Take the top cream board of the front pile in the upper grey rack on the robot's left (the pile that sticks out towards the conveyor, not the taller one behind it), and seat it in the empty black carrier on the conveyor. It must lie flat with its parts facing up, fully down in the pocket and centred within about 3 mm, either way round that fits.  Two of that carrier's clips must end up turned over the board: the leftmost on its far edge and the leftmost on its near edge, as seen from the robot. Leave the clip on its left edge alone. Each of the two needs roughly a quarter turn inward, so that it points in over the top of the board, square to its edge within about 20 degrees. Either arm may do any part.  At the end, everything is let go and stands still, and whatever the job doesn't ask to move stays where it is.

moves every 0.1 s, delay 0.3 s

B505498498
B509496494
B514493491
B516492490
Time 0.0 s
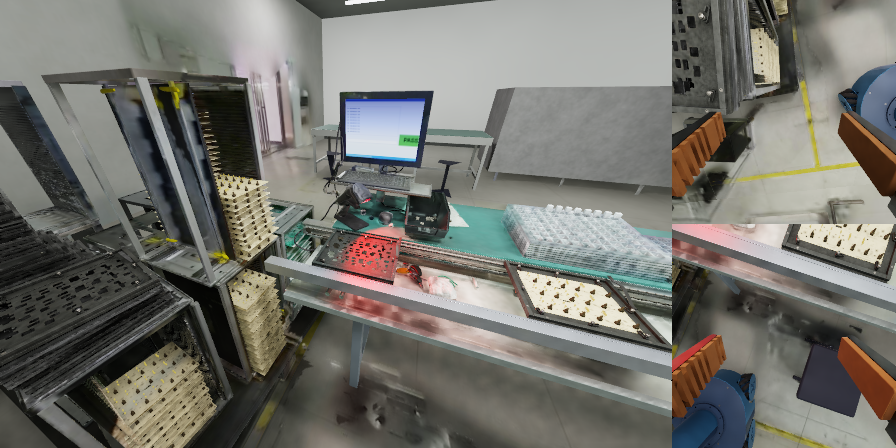C529 R624567287500588547600501498069 L381567291501598521583511446068 E500530

B517491489
B517491488
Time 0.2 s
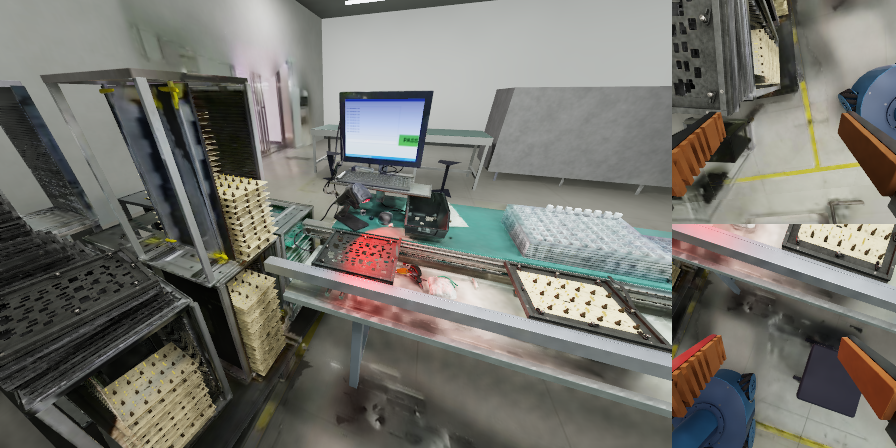C529 R624567287500588547600501498069 L382567292501598521583511446068 E500530

B517492488
B518492488
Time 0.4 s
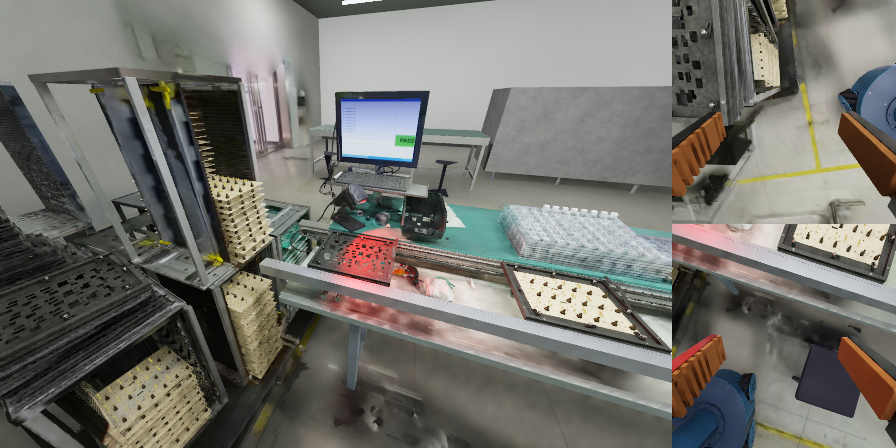C529 R622568287500588547600501498069 L379567291501598521584511446068 E500530

B518492488
B518492489
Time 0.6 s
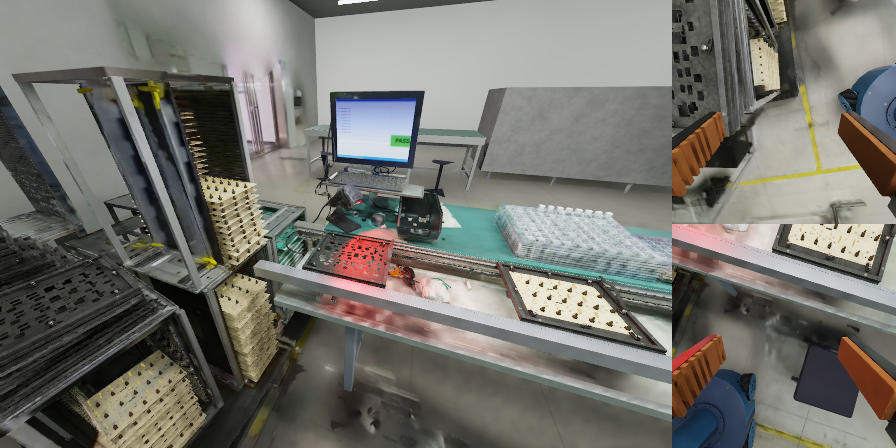C529 R624567290499588547600501499069 L381567290501598521584511447068 E500530

B517491489
B517491488
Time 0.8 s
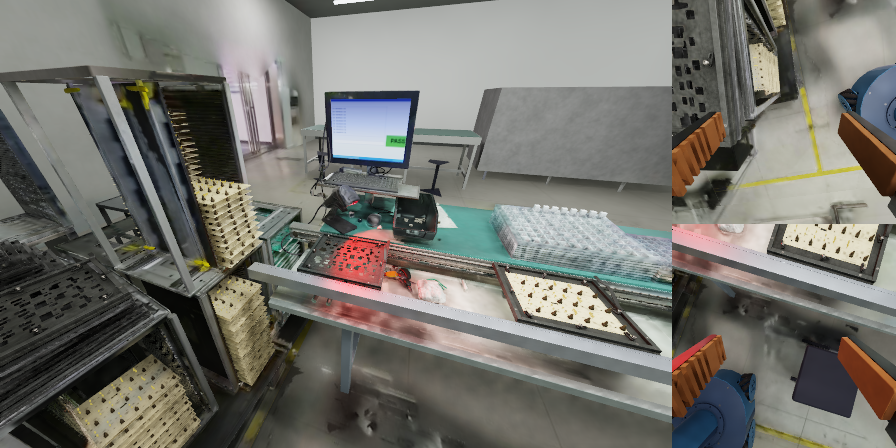C529 R624568288500588547600501499069 L381568290501598521584511447068 E500530

B517491488
B517492488
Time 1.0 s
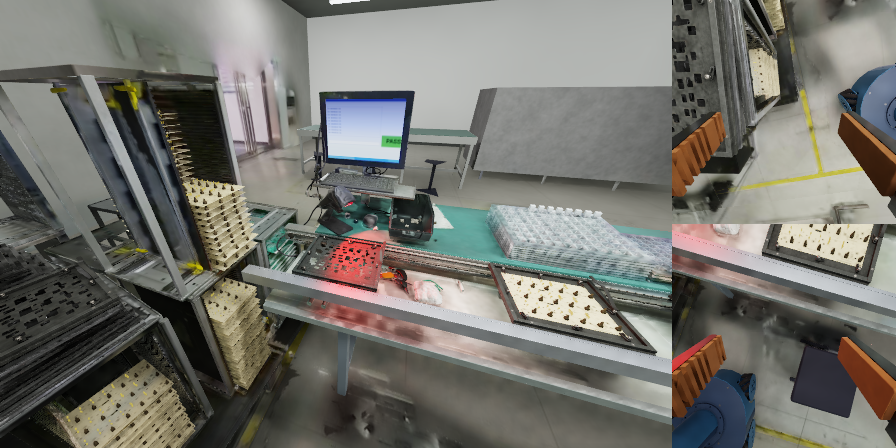C529 R624569287501588547600501497069 L381568294501598521583511445068 E500530

B517492489
B517492489
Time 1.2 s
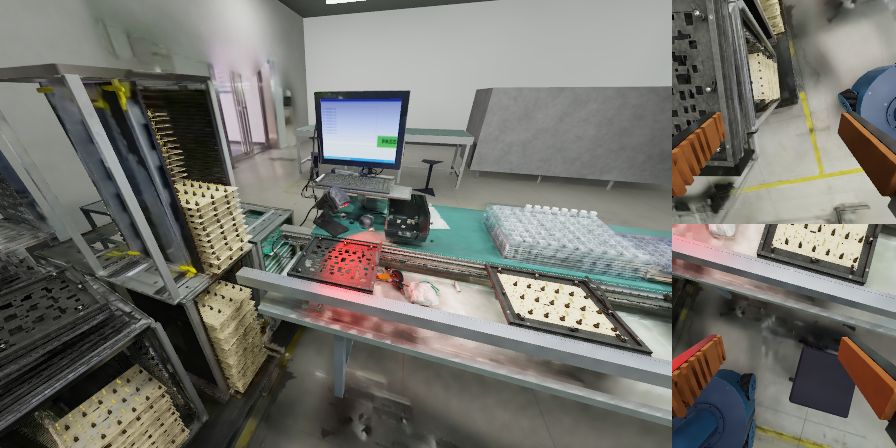C529 R623566289500588547600501499069 L380566291501598521584511447068 E500530

B517492489
B518492489
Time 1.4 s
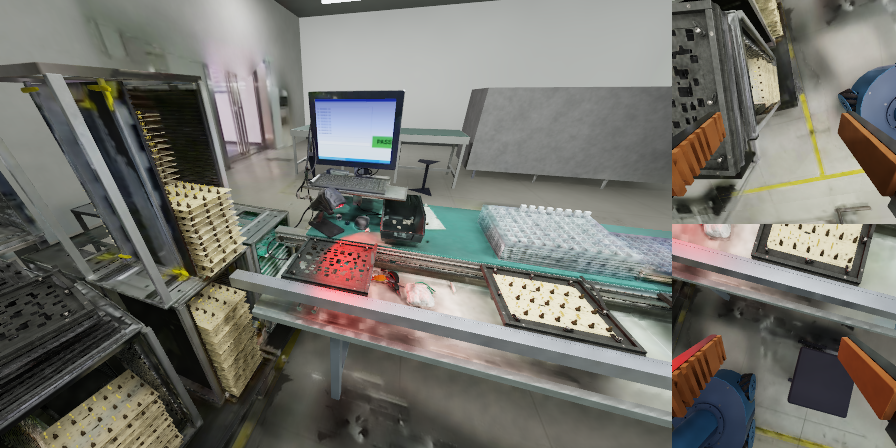C530 R623568286500588547600501497069 L380568292501598521583511445068 E500530

B518491488
B518491488
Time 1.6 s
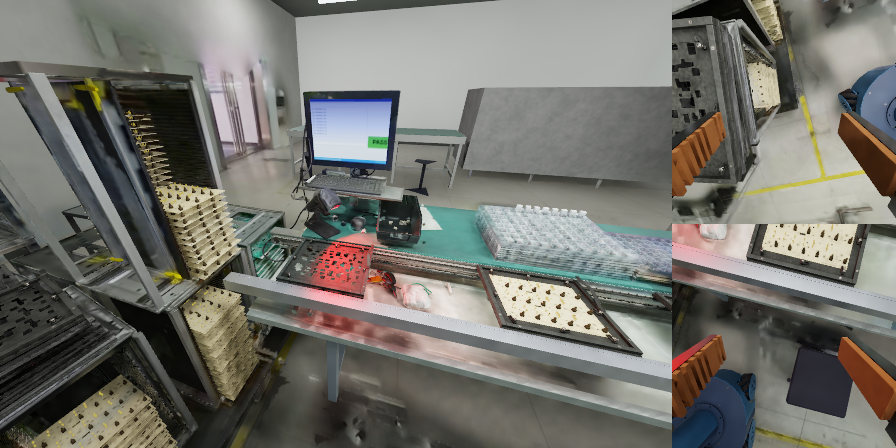C529 R623568289500588547600501498069 L381568293501598521584511446068 E500530

B517491488
B517492488
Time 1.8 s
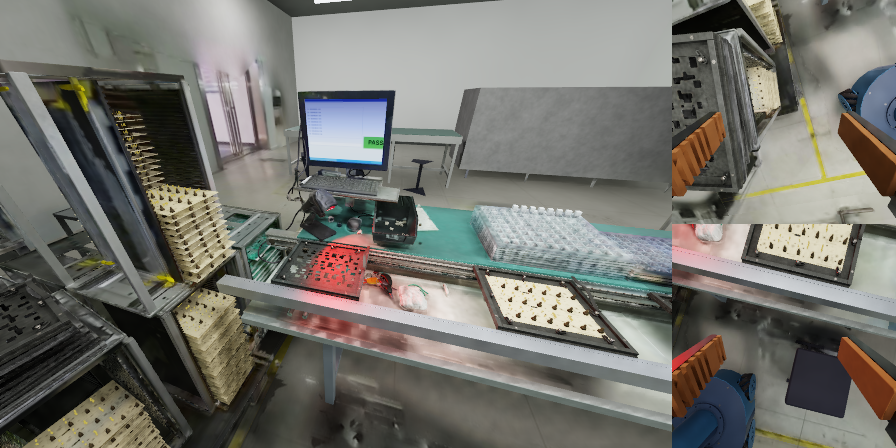C529 R621566292500588547600501498069 L378566297501598521583511446068 E500530

B517492488
B517492489
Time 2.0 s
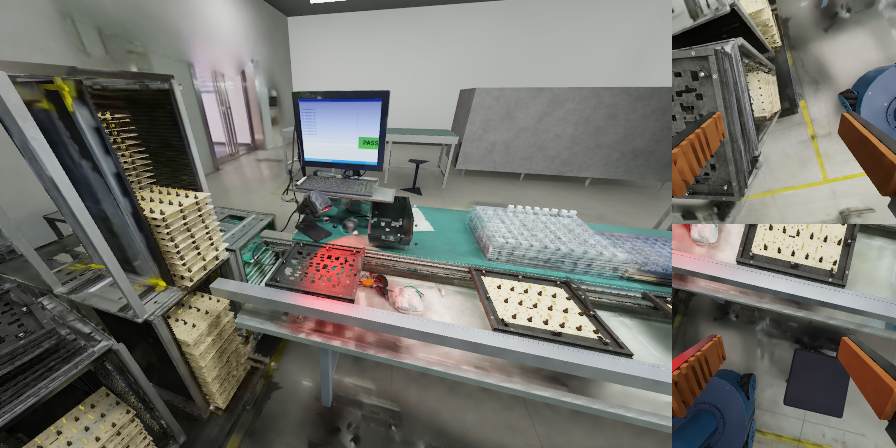C529 R623568291499588547600501500069 L380567291501598521585511448068 E500530

B517492489
B517492488
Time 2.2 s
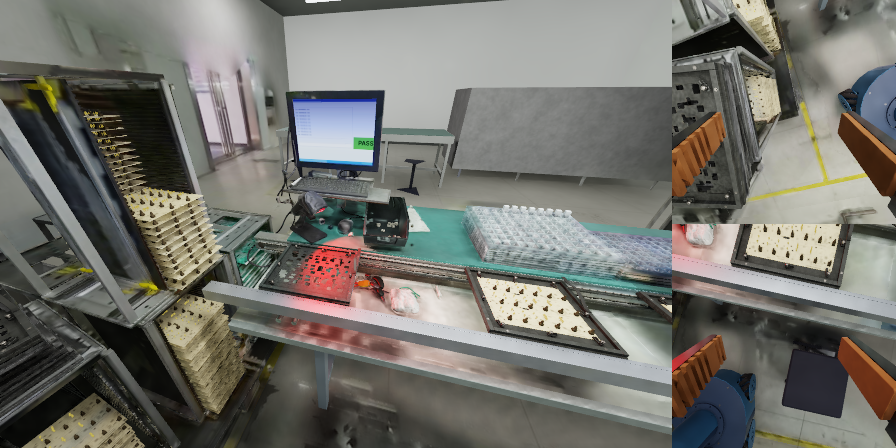C529 R624567291500588547600501499069 L381566293501598521584511447068 E500530

B518492488
B518492488
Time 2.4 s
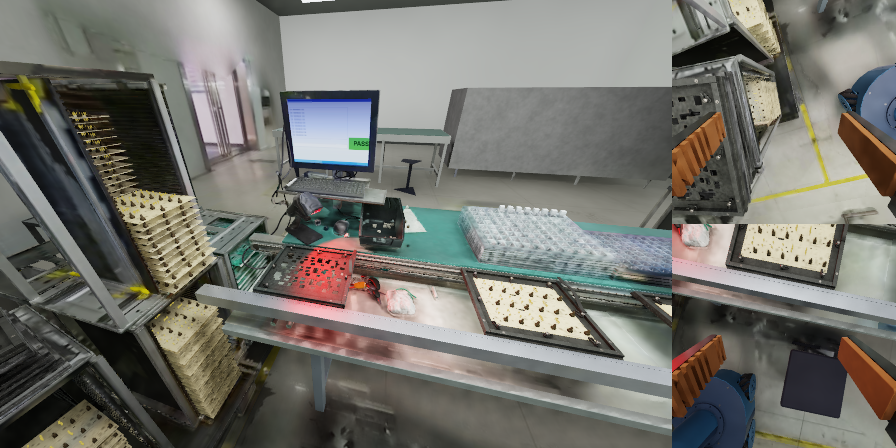C529 R623569286500588547600501498069 L380569289501598521584511446068 E500530

B518491488
B517491489
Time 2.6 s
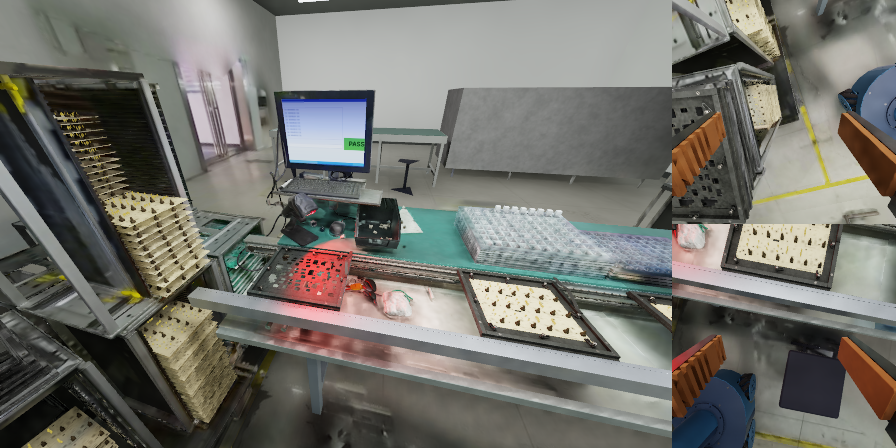C529 R625567292499588547600501499069 L383567294501598521584511447068 E500530

B517491489
B517492489
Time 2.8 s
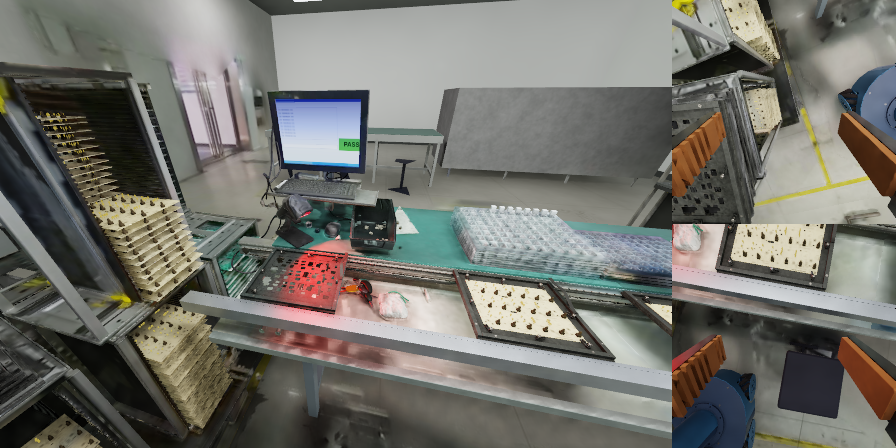C530 R619565286500588547600501499069 L376565289501598521584511446068 E500530

B517492489
B518492488
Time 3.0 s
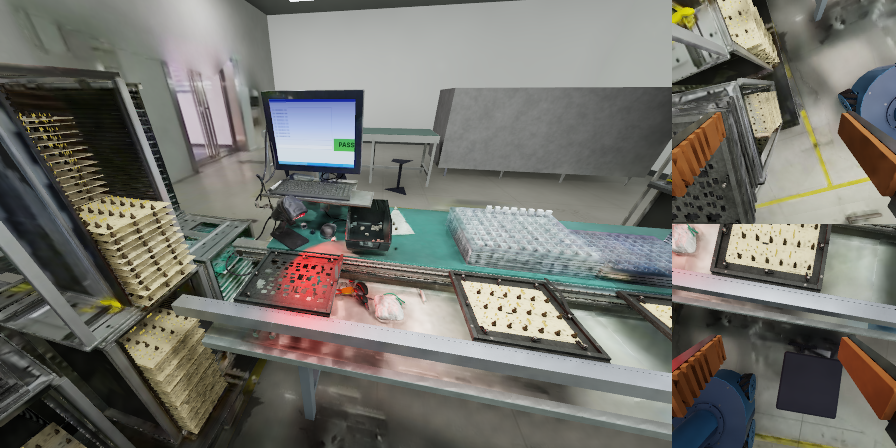C530 R622566290500588547600501499069 L379566292501598521584511447068 E500530

B518492488
B518492488
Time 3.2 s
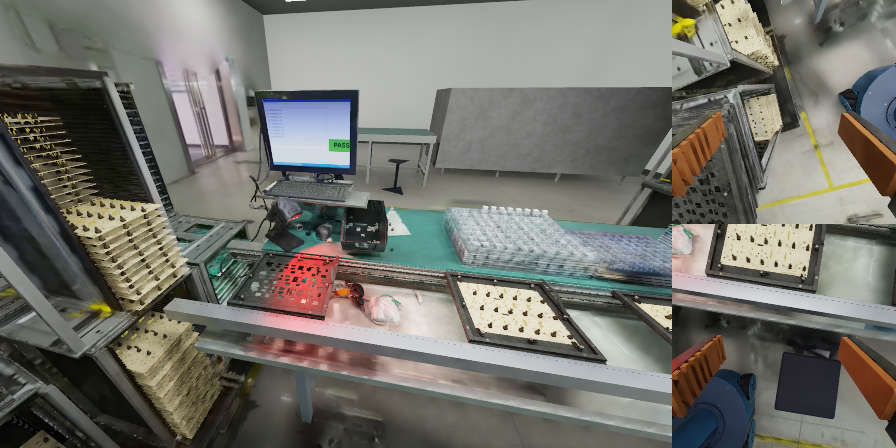C529 R624568288500588547600501498069 L381568292501598521584511446068 E500530

B517492488
B517492489
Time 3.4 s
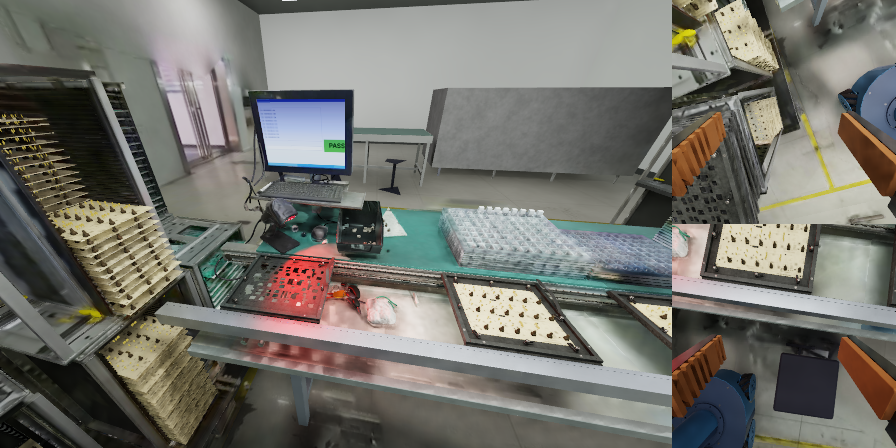C529 R623567289500588547600501499069 L380567292501598521584511447068 E500530

B517492489
B517492489
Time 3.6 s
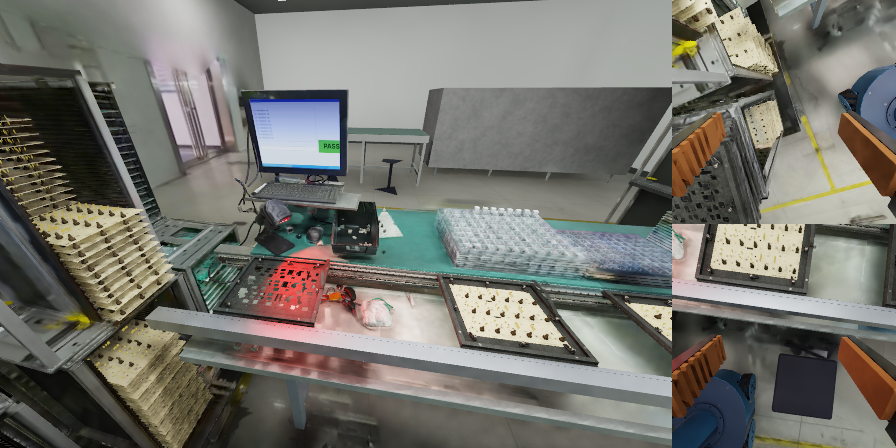C530 R622569288500588547600501497069 L380569294501598521583511446068 E500530

B518491488
B518491488
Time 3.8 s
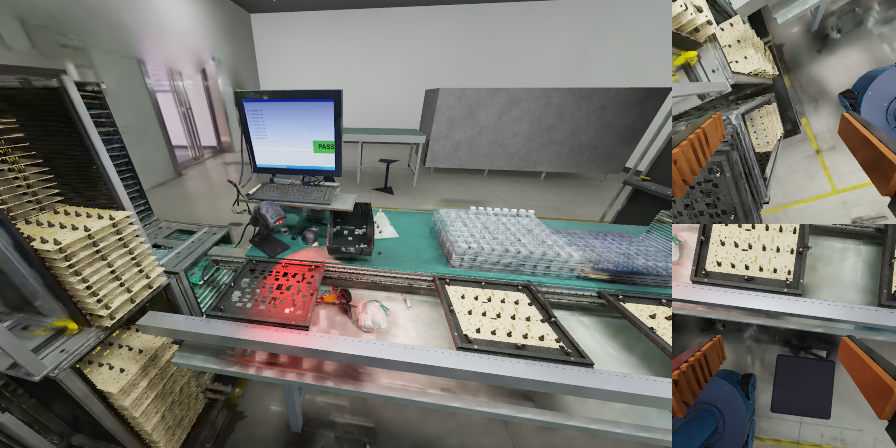C529 R623567288500588547600501499069 L380567290501598521584511447068 E500530

B518491488
B517492488
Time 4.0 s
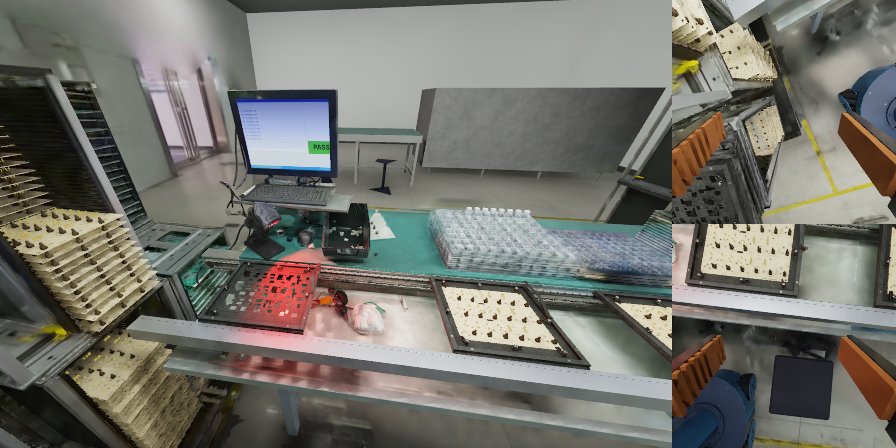C529 R624569292500588547600501499069 L382569295501598521584511447068 E500530

B517492489
B517492489
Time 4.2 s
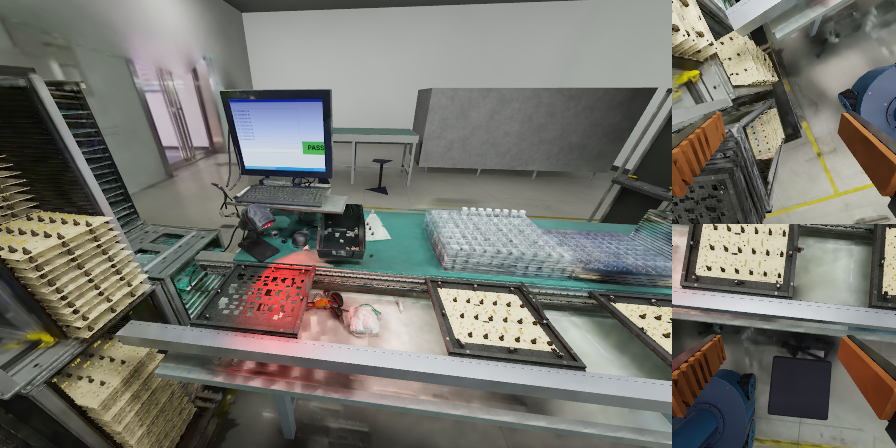C529 R624569290500588547600501498069 L381568293501598521584511446068 E500530

B517492489
B518492488
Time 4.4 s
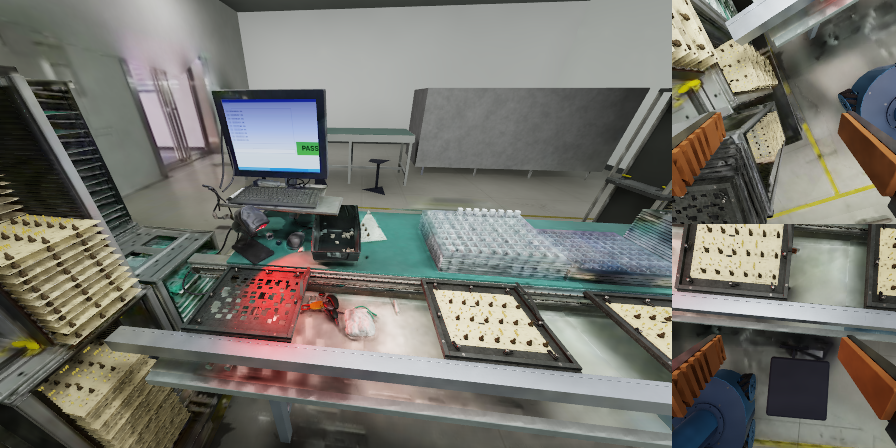C529 R621567289500588547600501498069 L379567293501598521584511446068 E500530

B518492488
B518492488
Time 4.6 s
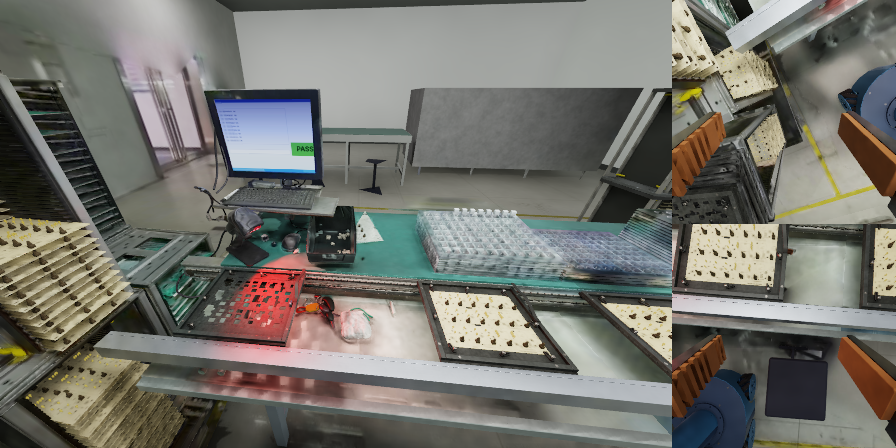C529 R622568289500588547600501499069 L379568291501598521584511447068 E500530

B517492488
B517492488
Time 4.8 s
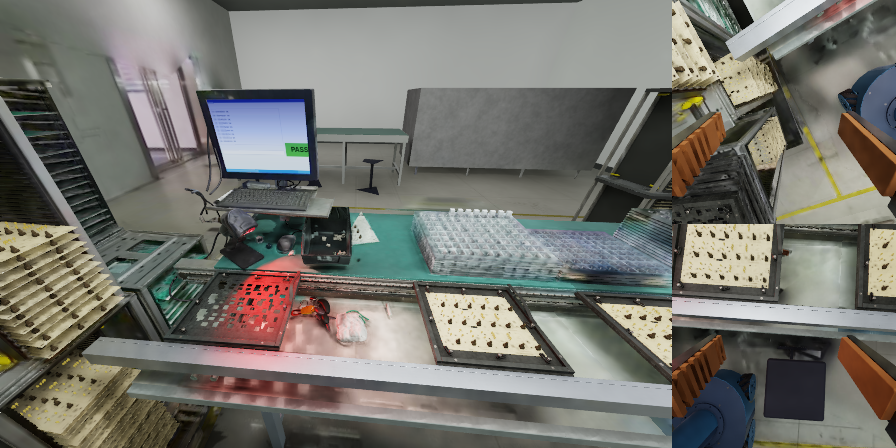C529 R624569291500588547600501498069 L381568296501598521583511446068 E500530

B517492489
B517492489
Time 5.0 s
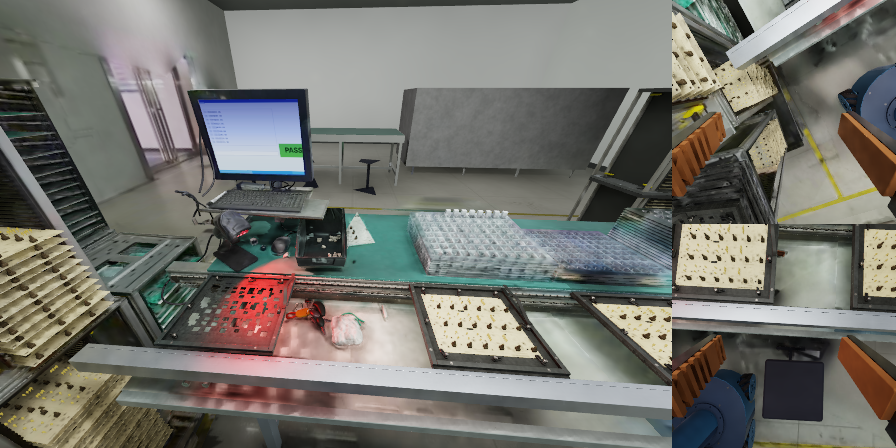C529 R626569283500588547600501498069 L384569288501598521583511446068 E500530

B518492489
B518492488
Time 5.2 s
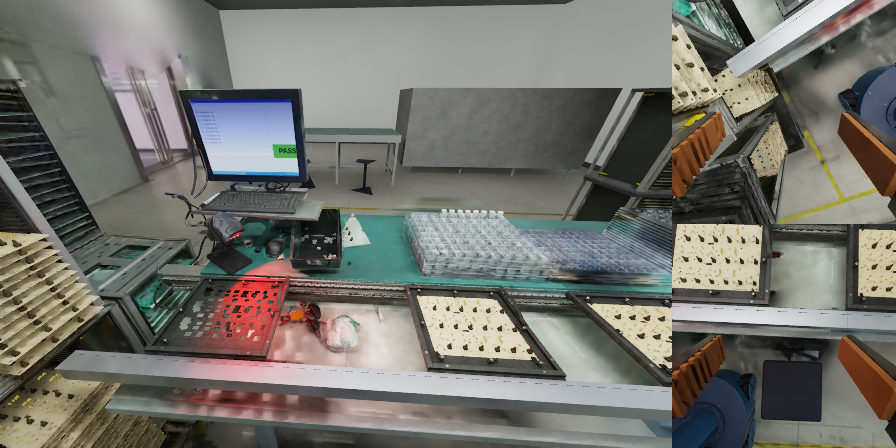C529 R623569284500588547600501498069 L380568289501598521583511446068 E500530

B518492488
B517491488
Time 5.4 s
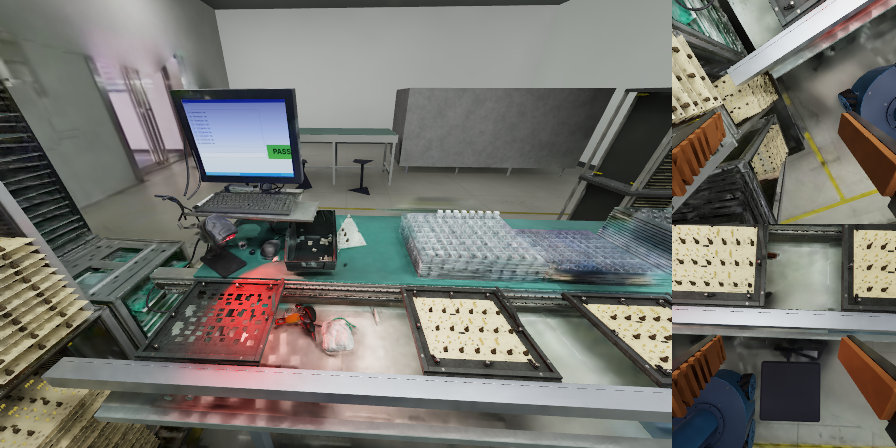C529 R625566285500588547600501499069 L382566287501598521584511447068 E500530

B517491489
B517492489
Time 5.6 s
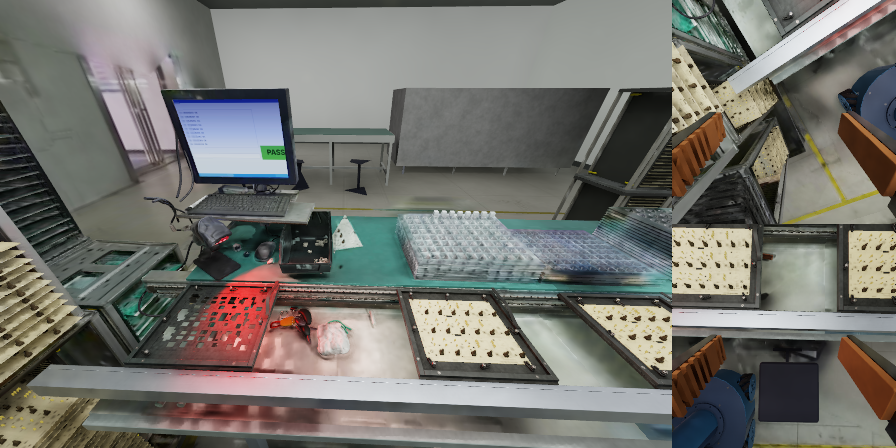C528 R624568291499588547600501500069 L381567291501598521584511448068 E500530

B517492488
B518492488
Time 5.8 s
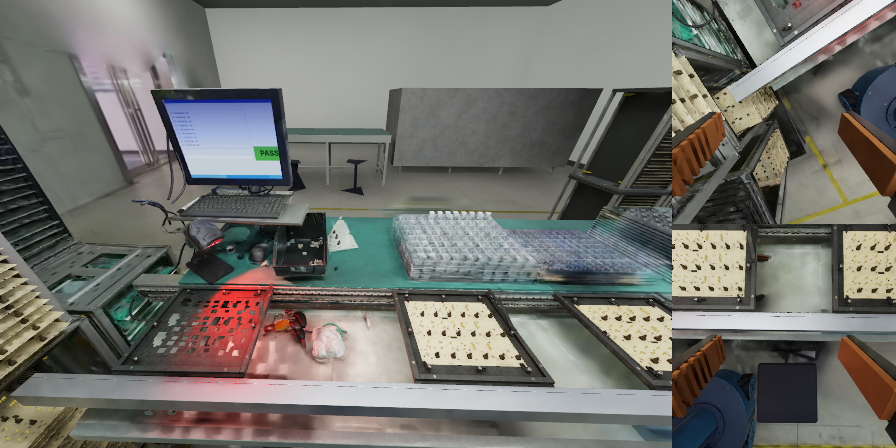C530 R623569288500588547600501497069 L380568294501598521583511446068 E500530

B518492488
B518492488
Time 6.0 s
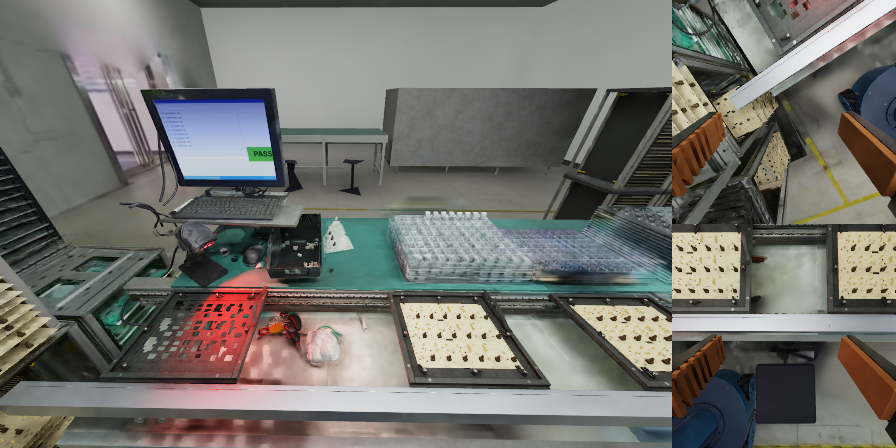C530 R624570286500588547600501498069 L382569291501598521583511446068 E500530

B518492489
B517492489
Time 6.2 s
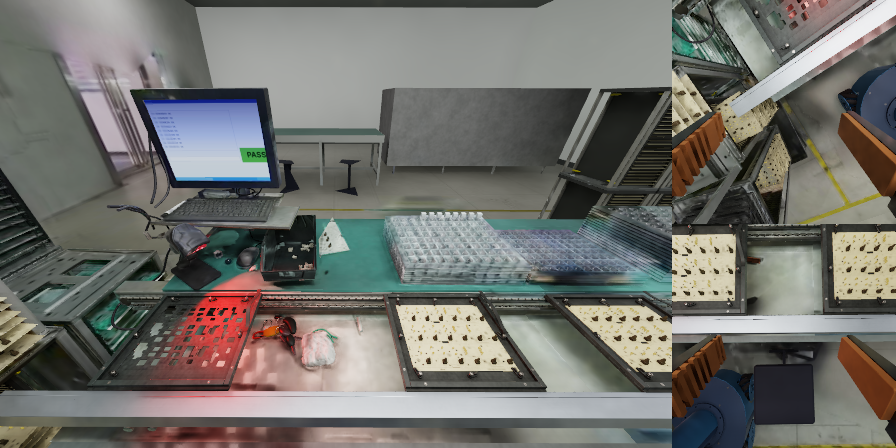C529 R624568288500588547600501499069 L381568290501598521584511447068 E500530

B517492489
B517492488
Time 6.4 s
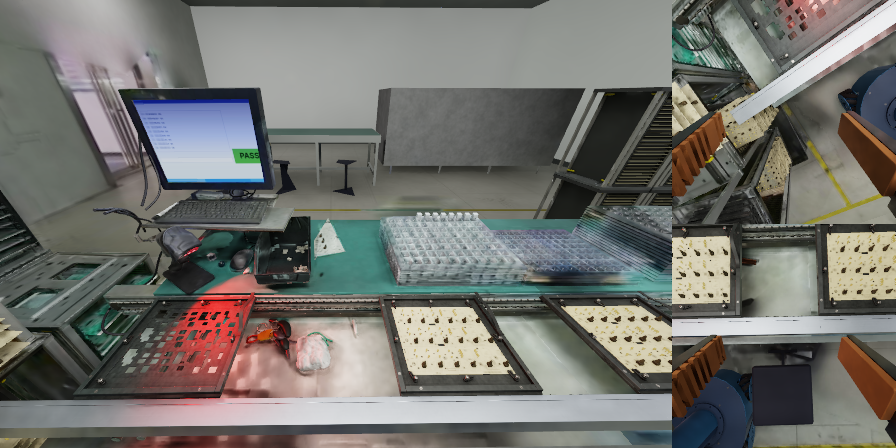C529 R619569288499588547600501499069 L377569289501598521584511447068 E500530

B517492488
B517492488
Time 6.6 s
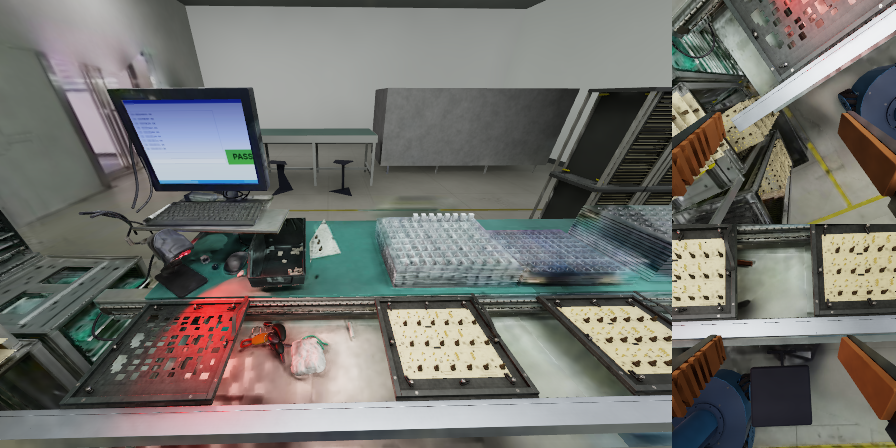C528 R625567288500588547600501497069 L382567294501598521583511446068 E500530

B518492488
B518492489
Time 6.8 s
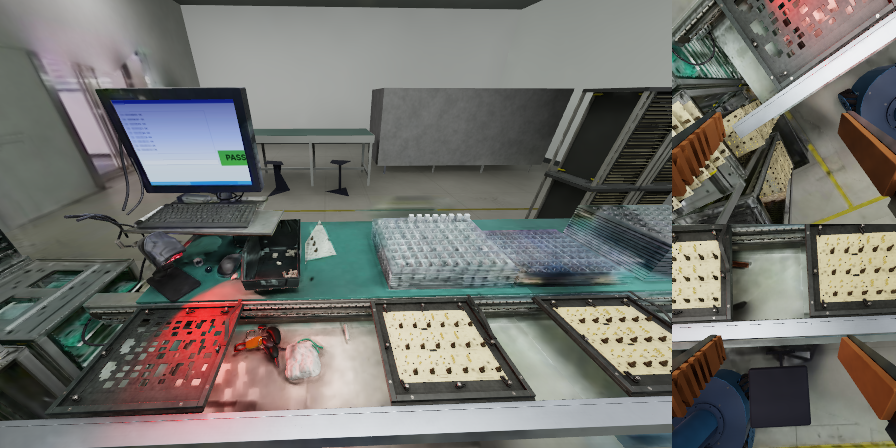C530 R624569288500588547600501499069 L381568291501598521584511447068 E500530

B513494492
B509496495
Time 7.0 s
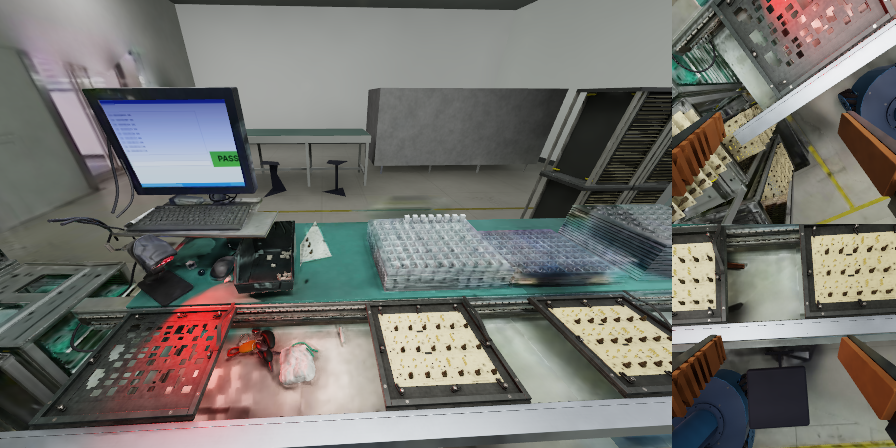C529 R622568288500588547600501498069 L380568291501598521584511446068 E500530

hold
hold
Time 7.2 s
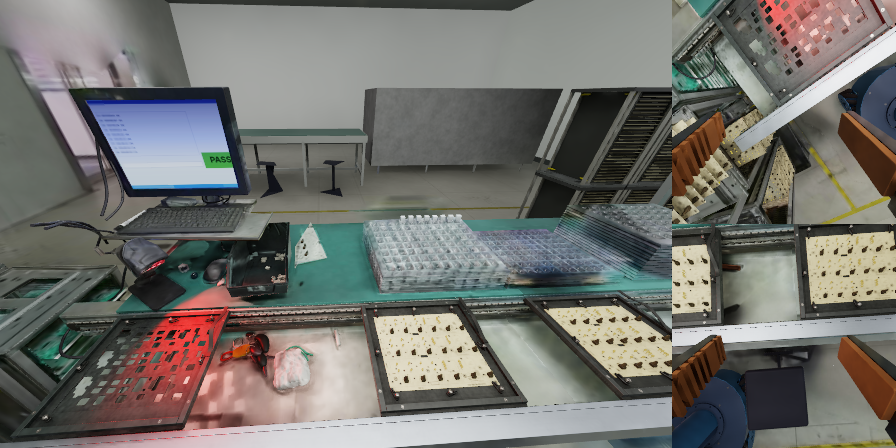C529 R627571290500588547600501499069 L384571292501598521584511447068 E500530

hold
hold
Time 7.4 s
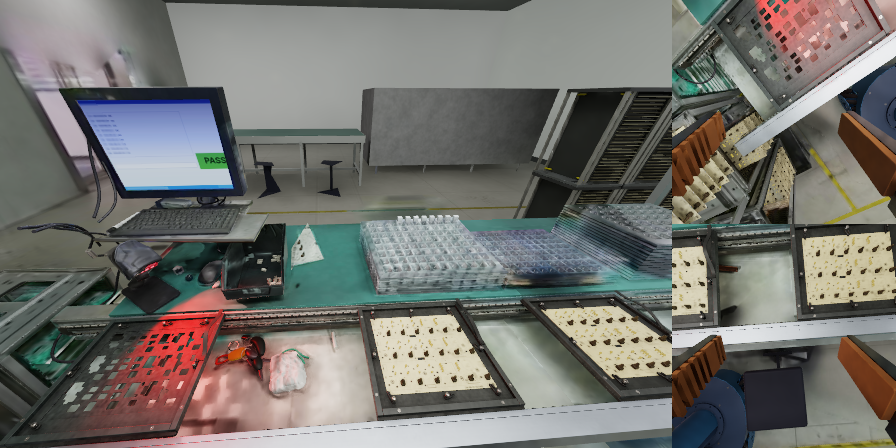C529 R626570286500588547600501498069 L383570290501598521583511446068 E500530

hold
E770572
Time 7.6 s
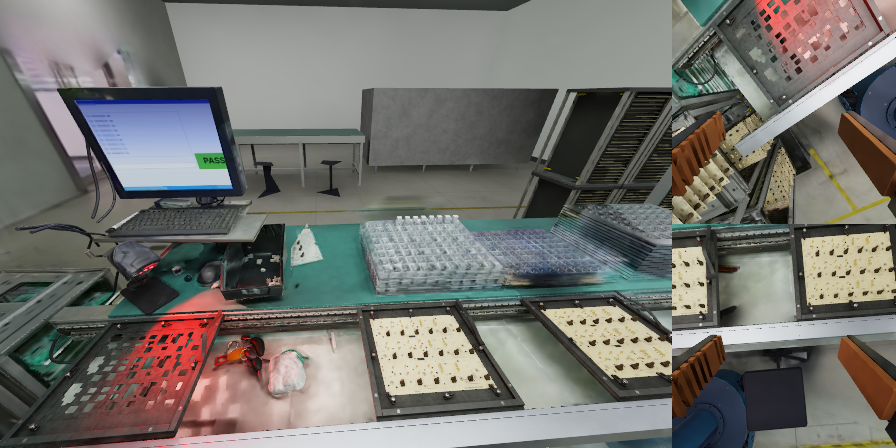C529 R625570286500588547600501498069 L383570290501598521584511446068 E500530

E770572
E727529
E657502
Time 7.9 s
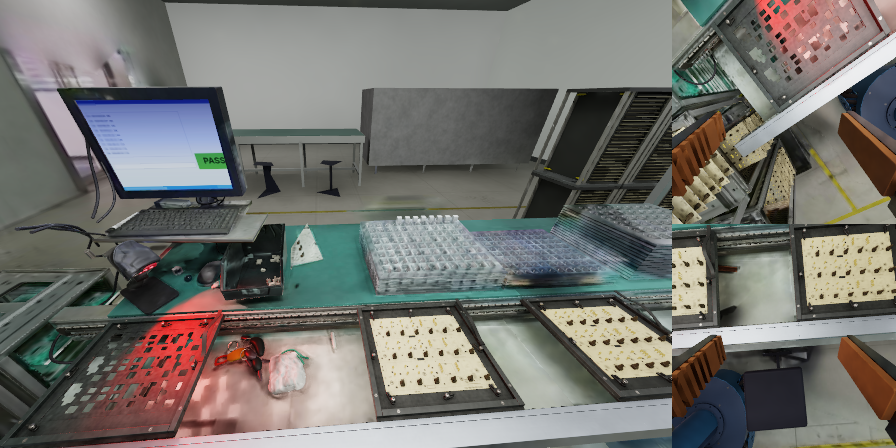C529 R625570286500588547600501498069 L383570290501598521584511446068 E500530

E585501
E524501
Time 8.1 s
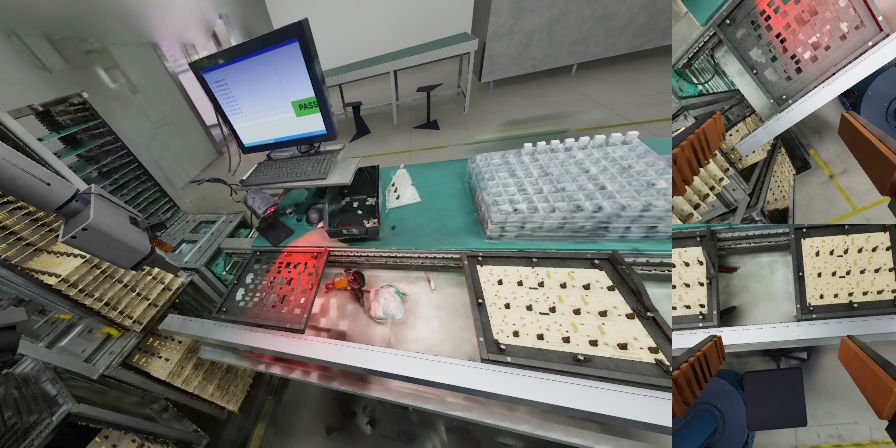C539 R631567246514588545595501469069 L400566322507598519564511424068 E529544

hold
hold
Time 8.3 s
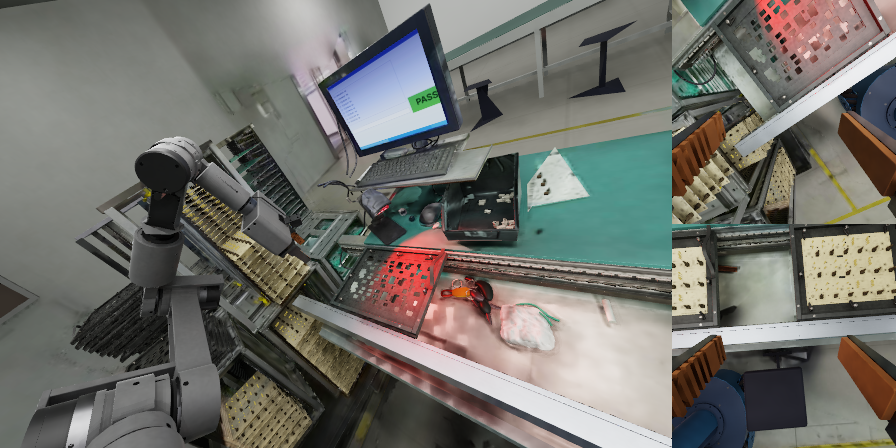C529 R619568195531588535574501433069 L438568357514598515528511405068 E549544

L500500502500498500500
L497498509501493500500
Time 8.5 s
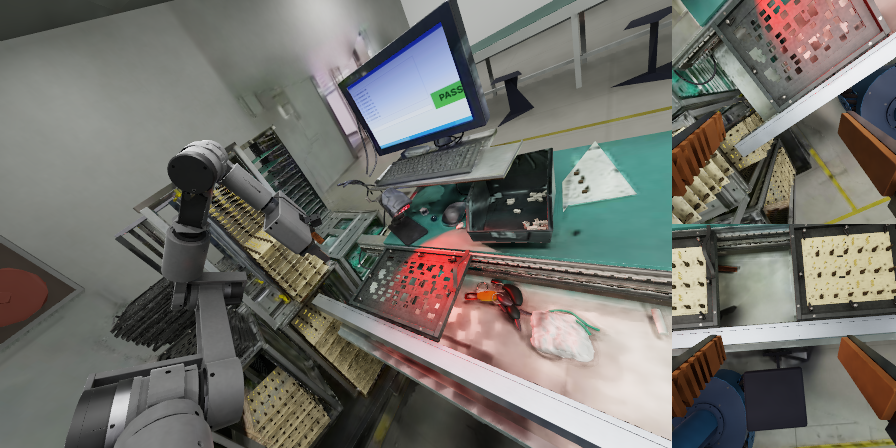C526 R615568185534588533568501427069 L448568361515598514520511403068 E554544

L494496519501485499500
L490495527502478498500
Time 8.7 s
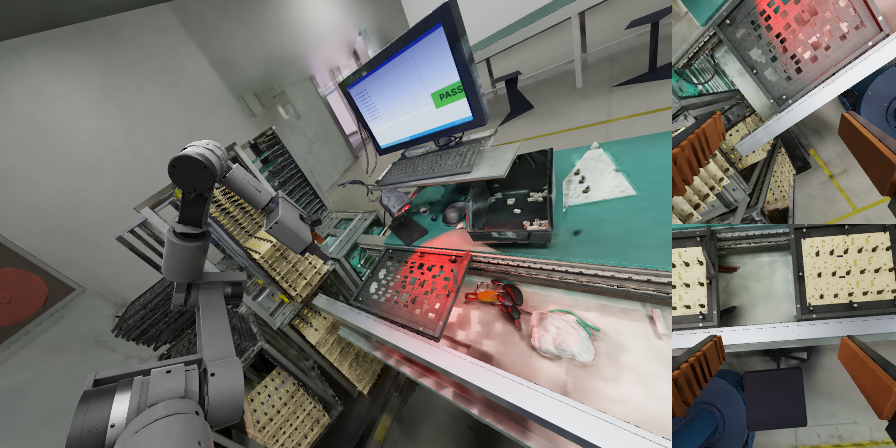C526 R614568185534588533568501427069 L448568361515598514520510403068 E554544

L485494533503472498500
L479492537503467497500
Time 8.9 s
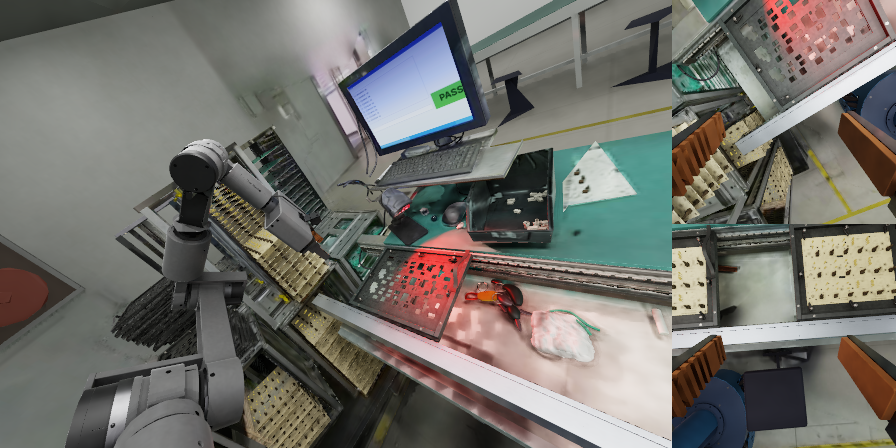C526 R614568185534588533568501427069 L447567364515598516528511405068 E554544

L474492540504464497500
L470492541504460497500
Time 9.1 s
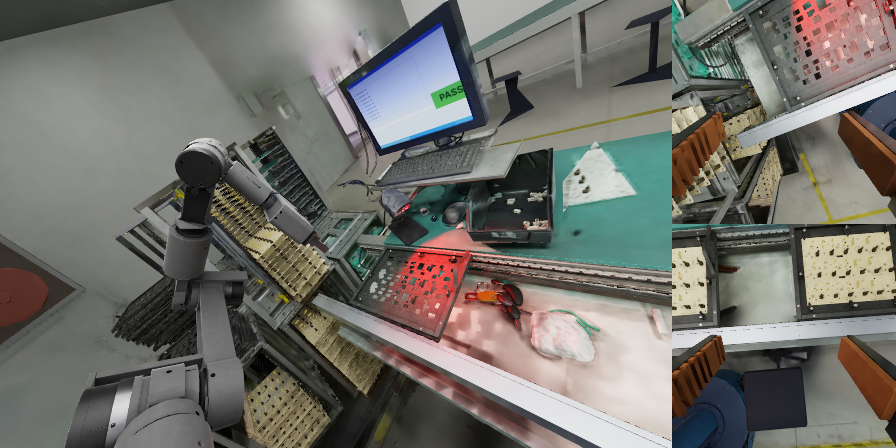C526 R614568185534588533568501427069 L446567369514597518540512409068 E554544

L465492541505458497500
L460492538506457497500
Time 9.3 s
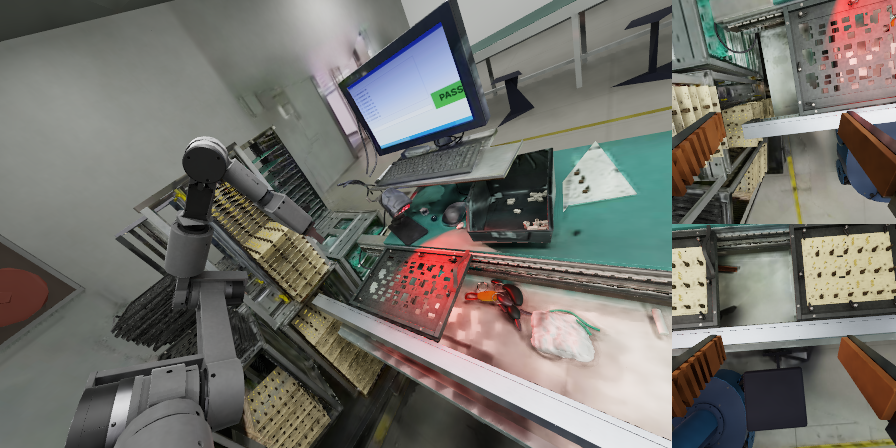C526 R614568185534588533568501427069 L441565377511597524562512422068 E554544

L457492534506457496500
L455492530507458496500
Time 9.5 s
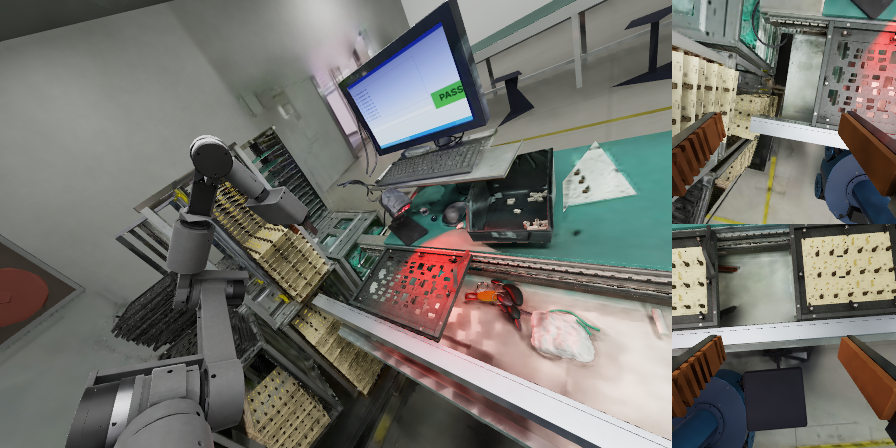C526 R614568185534588533568501427069 L433563388503595530587512452068 E554544

L455493525507459497500
L457494520507462498500
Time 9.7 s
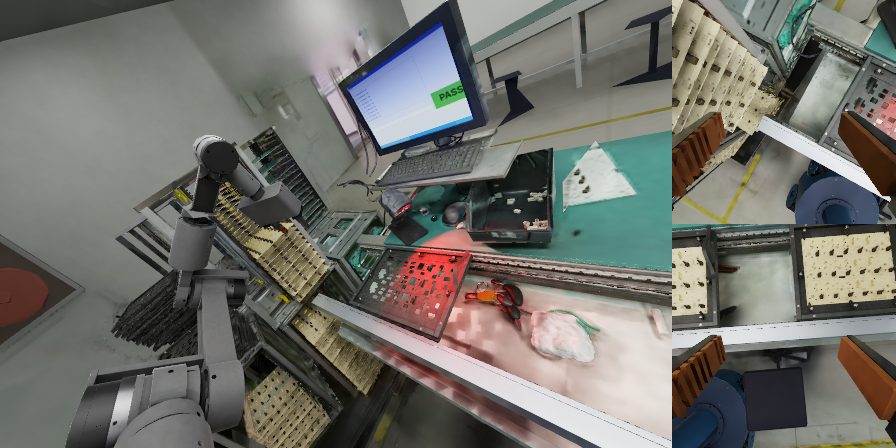C526 R614568185534588533568501427069 L426561394497594533596511476068 E554544

L461494515507466499500
L466495510507471499500
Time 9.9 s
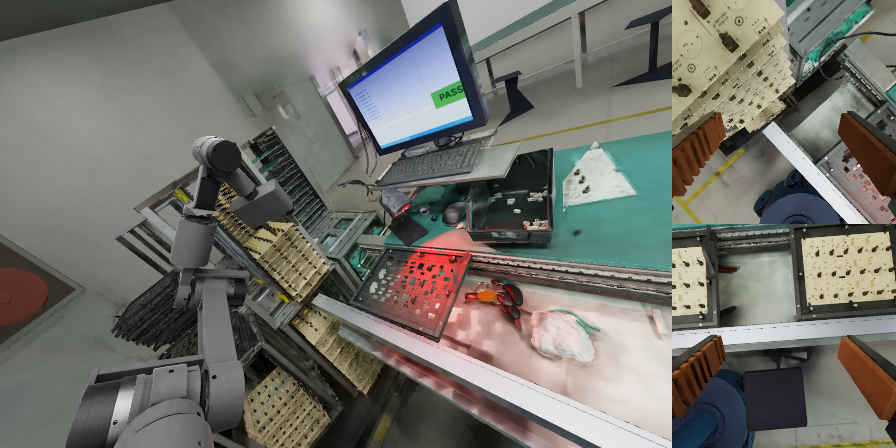C526 R614568185534588533568501427069 L416560401489593536599508508068 E554544

L472496507506477499500
L479497505504483500500
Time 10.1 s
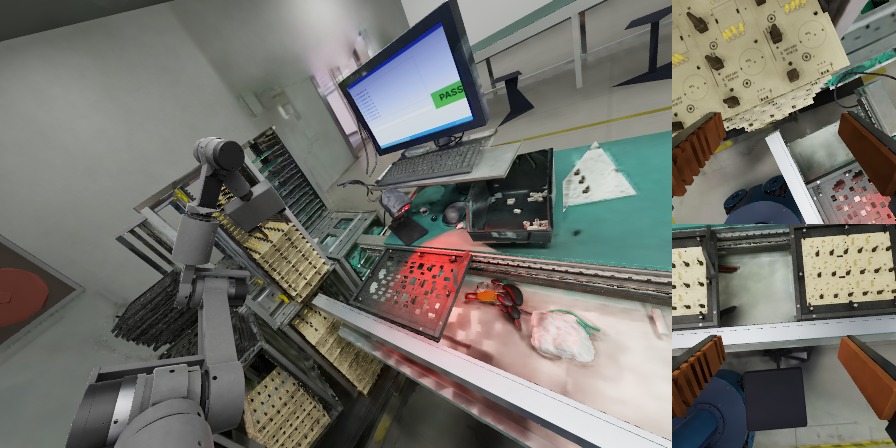C526 R614568185534588533568501427069 L405558406478591536590504543068 E554544

L488499502502490500500
L496500500501497500500
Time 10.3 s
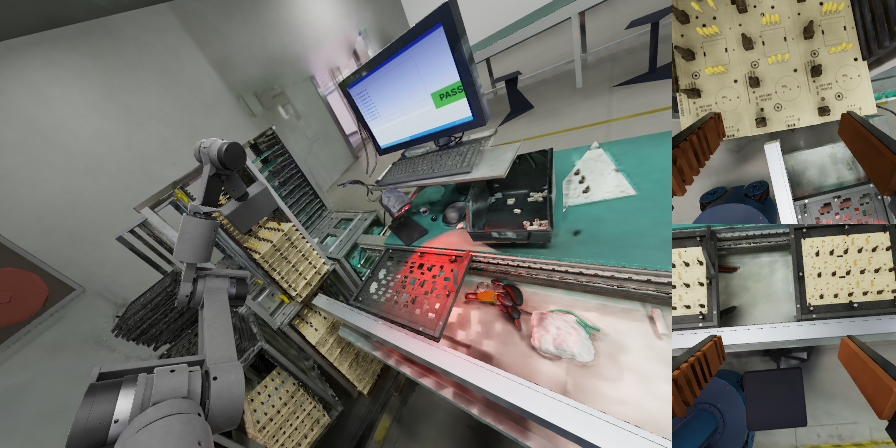C526 R614568185534588533568501427069 L399557407473590535582502558068 E554544

hold
hold
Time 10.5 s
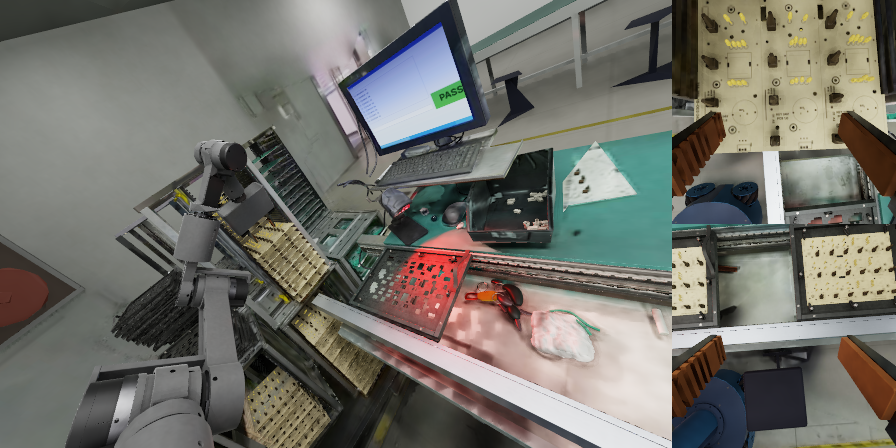C526 R614568185534588533568501427069 L394557409468589534572499569068 E554544

hold
hold
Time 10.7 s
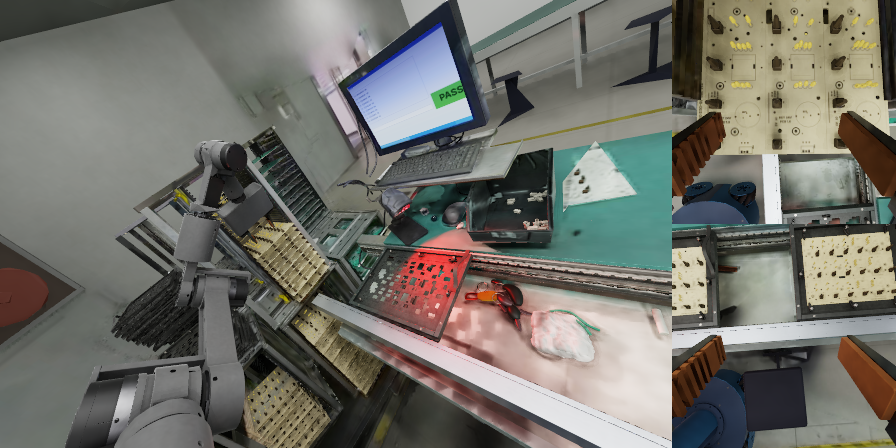C526 R614568185534588533568501427069 L393557409468588534571499570068 E554544

L497502502500499500460
L495504504500499500460
L496503503500500500469
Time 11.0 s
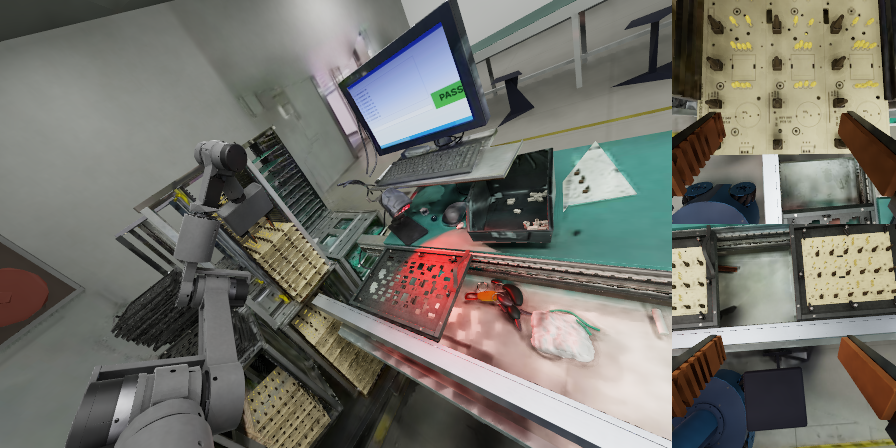C526 R614568185534588533568501427069 L393557409468588534571499570068 E554544

L497503502500500500480
L496503503500500500492
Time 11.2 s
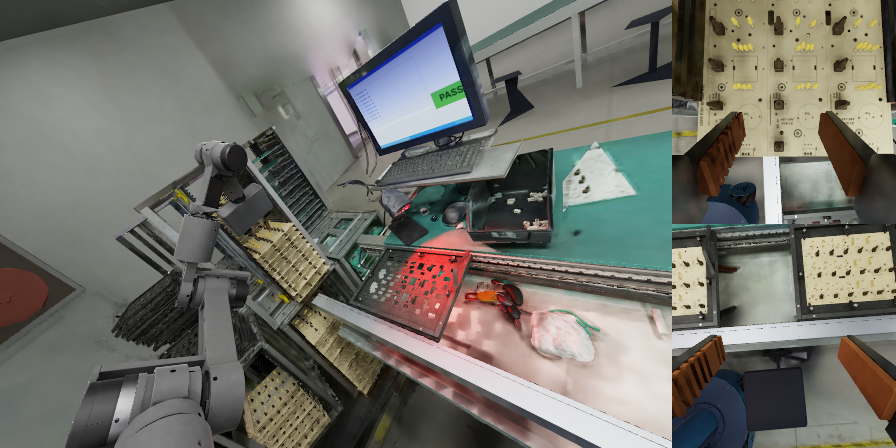C526 R614568185534588533568501427069 L392557409467588534571499571038 E554544

L496503503
L498503502
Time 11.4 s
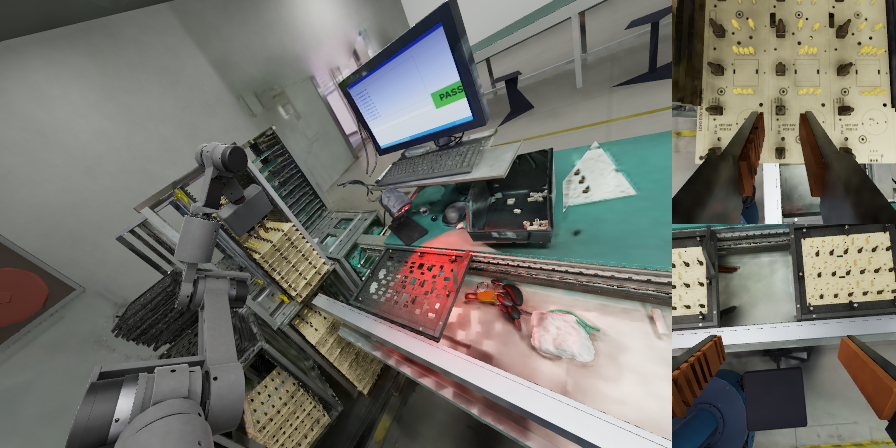C526 R614568185534588533568501427069 L392558409467588534570499571020 E554544

L498503501
L498503501
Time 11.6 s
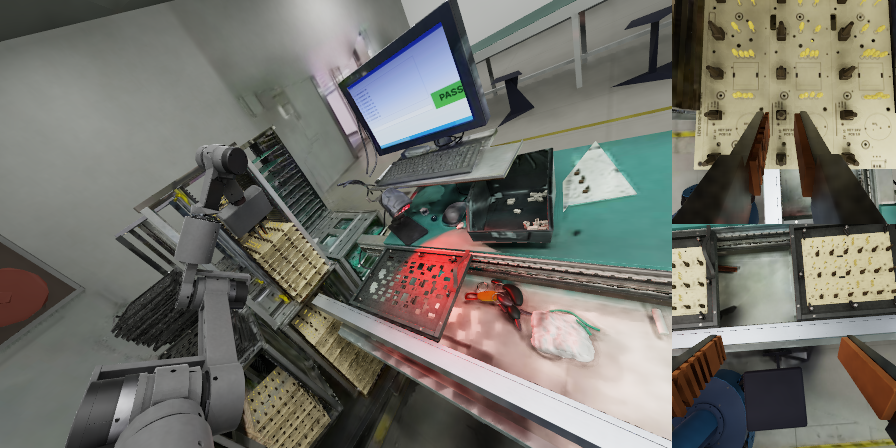C526 R614568185534588533568501427069 L391558410467588534570499571014 E554544

L498504502
L499504502
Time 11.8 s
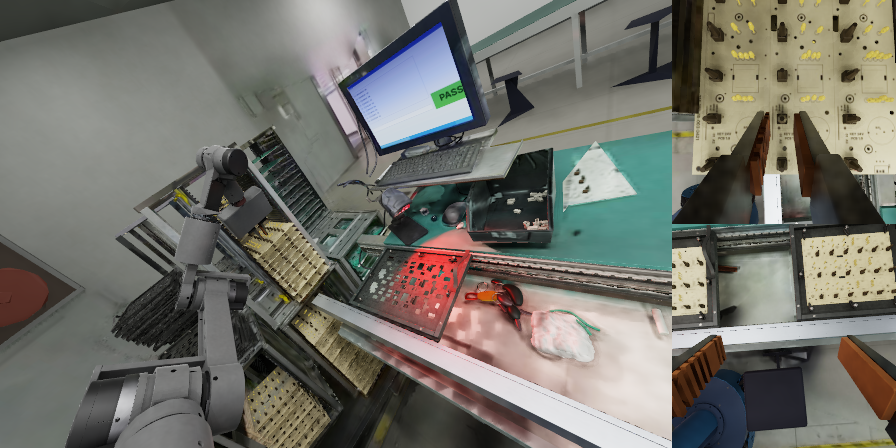C526 R614568185534588533568501427069 L390559410467588534570499571014 E554544

L499502501
L500502500
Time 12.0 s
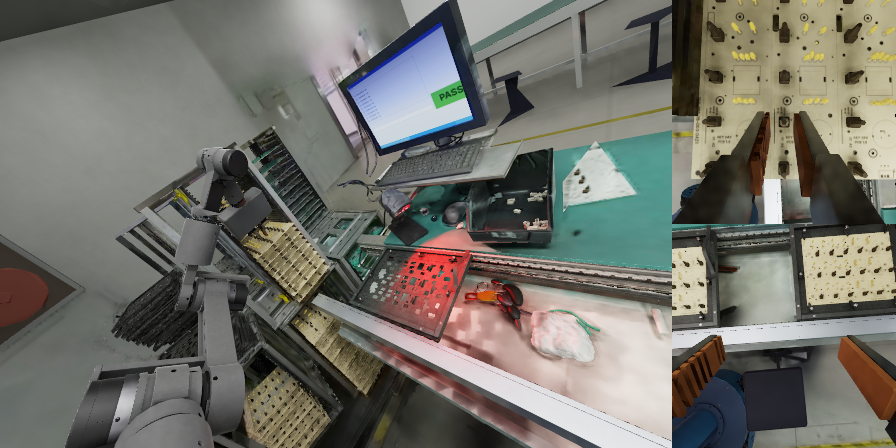C526 R614568185534588533568501427069 L390560411467588533570499571014 E554544

L500503501
L500503501
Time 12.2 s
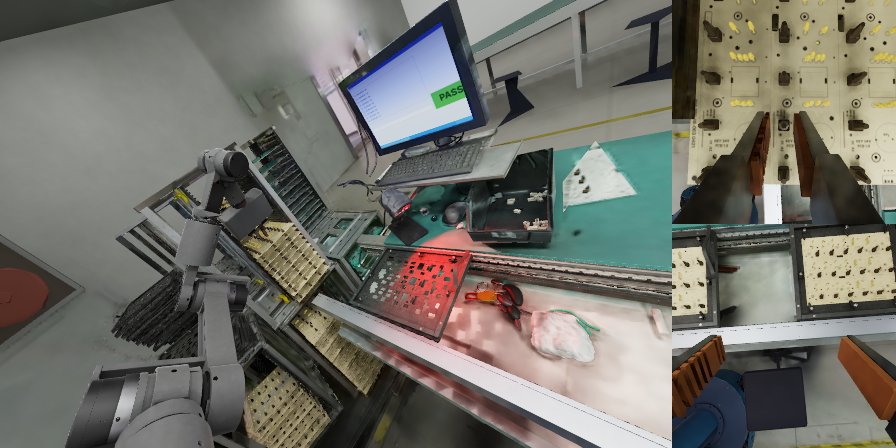C526 R614568185534588533568501427069 L389560411467588533570499571014 E554544

L500502500
L500502501
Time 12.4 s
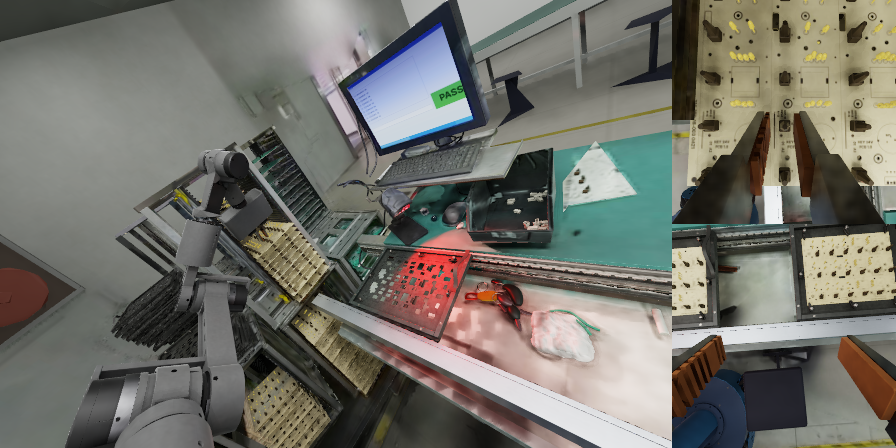C526 R614568185534588533568501427069 L389561411467588533570499571014 E554544

L499502501
L500502500
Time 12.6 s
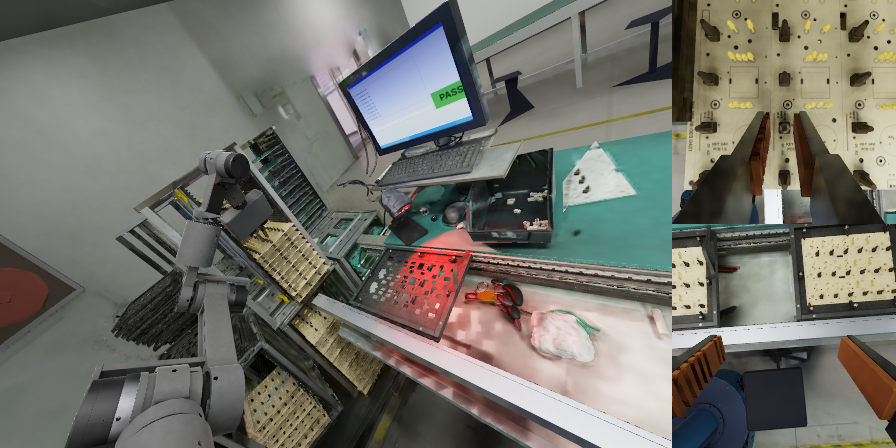C526 R614568185534588533568501427069 L389561411467588533570499571014 E554544

L500502500
L500502501
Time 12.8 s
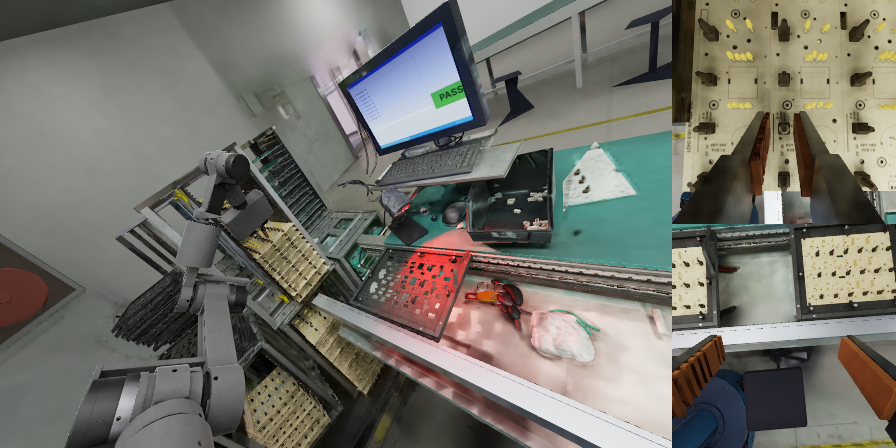C526 R614568185534588533568501427069 L389562411467588533570499571014 E554544

L500502501
L500502501
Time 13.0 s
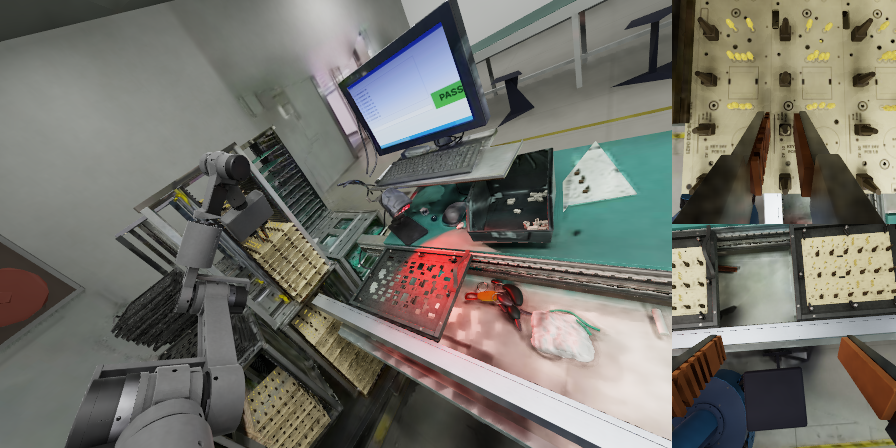C526 R614568185534588533568501427069 L389562411467588533570499571014 E554544

L500503501
L500503500
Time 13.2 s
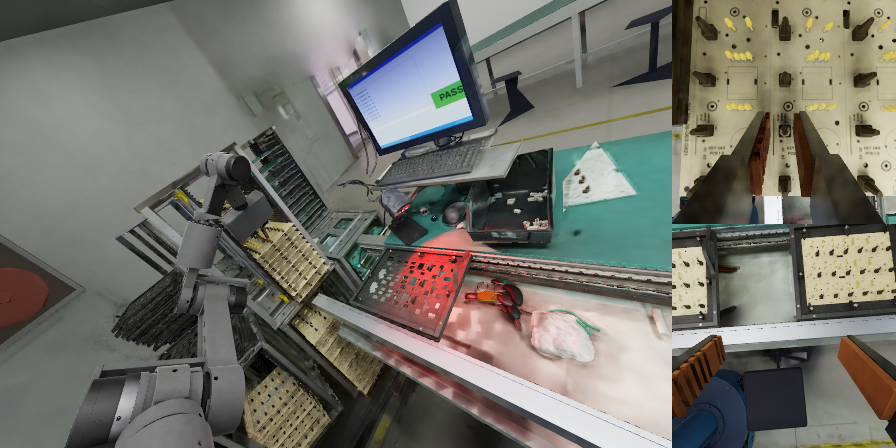C526 R614568185534588533568501427069 L389562411467588533570499571014 E554544

L500502500
hold
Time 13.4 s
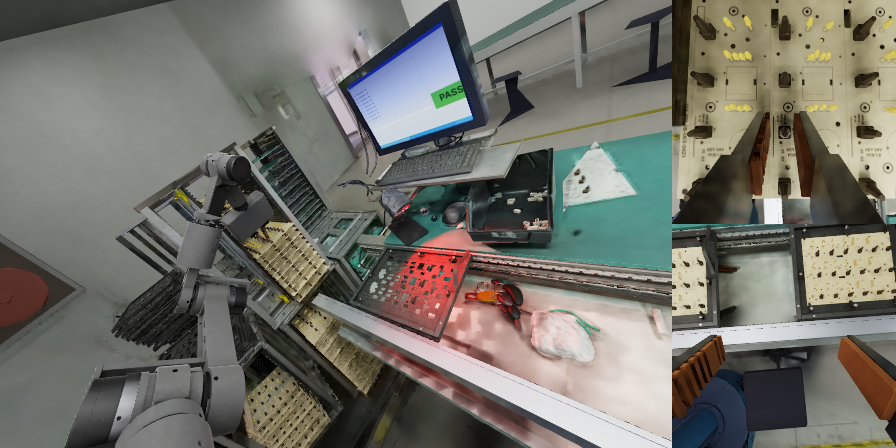C526 R614568185534588533568501427069 L388563412467588533570499571014 E554544

hold
hold
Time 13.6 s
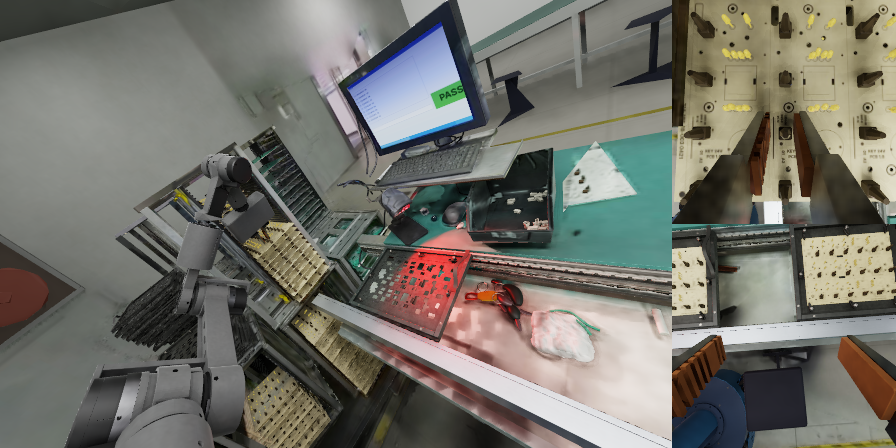C526 R614568185534588533568501427069 L388563412467588533570499571014 E554544

hold
L501501501
L501501501
L501501501500500500487
L501500500500500500487
hold
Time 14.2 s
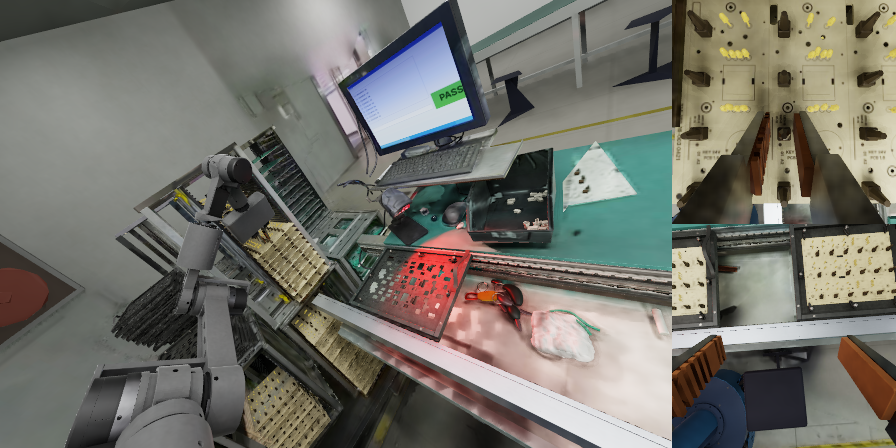C526 R614568185534588533568501427069 L388564412467588534570499571014 E554544

hold
hold
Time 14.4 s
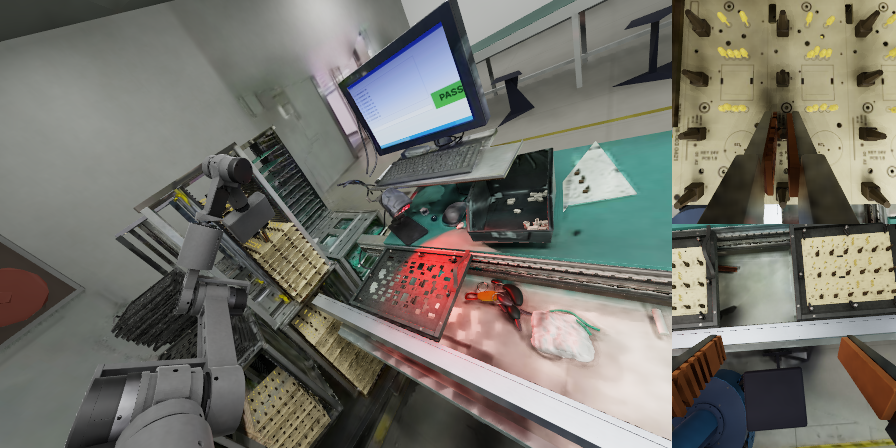C526 R614568185534588533568501427069 L389564412467588534571499571005 E554544

L505500496
L509500492
L509501491
L509500491
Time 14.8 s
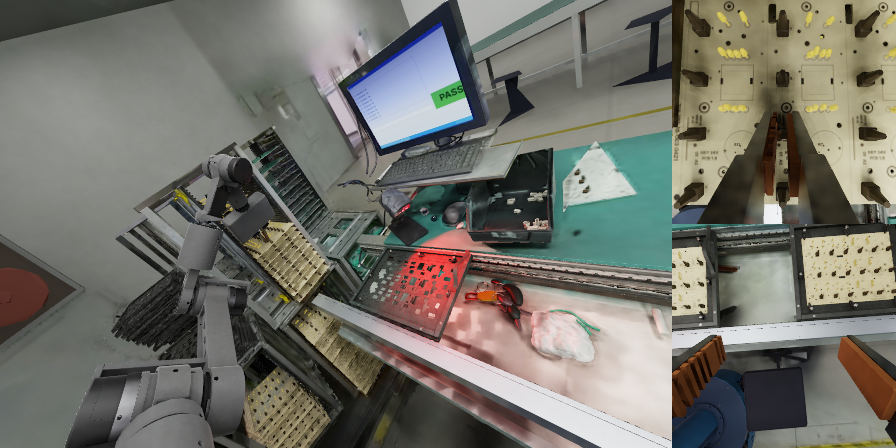C526 R614568185534588533568501427069 L389564412467588534570499571005 E554544

L510500490
L511500490
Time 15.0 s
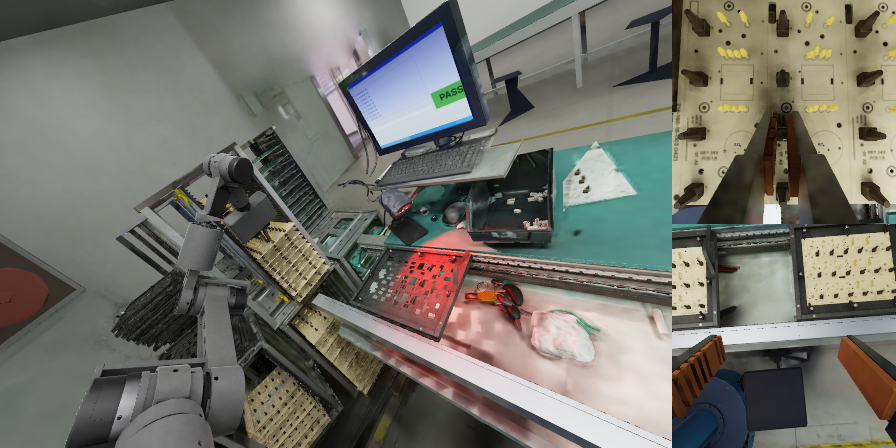C526 R614568185534588533568501427069 L391564410467588534570499571005 E554544

L508500492
L508500492
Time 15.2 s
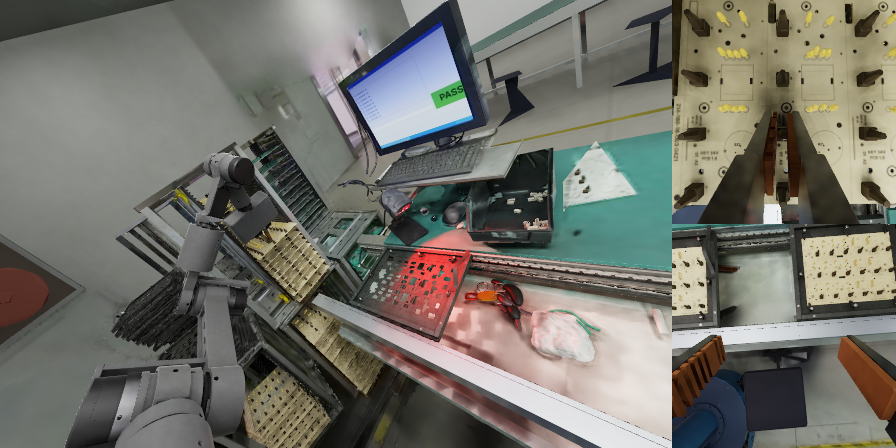C526 R614568185534588533568501427069 L393564408467588534570499571005 E554544

L510500491
L510500490
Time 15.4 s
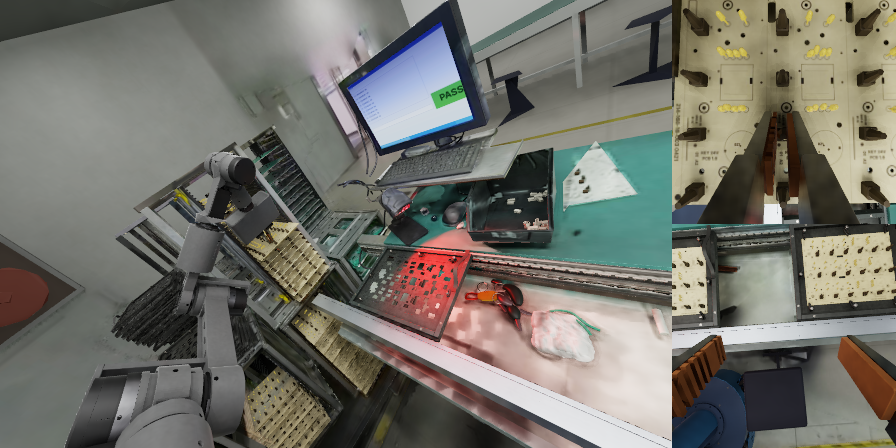C526 R614568185534588533568501427069 L395564406467588534570499571005 E554544

L508500492
L508500492
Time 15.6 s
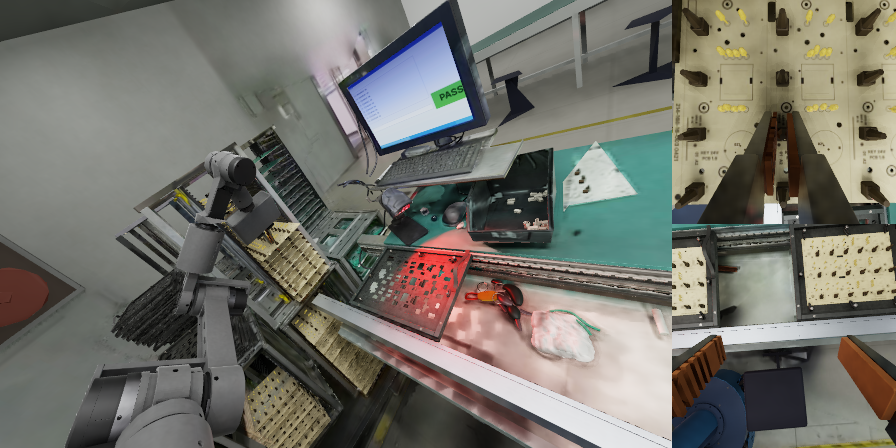C526 R614568185534588533568501427069 L397564404467588533570499571005 E554544

L510500491
L510500490
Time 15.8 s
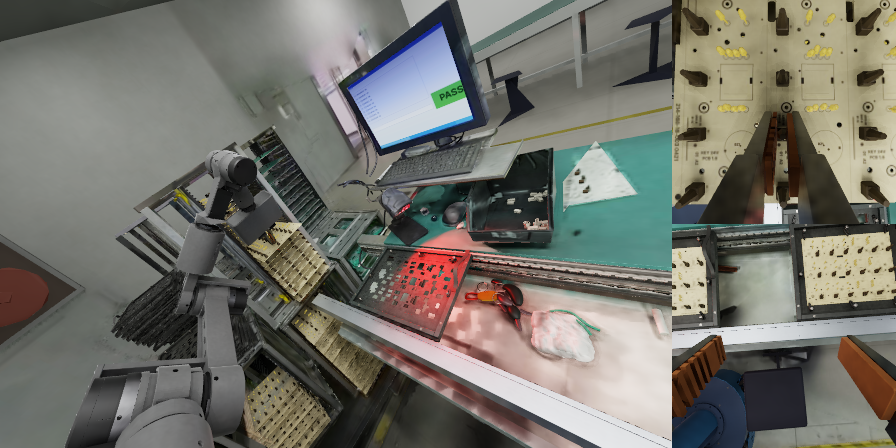C526 R614568185534588533568501427069 L398564402467588533570499571005 E554544

L508500492
L508500492
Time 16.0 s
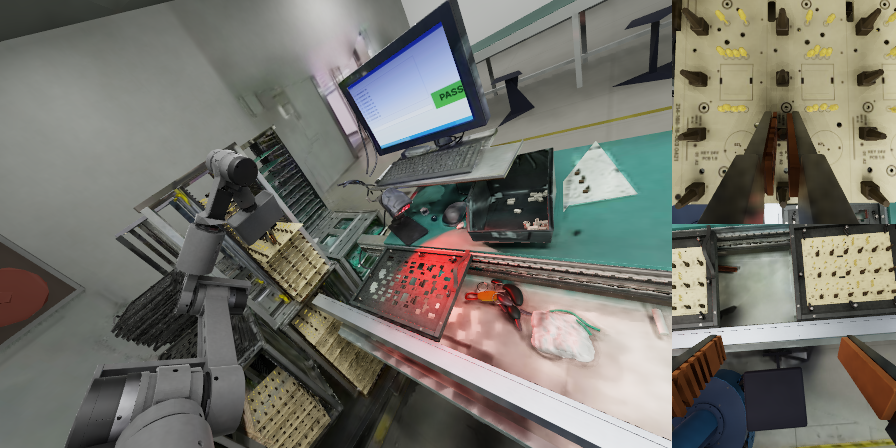C526 R614568185534588533568501427069 L400564401467588533570499571005 E554544

L510500491
L510500490
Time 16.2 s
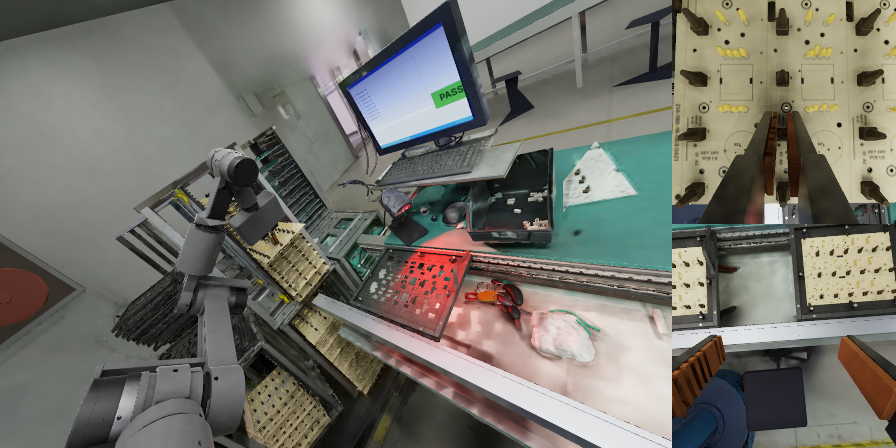C526 R614568185534588533568501427069 L402564399467588533570499571005 E554544

L508500492
L508500493
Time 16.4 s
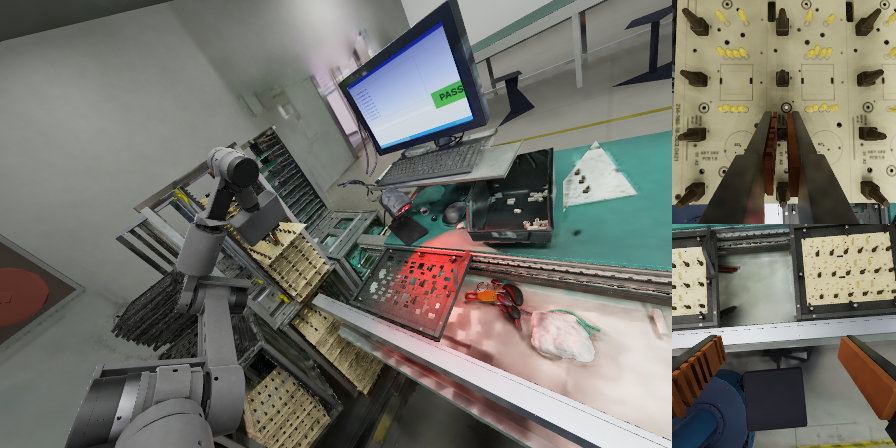C526 R614568185534588533568501427069 L403564397467588533570499571005 E554544

L510500491
L511500490
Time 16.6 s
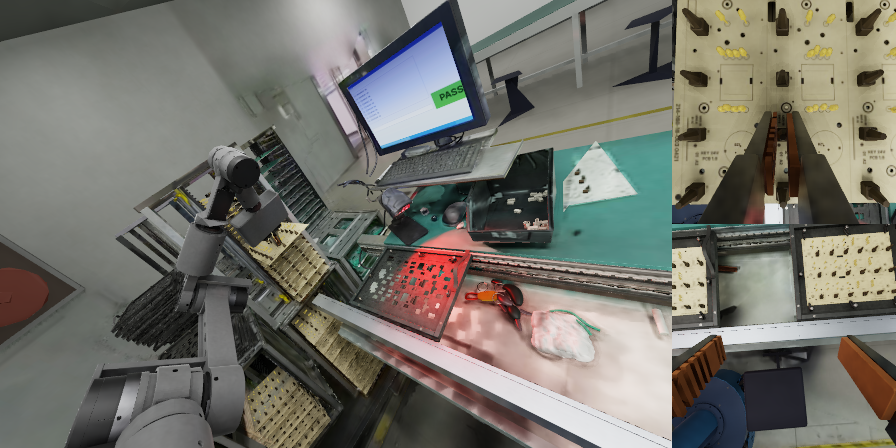C526 R614568185534588533568501427069 L406564395467589533570499571005 E554544

L508499492
L508499492
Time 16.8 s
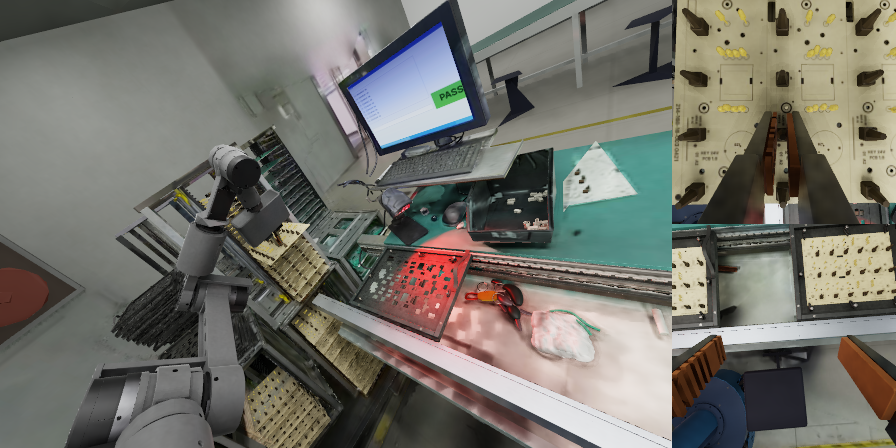C526 R614568185534588533568501427069 L408564393467589533570499571005 E554544

L510500491
L510500491
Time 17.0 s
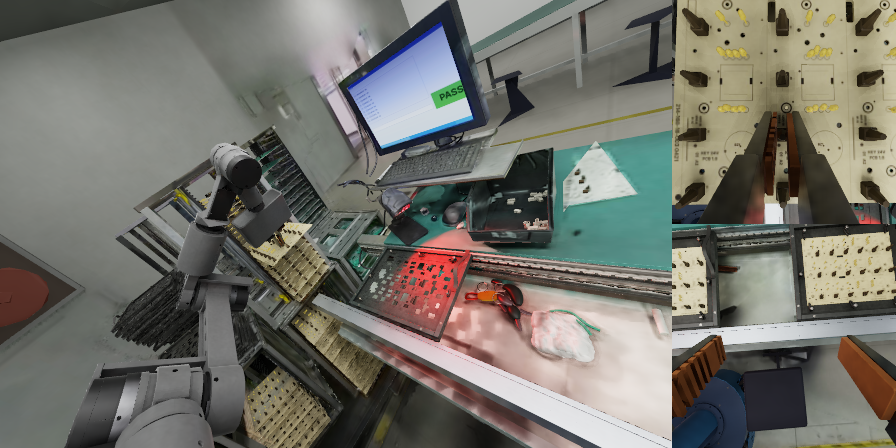C526 R614568185534588533568501427069 L410564391467589533570499571005 E554544

L508500493
L508500492
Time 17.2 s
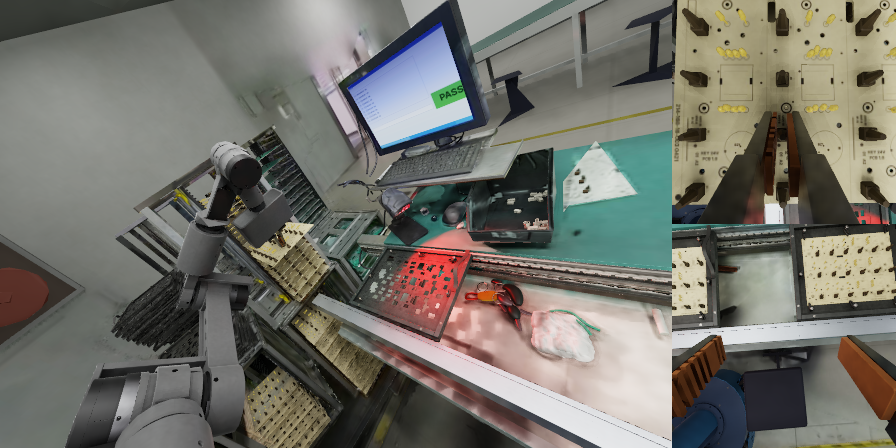C526 R614568185534588533568501427069 L412564389468589533570499571005 E554544

L509500490
L510500490
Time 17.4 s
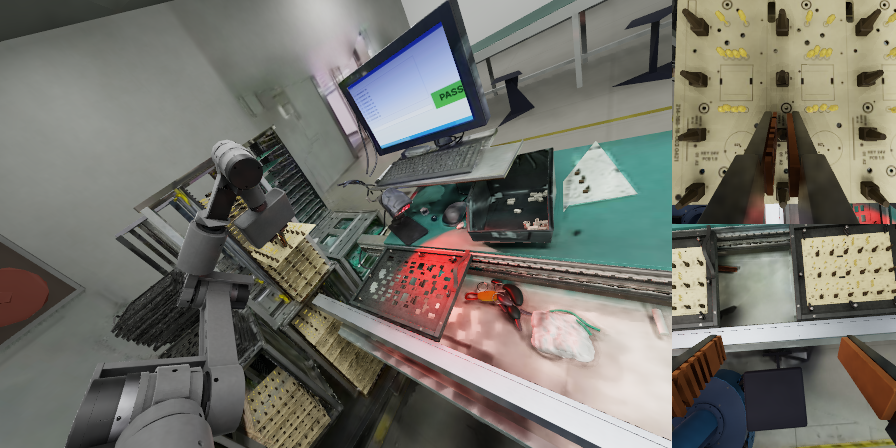C526 R614568185534588533568501427069 L413564388468589533570499571005 E554544

L508500493
L508499493
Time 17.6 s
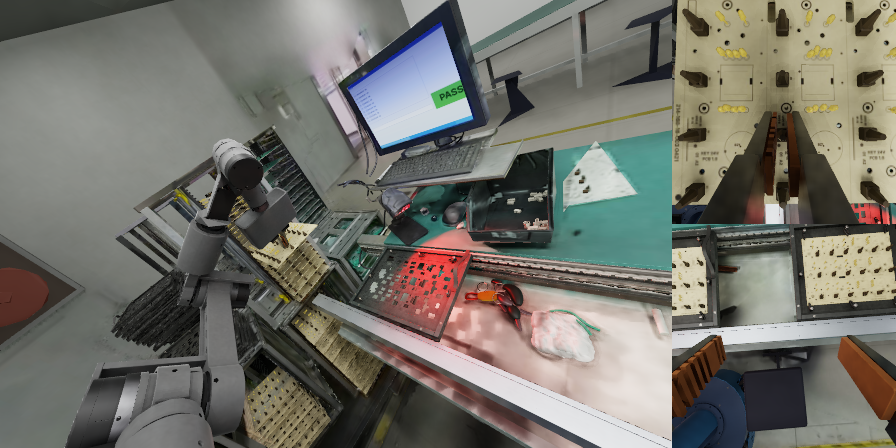C526 R614568185534588533568501427069 L415564385468589533570499571005 E554544

L510498491
L510497490
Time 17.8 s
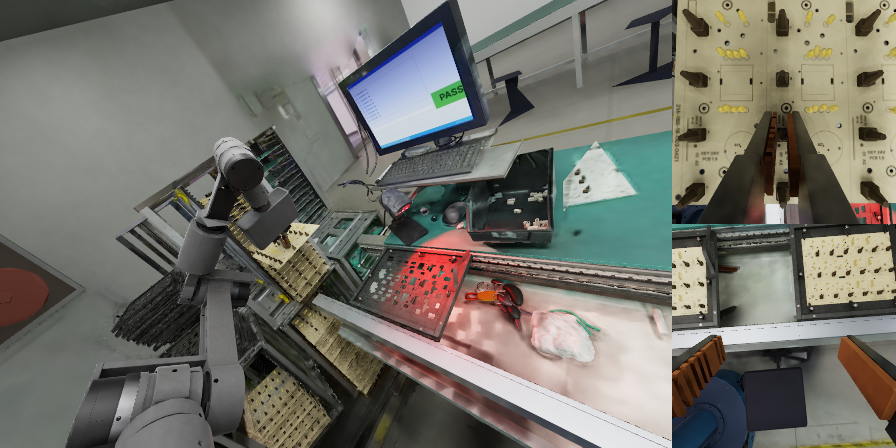C526 R614568185534588533568501427069 L417564383468589533570499571005 E554544

L509498491
L513491487
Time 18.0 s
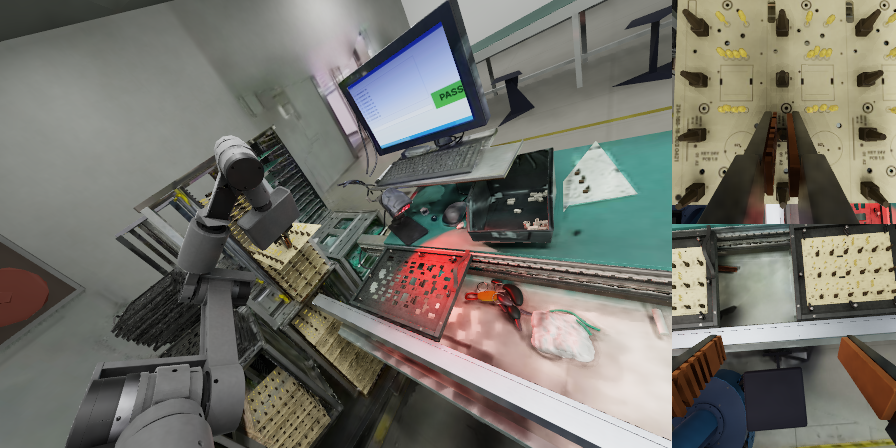C526 R614568185534588533568501427069 L418564382468589533570499571005 E554544

L518484482
L518483483
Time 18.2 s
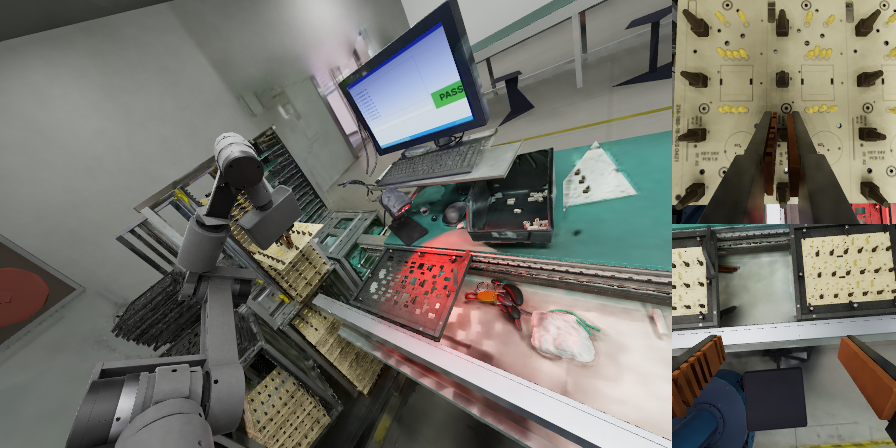C526 R614568185534588533568501427069 L421564380468589533570499571005 E554544

L515485486
L508492492
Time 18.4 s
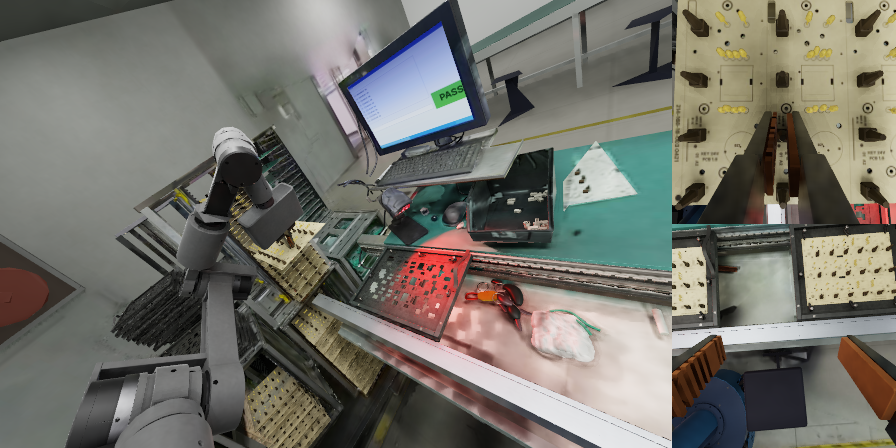C526 R614568185534588533568501427069 L424561376468589533570499571005 E554544

L503498498
hold
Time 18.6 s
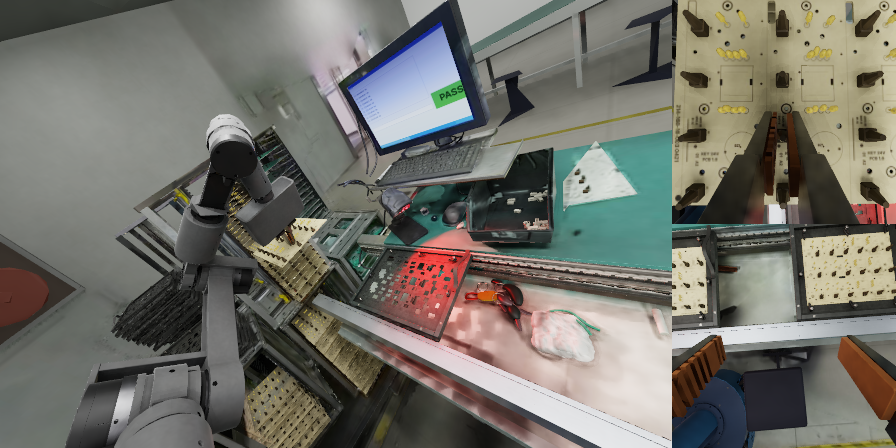C526 R614568185534588533568501427069 L428558373468589533570499571005 E554544

hold
L505502501
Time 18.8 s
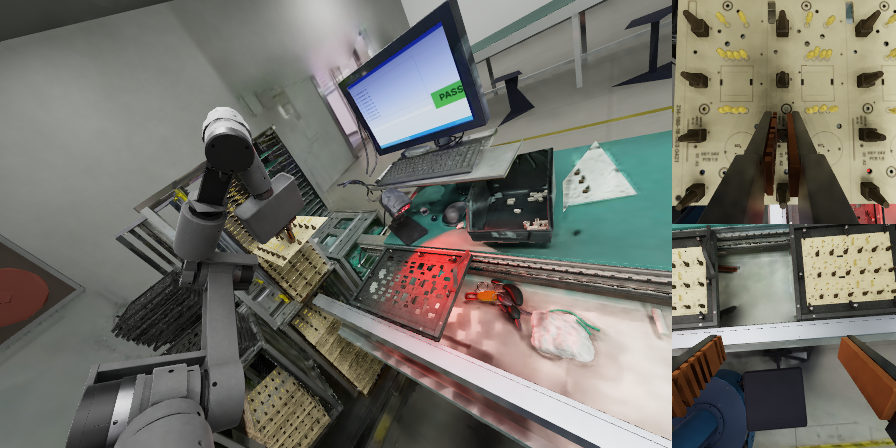C526 R614568185534588533568501427069 L429557372468588533571499571005 E554544

L519509503501499500496
L537520505501498501496
L553532504501498502496
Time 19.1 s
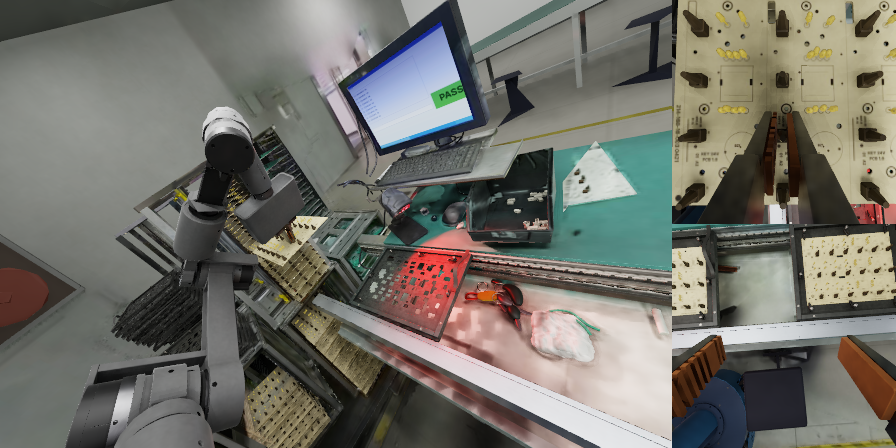C526 R614568185534588533568501427069 L429557372468589533571499571005 E554544

L565545500
L571557492500500501496
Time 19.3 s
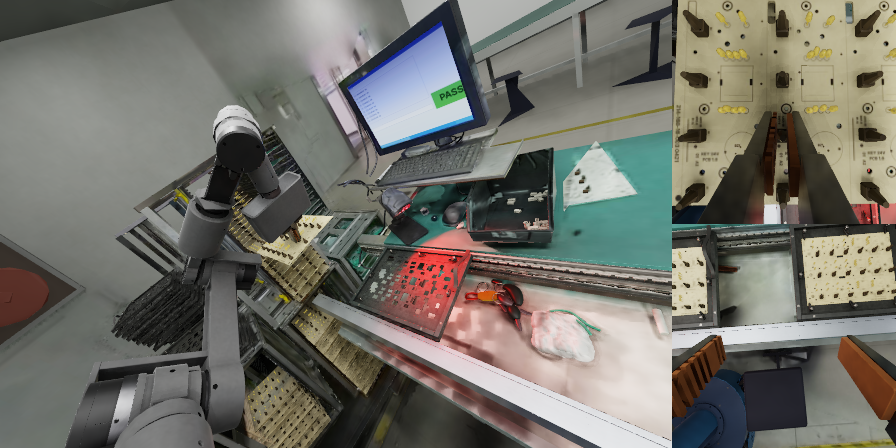C526 R614568185534588533568501427069 L435559372467588533569499572005 E554544

L571567483500499500496
L566572475
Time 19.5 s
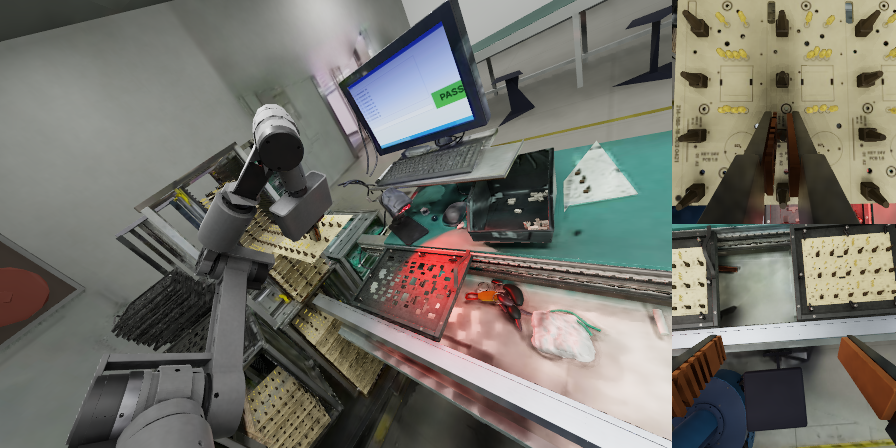C526 R614568185534588533568501427069 L447567373465588533568499573005 E554544

L557571468498500500496
L546564465497501499496
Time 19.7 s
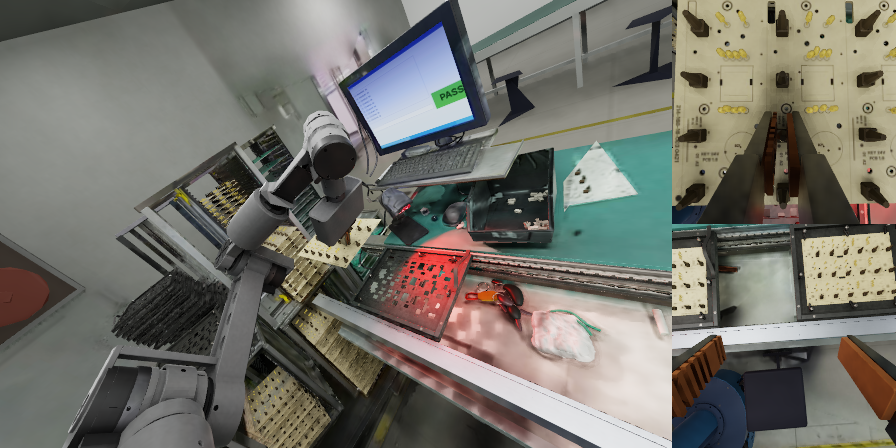C526 R614568185534588533568501427069 L458576372465588533567499574005 E554544

L533550469
L519530480499500500496
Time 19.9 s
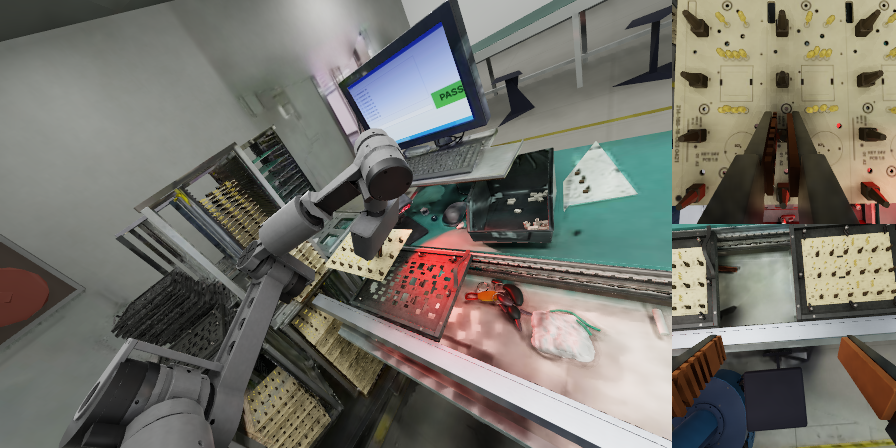C526 R614568185534588533568501427069 L472591367465588533566498575005 E554544

L507512492
L501502499
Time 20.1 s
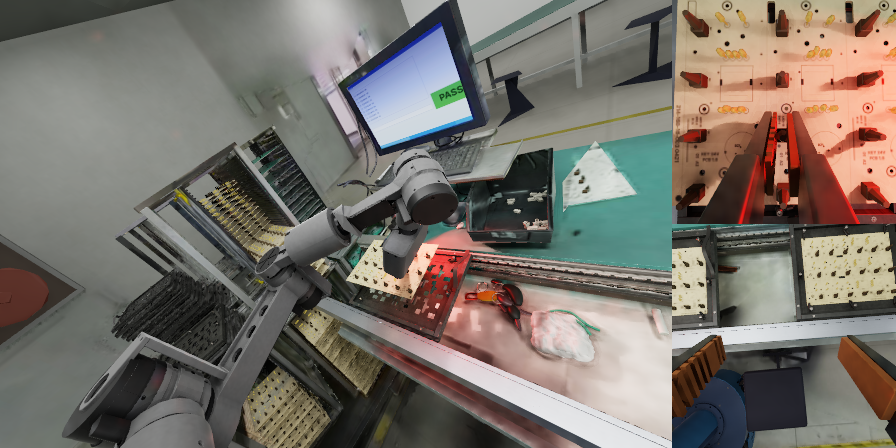C526 R614568185534588533568501427069 L484608359466589531567499574005 E554544

hold
hold
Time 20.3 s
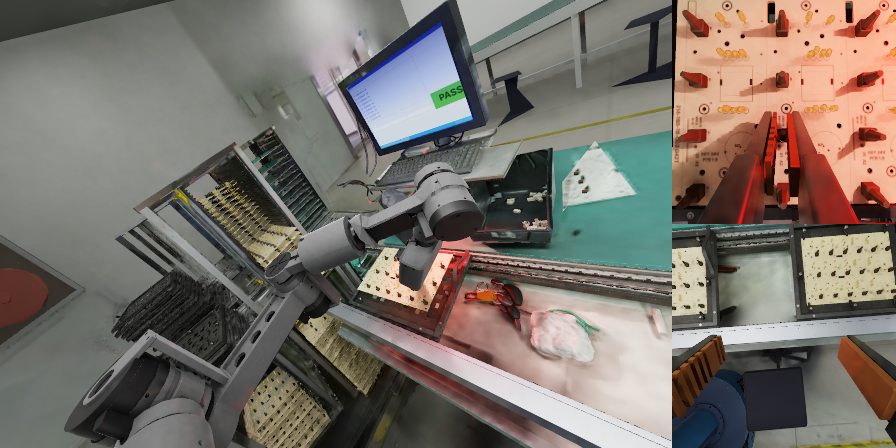C526 R614568185534588533568501427069 L487613355466589530567500574005 E554544

hold
L500504500499500499496
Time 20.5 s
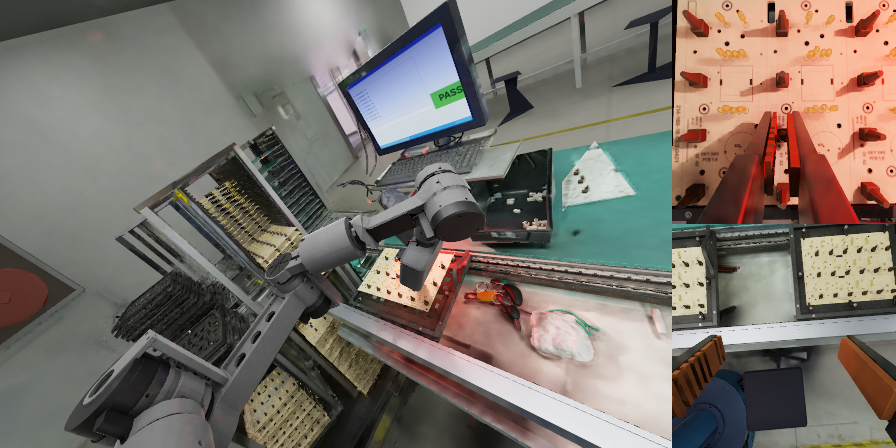C526 R614568185534588533568501427069 L487613355466589530567500575006 E554544

L500507499499500498495
L499508499499500497495
L499505499
L499504499
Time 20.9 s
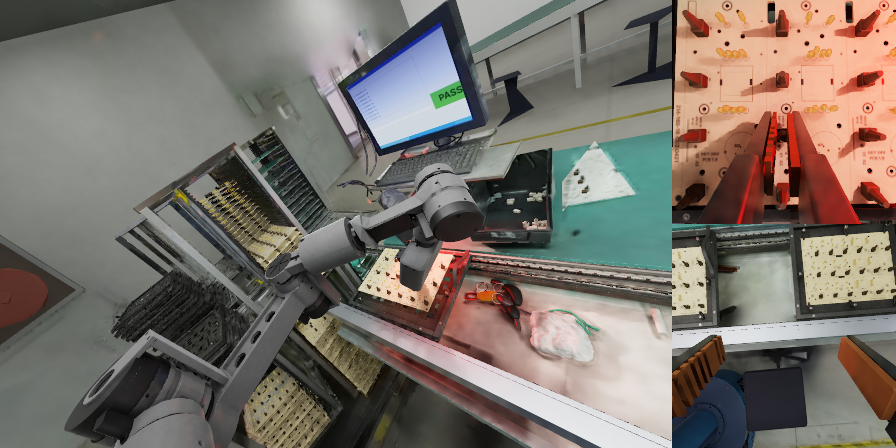C526 R614568185534588533568501427069 L487614355467589530566500575006 E554544

L500505499500500498495
L500505499
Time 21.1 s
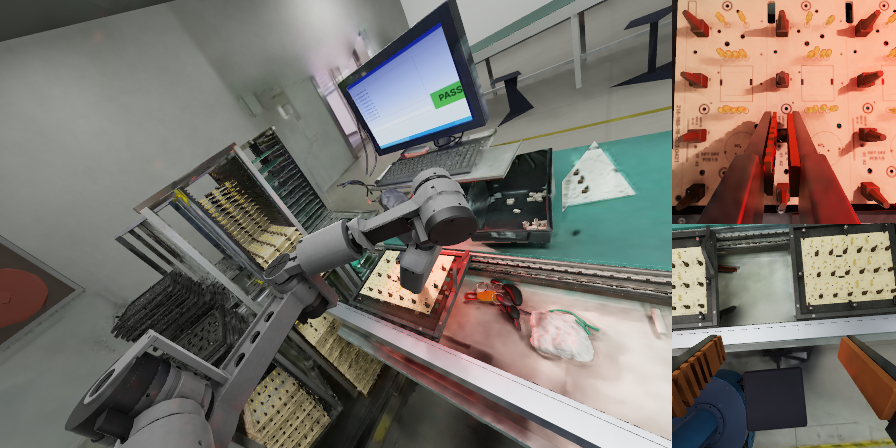C526 R614568185534588533568501427069 L487615355469590529566499575006 E554544

L500505500
L500505500
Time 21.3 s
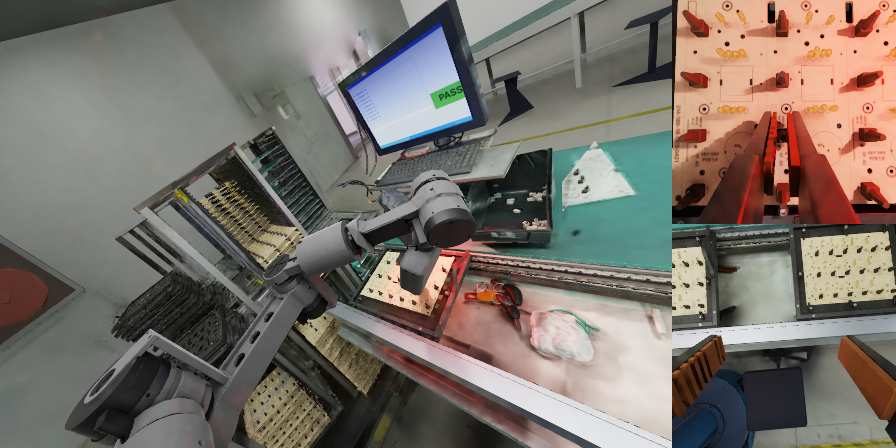C526 R614568185534588533568501427069 L487616355469591529566498575006 E554544

L500503500
L500502499
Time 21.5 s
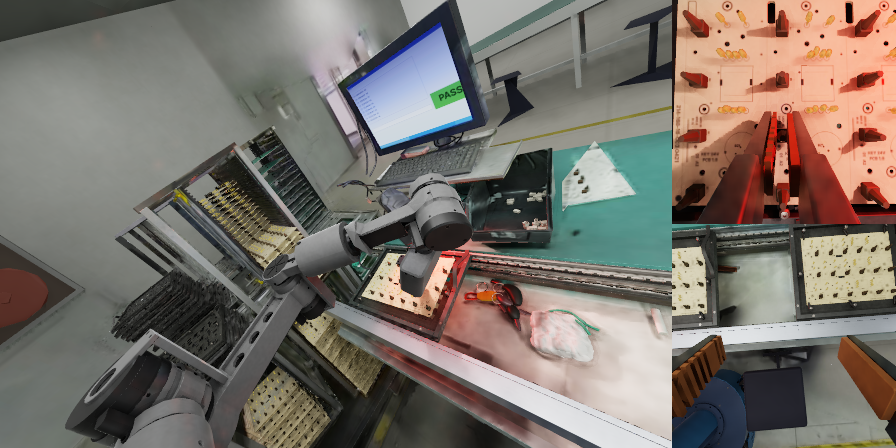C526 R614568185534588533568501427069 L487617354470591529566498575006 E554544

L500503500
L499502501
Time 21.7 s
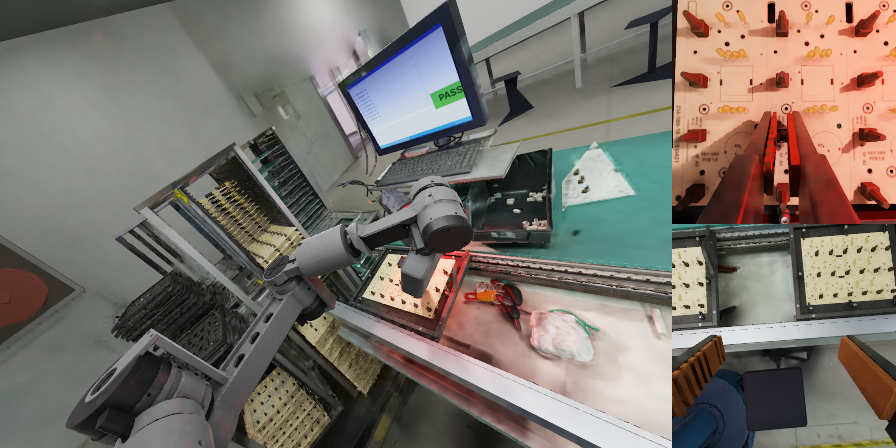C526 R614568185534588533568501427069 L487618354470591529567498575006 E554544

L498500502
L498500502
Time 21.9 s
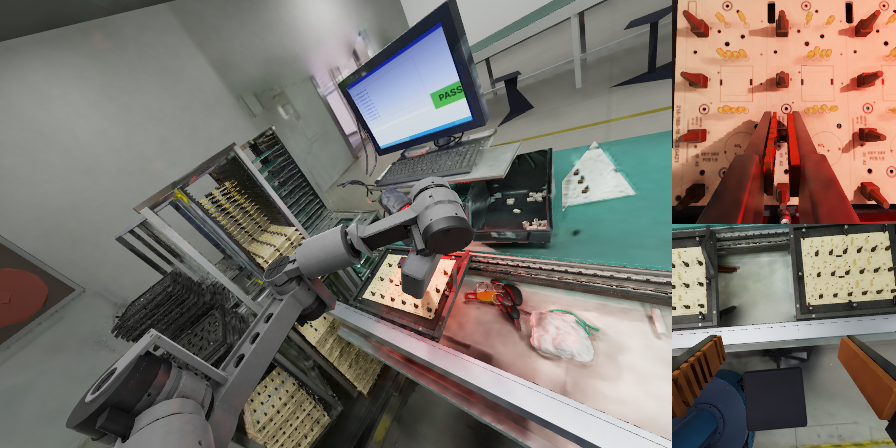C526 R614568185534588533568501427069 L487619354470591529566498575006 E554544

L498500501
L499500501
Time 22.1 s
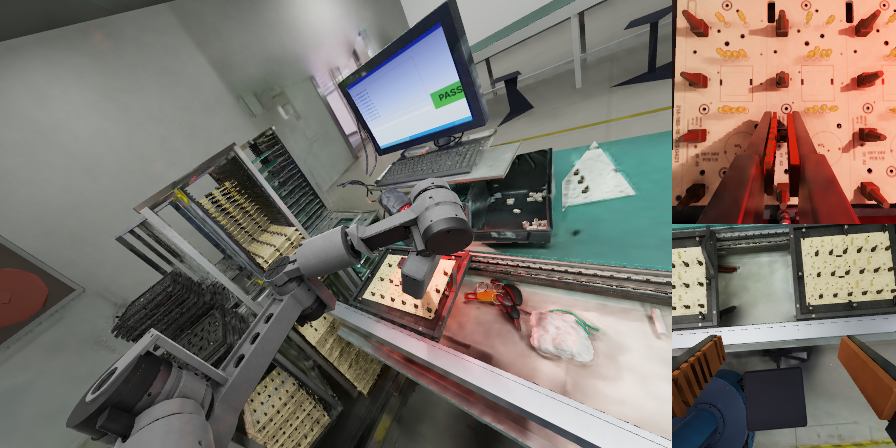C526 R614568185534588533568501427069 L487619355470591529566498575005 E554544

L499500501
L499501501
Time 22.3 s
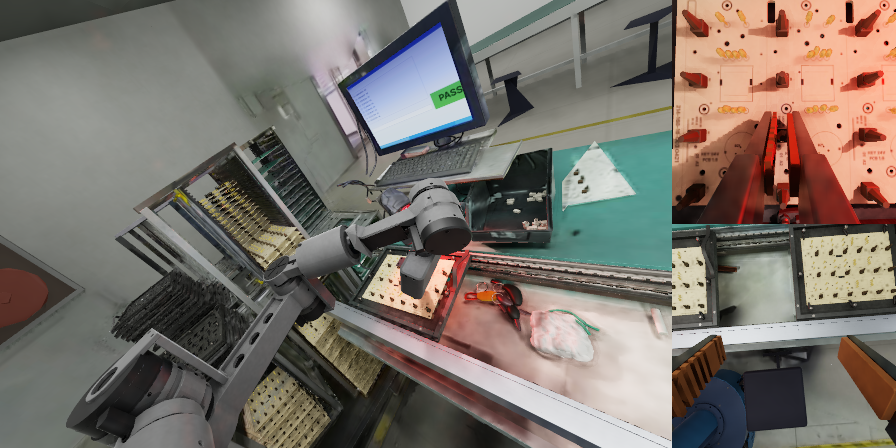C526 R614568185534588533568501427069 L486619355470591529566498575005 E554544

L500502501
L500503500501500501496
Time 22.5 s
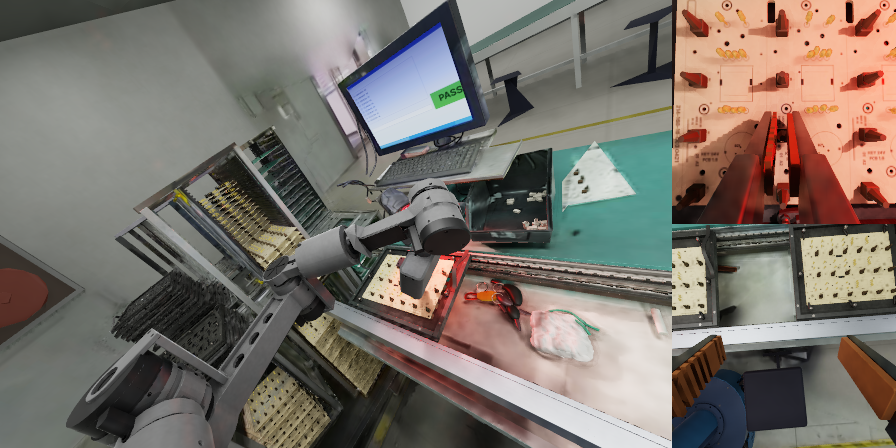C526 R614568185534588533568501427069 L486619355470591529566498575006 E554544

L500502500
L500502500500500502496
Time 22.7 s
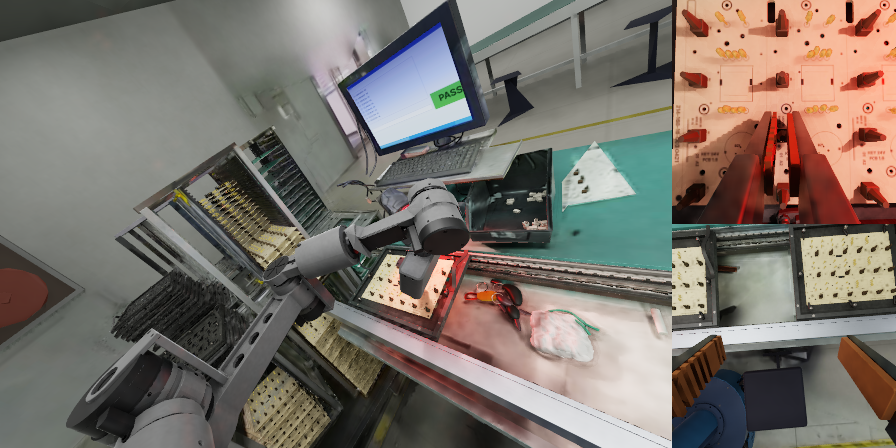C526 R614568185534588533568501427069 L486619355470591529566498575005 E554544

L500502500
L500503499
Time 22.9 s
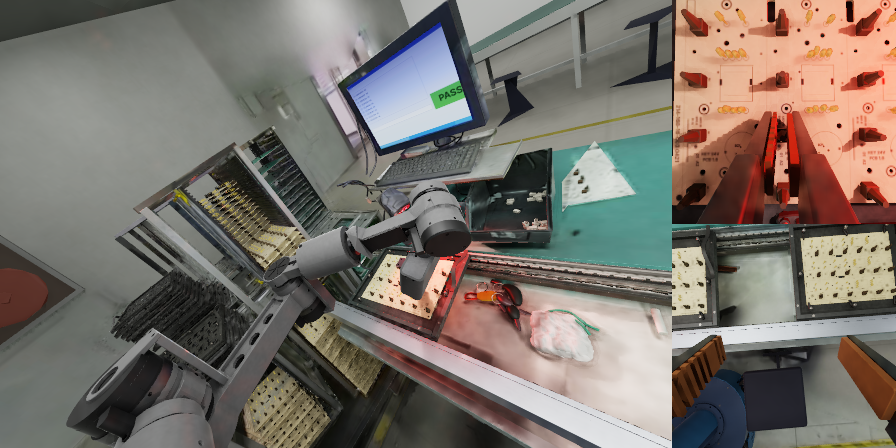C526 R614568185534588533568501427069 L486619355470591530566498575005 E554544

L500502500501500501496
hold
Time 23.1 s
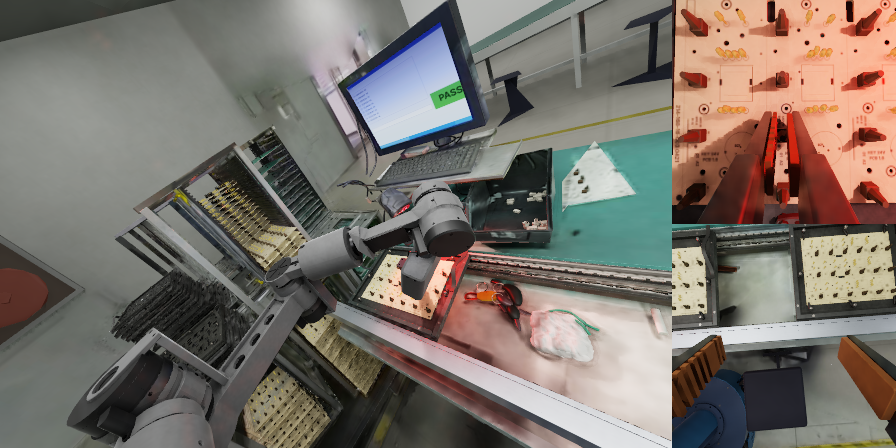C526 R614568185534588533568501427069 L486620355469590530566498575005 E554544

hold
hold
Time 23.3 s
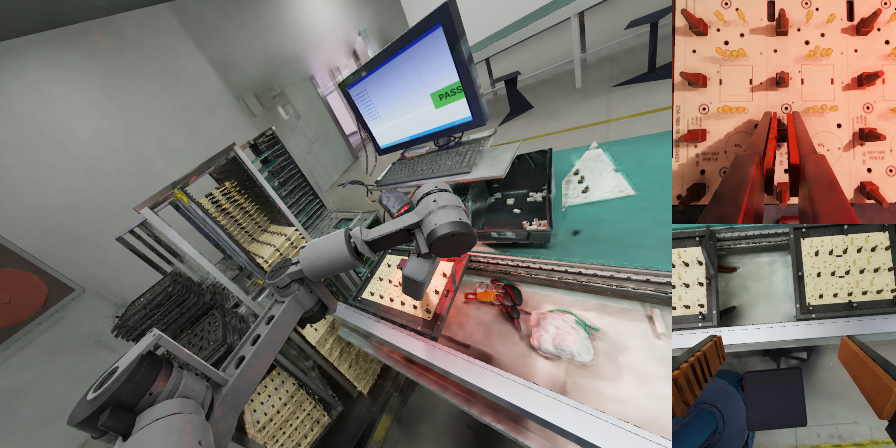C526 R614568185534588533568501427069 L486620355468590530567499575005 E554544

hold
L500500500500500500514
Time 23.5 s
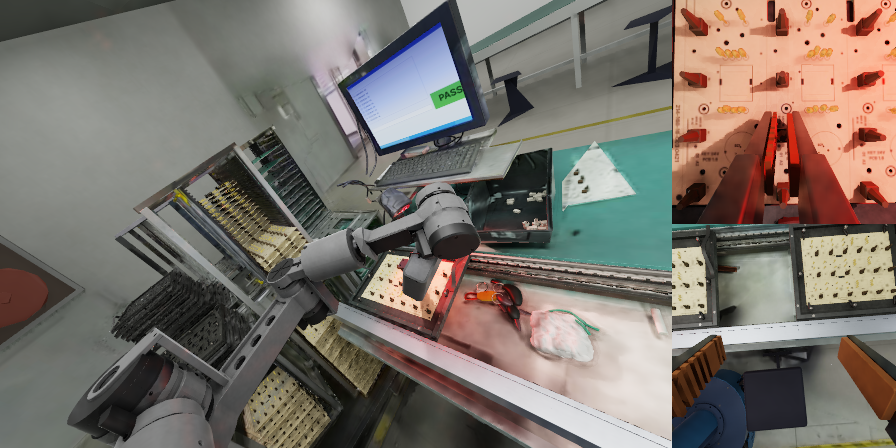C526 R614568185534588533568501427069 L486620355468590530567499575005 E554544

L500499500500500500505
L499498499
L498498497
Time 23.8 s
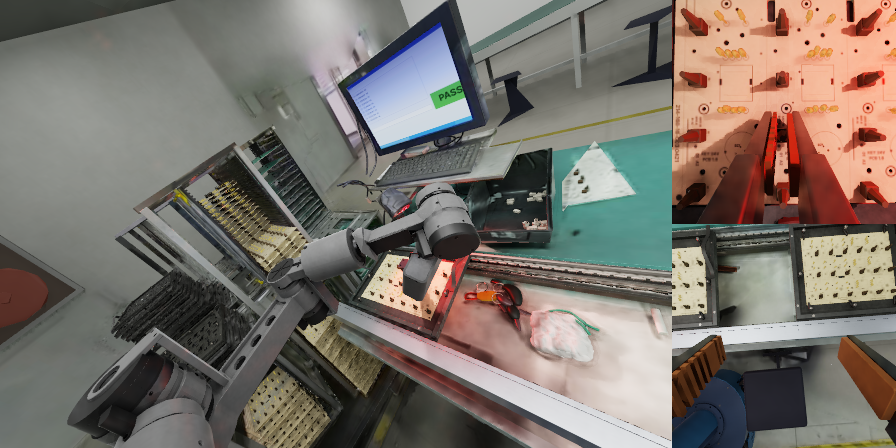C526 R614568185534588533568501427069 L486620355468590530567499575005 E554544

L498499497
L498500498
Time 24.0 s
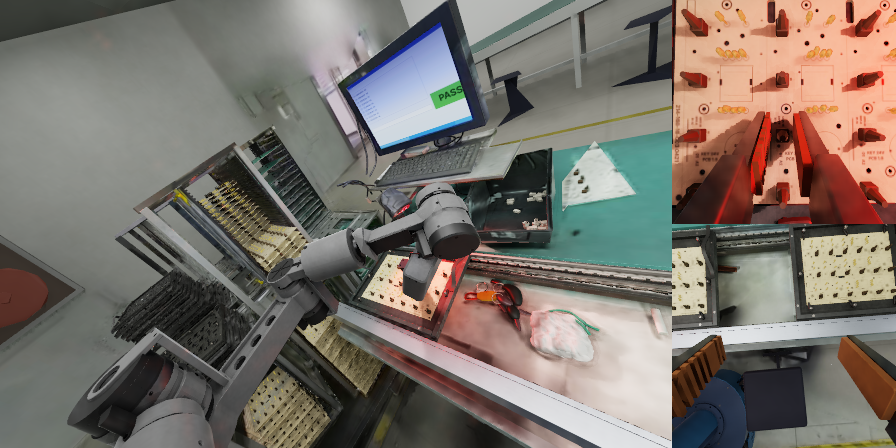C526 R614568185534588533568501427069 L486620355468590530567499575013 E554544

L497500499
L496500499
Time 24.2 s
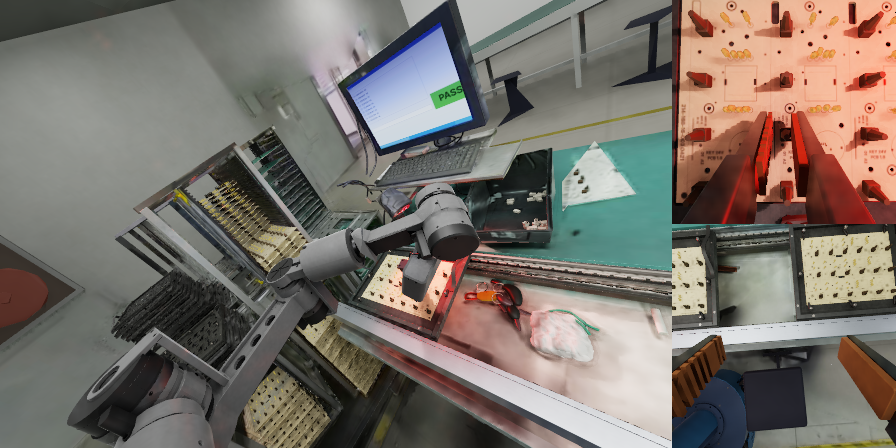C526 R614568185534588533568501427069 L486620355468590531566498575011 E554544

L497499500
hold
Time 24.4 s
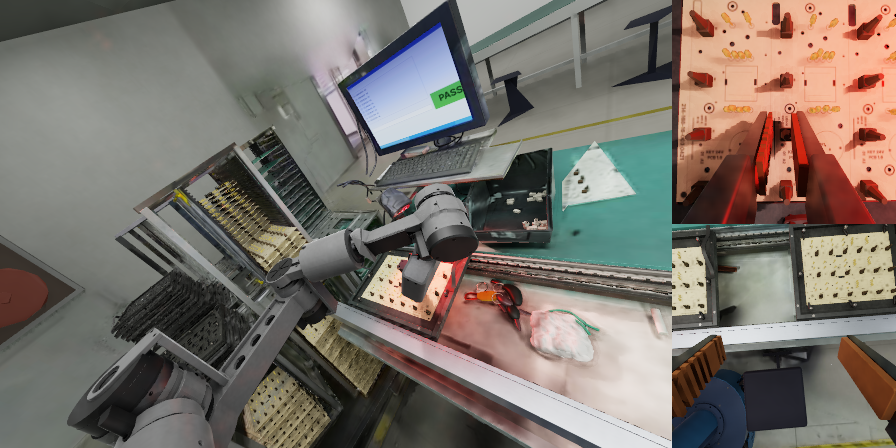C526 R614568185534588533568501427069 L485620354468590531566498575010 E554544

L501497501
L502495502
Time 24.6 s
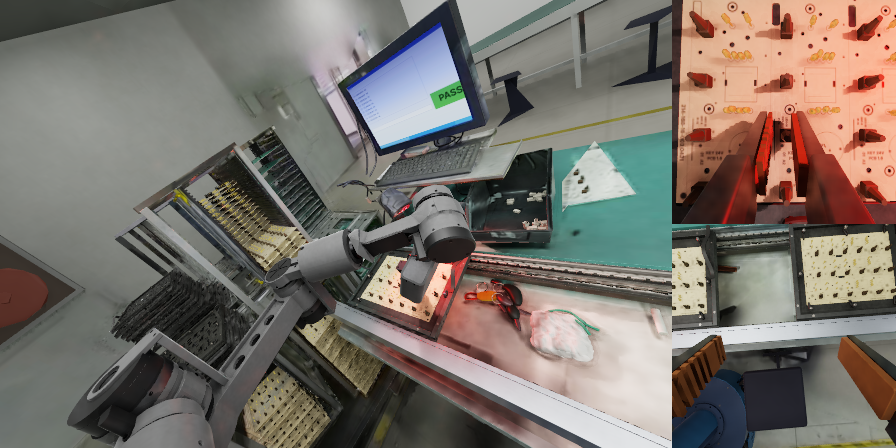C526 R614568185534588533568501427069 L485620354468590531566498575010 E554544

L501491501
L500488500
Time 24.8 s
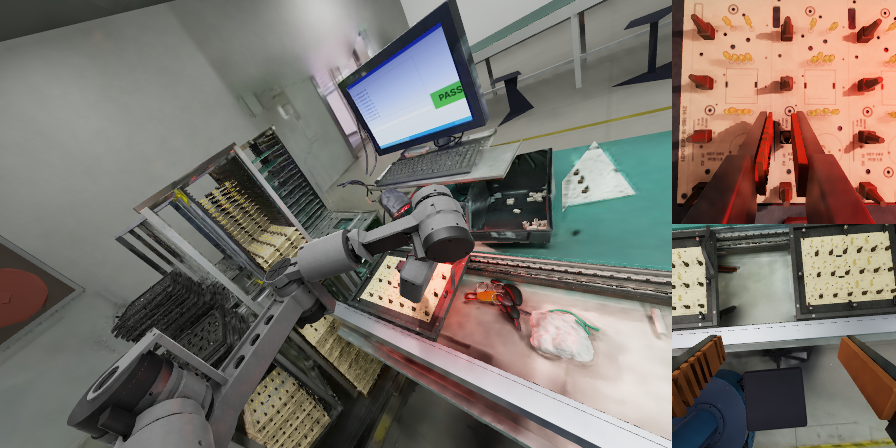C526 R614568185534588533568501427069 L484620354468590530566498575010 E554544

L495482501
L490478502
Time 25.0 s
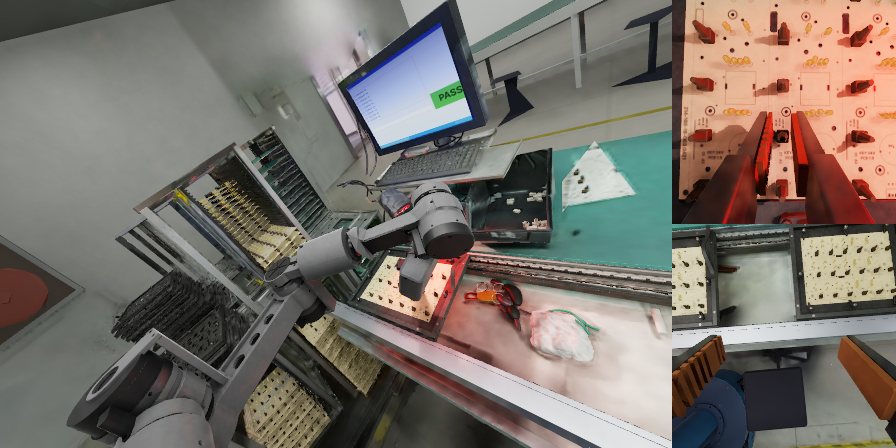C526 R614568185534588533568501427069 L485618355468590530566498575010 E554544

L488482504500500500490
L487486504500500500490
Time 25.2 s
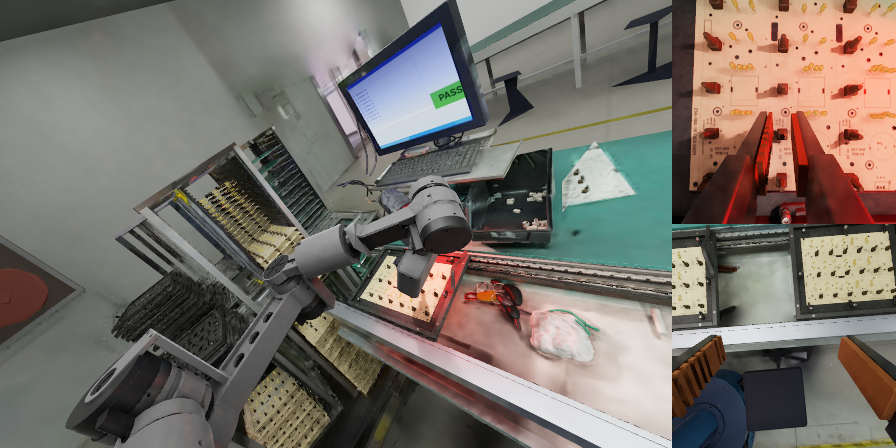C526 R614568185534588533568501427069 L485616355468590530566498575010 E554544

L492493502
L498498501
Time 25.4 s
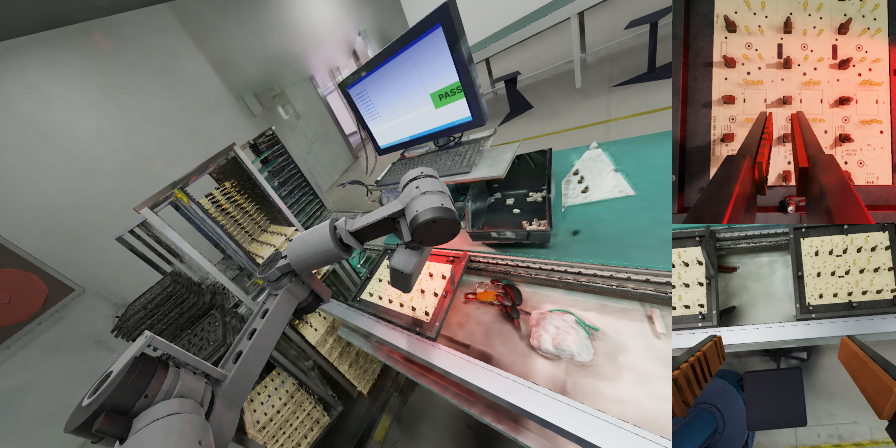C526 R614568185534588533568501427069 L482611355468590530566499575005 E554544

hold
hold
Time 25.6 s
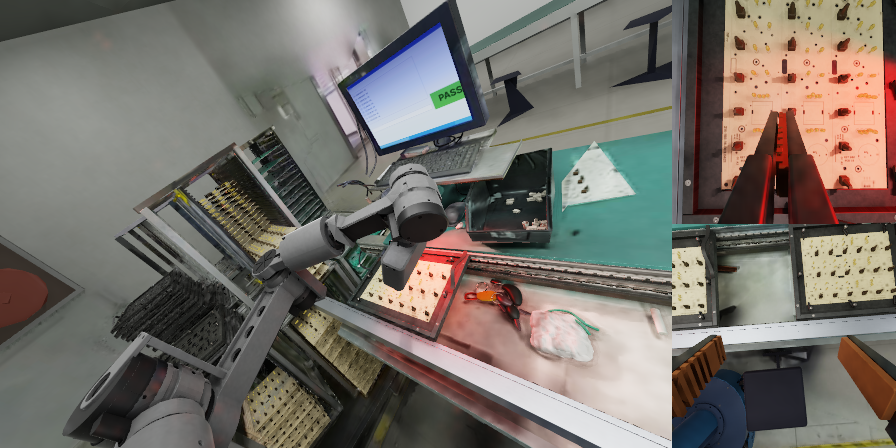C526 R614568185534588533568501427069 L480609356468590531567499575000 E554544

L493502503498500502500
L474507509493500507500
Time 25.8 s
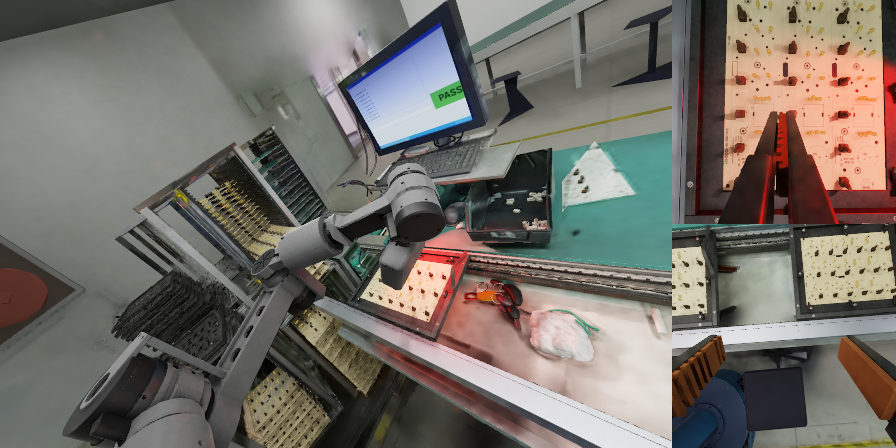C526 R614568185534588533568501427069 L480608356468590531566498575000 E554544

L452511515487499513500
L438512517483498516500
L435511513481498515500
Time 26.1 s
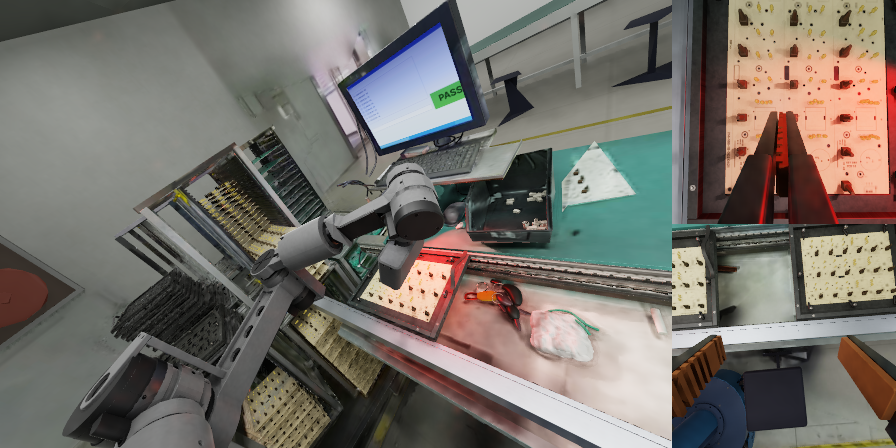C526 R614568184534588533568501427069 L477609357465589528567502574000 E554544

L444508508483498511500
L464505504489498506500
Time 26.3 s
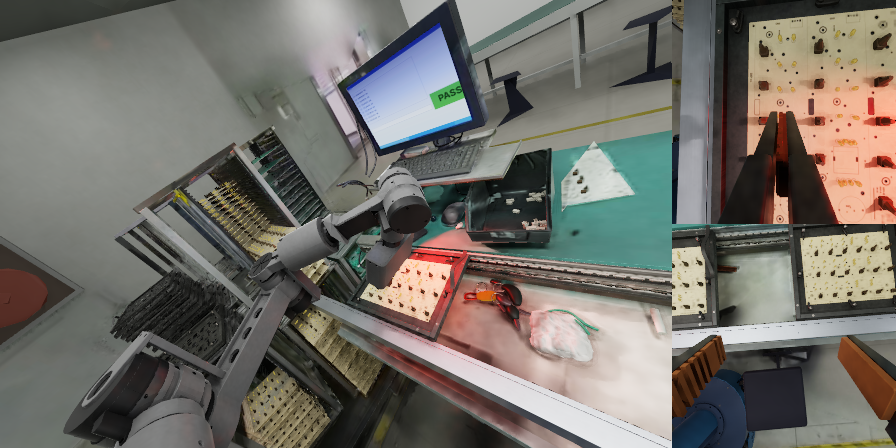C526 R614568185534588533568501427069 L466611360456588518566518573000 E554544

L486502501495499503500
L497500500
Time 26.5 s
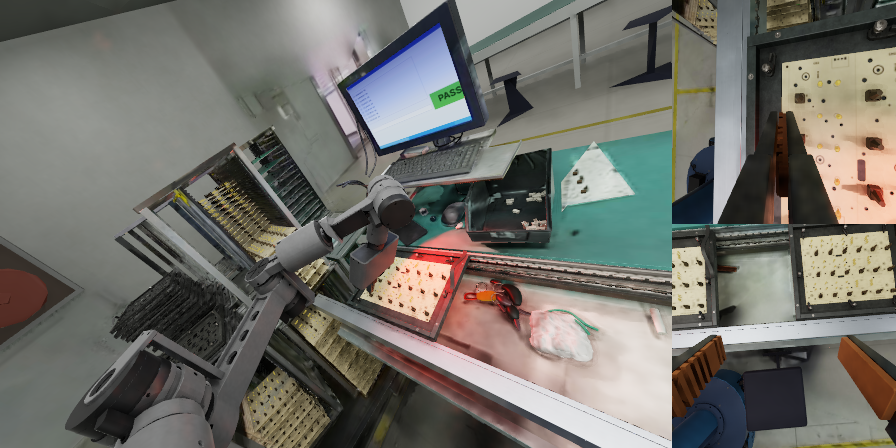C526 R614568185534588533568501427069 L455613362448585509563531571000 E554544

hold
hold
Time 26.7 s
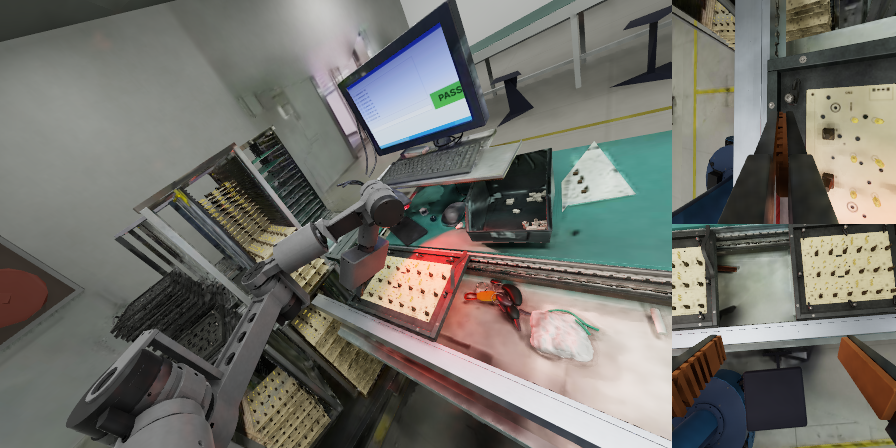C526 R614568185534588533568501427069 L446614364444583500560541569000 E554544

hold
L495501502
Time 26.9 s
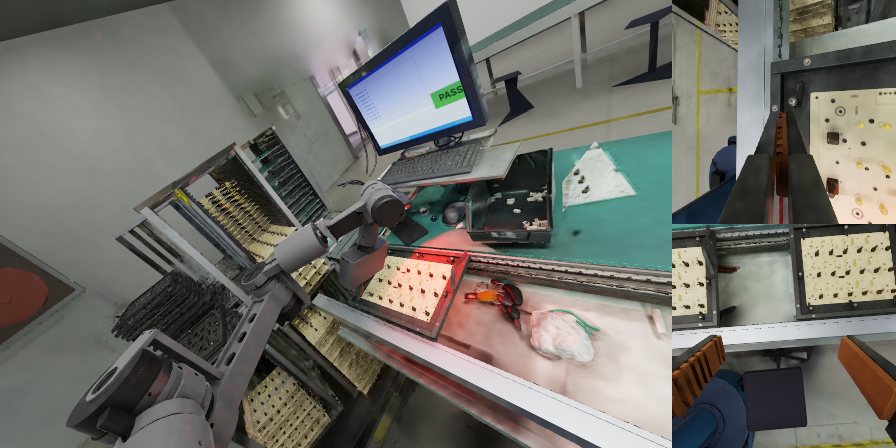C526 R614568185534588533568501427069 L446614364443582499560542568000 E554544

L491502505
L489502506
L489501506
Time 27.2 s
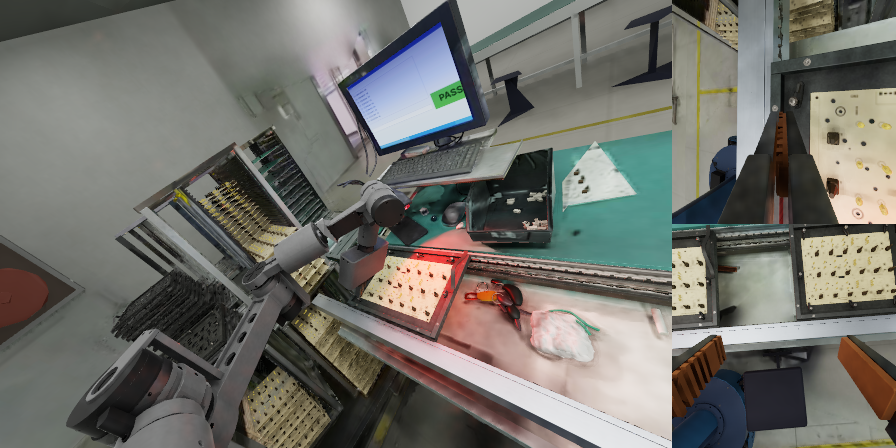C526 R614568185534588533568501427069 L446614364443582499560542568000 E554544

L489501506500501499500
L489502506
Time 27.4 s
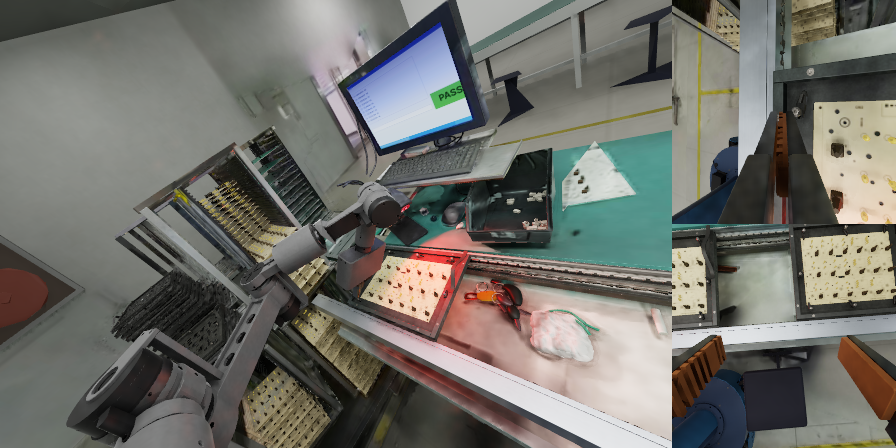C526 R614568185534588533568501427069 L443614365443582499560542568000 E554544

L491503505
L493505504
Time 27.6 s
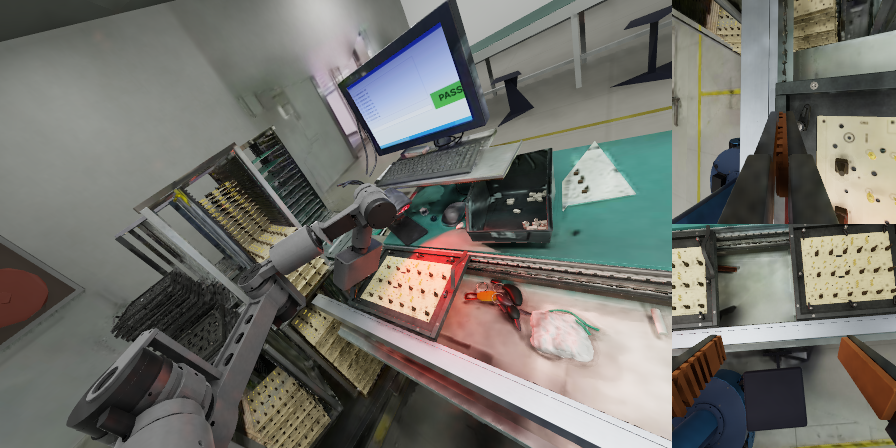C526 R614568184534588533568501427069 L441615366443582499560542568000 E554544

L496506502
L499507501
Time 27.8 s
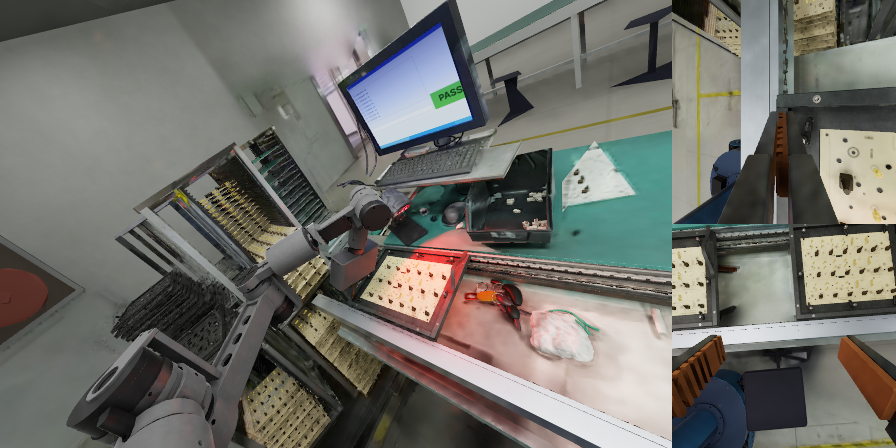C526 R614568185534588533568501427069 L439615367443582500561542568000 E554544

L500507501500501500500
L500506501
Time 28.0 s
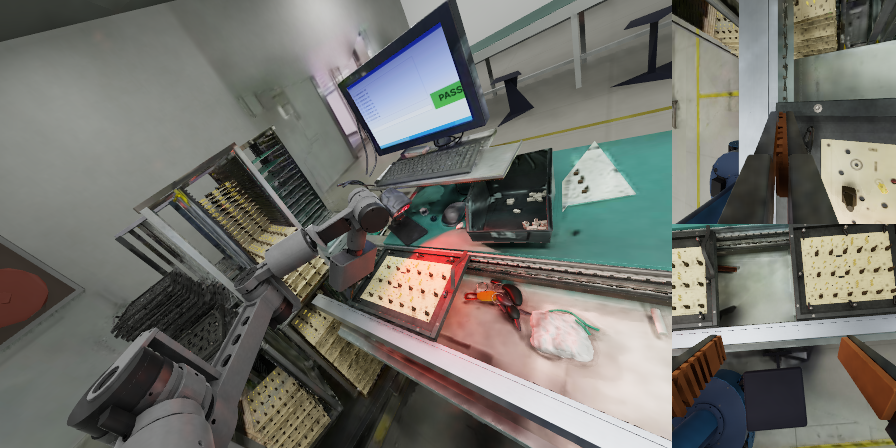C526 R614568185534588533568501427069 L438616368443583500561542568000 E554544

L502504502500506500500
L504501504500510500500
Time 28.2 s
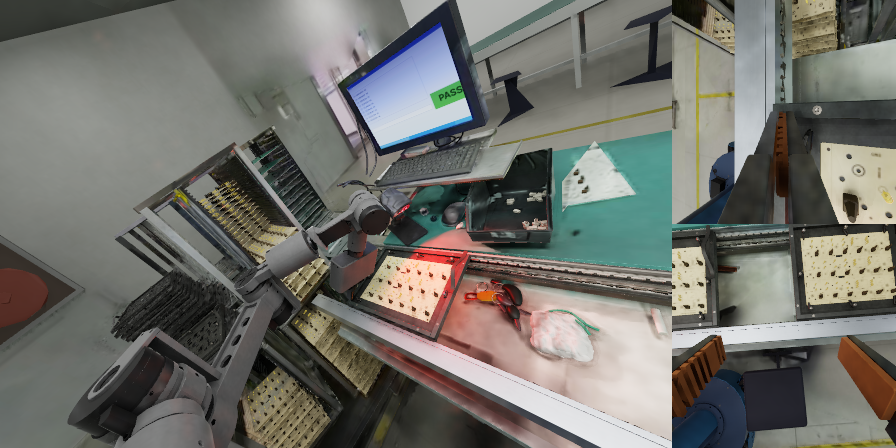C526 R614568185534588533568501427069 L438618368443583500561542567000 E554544

L504500504501512500500
L505500504501514500500
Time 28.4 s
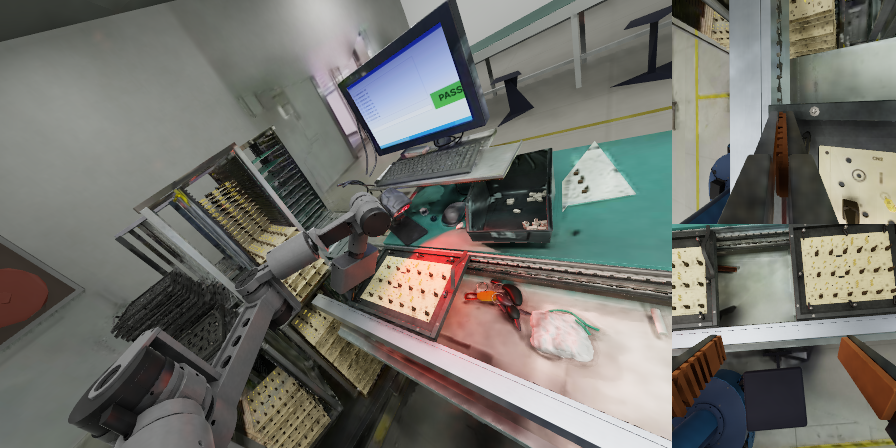C526 R614568185534588533568501427069 L438619368443582501562542566000 E554544

L505500503500515500500
L504500503500516500500
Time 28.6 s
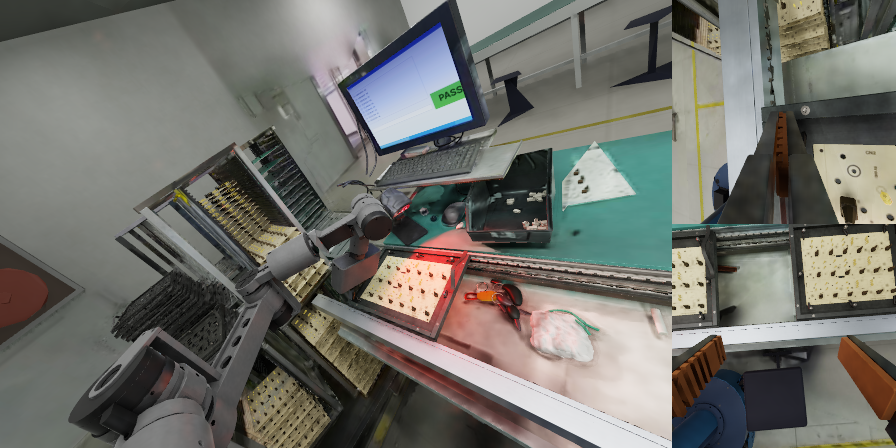C526 R614568185534588533568501427069 L439619369444582506568542561000 E554544

L504501502500517500500
L504501502500517500500
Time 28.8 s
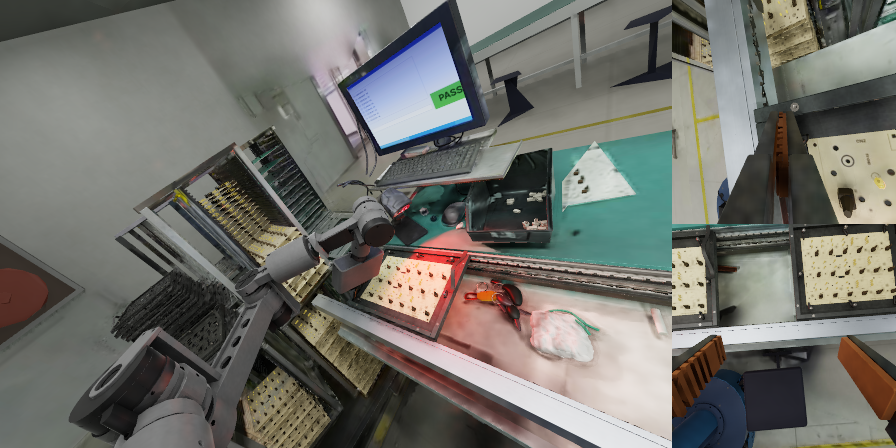C526 R614568185534588533568501427069 L440619370444582511572542555000 E554544

L502496502500509500500
L500491503
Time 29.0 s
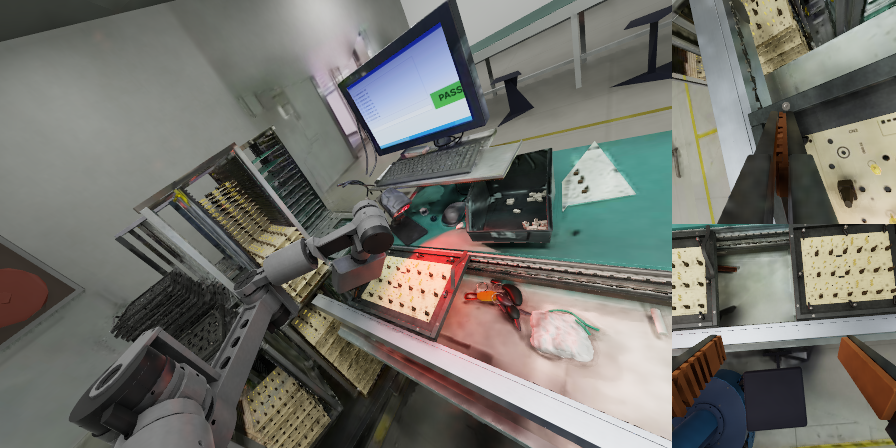C526 R614568185534588533568501427069 L441619370446582518579542546000 E554544

L504485505500495496500
L509481506500489493500
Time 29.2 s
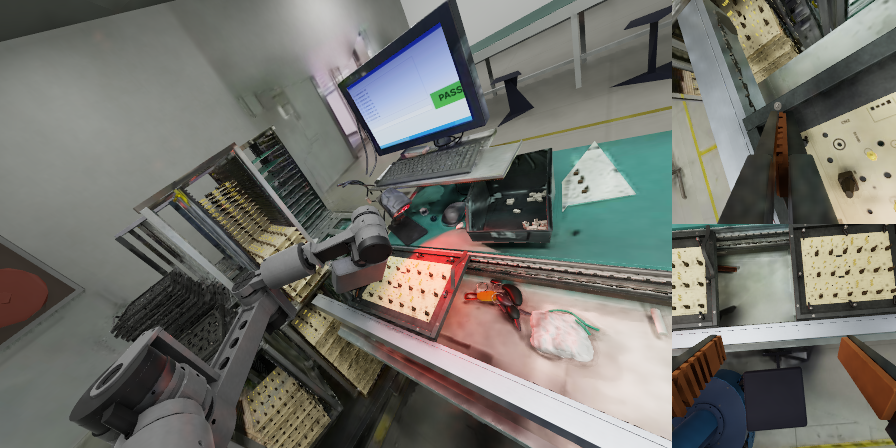C526 R614568185534588533568501427069 L442619371449582525584542534000 E554544

L513483509500491488500
L516487510500495484500
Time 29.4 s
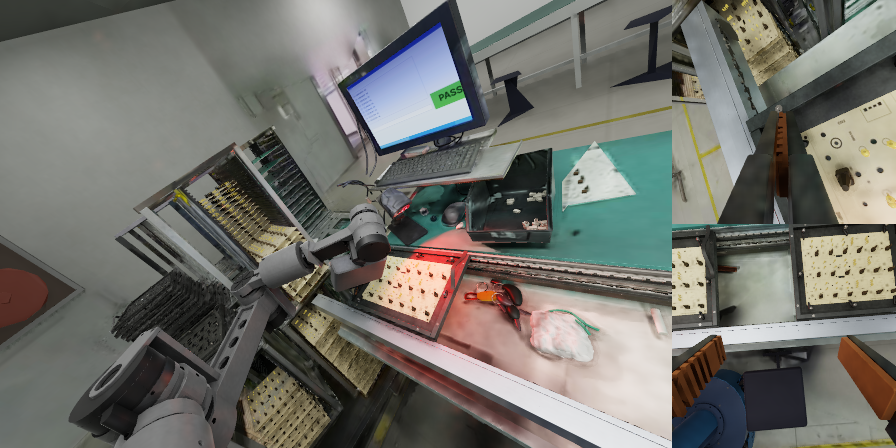C526 R614568185534588533568501427069 L442617371449582526585542533000 E554544

L516489511501495482500
L516489511501495482500
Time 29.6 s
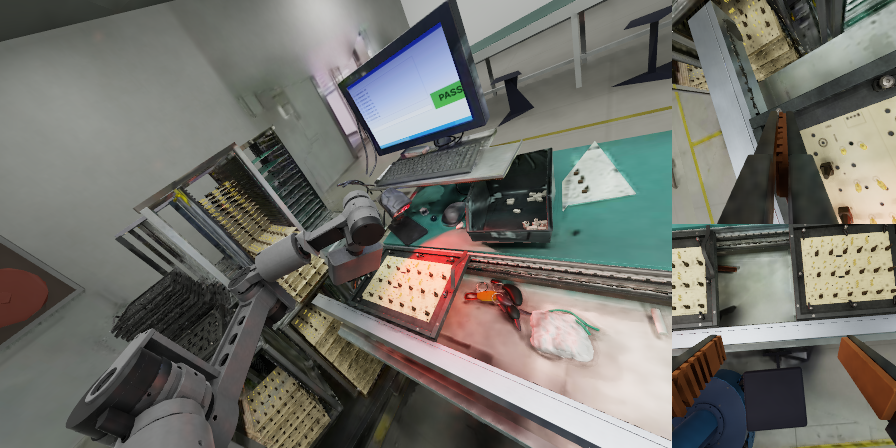C526 R614568184534588533568501427069 L444613373454586521584535541000 E554544

L516489512500495482500
L516489512500495482500
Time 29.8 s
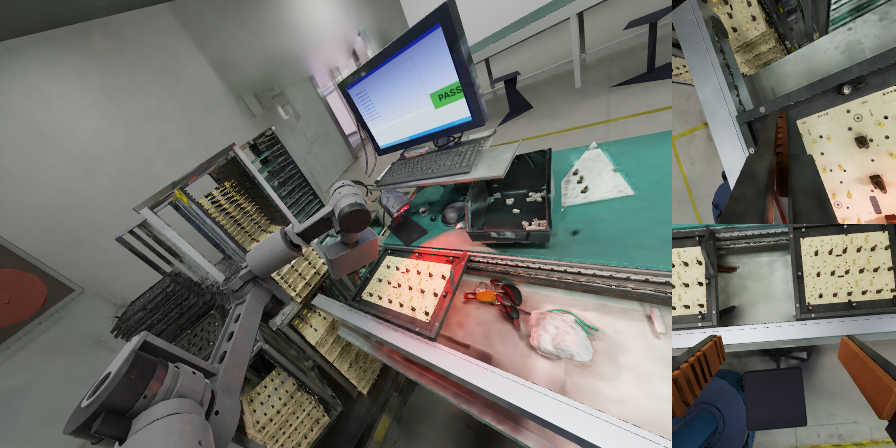C526 R614568184534588533568501427069 L448610375464591519586525544000 E554544

L515489511500495483500
L514489510500495484500
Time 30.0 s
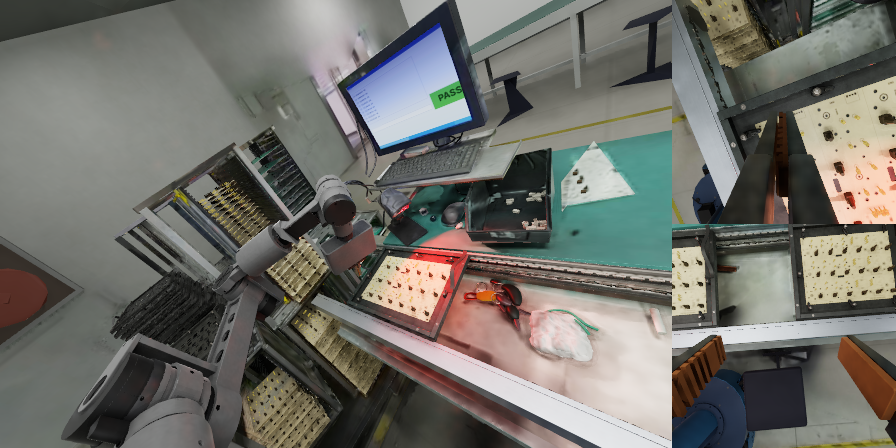C526 R614568184534588533568501427069 L451608378476595519587513547000 E554544

L508494505500497491500
L501498501
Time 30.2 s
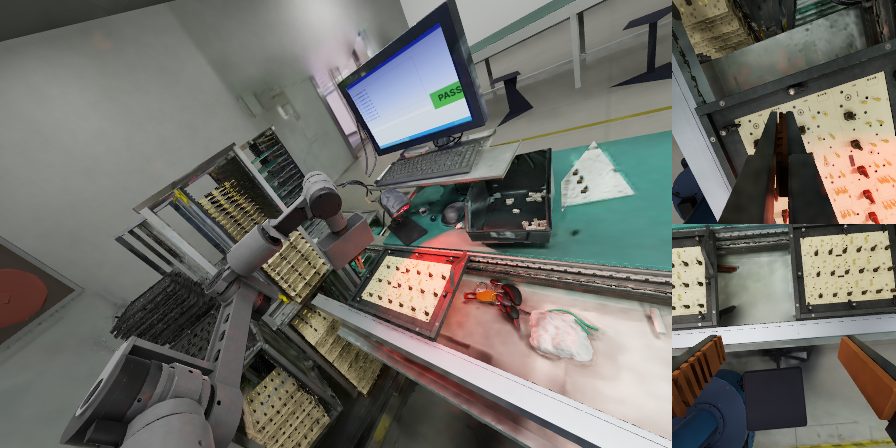C526 R614568185534588533568501427069 L455605380488598518586501550000 E554544

hold
hold
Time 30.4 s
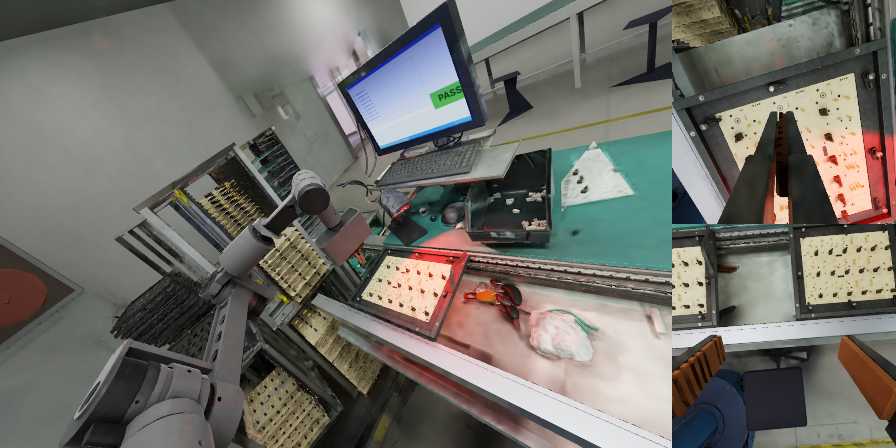C526 R614568185534588533568501427069 L457604382497598518584493553000 E554544

hold
L502502501500500499500
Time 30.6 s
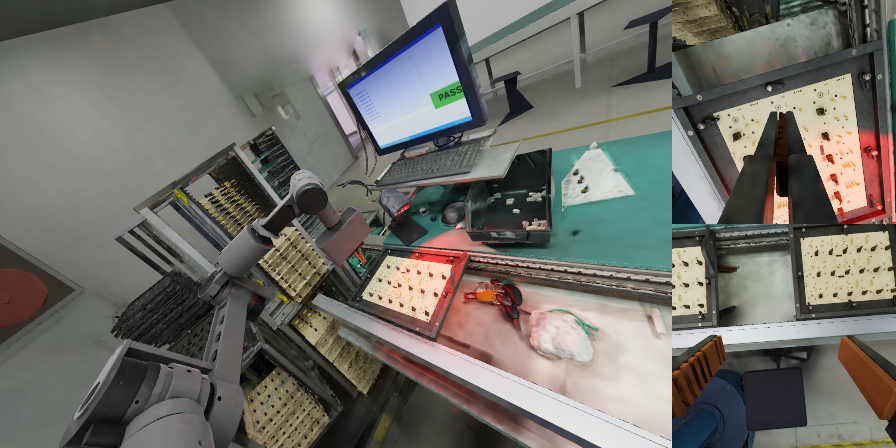C526 R614568185534588533568501427069 L457603382498598518584492553000 E554544

L507508503500499495500
L514513506500498490500
L519517508499498486500
L522518510499497483500
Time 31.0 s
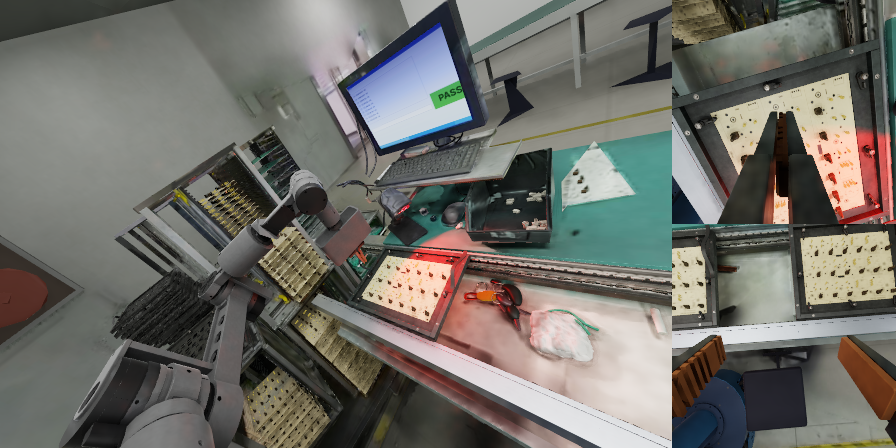C526 R614568184534588533568501427069 L459604382500598518584490553000 E554544

L522517512499495482500
L520514514500494482500
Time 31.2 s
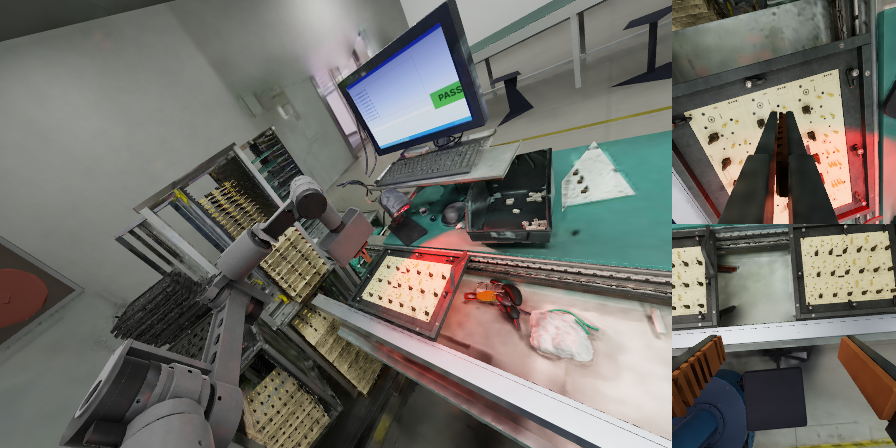C526 R614568184534588533568501427069 L461606383506598518583485554000 E554544

L518510515501494482500
L514506515501495483500
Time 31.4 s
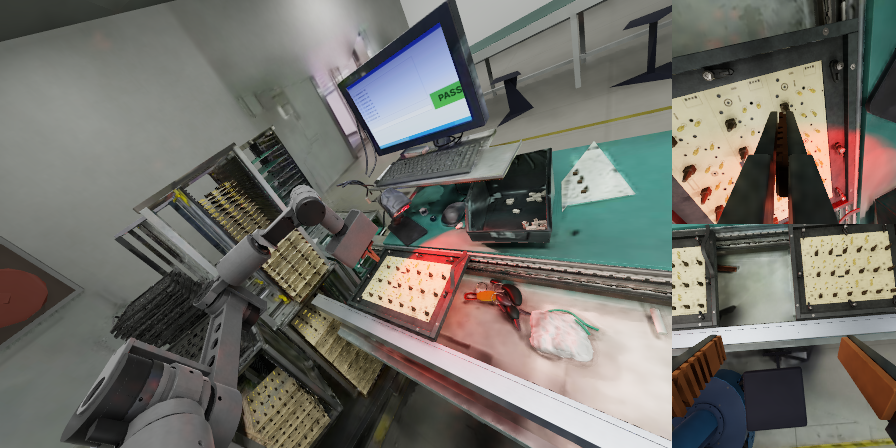C526 R614568184534588533568501427069 L467611386521596518578473557000 E554544

L510503514501495486500
L507501512501495489500
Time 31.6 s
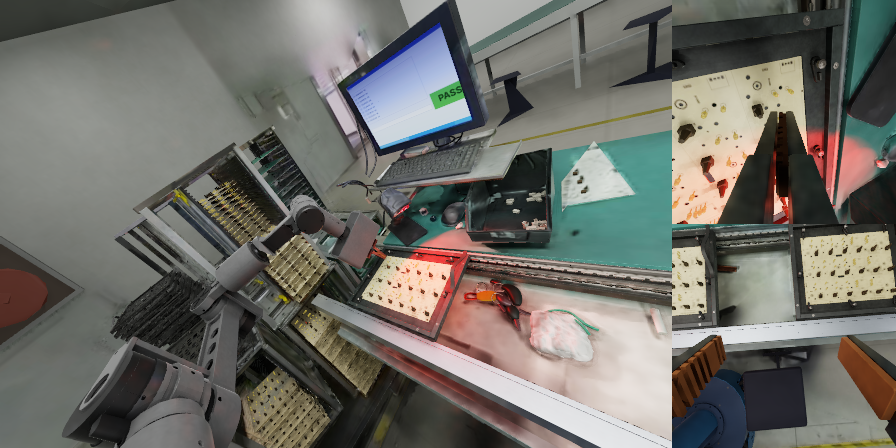C526 R614568184534588533568501427069 L472613389533592519571462560000 E554544

L503501507500497494500
L500500503
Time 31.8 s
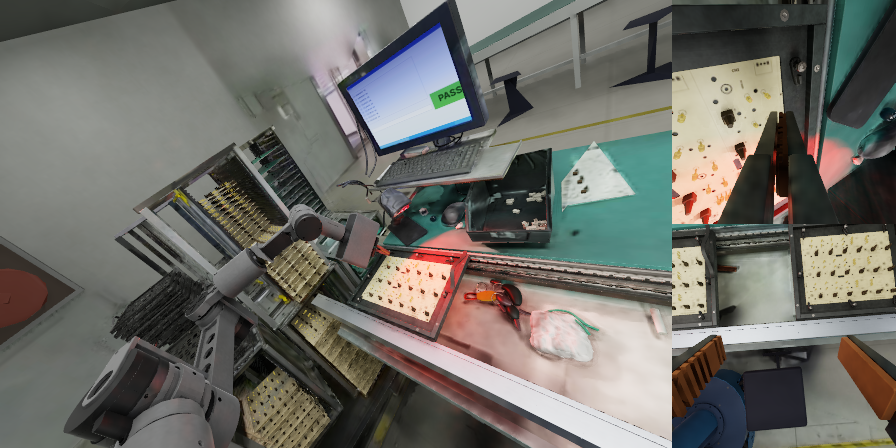C526 R614568184534588533568501427069 L475614392543588522563453562000 E554544

hold
hold
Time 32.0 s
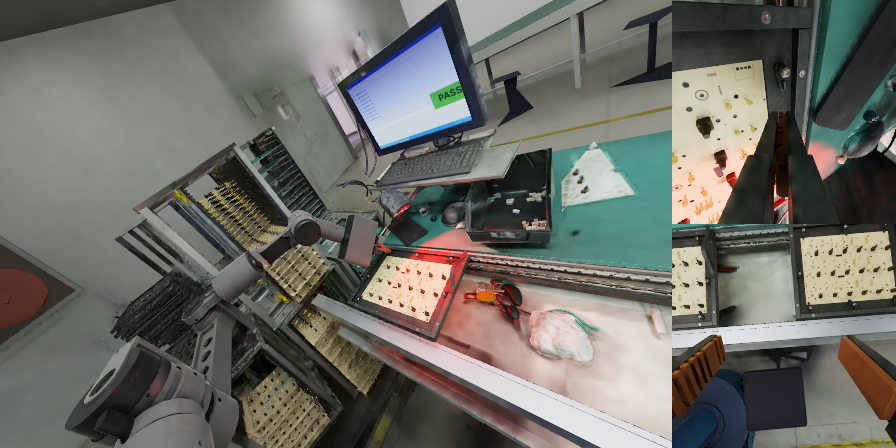C526 R614568185534588533568501427069 L476614394548584523558449563000 E554544

hold
hold
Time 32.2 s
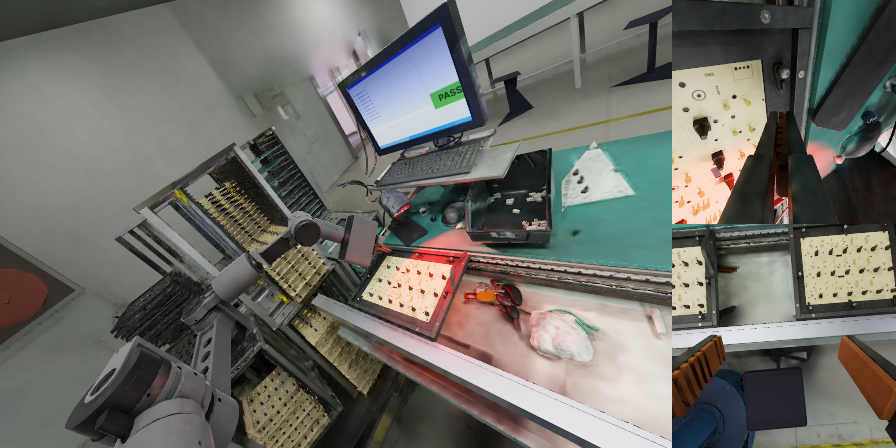C526 R614568184534588533568501427069 L476614395549584523557449564000 E554544

L503503503
L507505507
L508505507
L508504507
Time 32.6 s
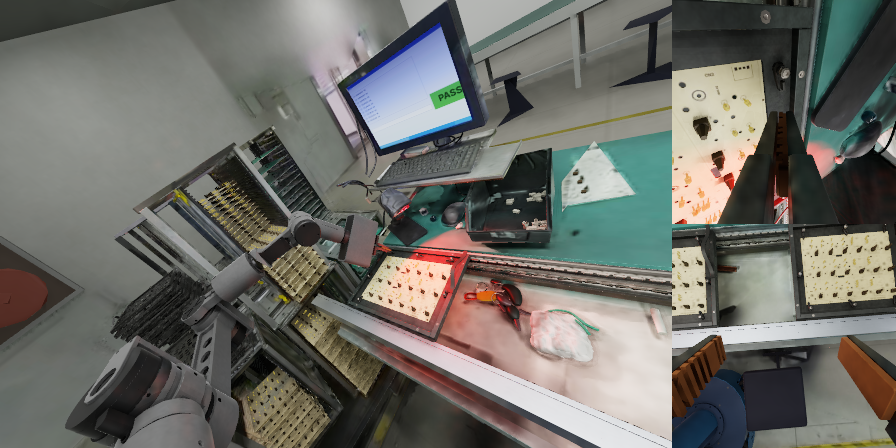C526 R614568185534588533568501427069 L476614395549584523557449564000 E554544

L507505506
L506507505
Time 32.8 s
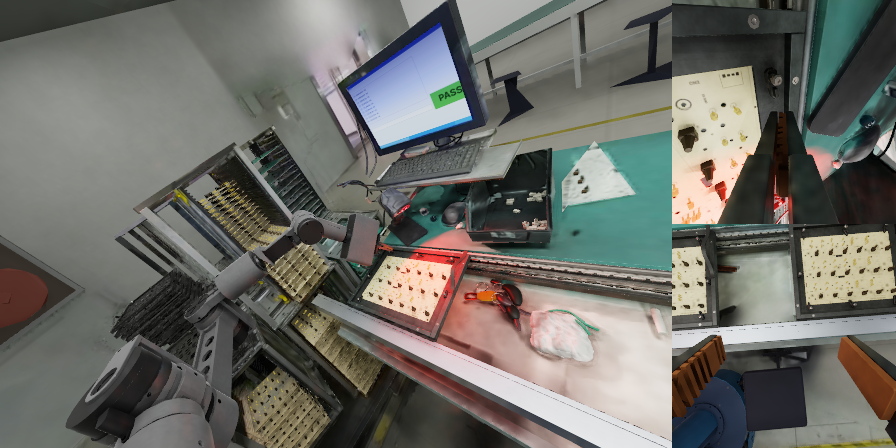C526 R614568184534588533568501427069 L477615396549584524557449564000 E554544

L503508502
L501507500
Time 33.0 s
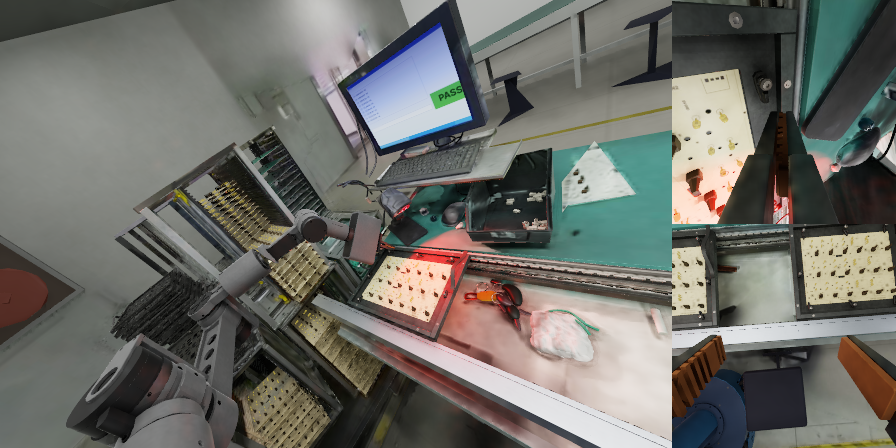C526 R614568184534588533568501427069 L479616398549584524557449564000 E554544

L498505498
L497503497
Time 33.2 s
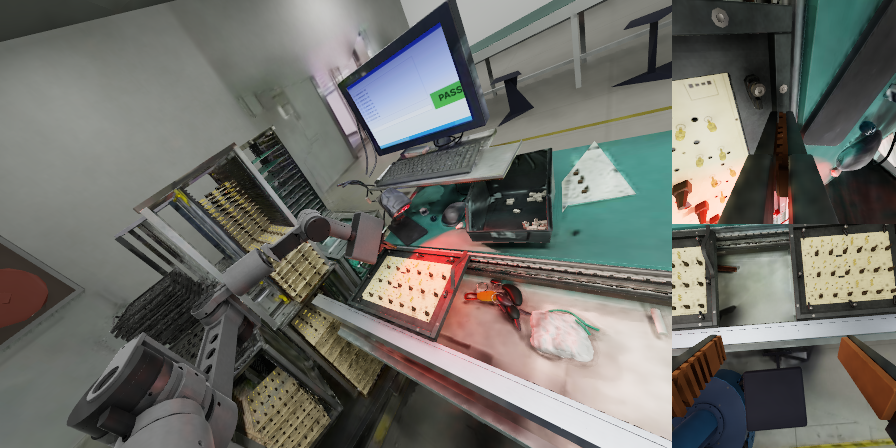C526 R614568184534588533568501427069 L480618399549584523557449564000 E554544

L496502497
L495501496
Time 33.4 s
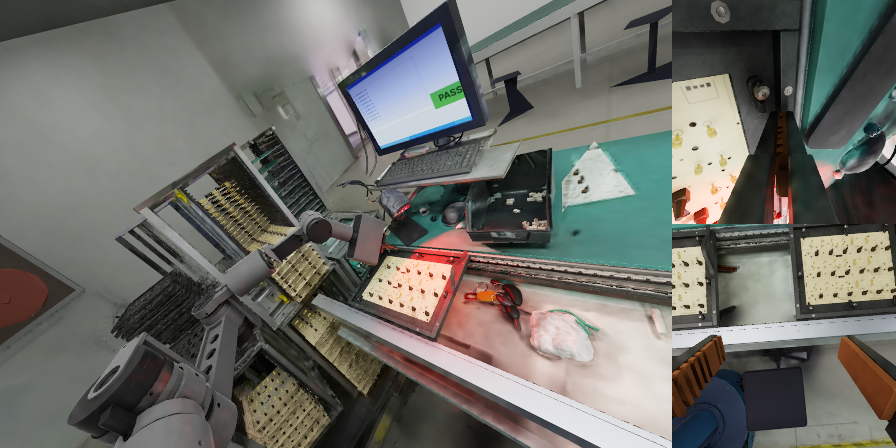C526 R614568184534588533568501427069 L480619399549584523557449564000 E554544

L495500495
L495500496
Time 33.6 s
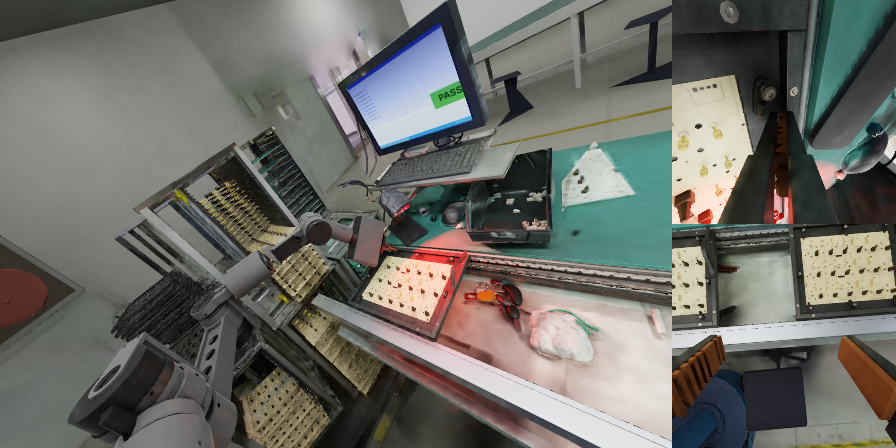C526 R614568184534588533568501427069 L480620398549584523557449564000 E554544

L494500497
L494500498
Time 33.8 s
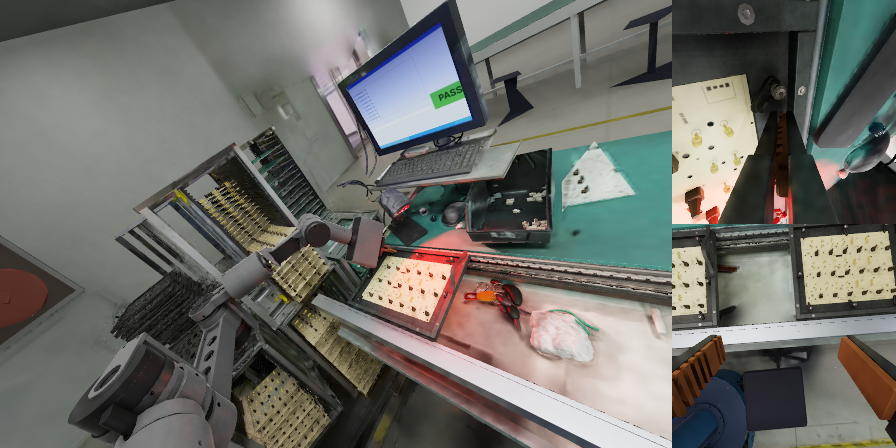C526 R614568184534588533568501427069 L479620398549584523557449564000 E554544

L495500499
L495500500
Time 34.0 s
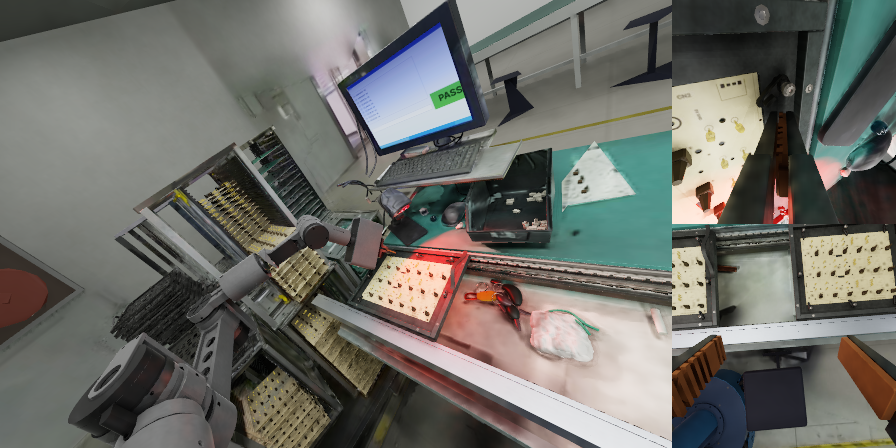C526 R614568184534588533568501427069 L478620396549584523557449564000 E554544

L497497499
L500493498
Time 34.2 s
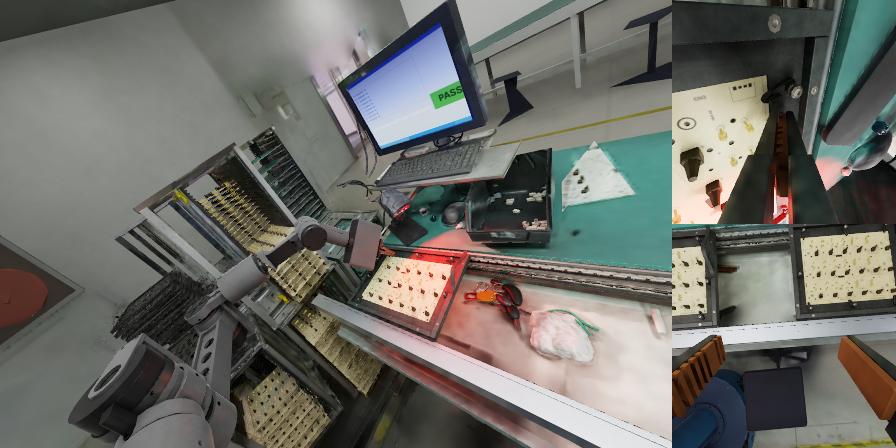C526 R614568184534588533568501427069 L477620396549584523557449564000 E554544

L502484494500500502500
L501478491500500504500
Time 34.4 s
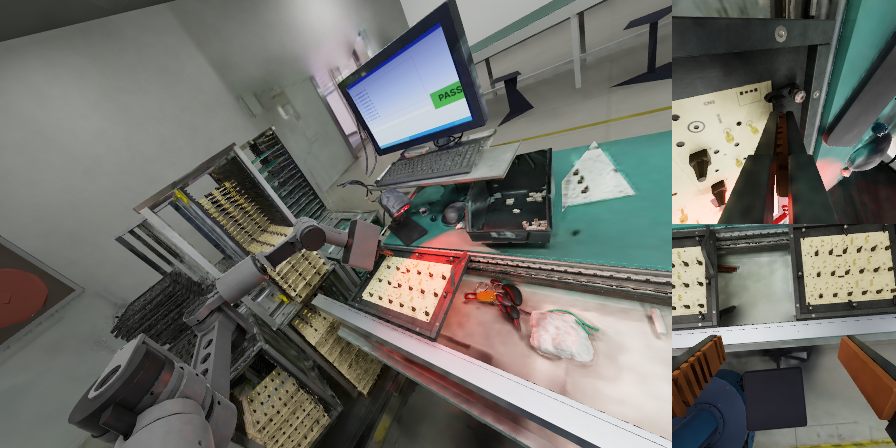C526 R614568184534588533568501427069 L476620396549584524557449564000 E554544

L499477485499499510500
L497478480497497515500
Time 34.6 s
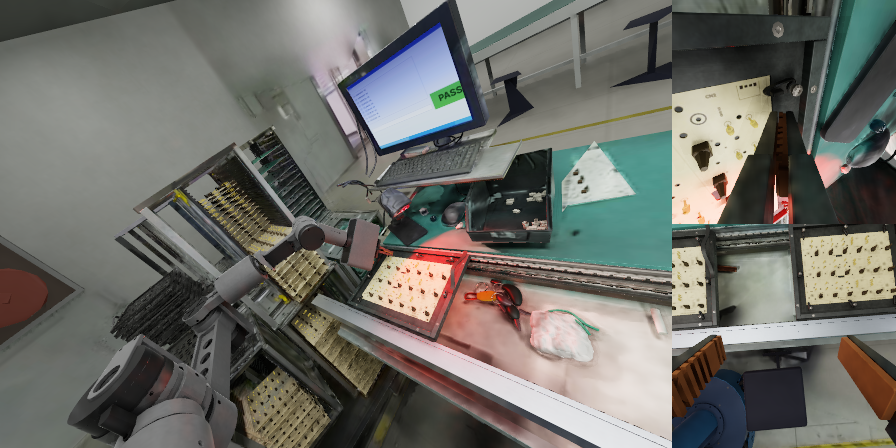C526 R614568184534588533568501427069 L476617395549584523557449564000 E554544

L498477478497498517540
L498477478497498517540
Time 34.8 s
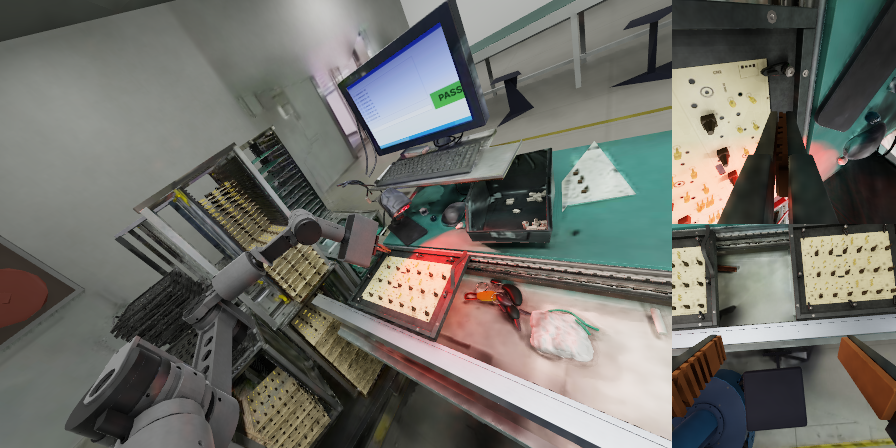C526 R614568184534588533568501427069 L476614394547585523558451565000 E554544

L499477478497498517540
L498478478498498518528
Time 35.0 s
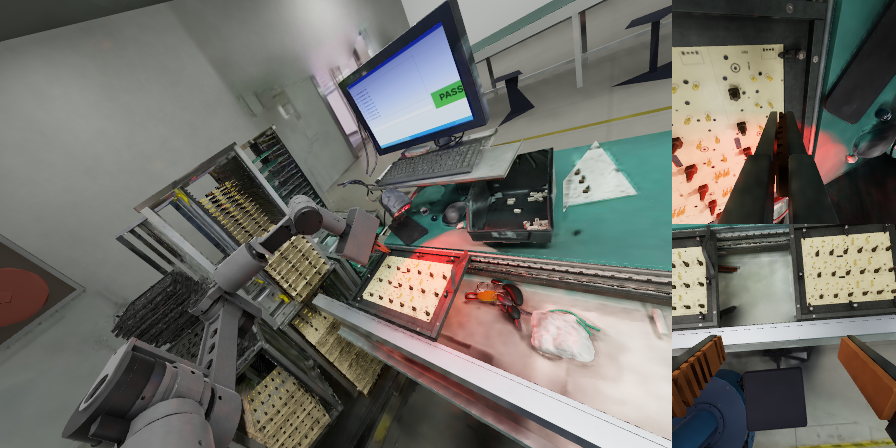C526 R614568185534588533568501427069 L475608388533592521563462568010 E554544

L498478478498498518513
L498478477497497517500
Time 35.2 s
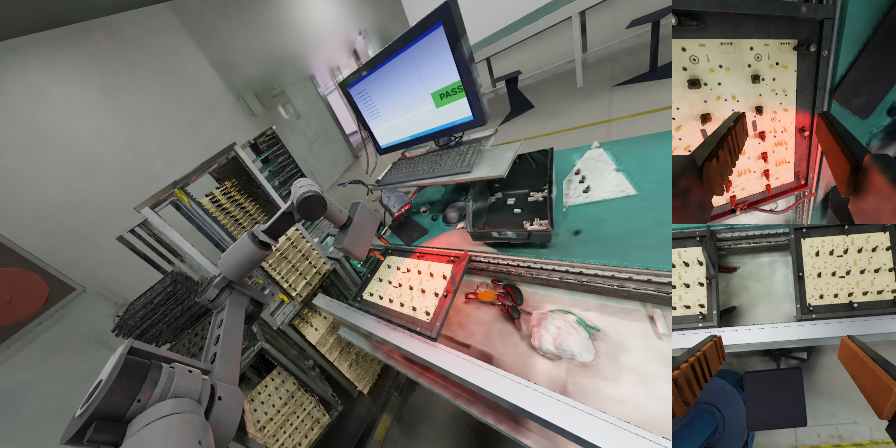C526 R614568184534588533568501427069 L474604383520596520566472570048 E554544

L499480479497497515500
L499482483498498513500
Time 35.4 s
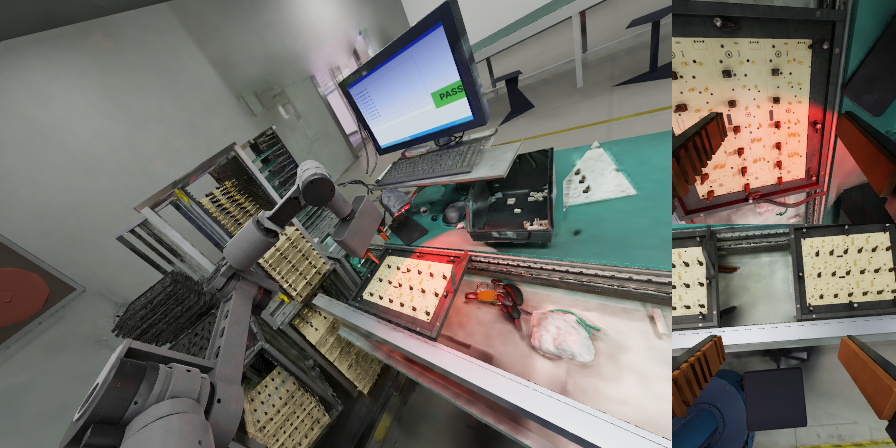C526 R614568184534588533568501427069 L473599379507598518568482571067 E554544

L500490490499500507500
L501497497
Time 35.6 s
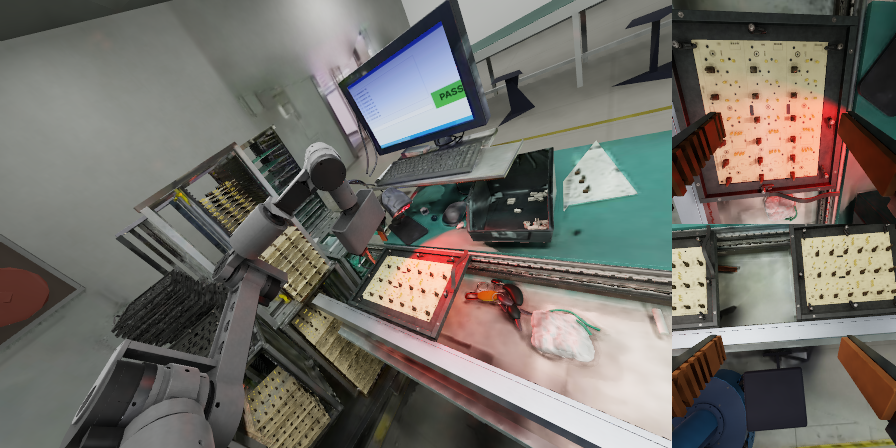C526 R614568184534588533568501427069 L473596375497599516567490573068 E554544

hold
hold
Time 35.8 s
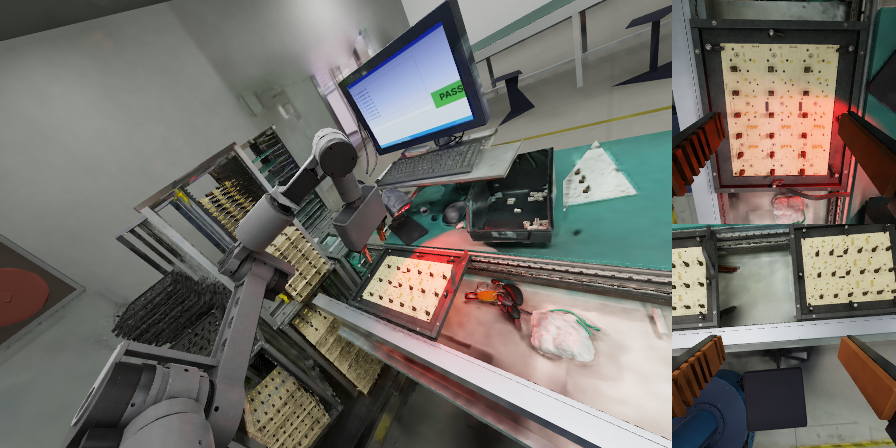C526 R614568184534588533568501427069 L472592372487598514567498574068 E554544

hold
hold
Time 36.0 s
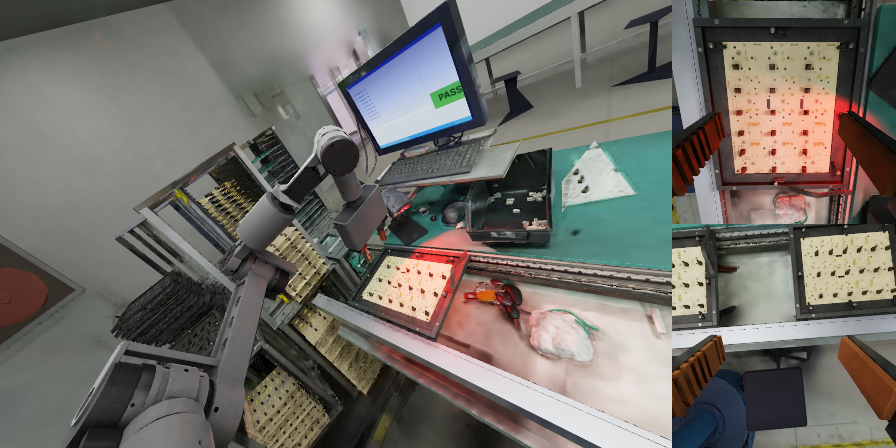C526 R614568184534588533568501427069 L472591371486598514567499574068 E554544

hold
hold
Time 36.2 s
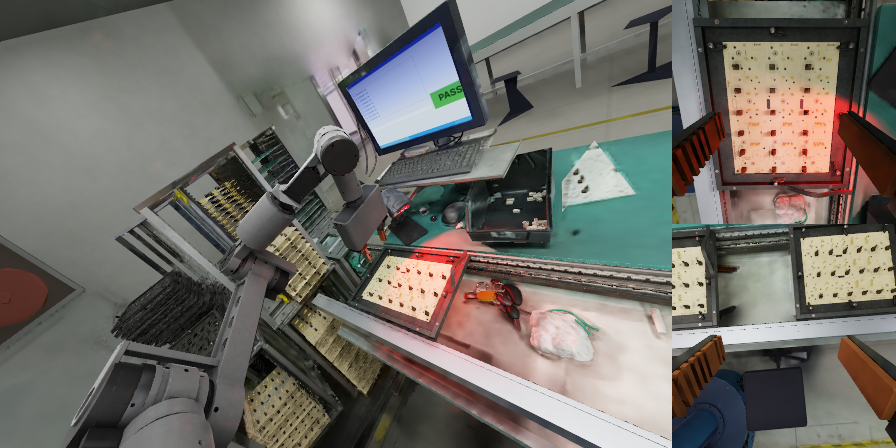C526 R614568184534588533568501427069 L472591371486598514567499574068 E554544

hold
hold
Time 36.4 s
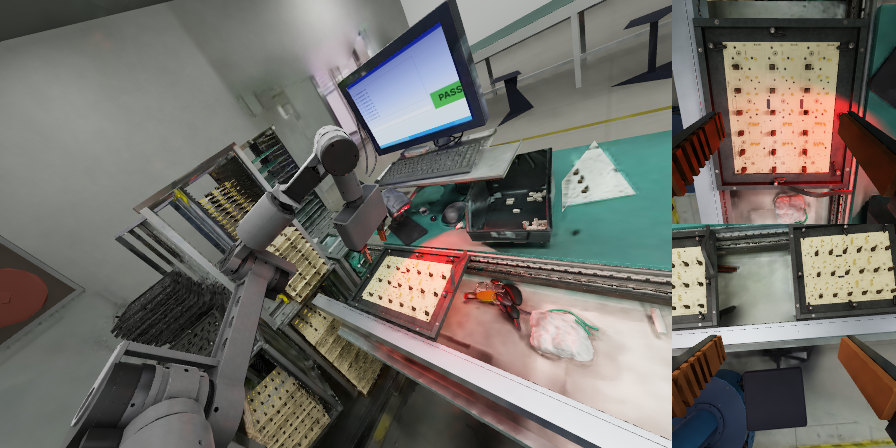C526 R614568184534588533568501427069 L472591371486598514567499574068 E554544

hold
hold
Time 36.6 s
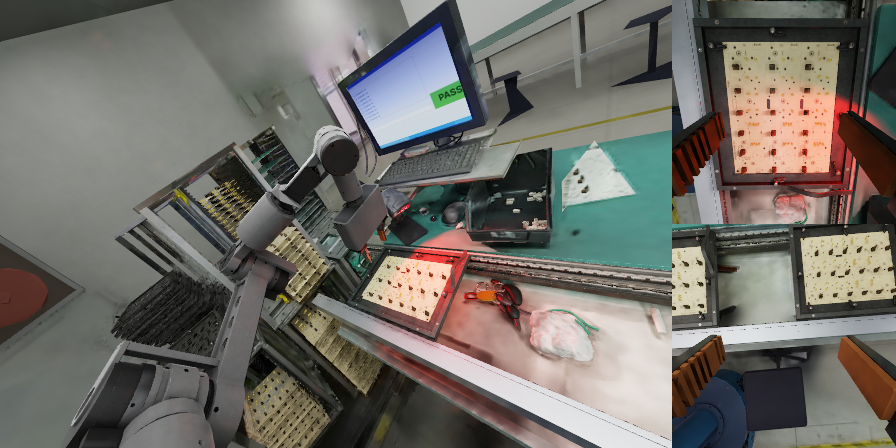C526 R614568184534588533568501427069 L472591371486598514567499574068 E554544

hold
hold
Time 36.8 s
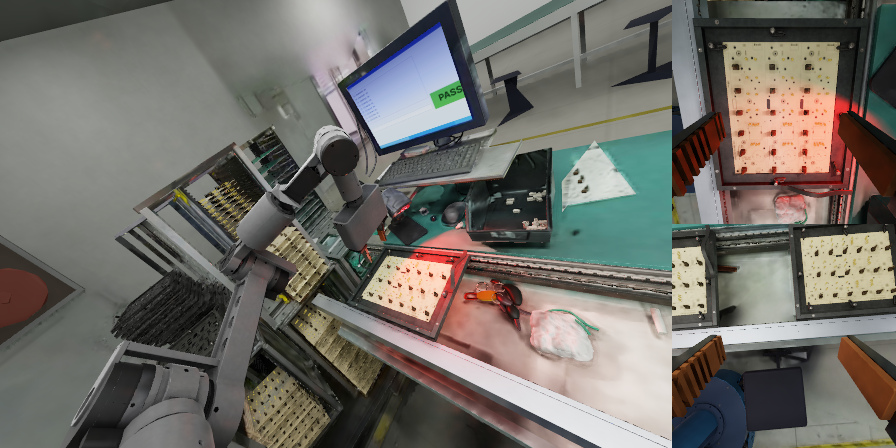C526 R614568184534588533568501427069 L472591371486598514567499574068 E554544

hold
hold
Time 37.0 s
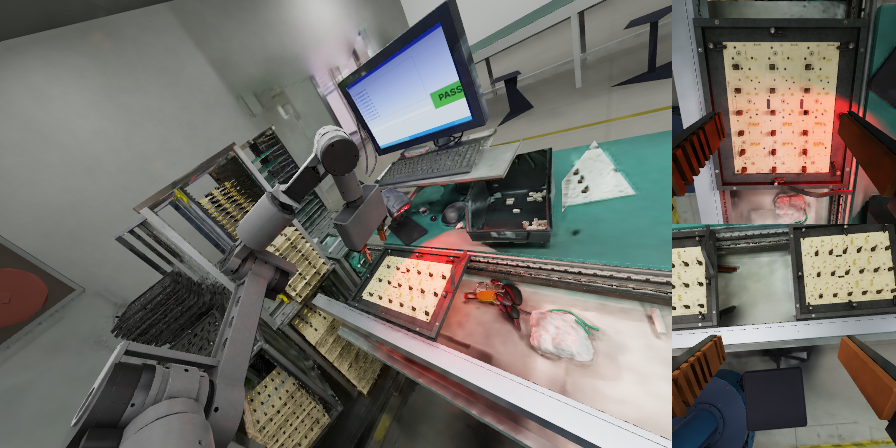C526 R614568184534588533568501427069 L472591371486598514567499574068 E554544

done
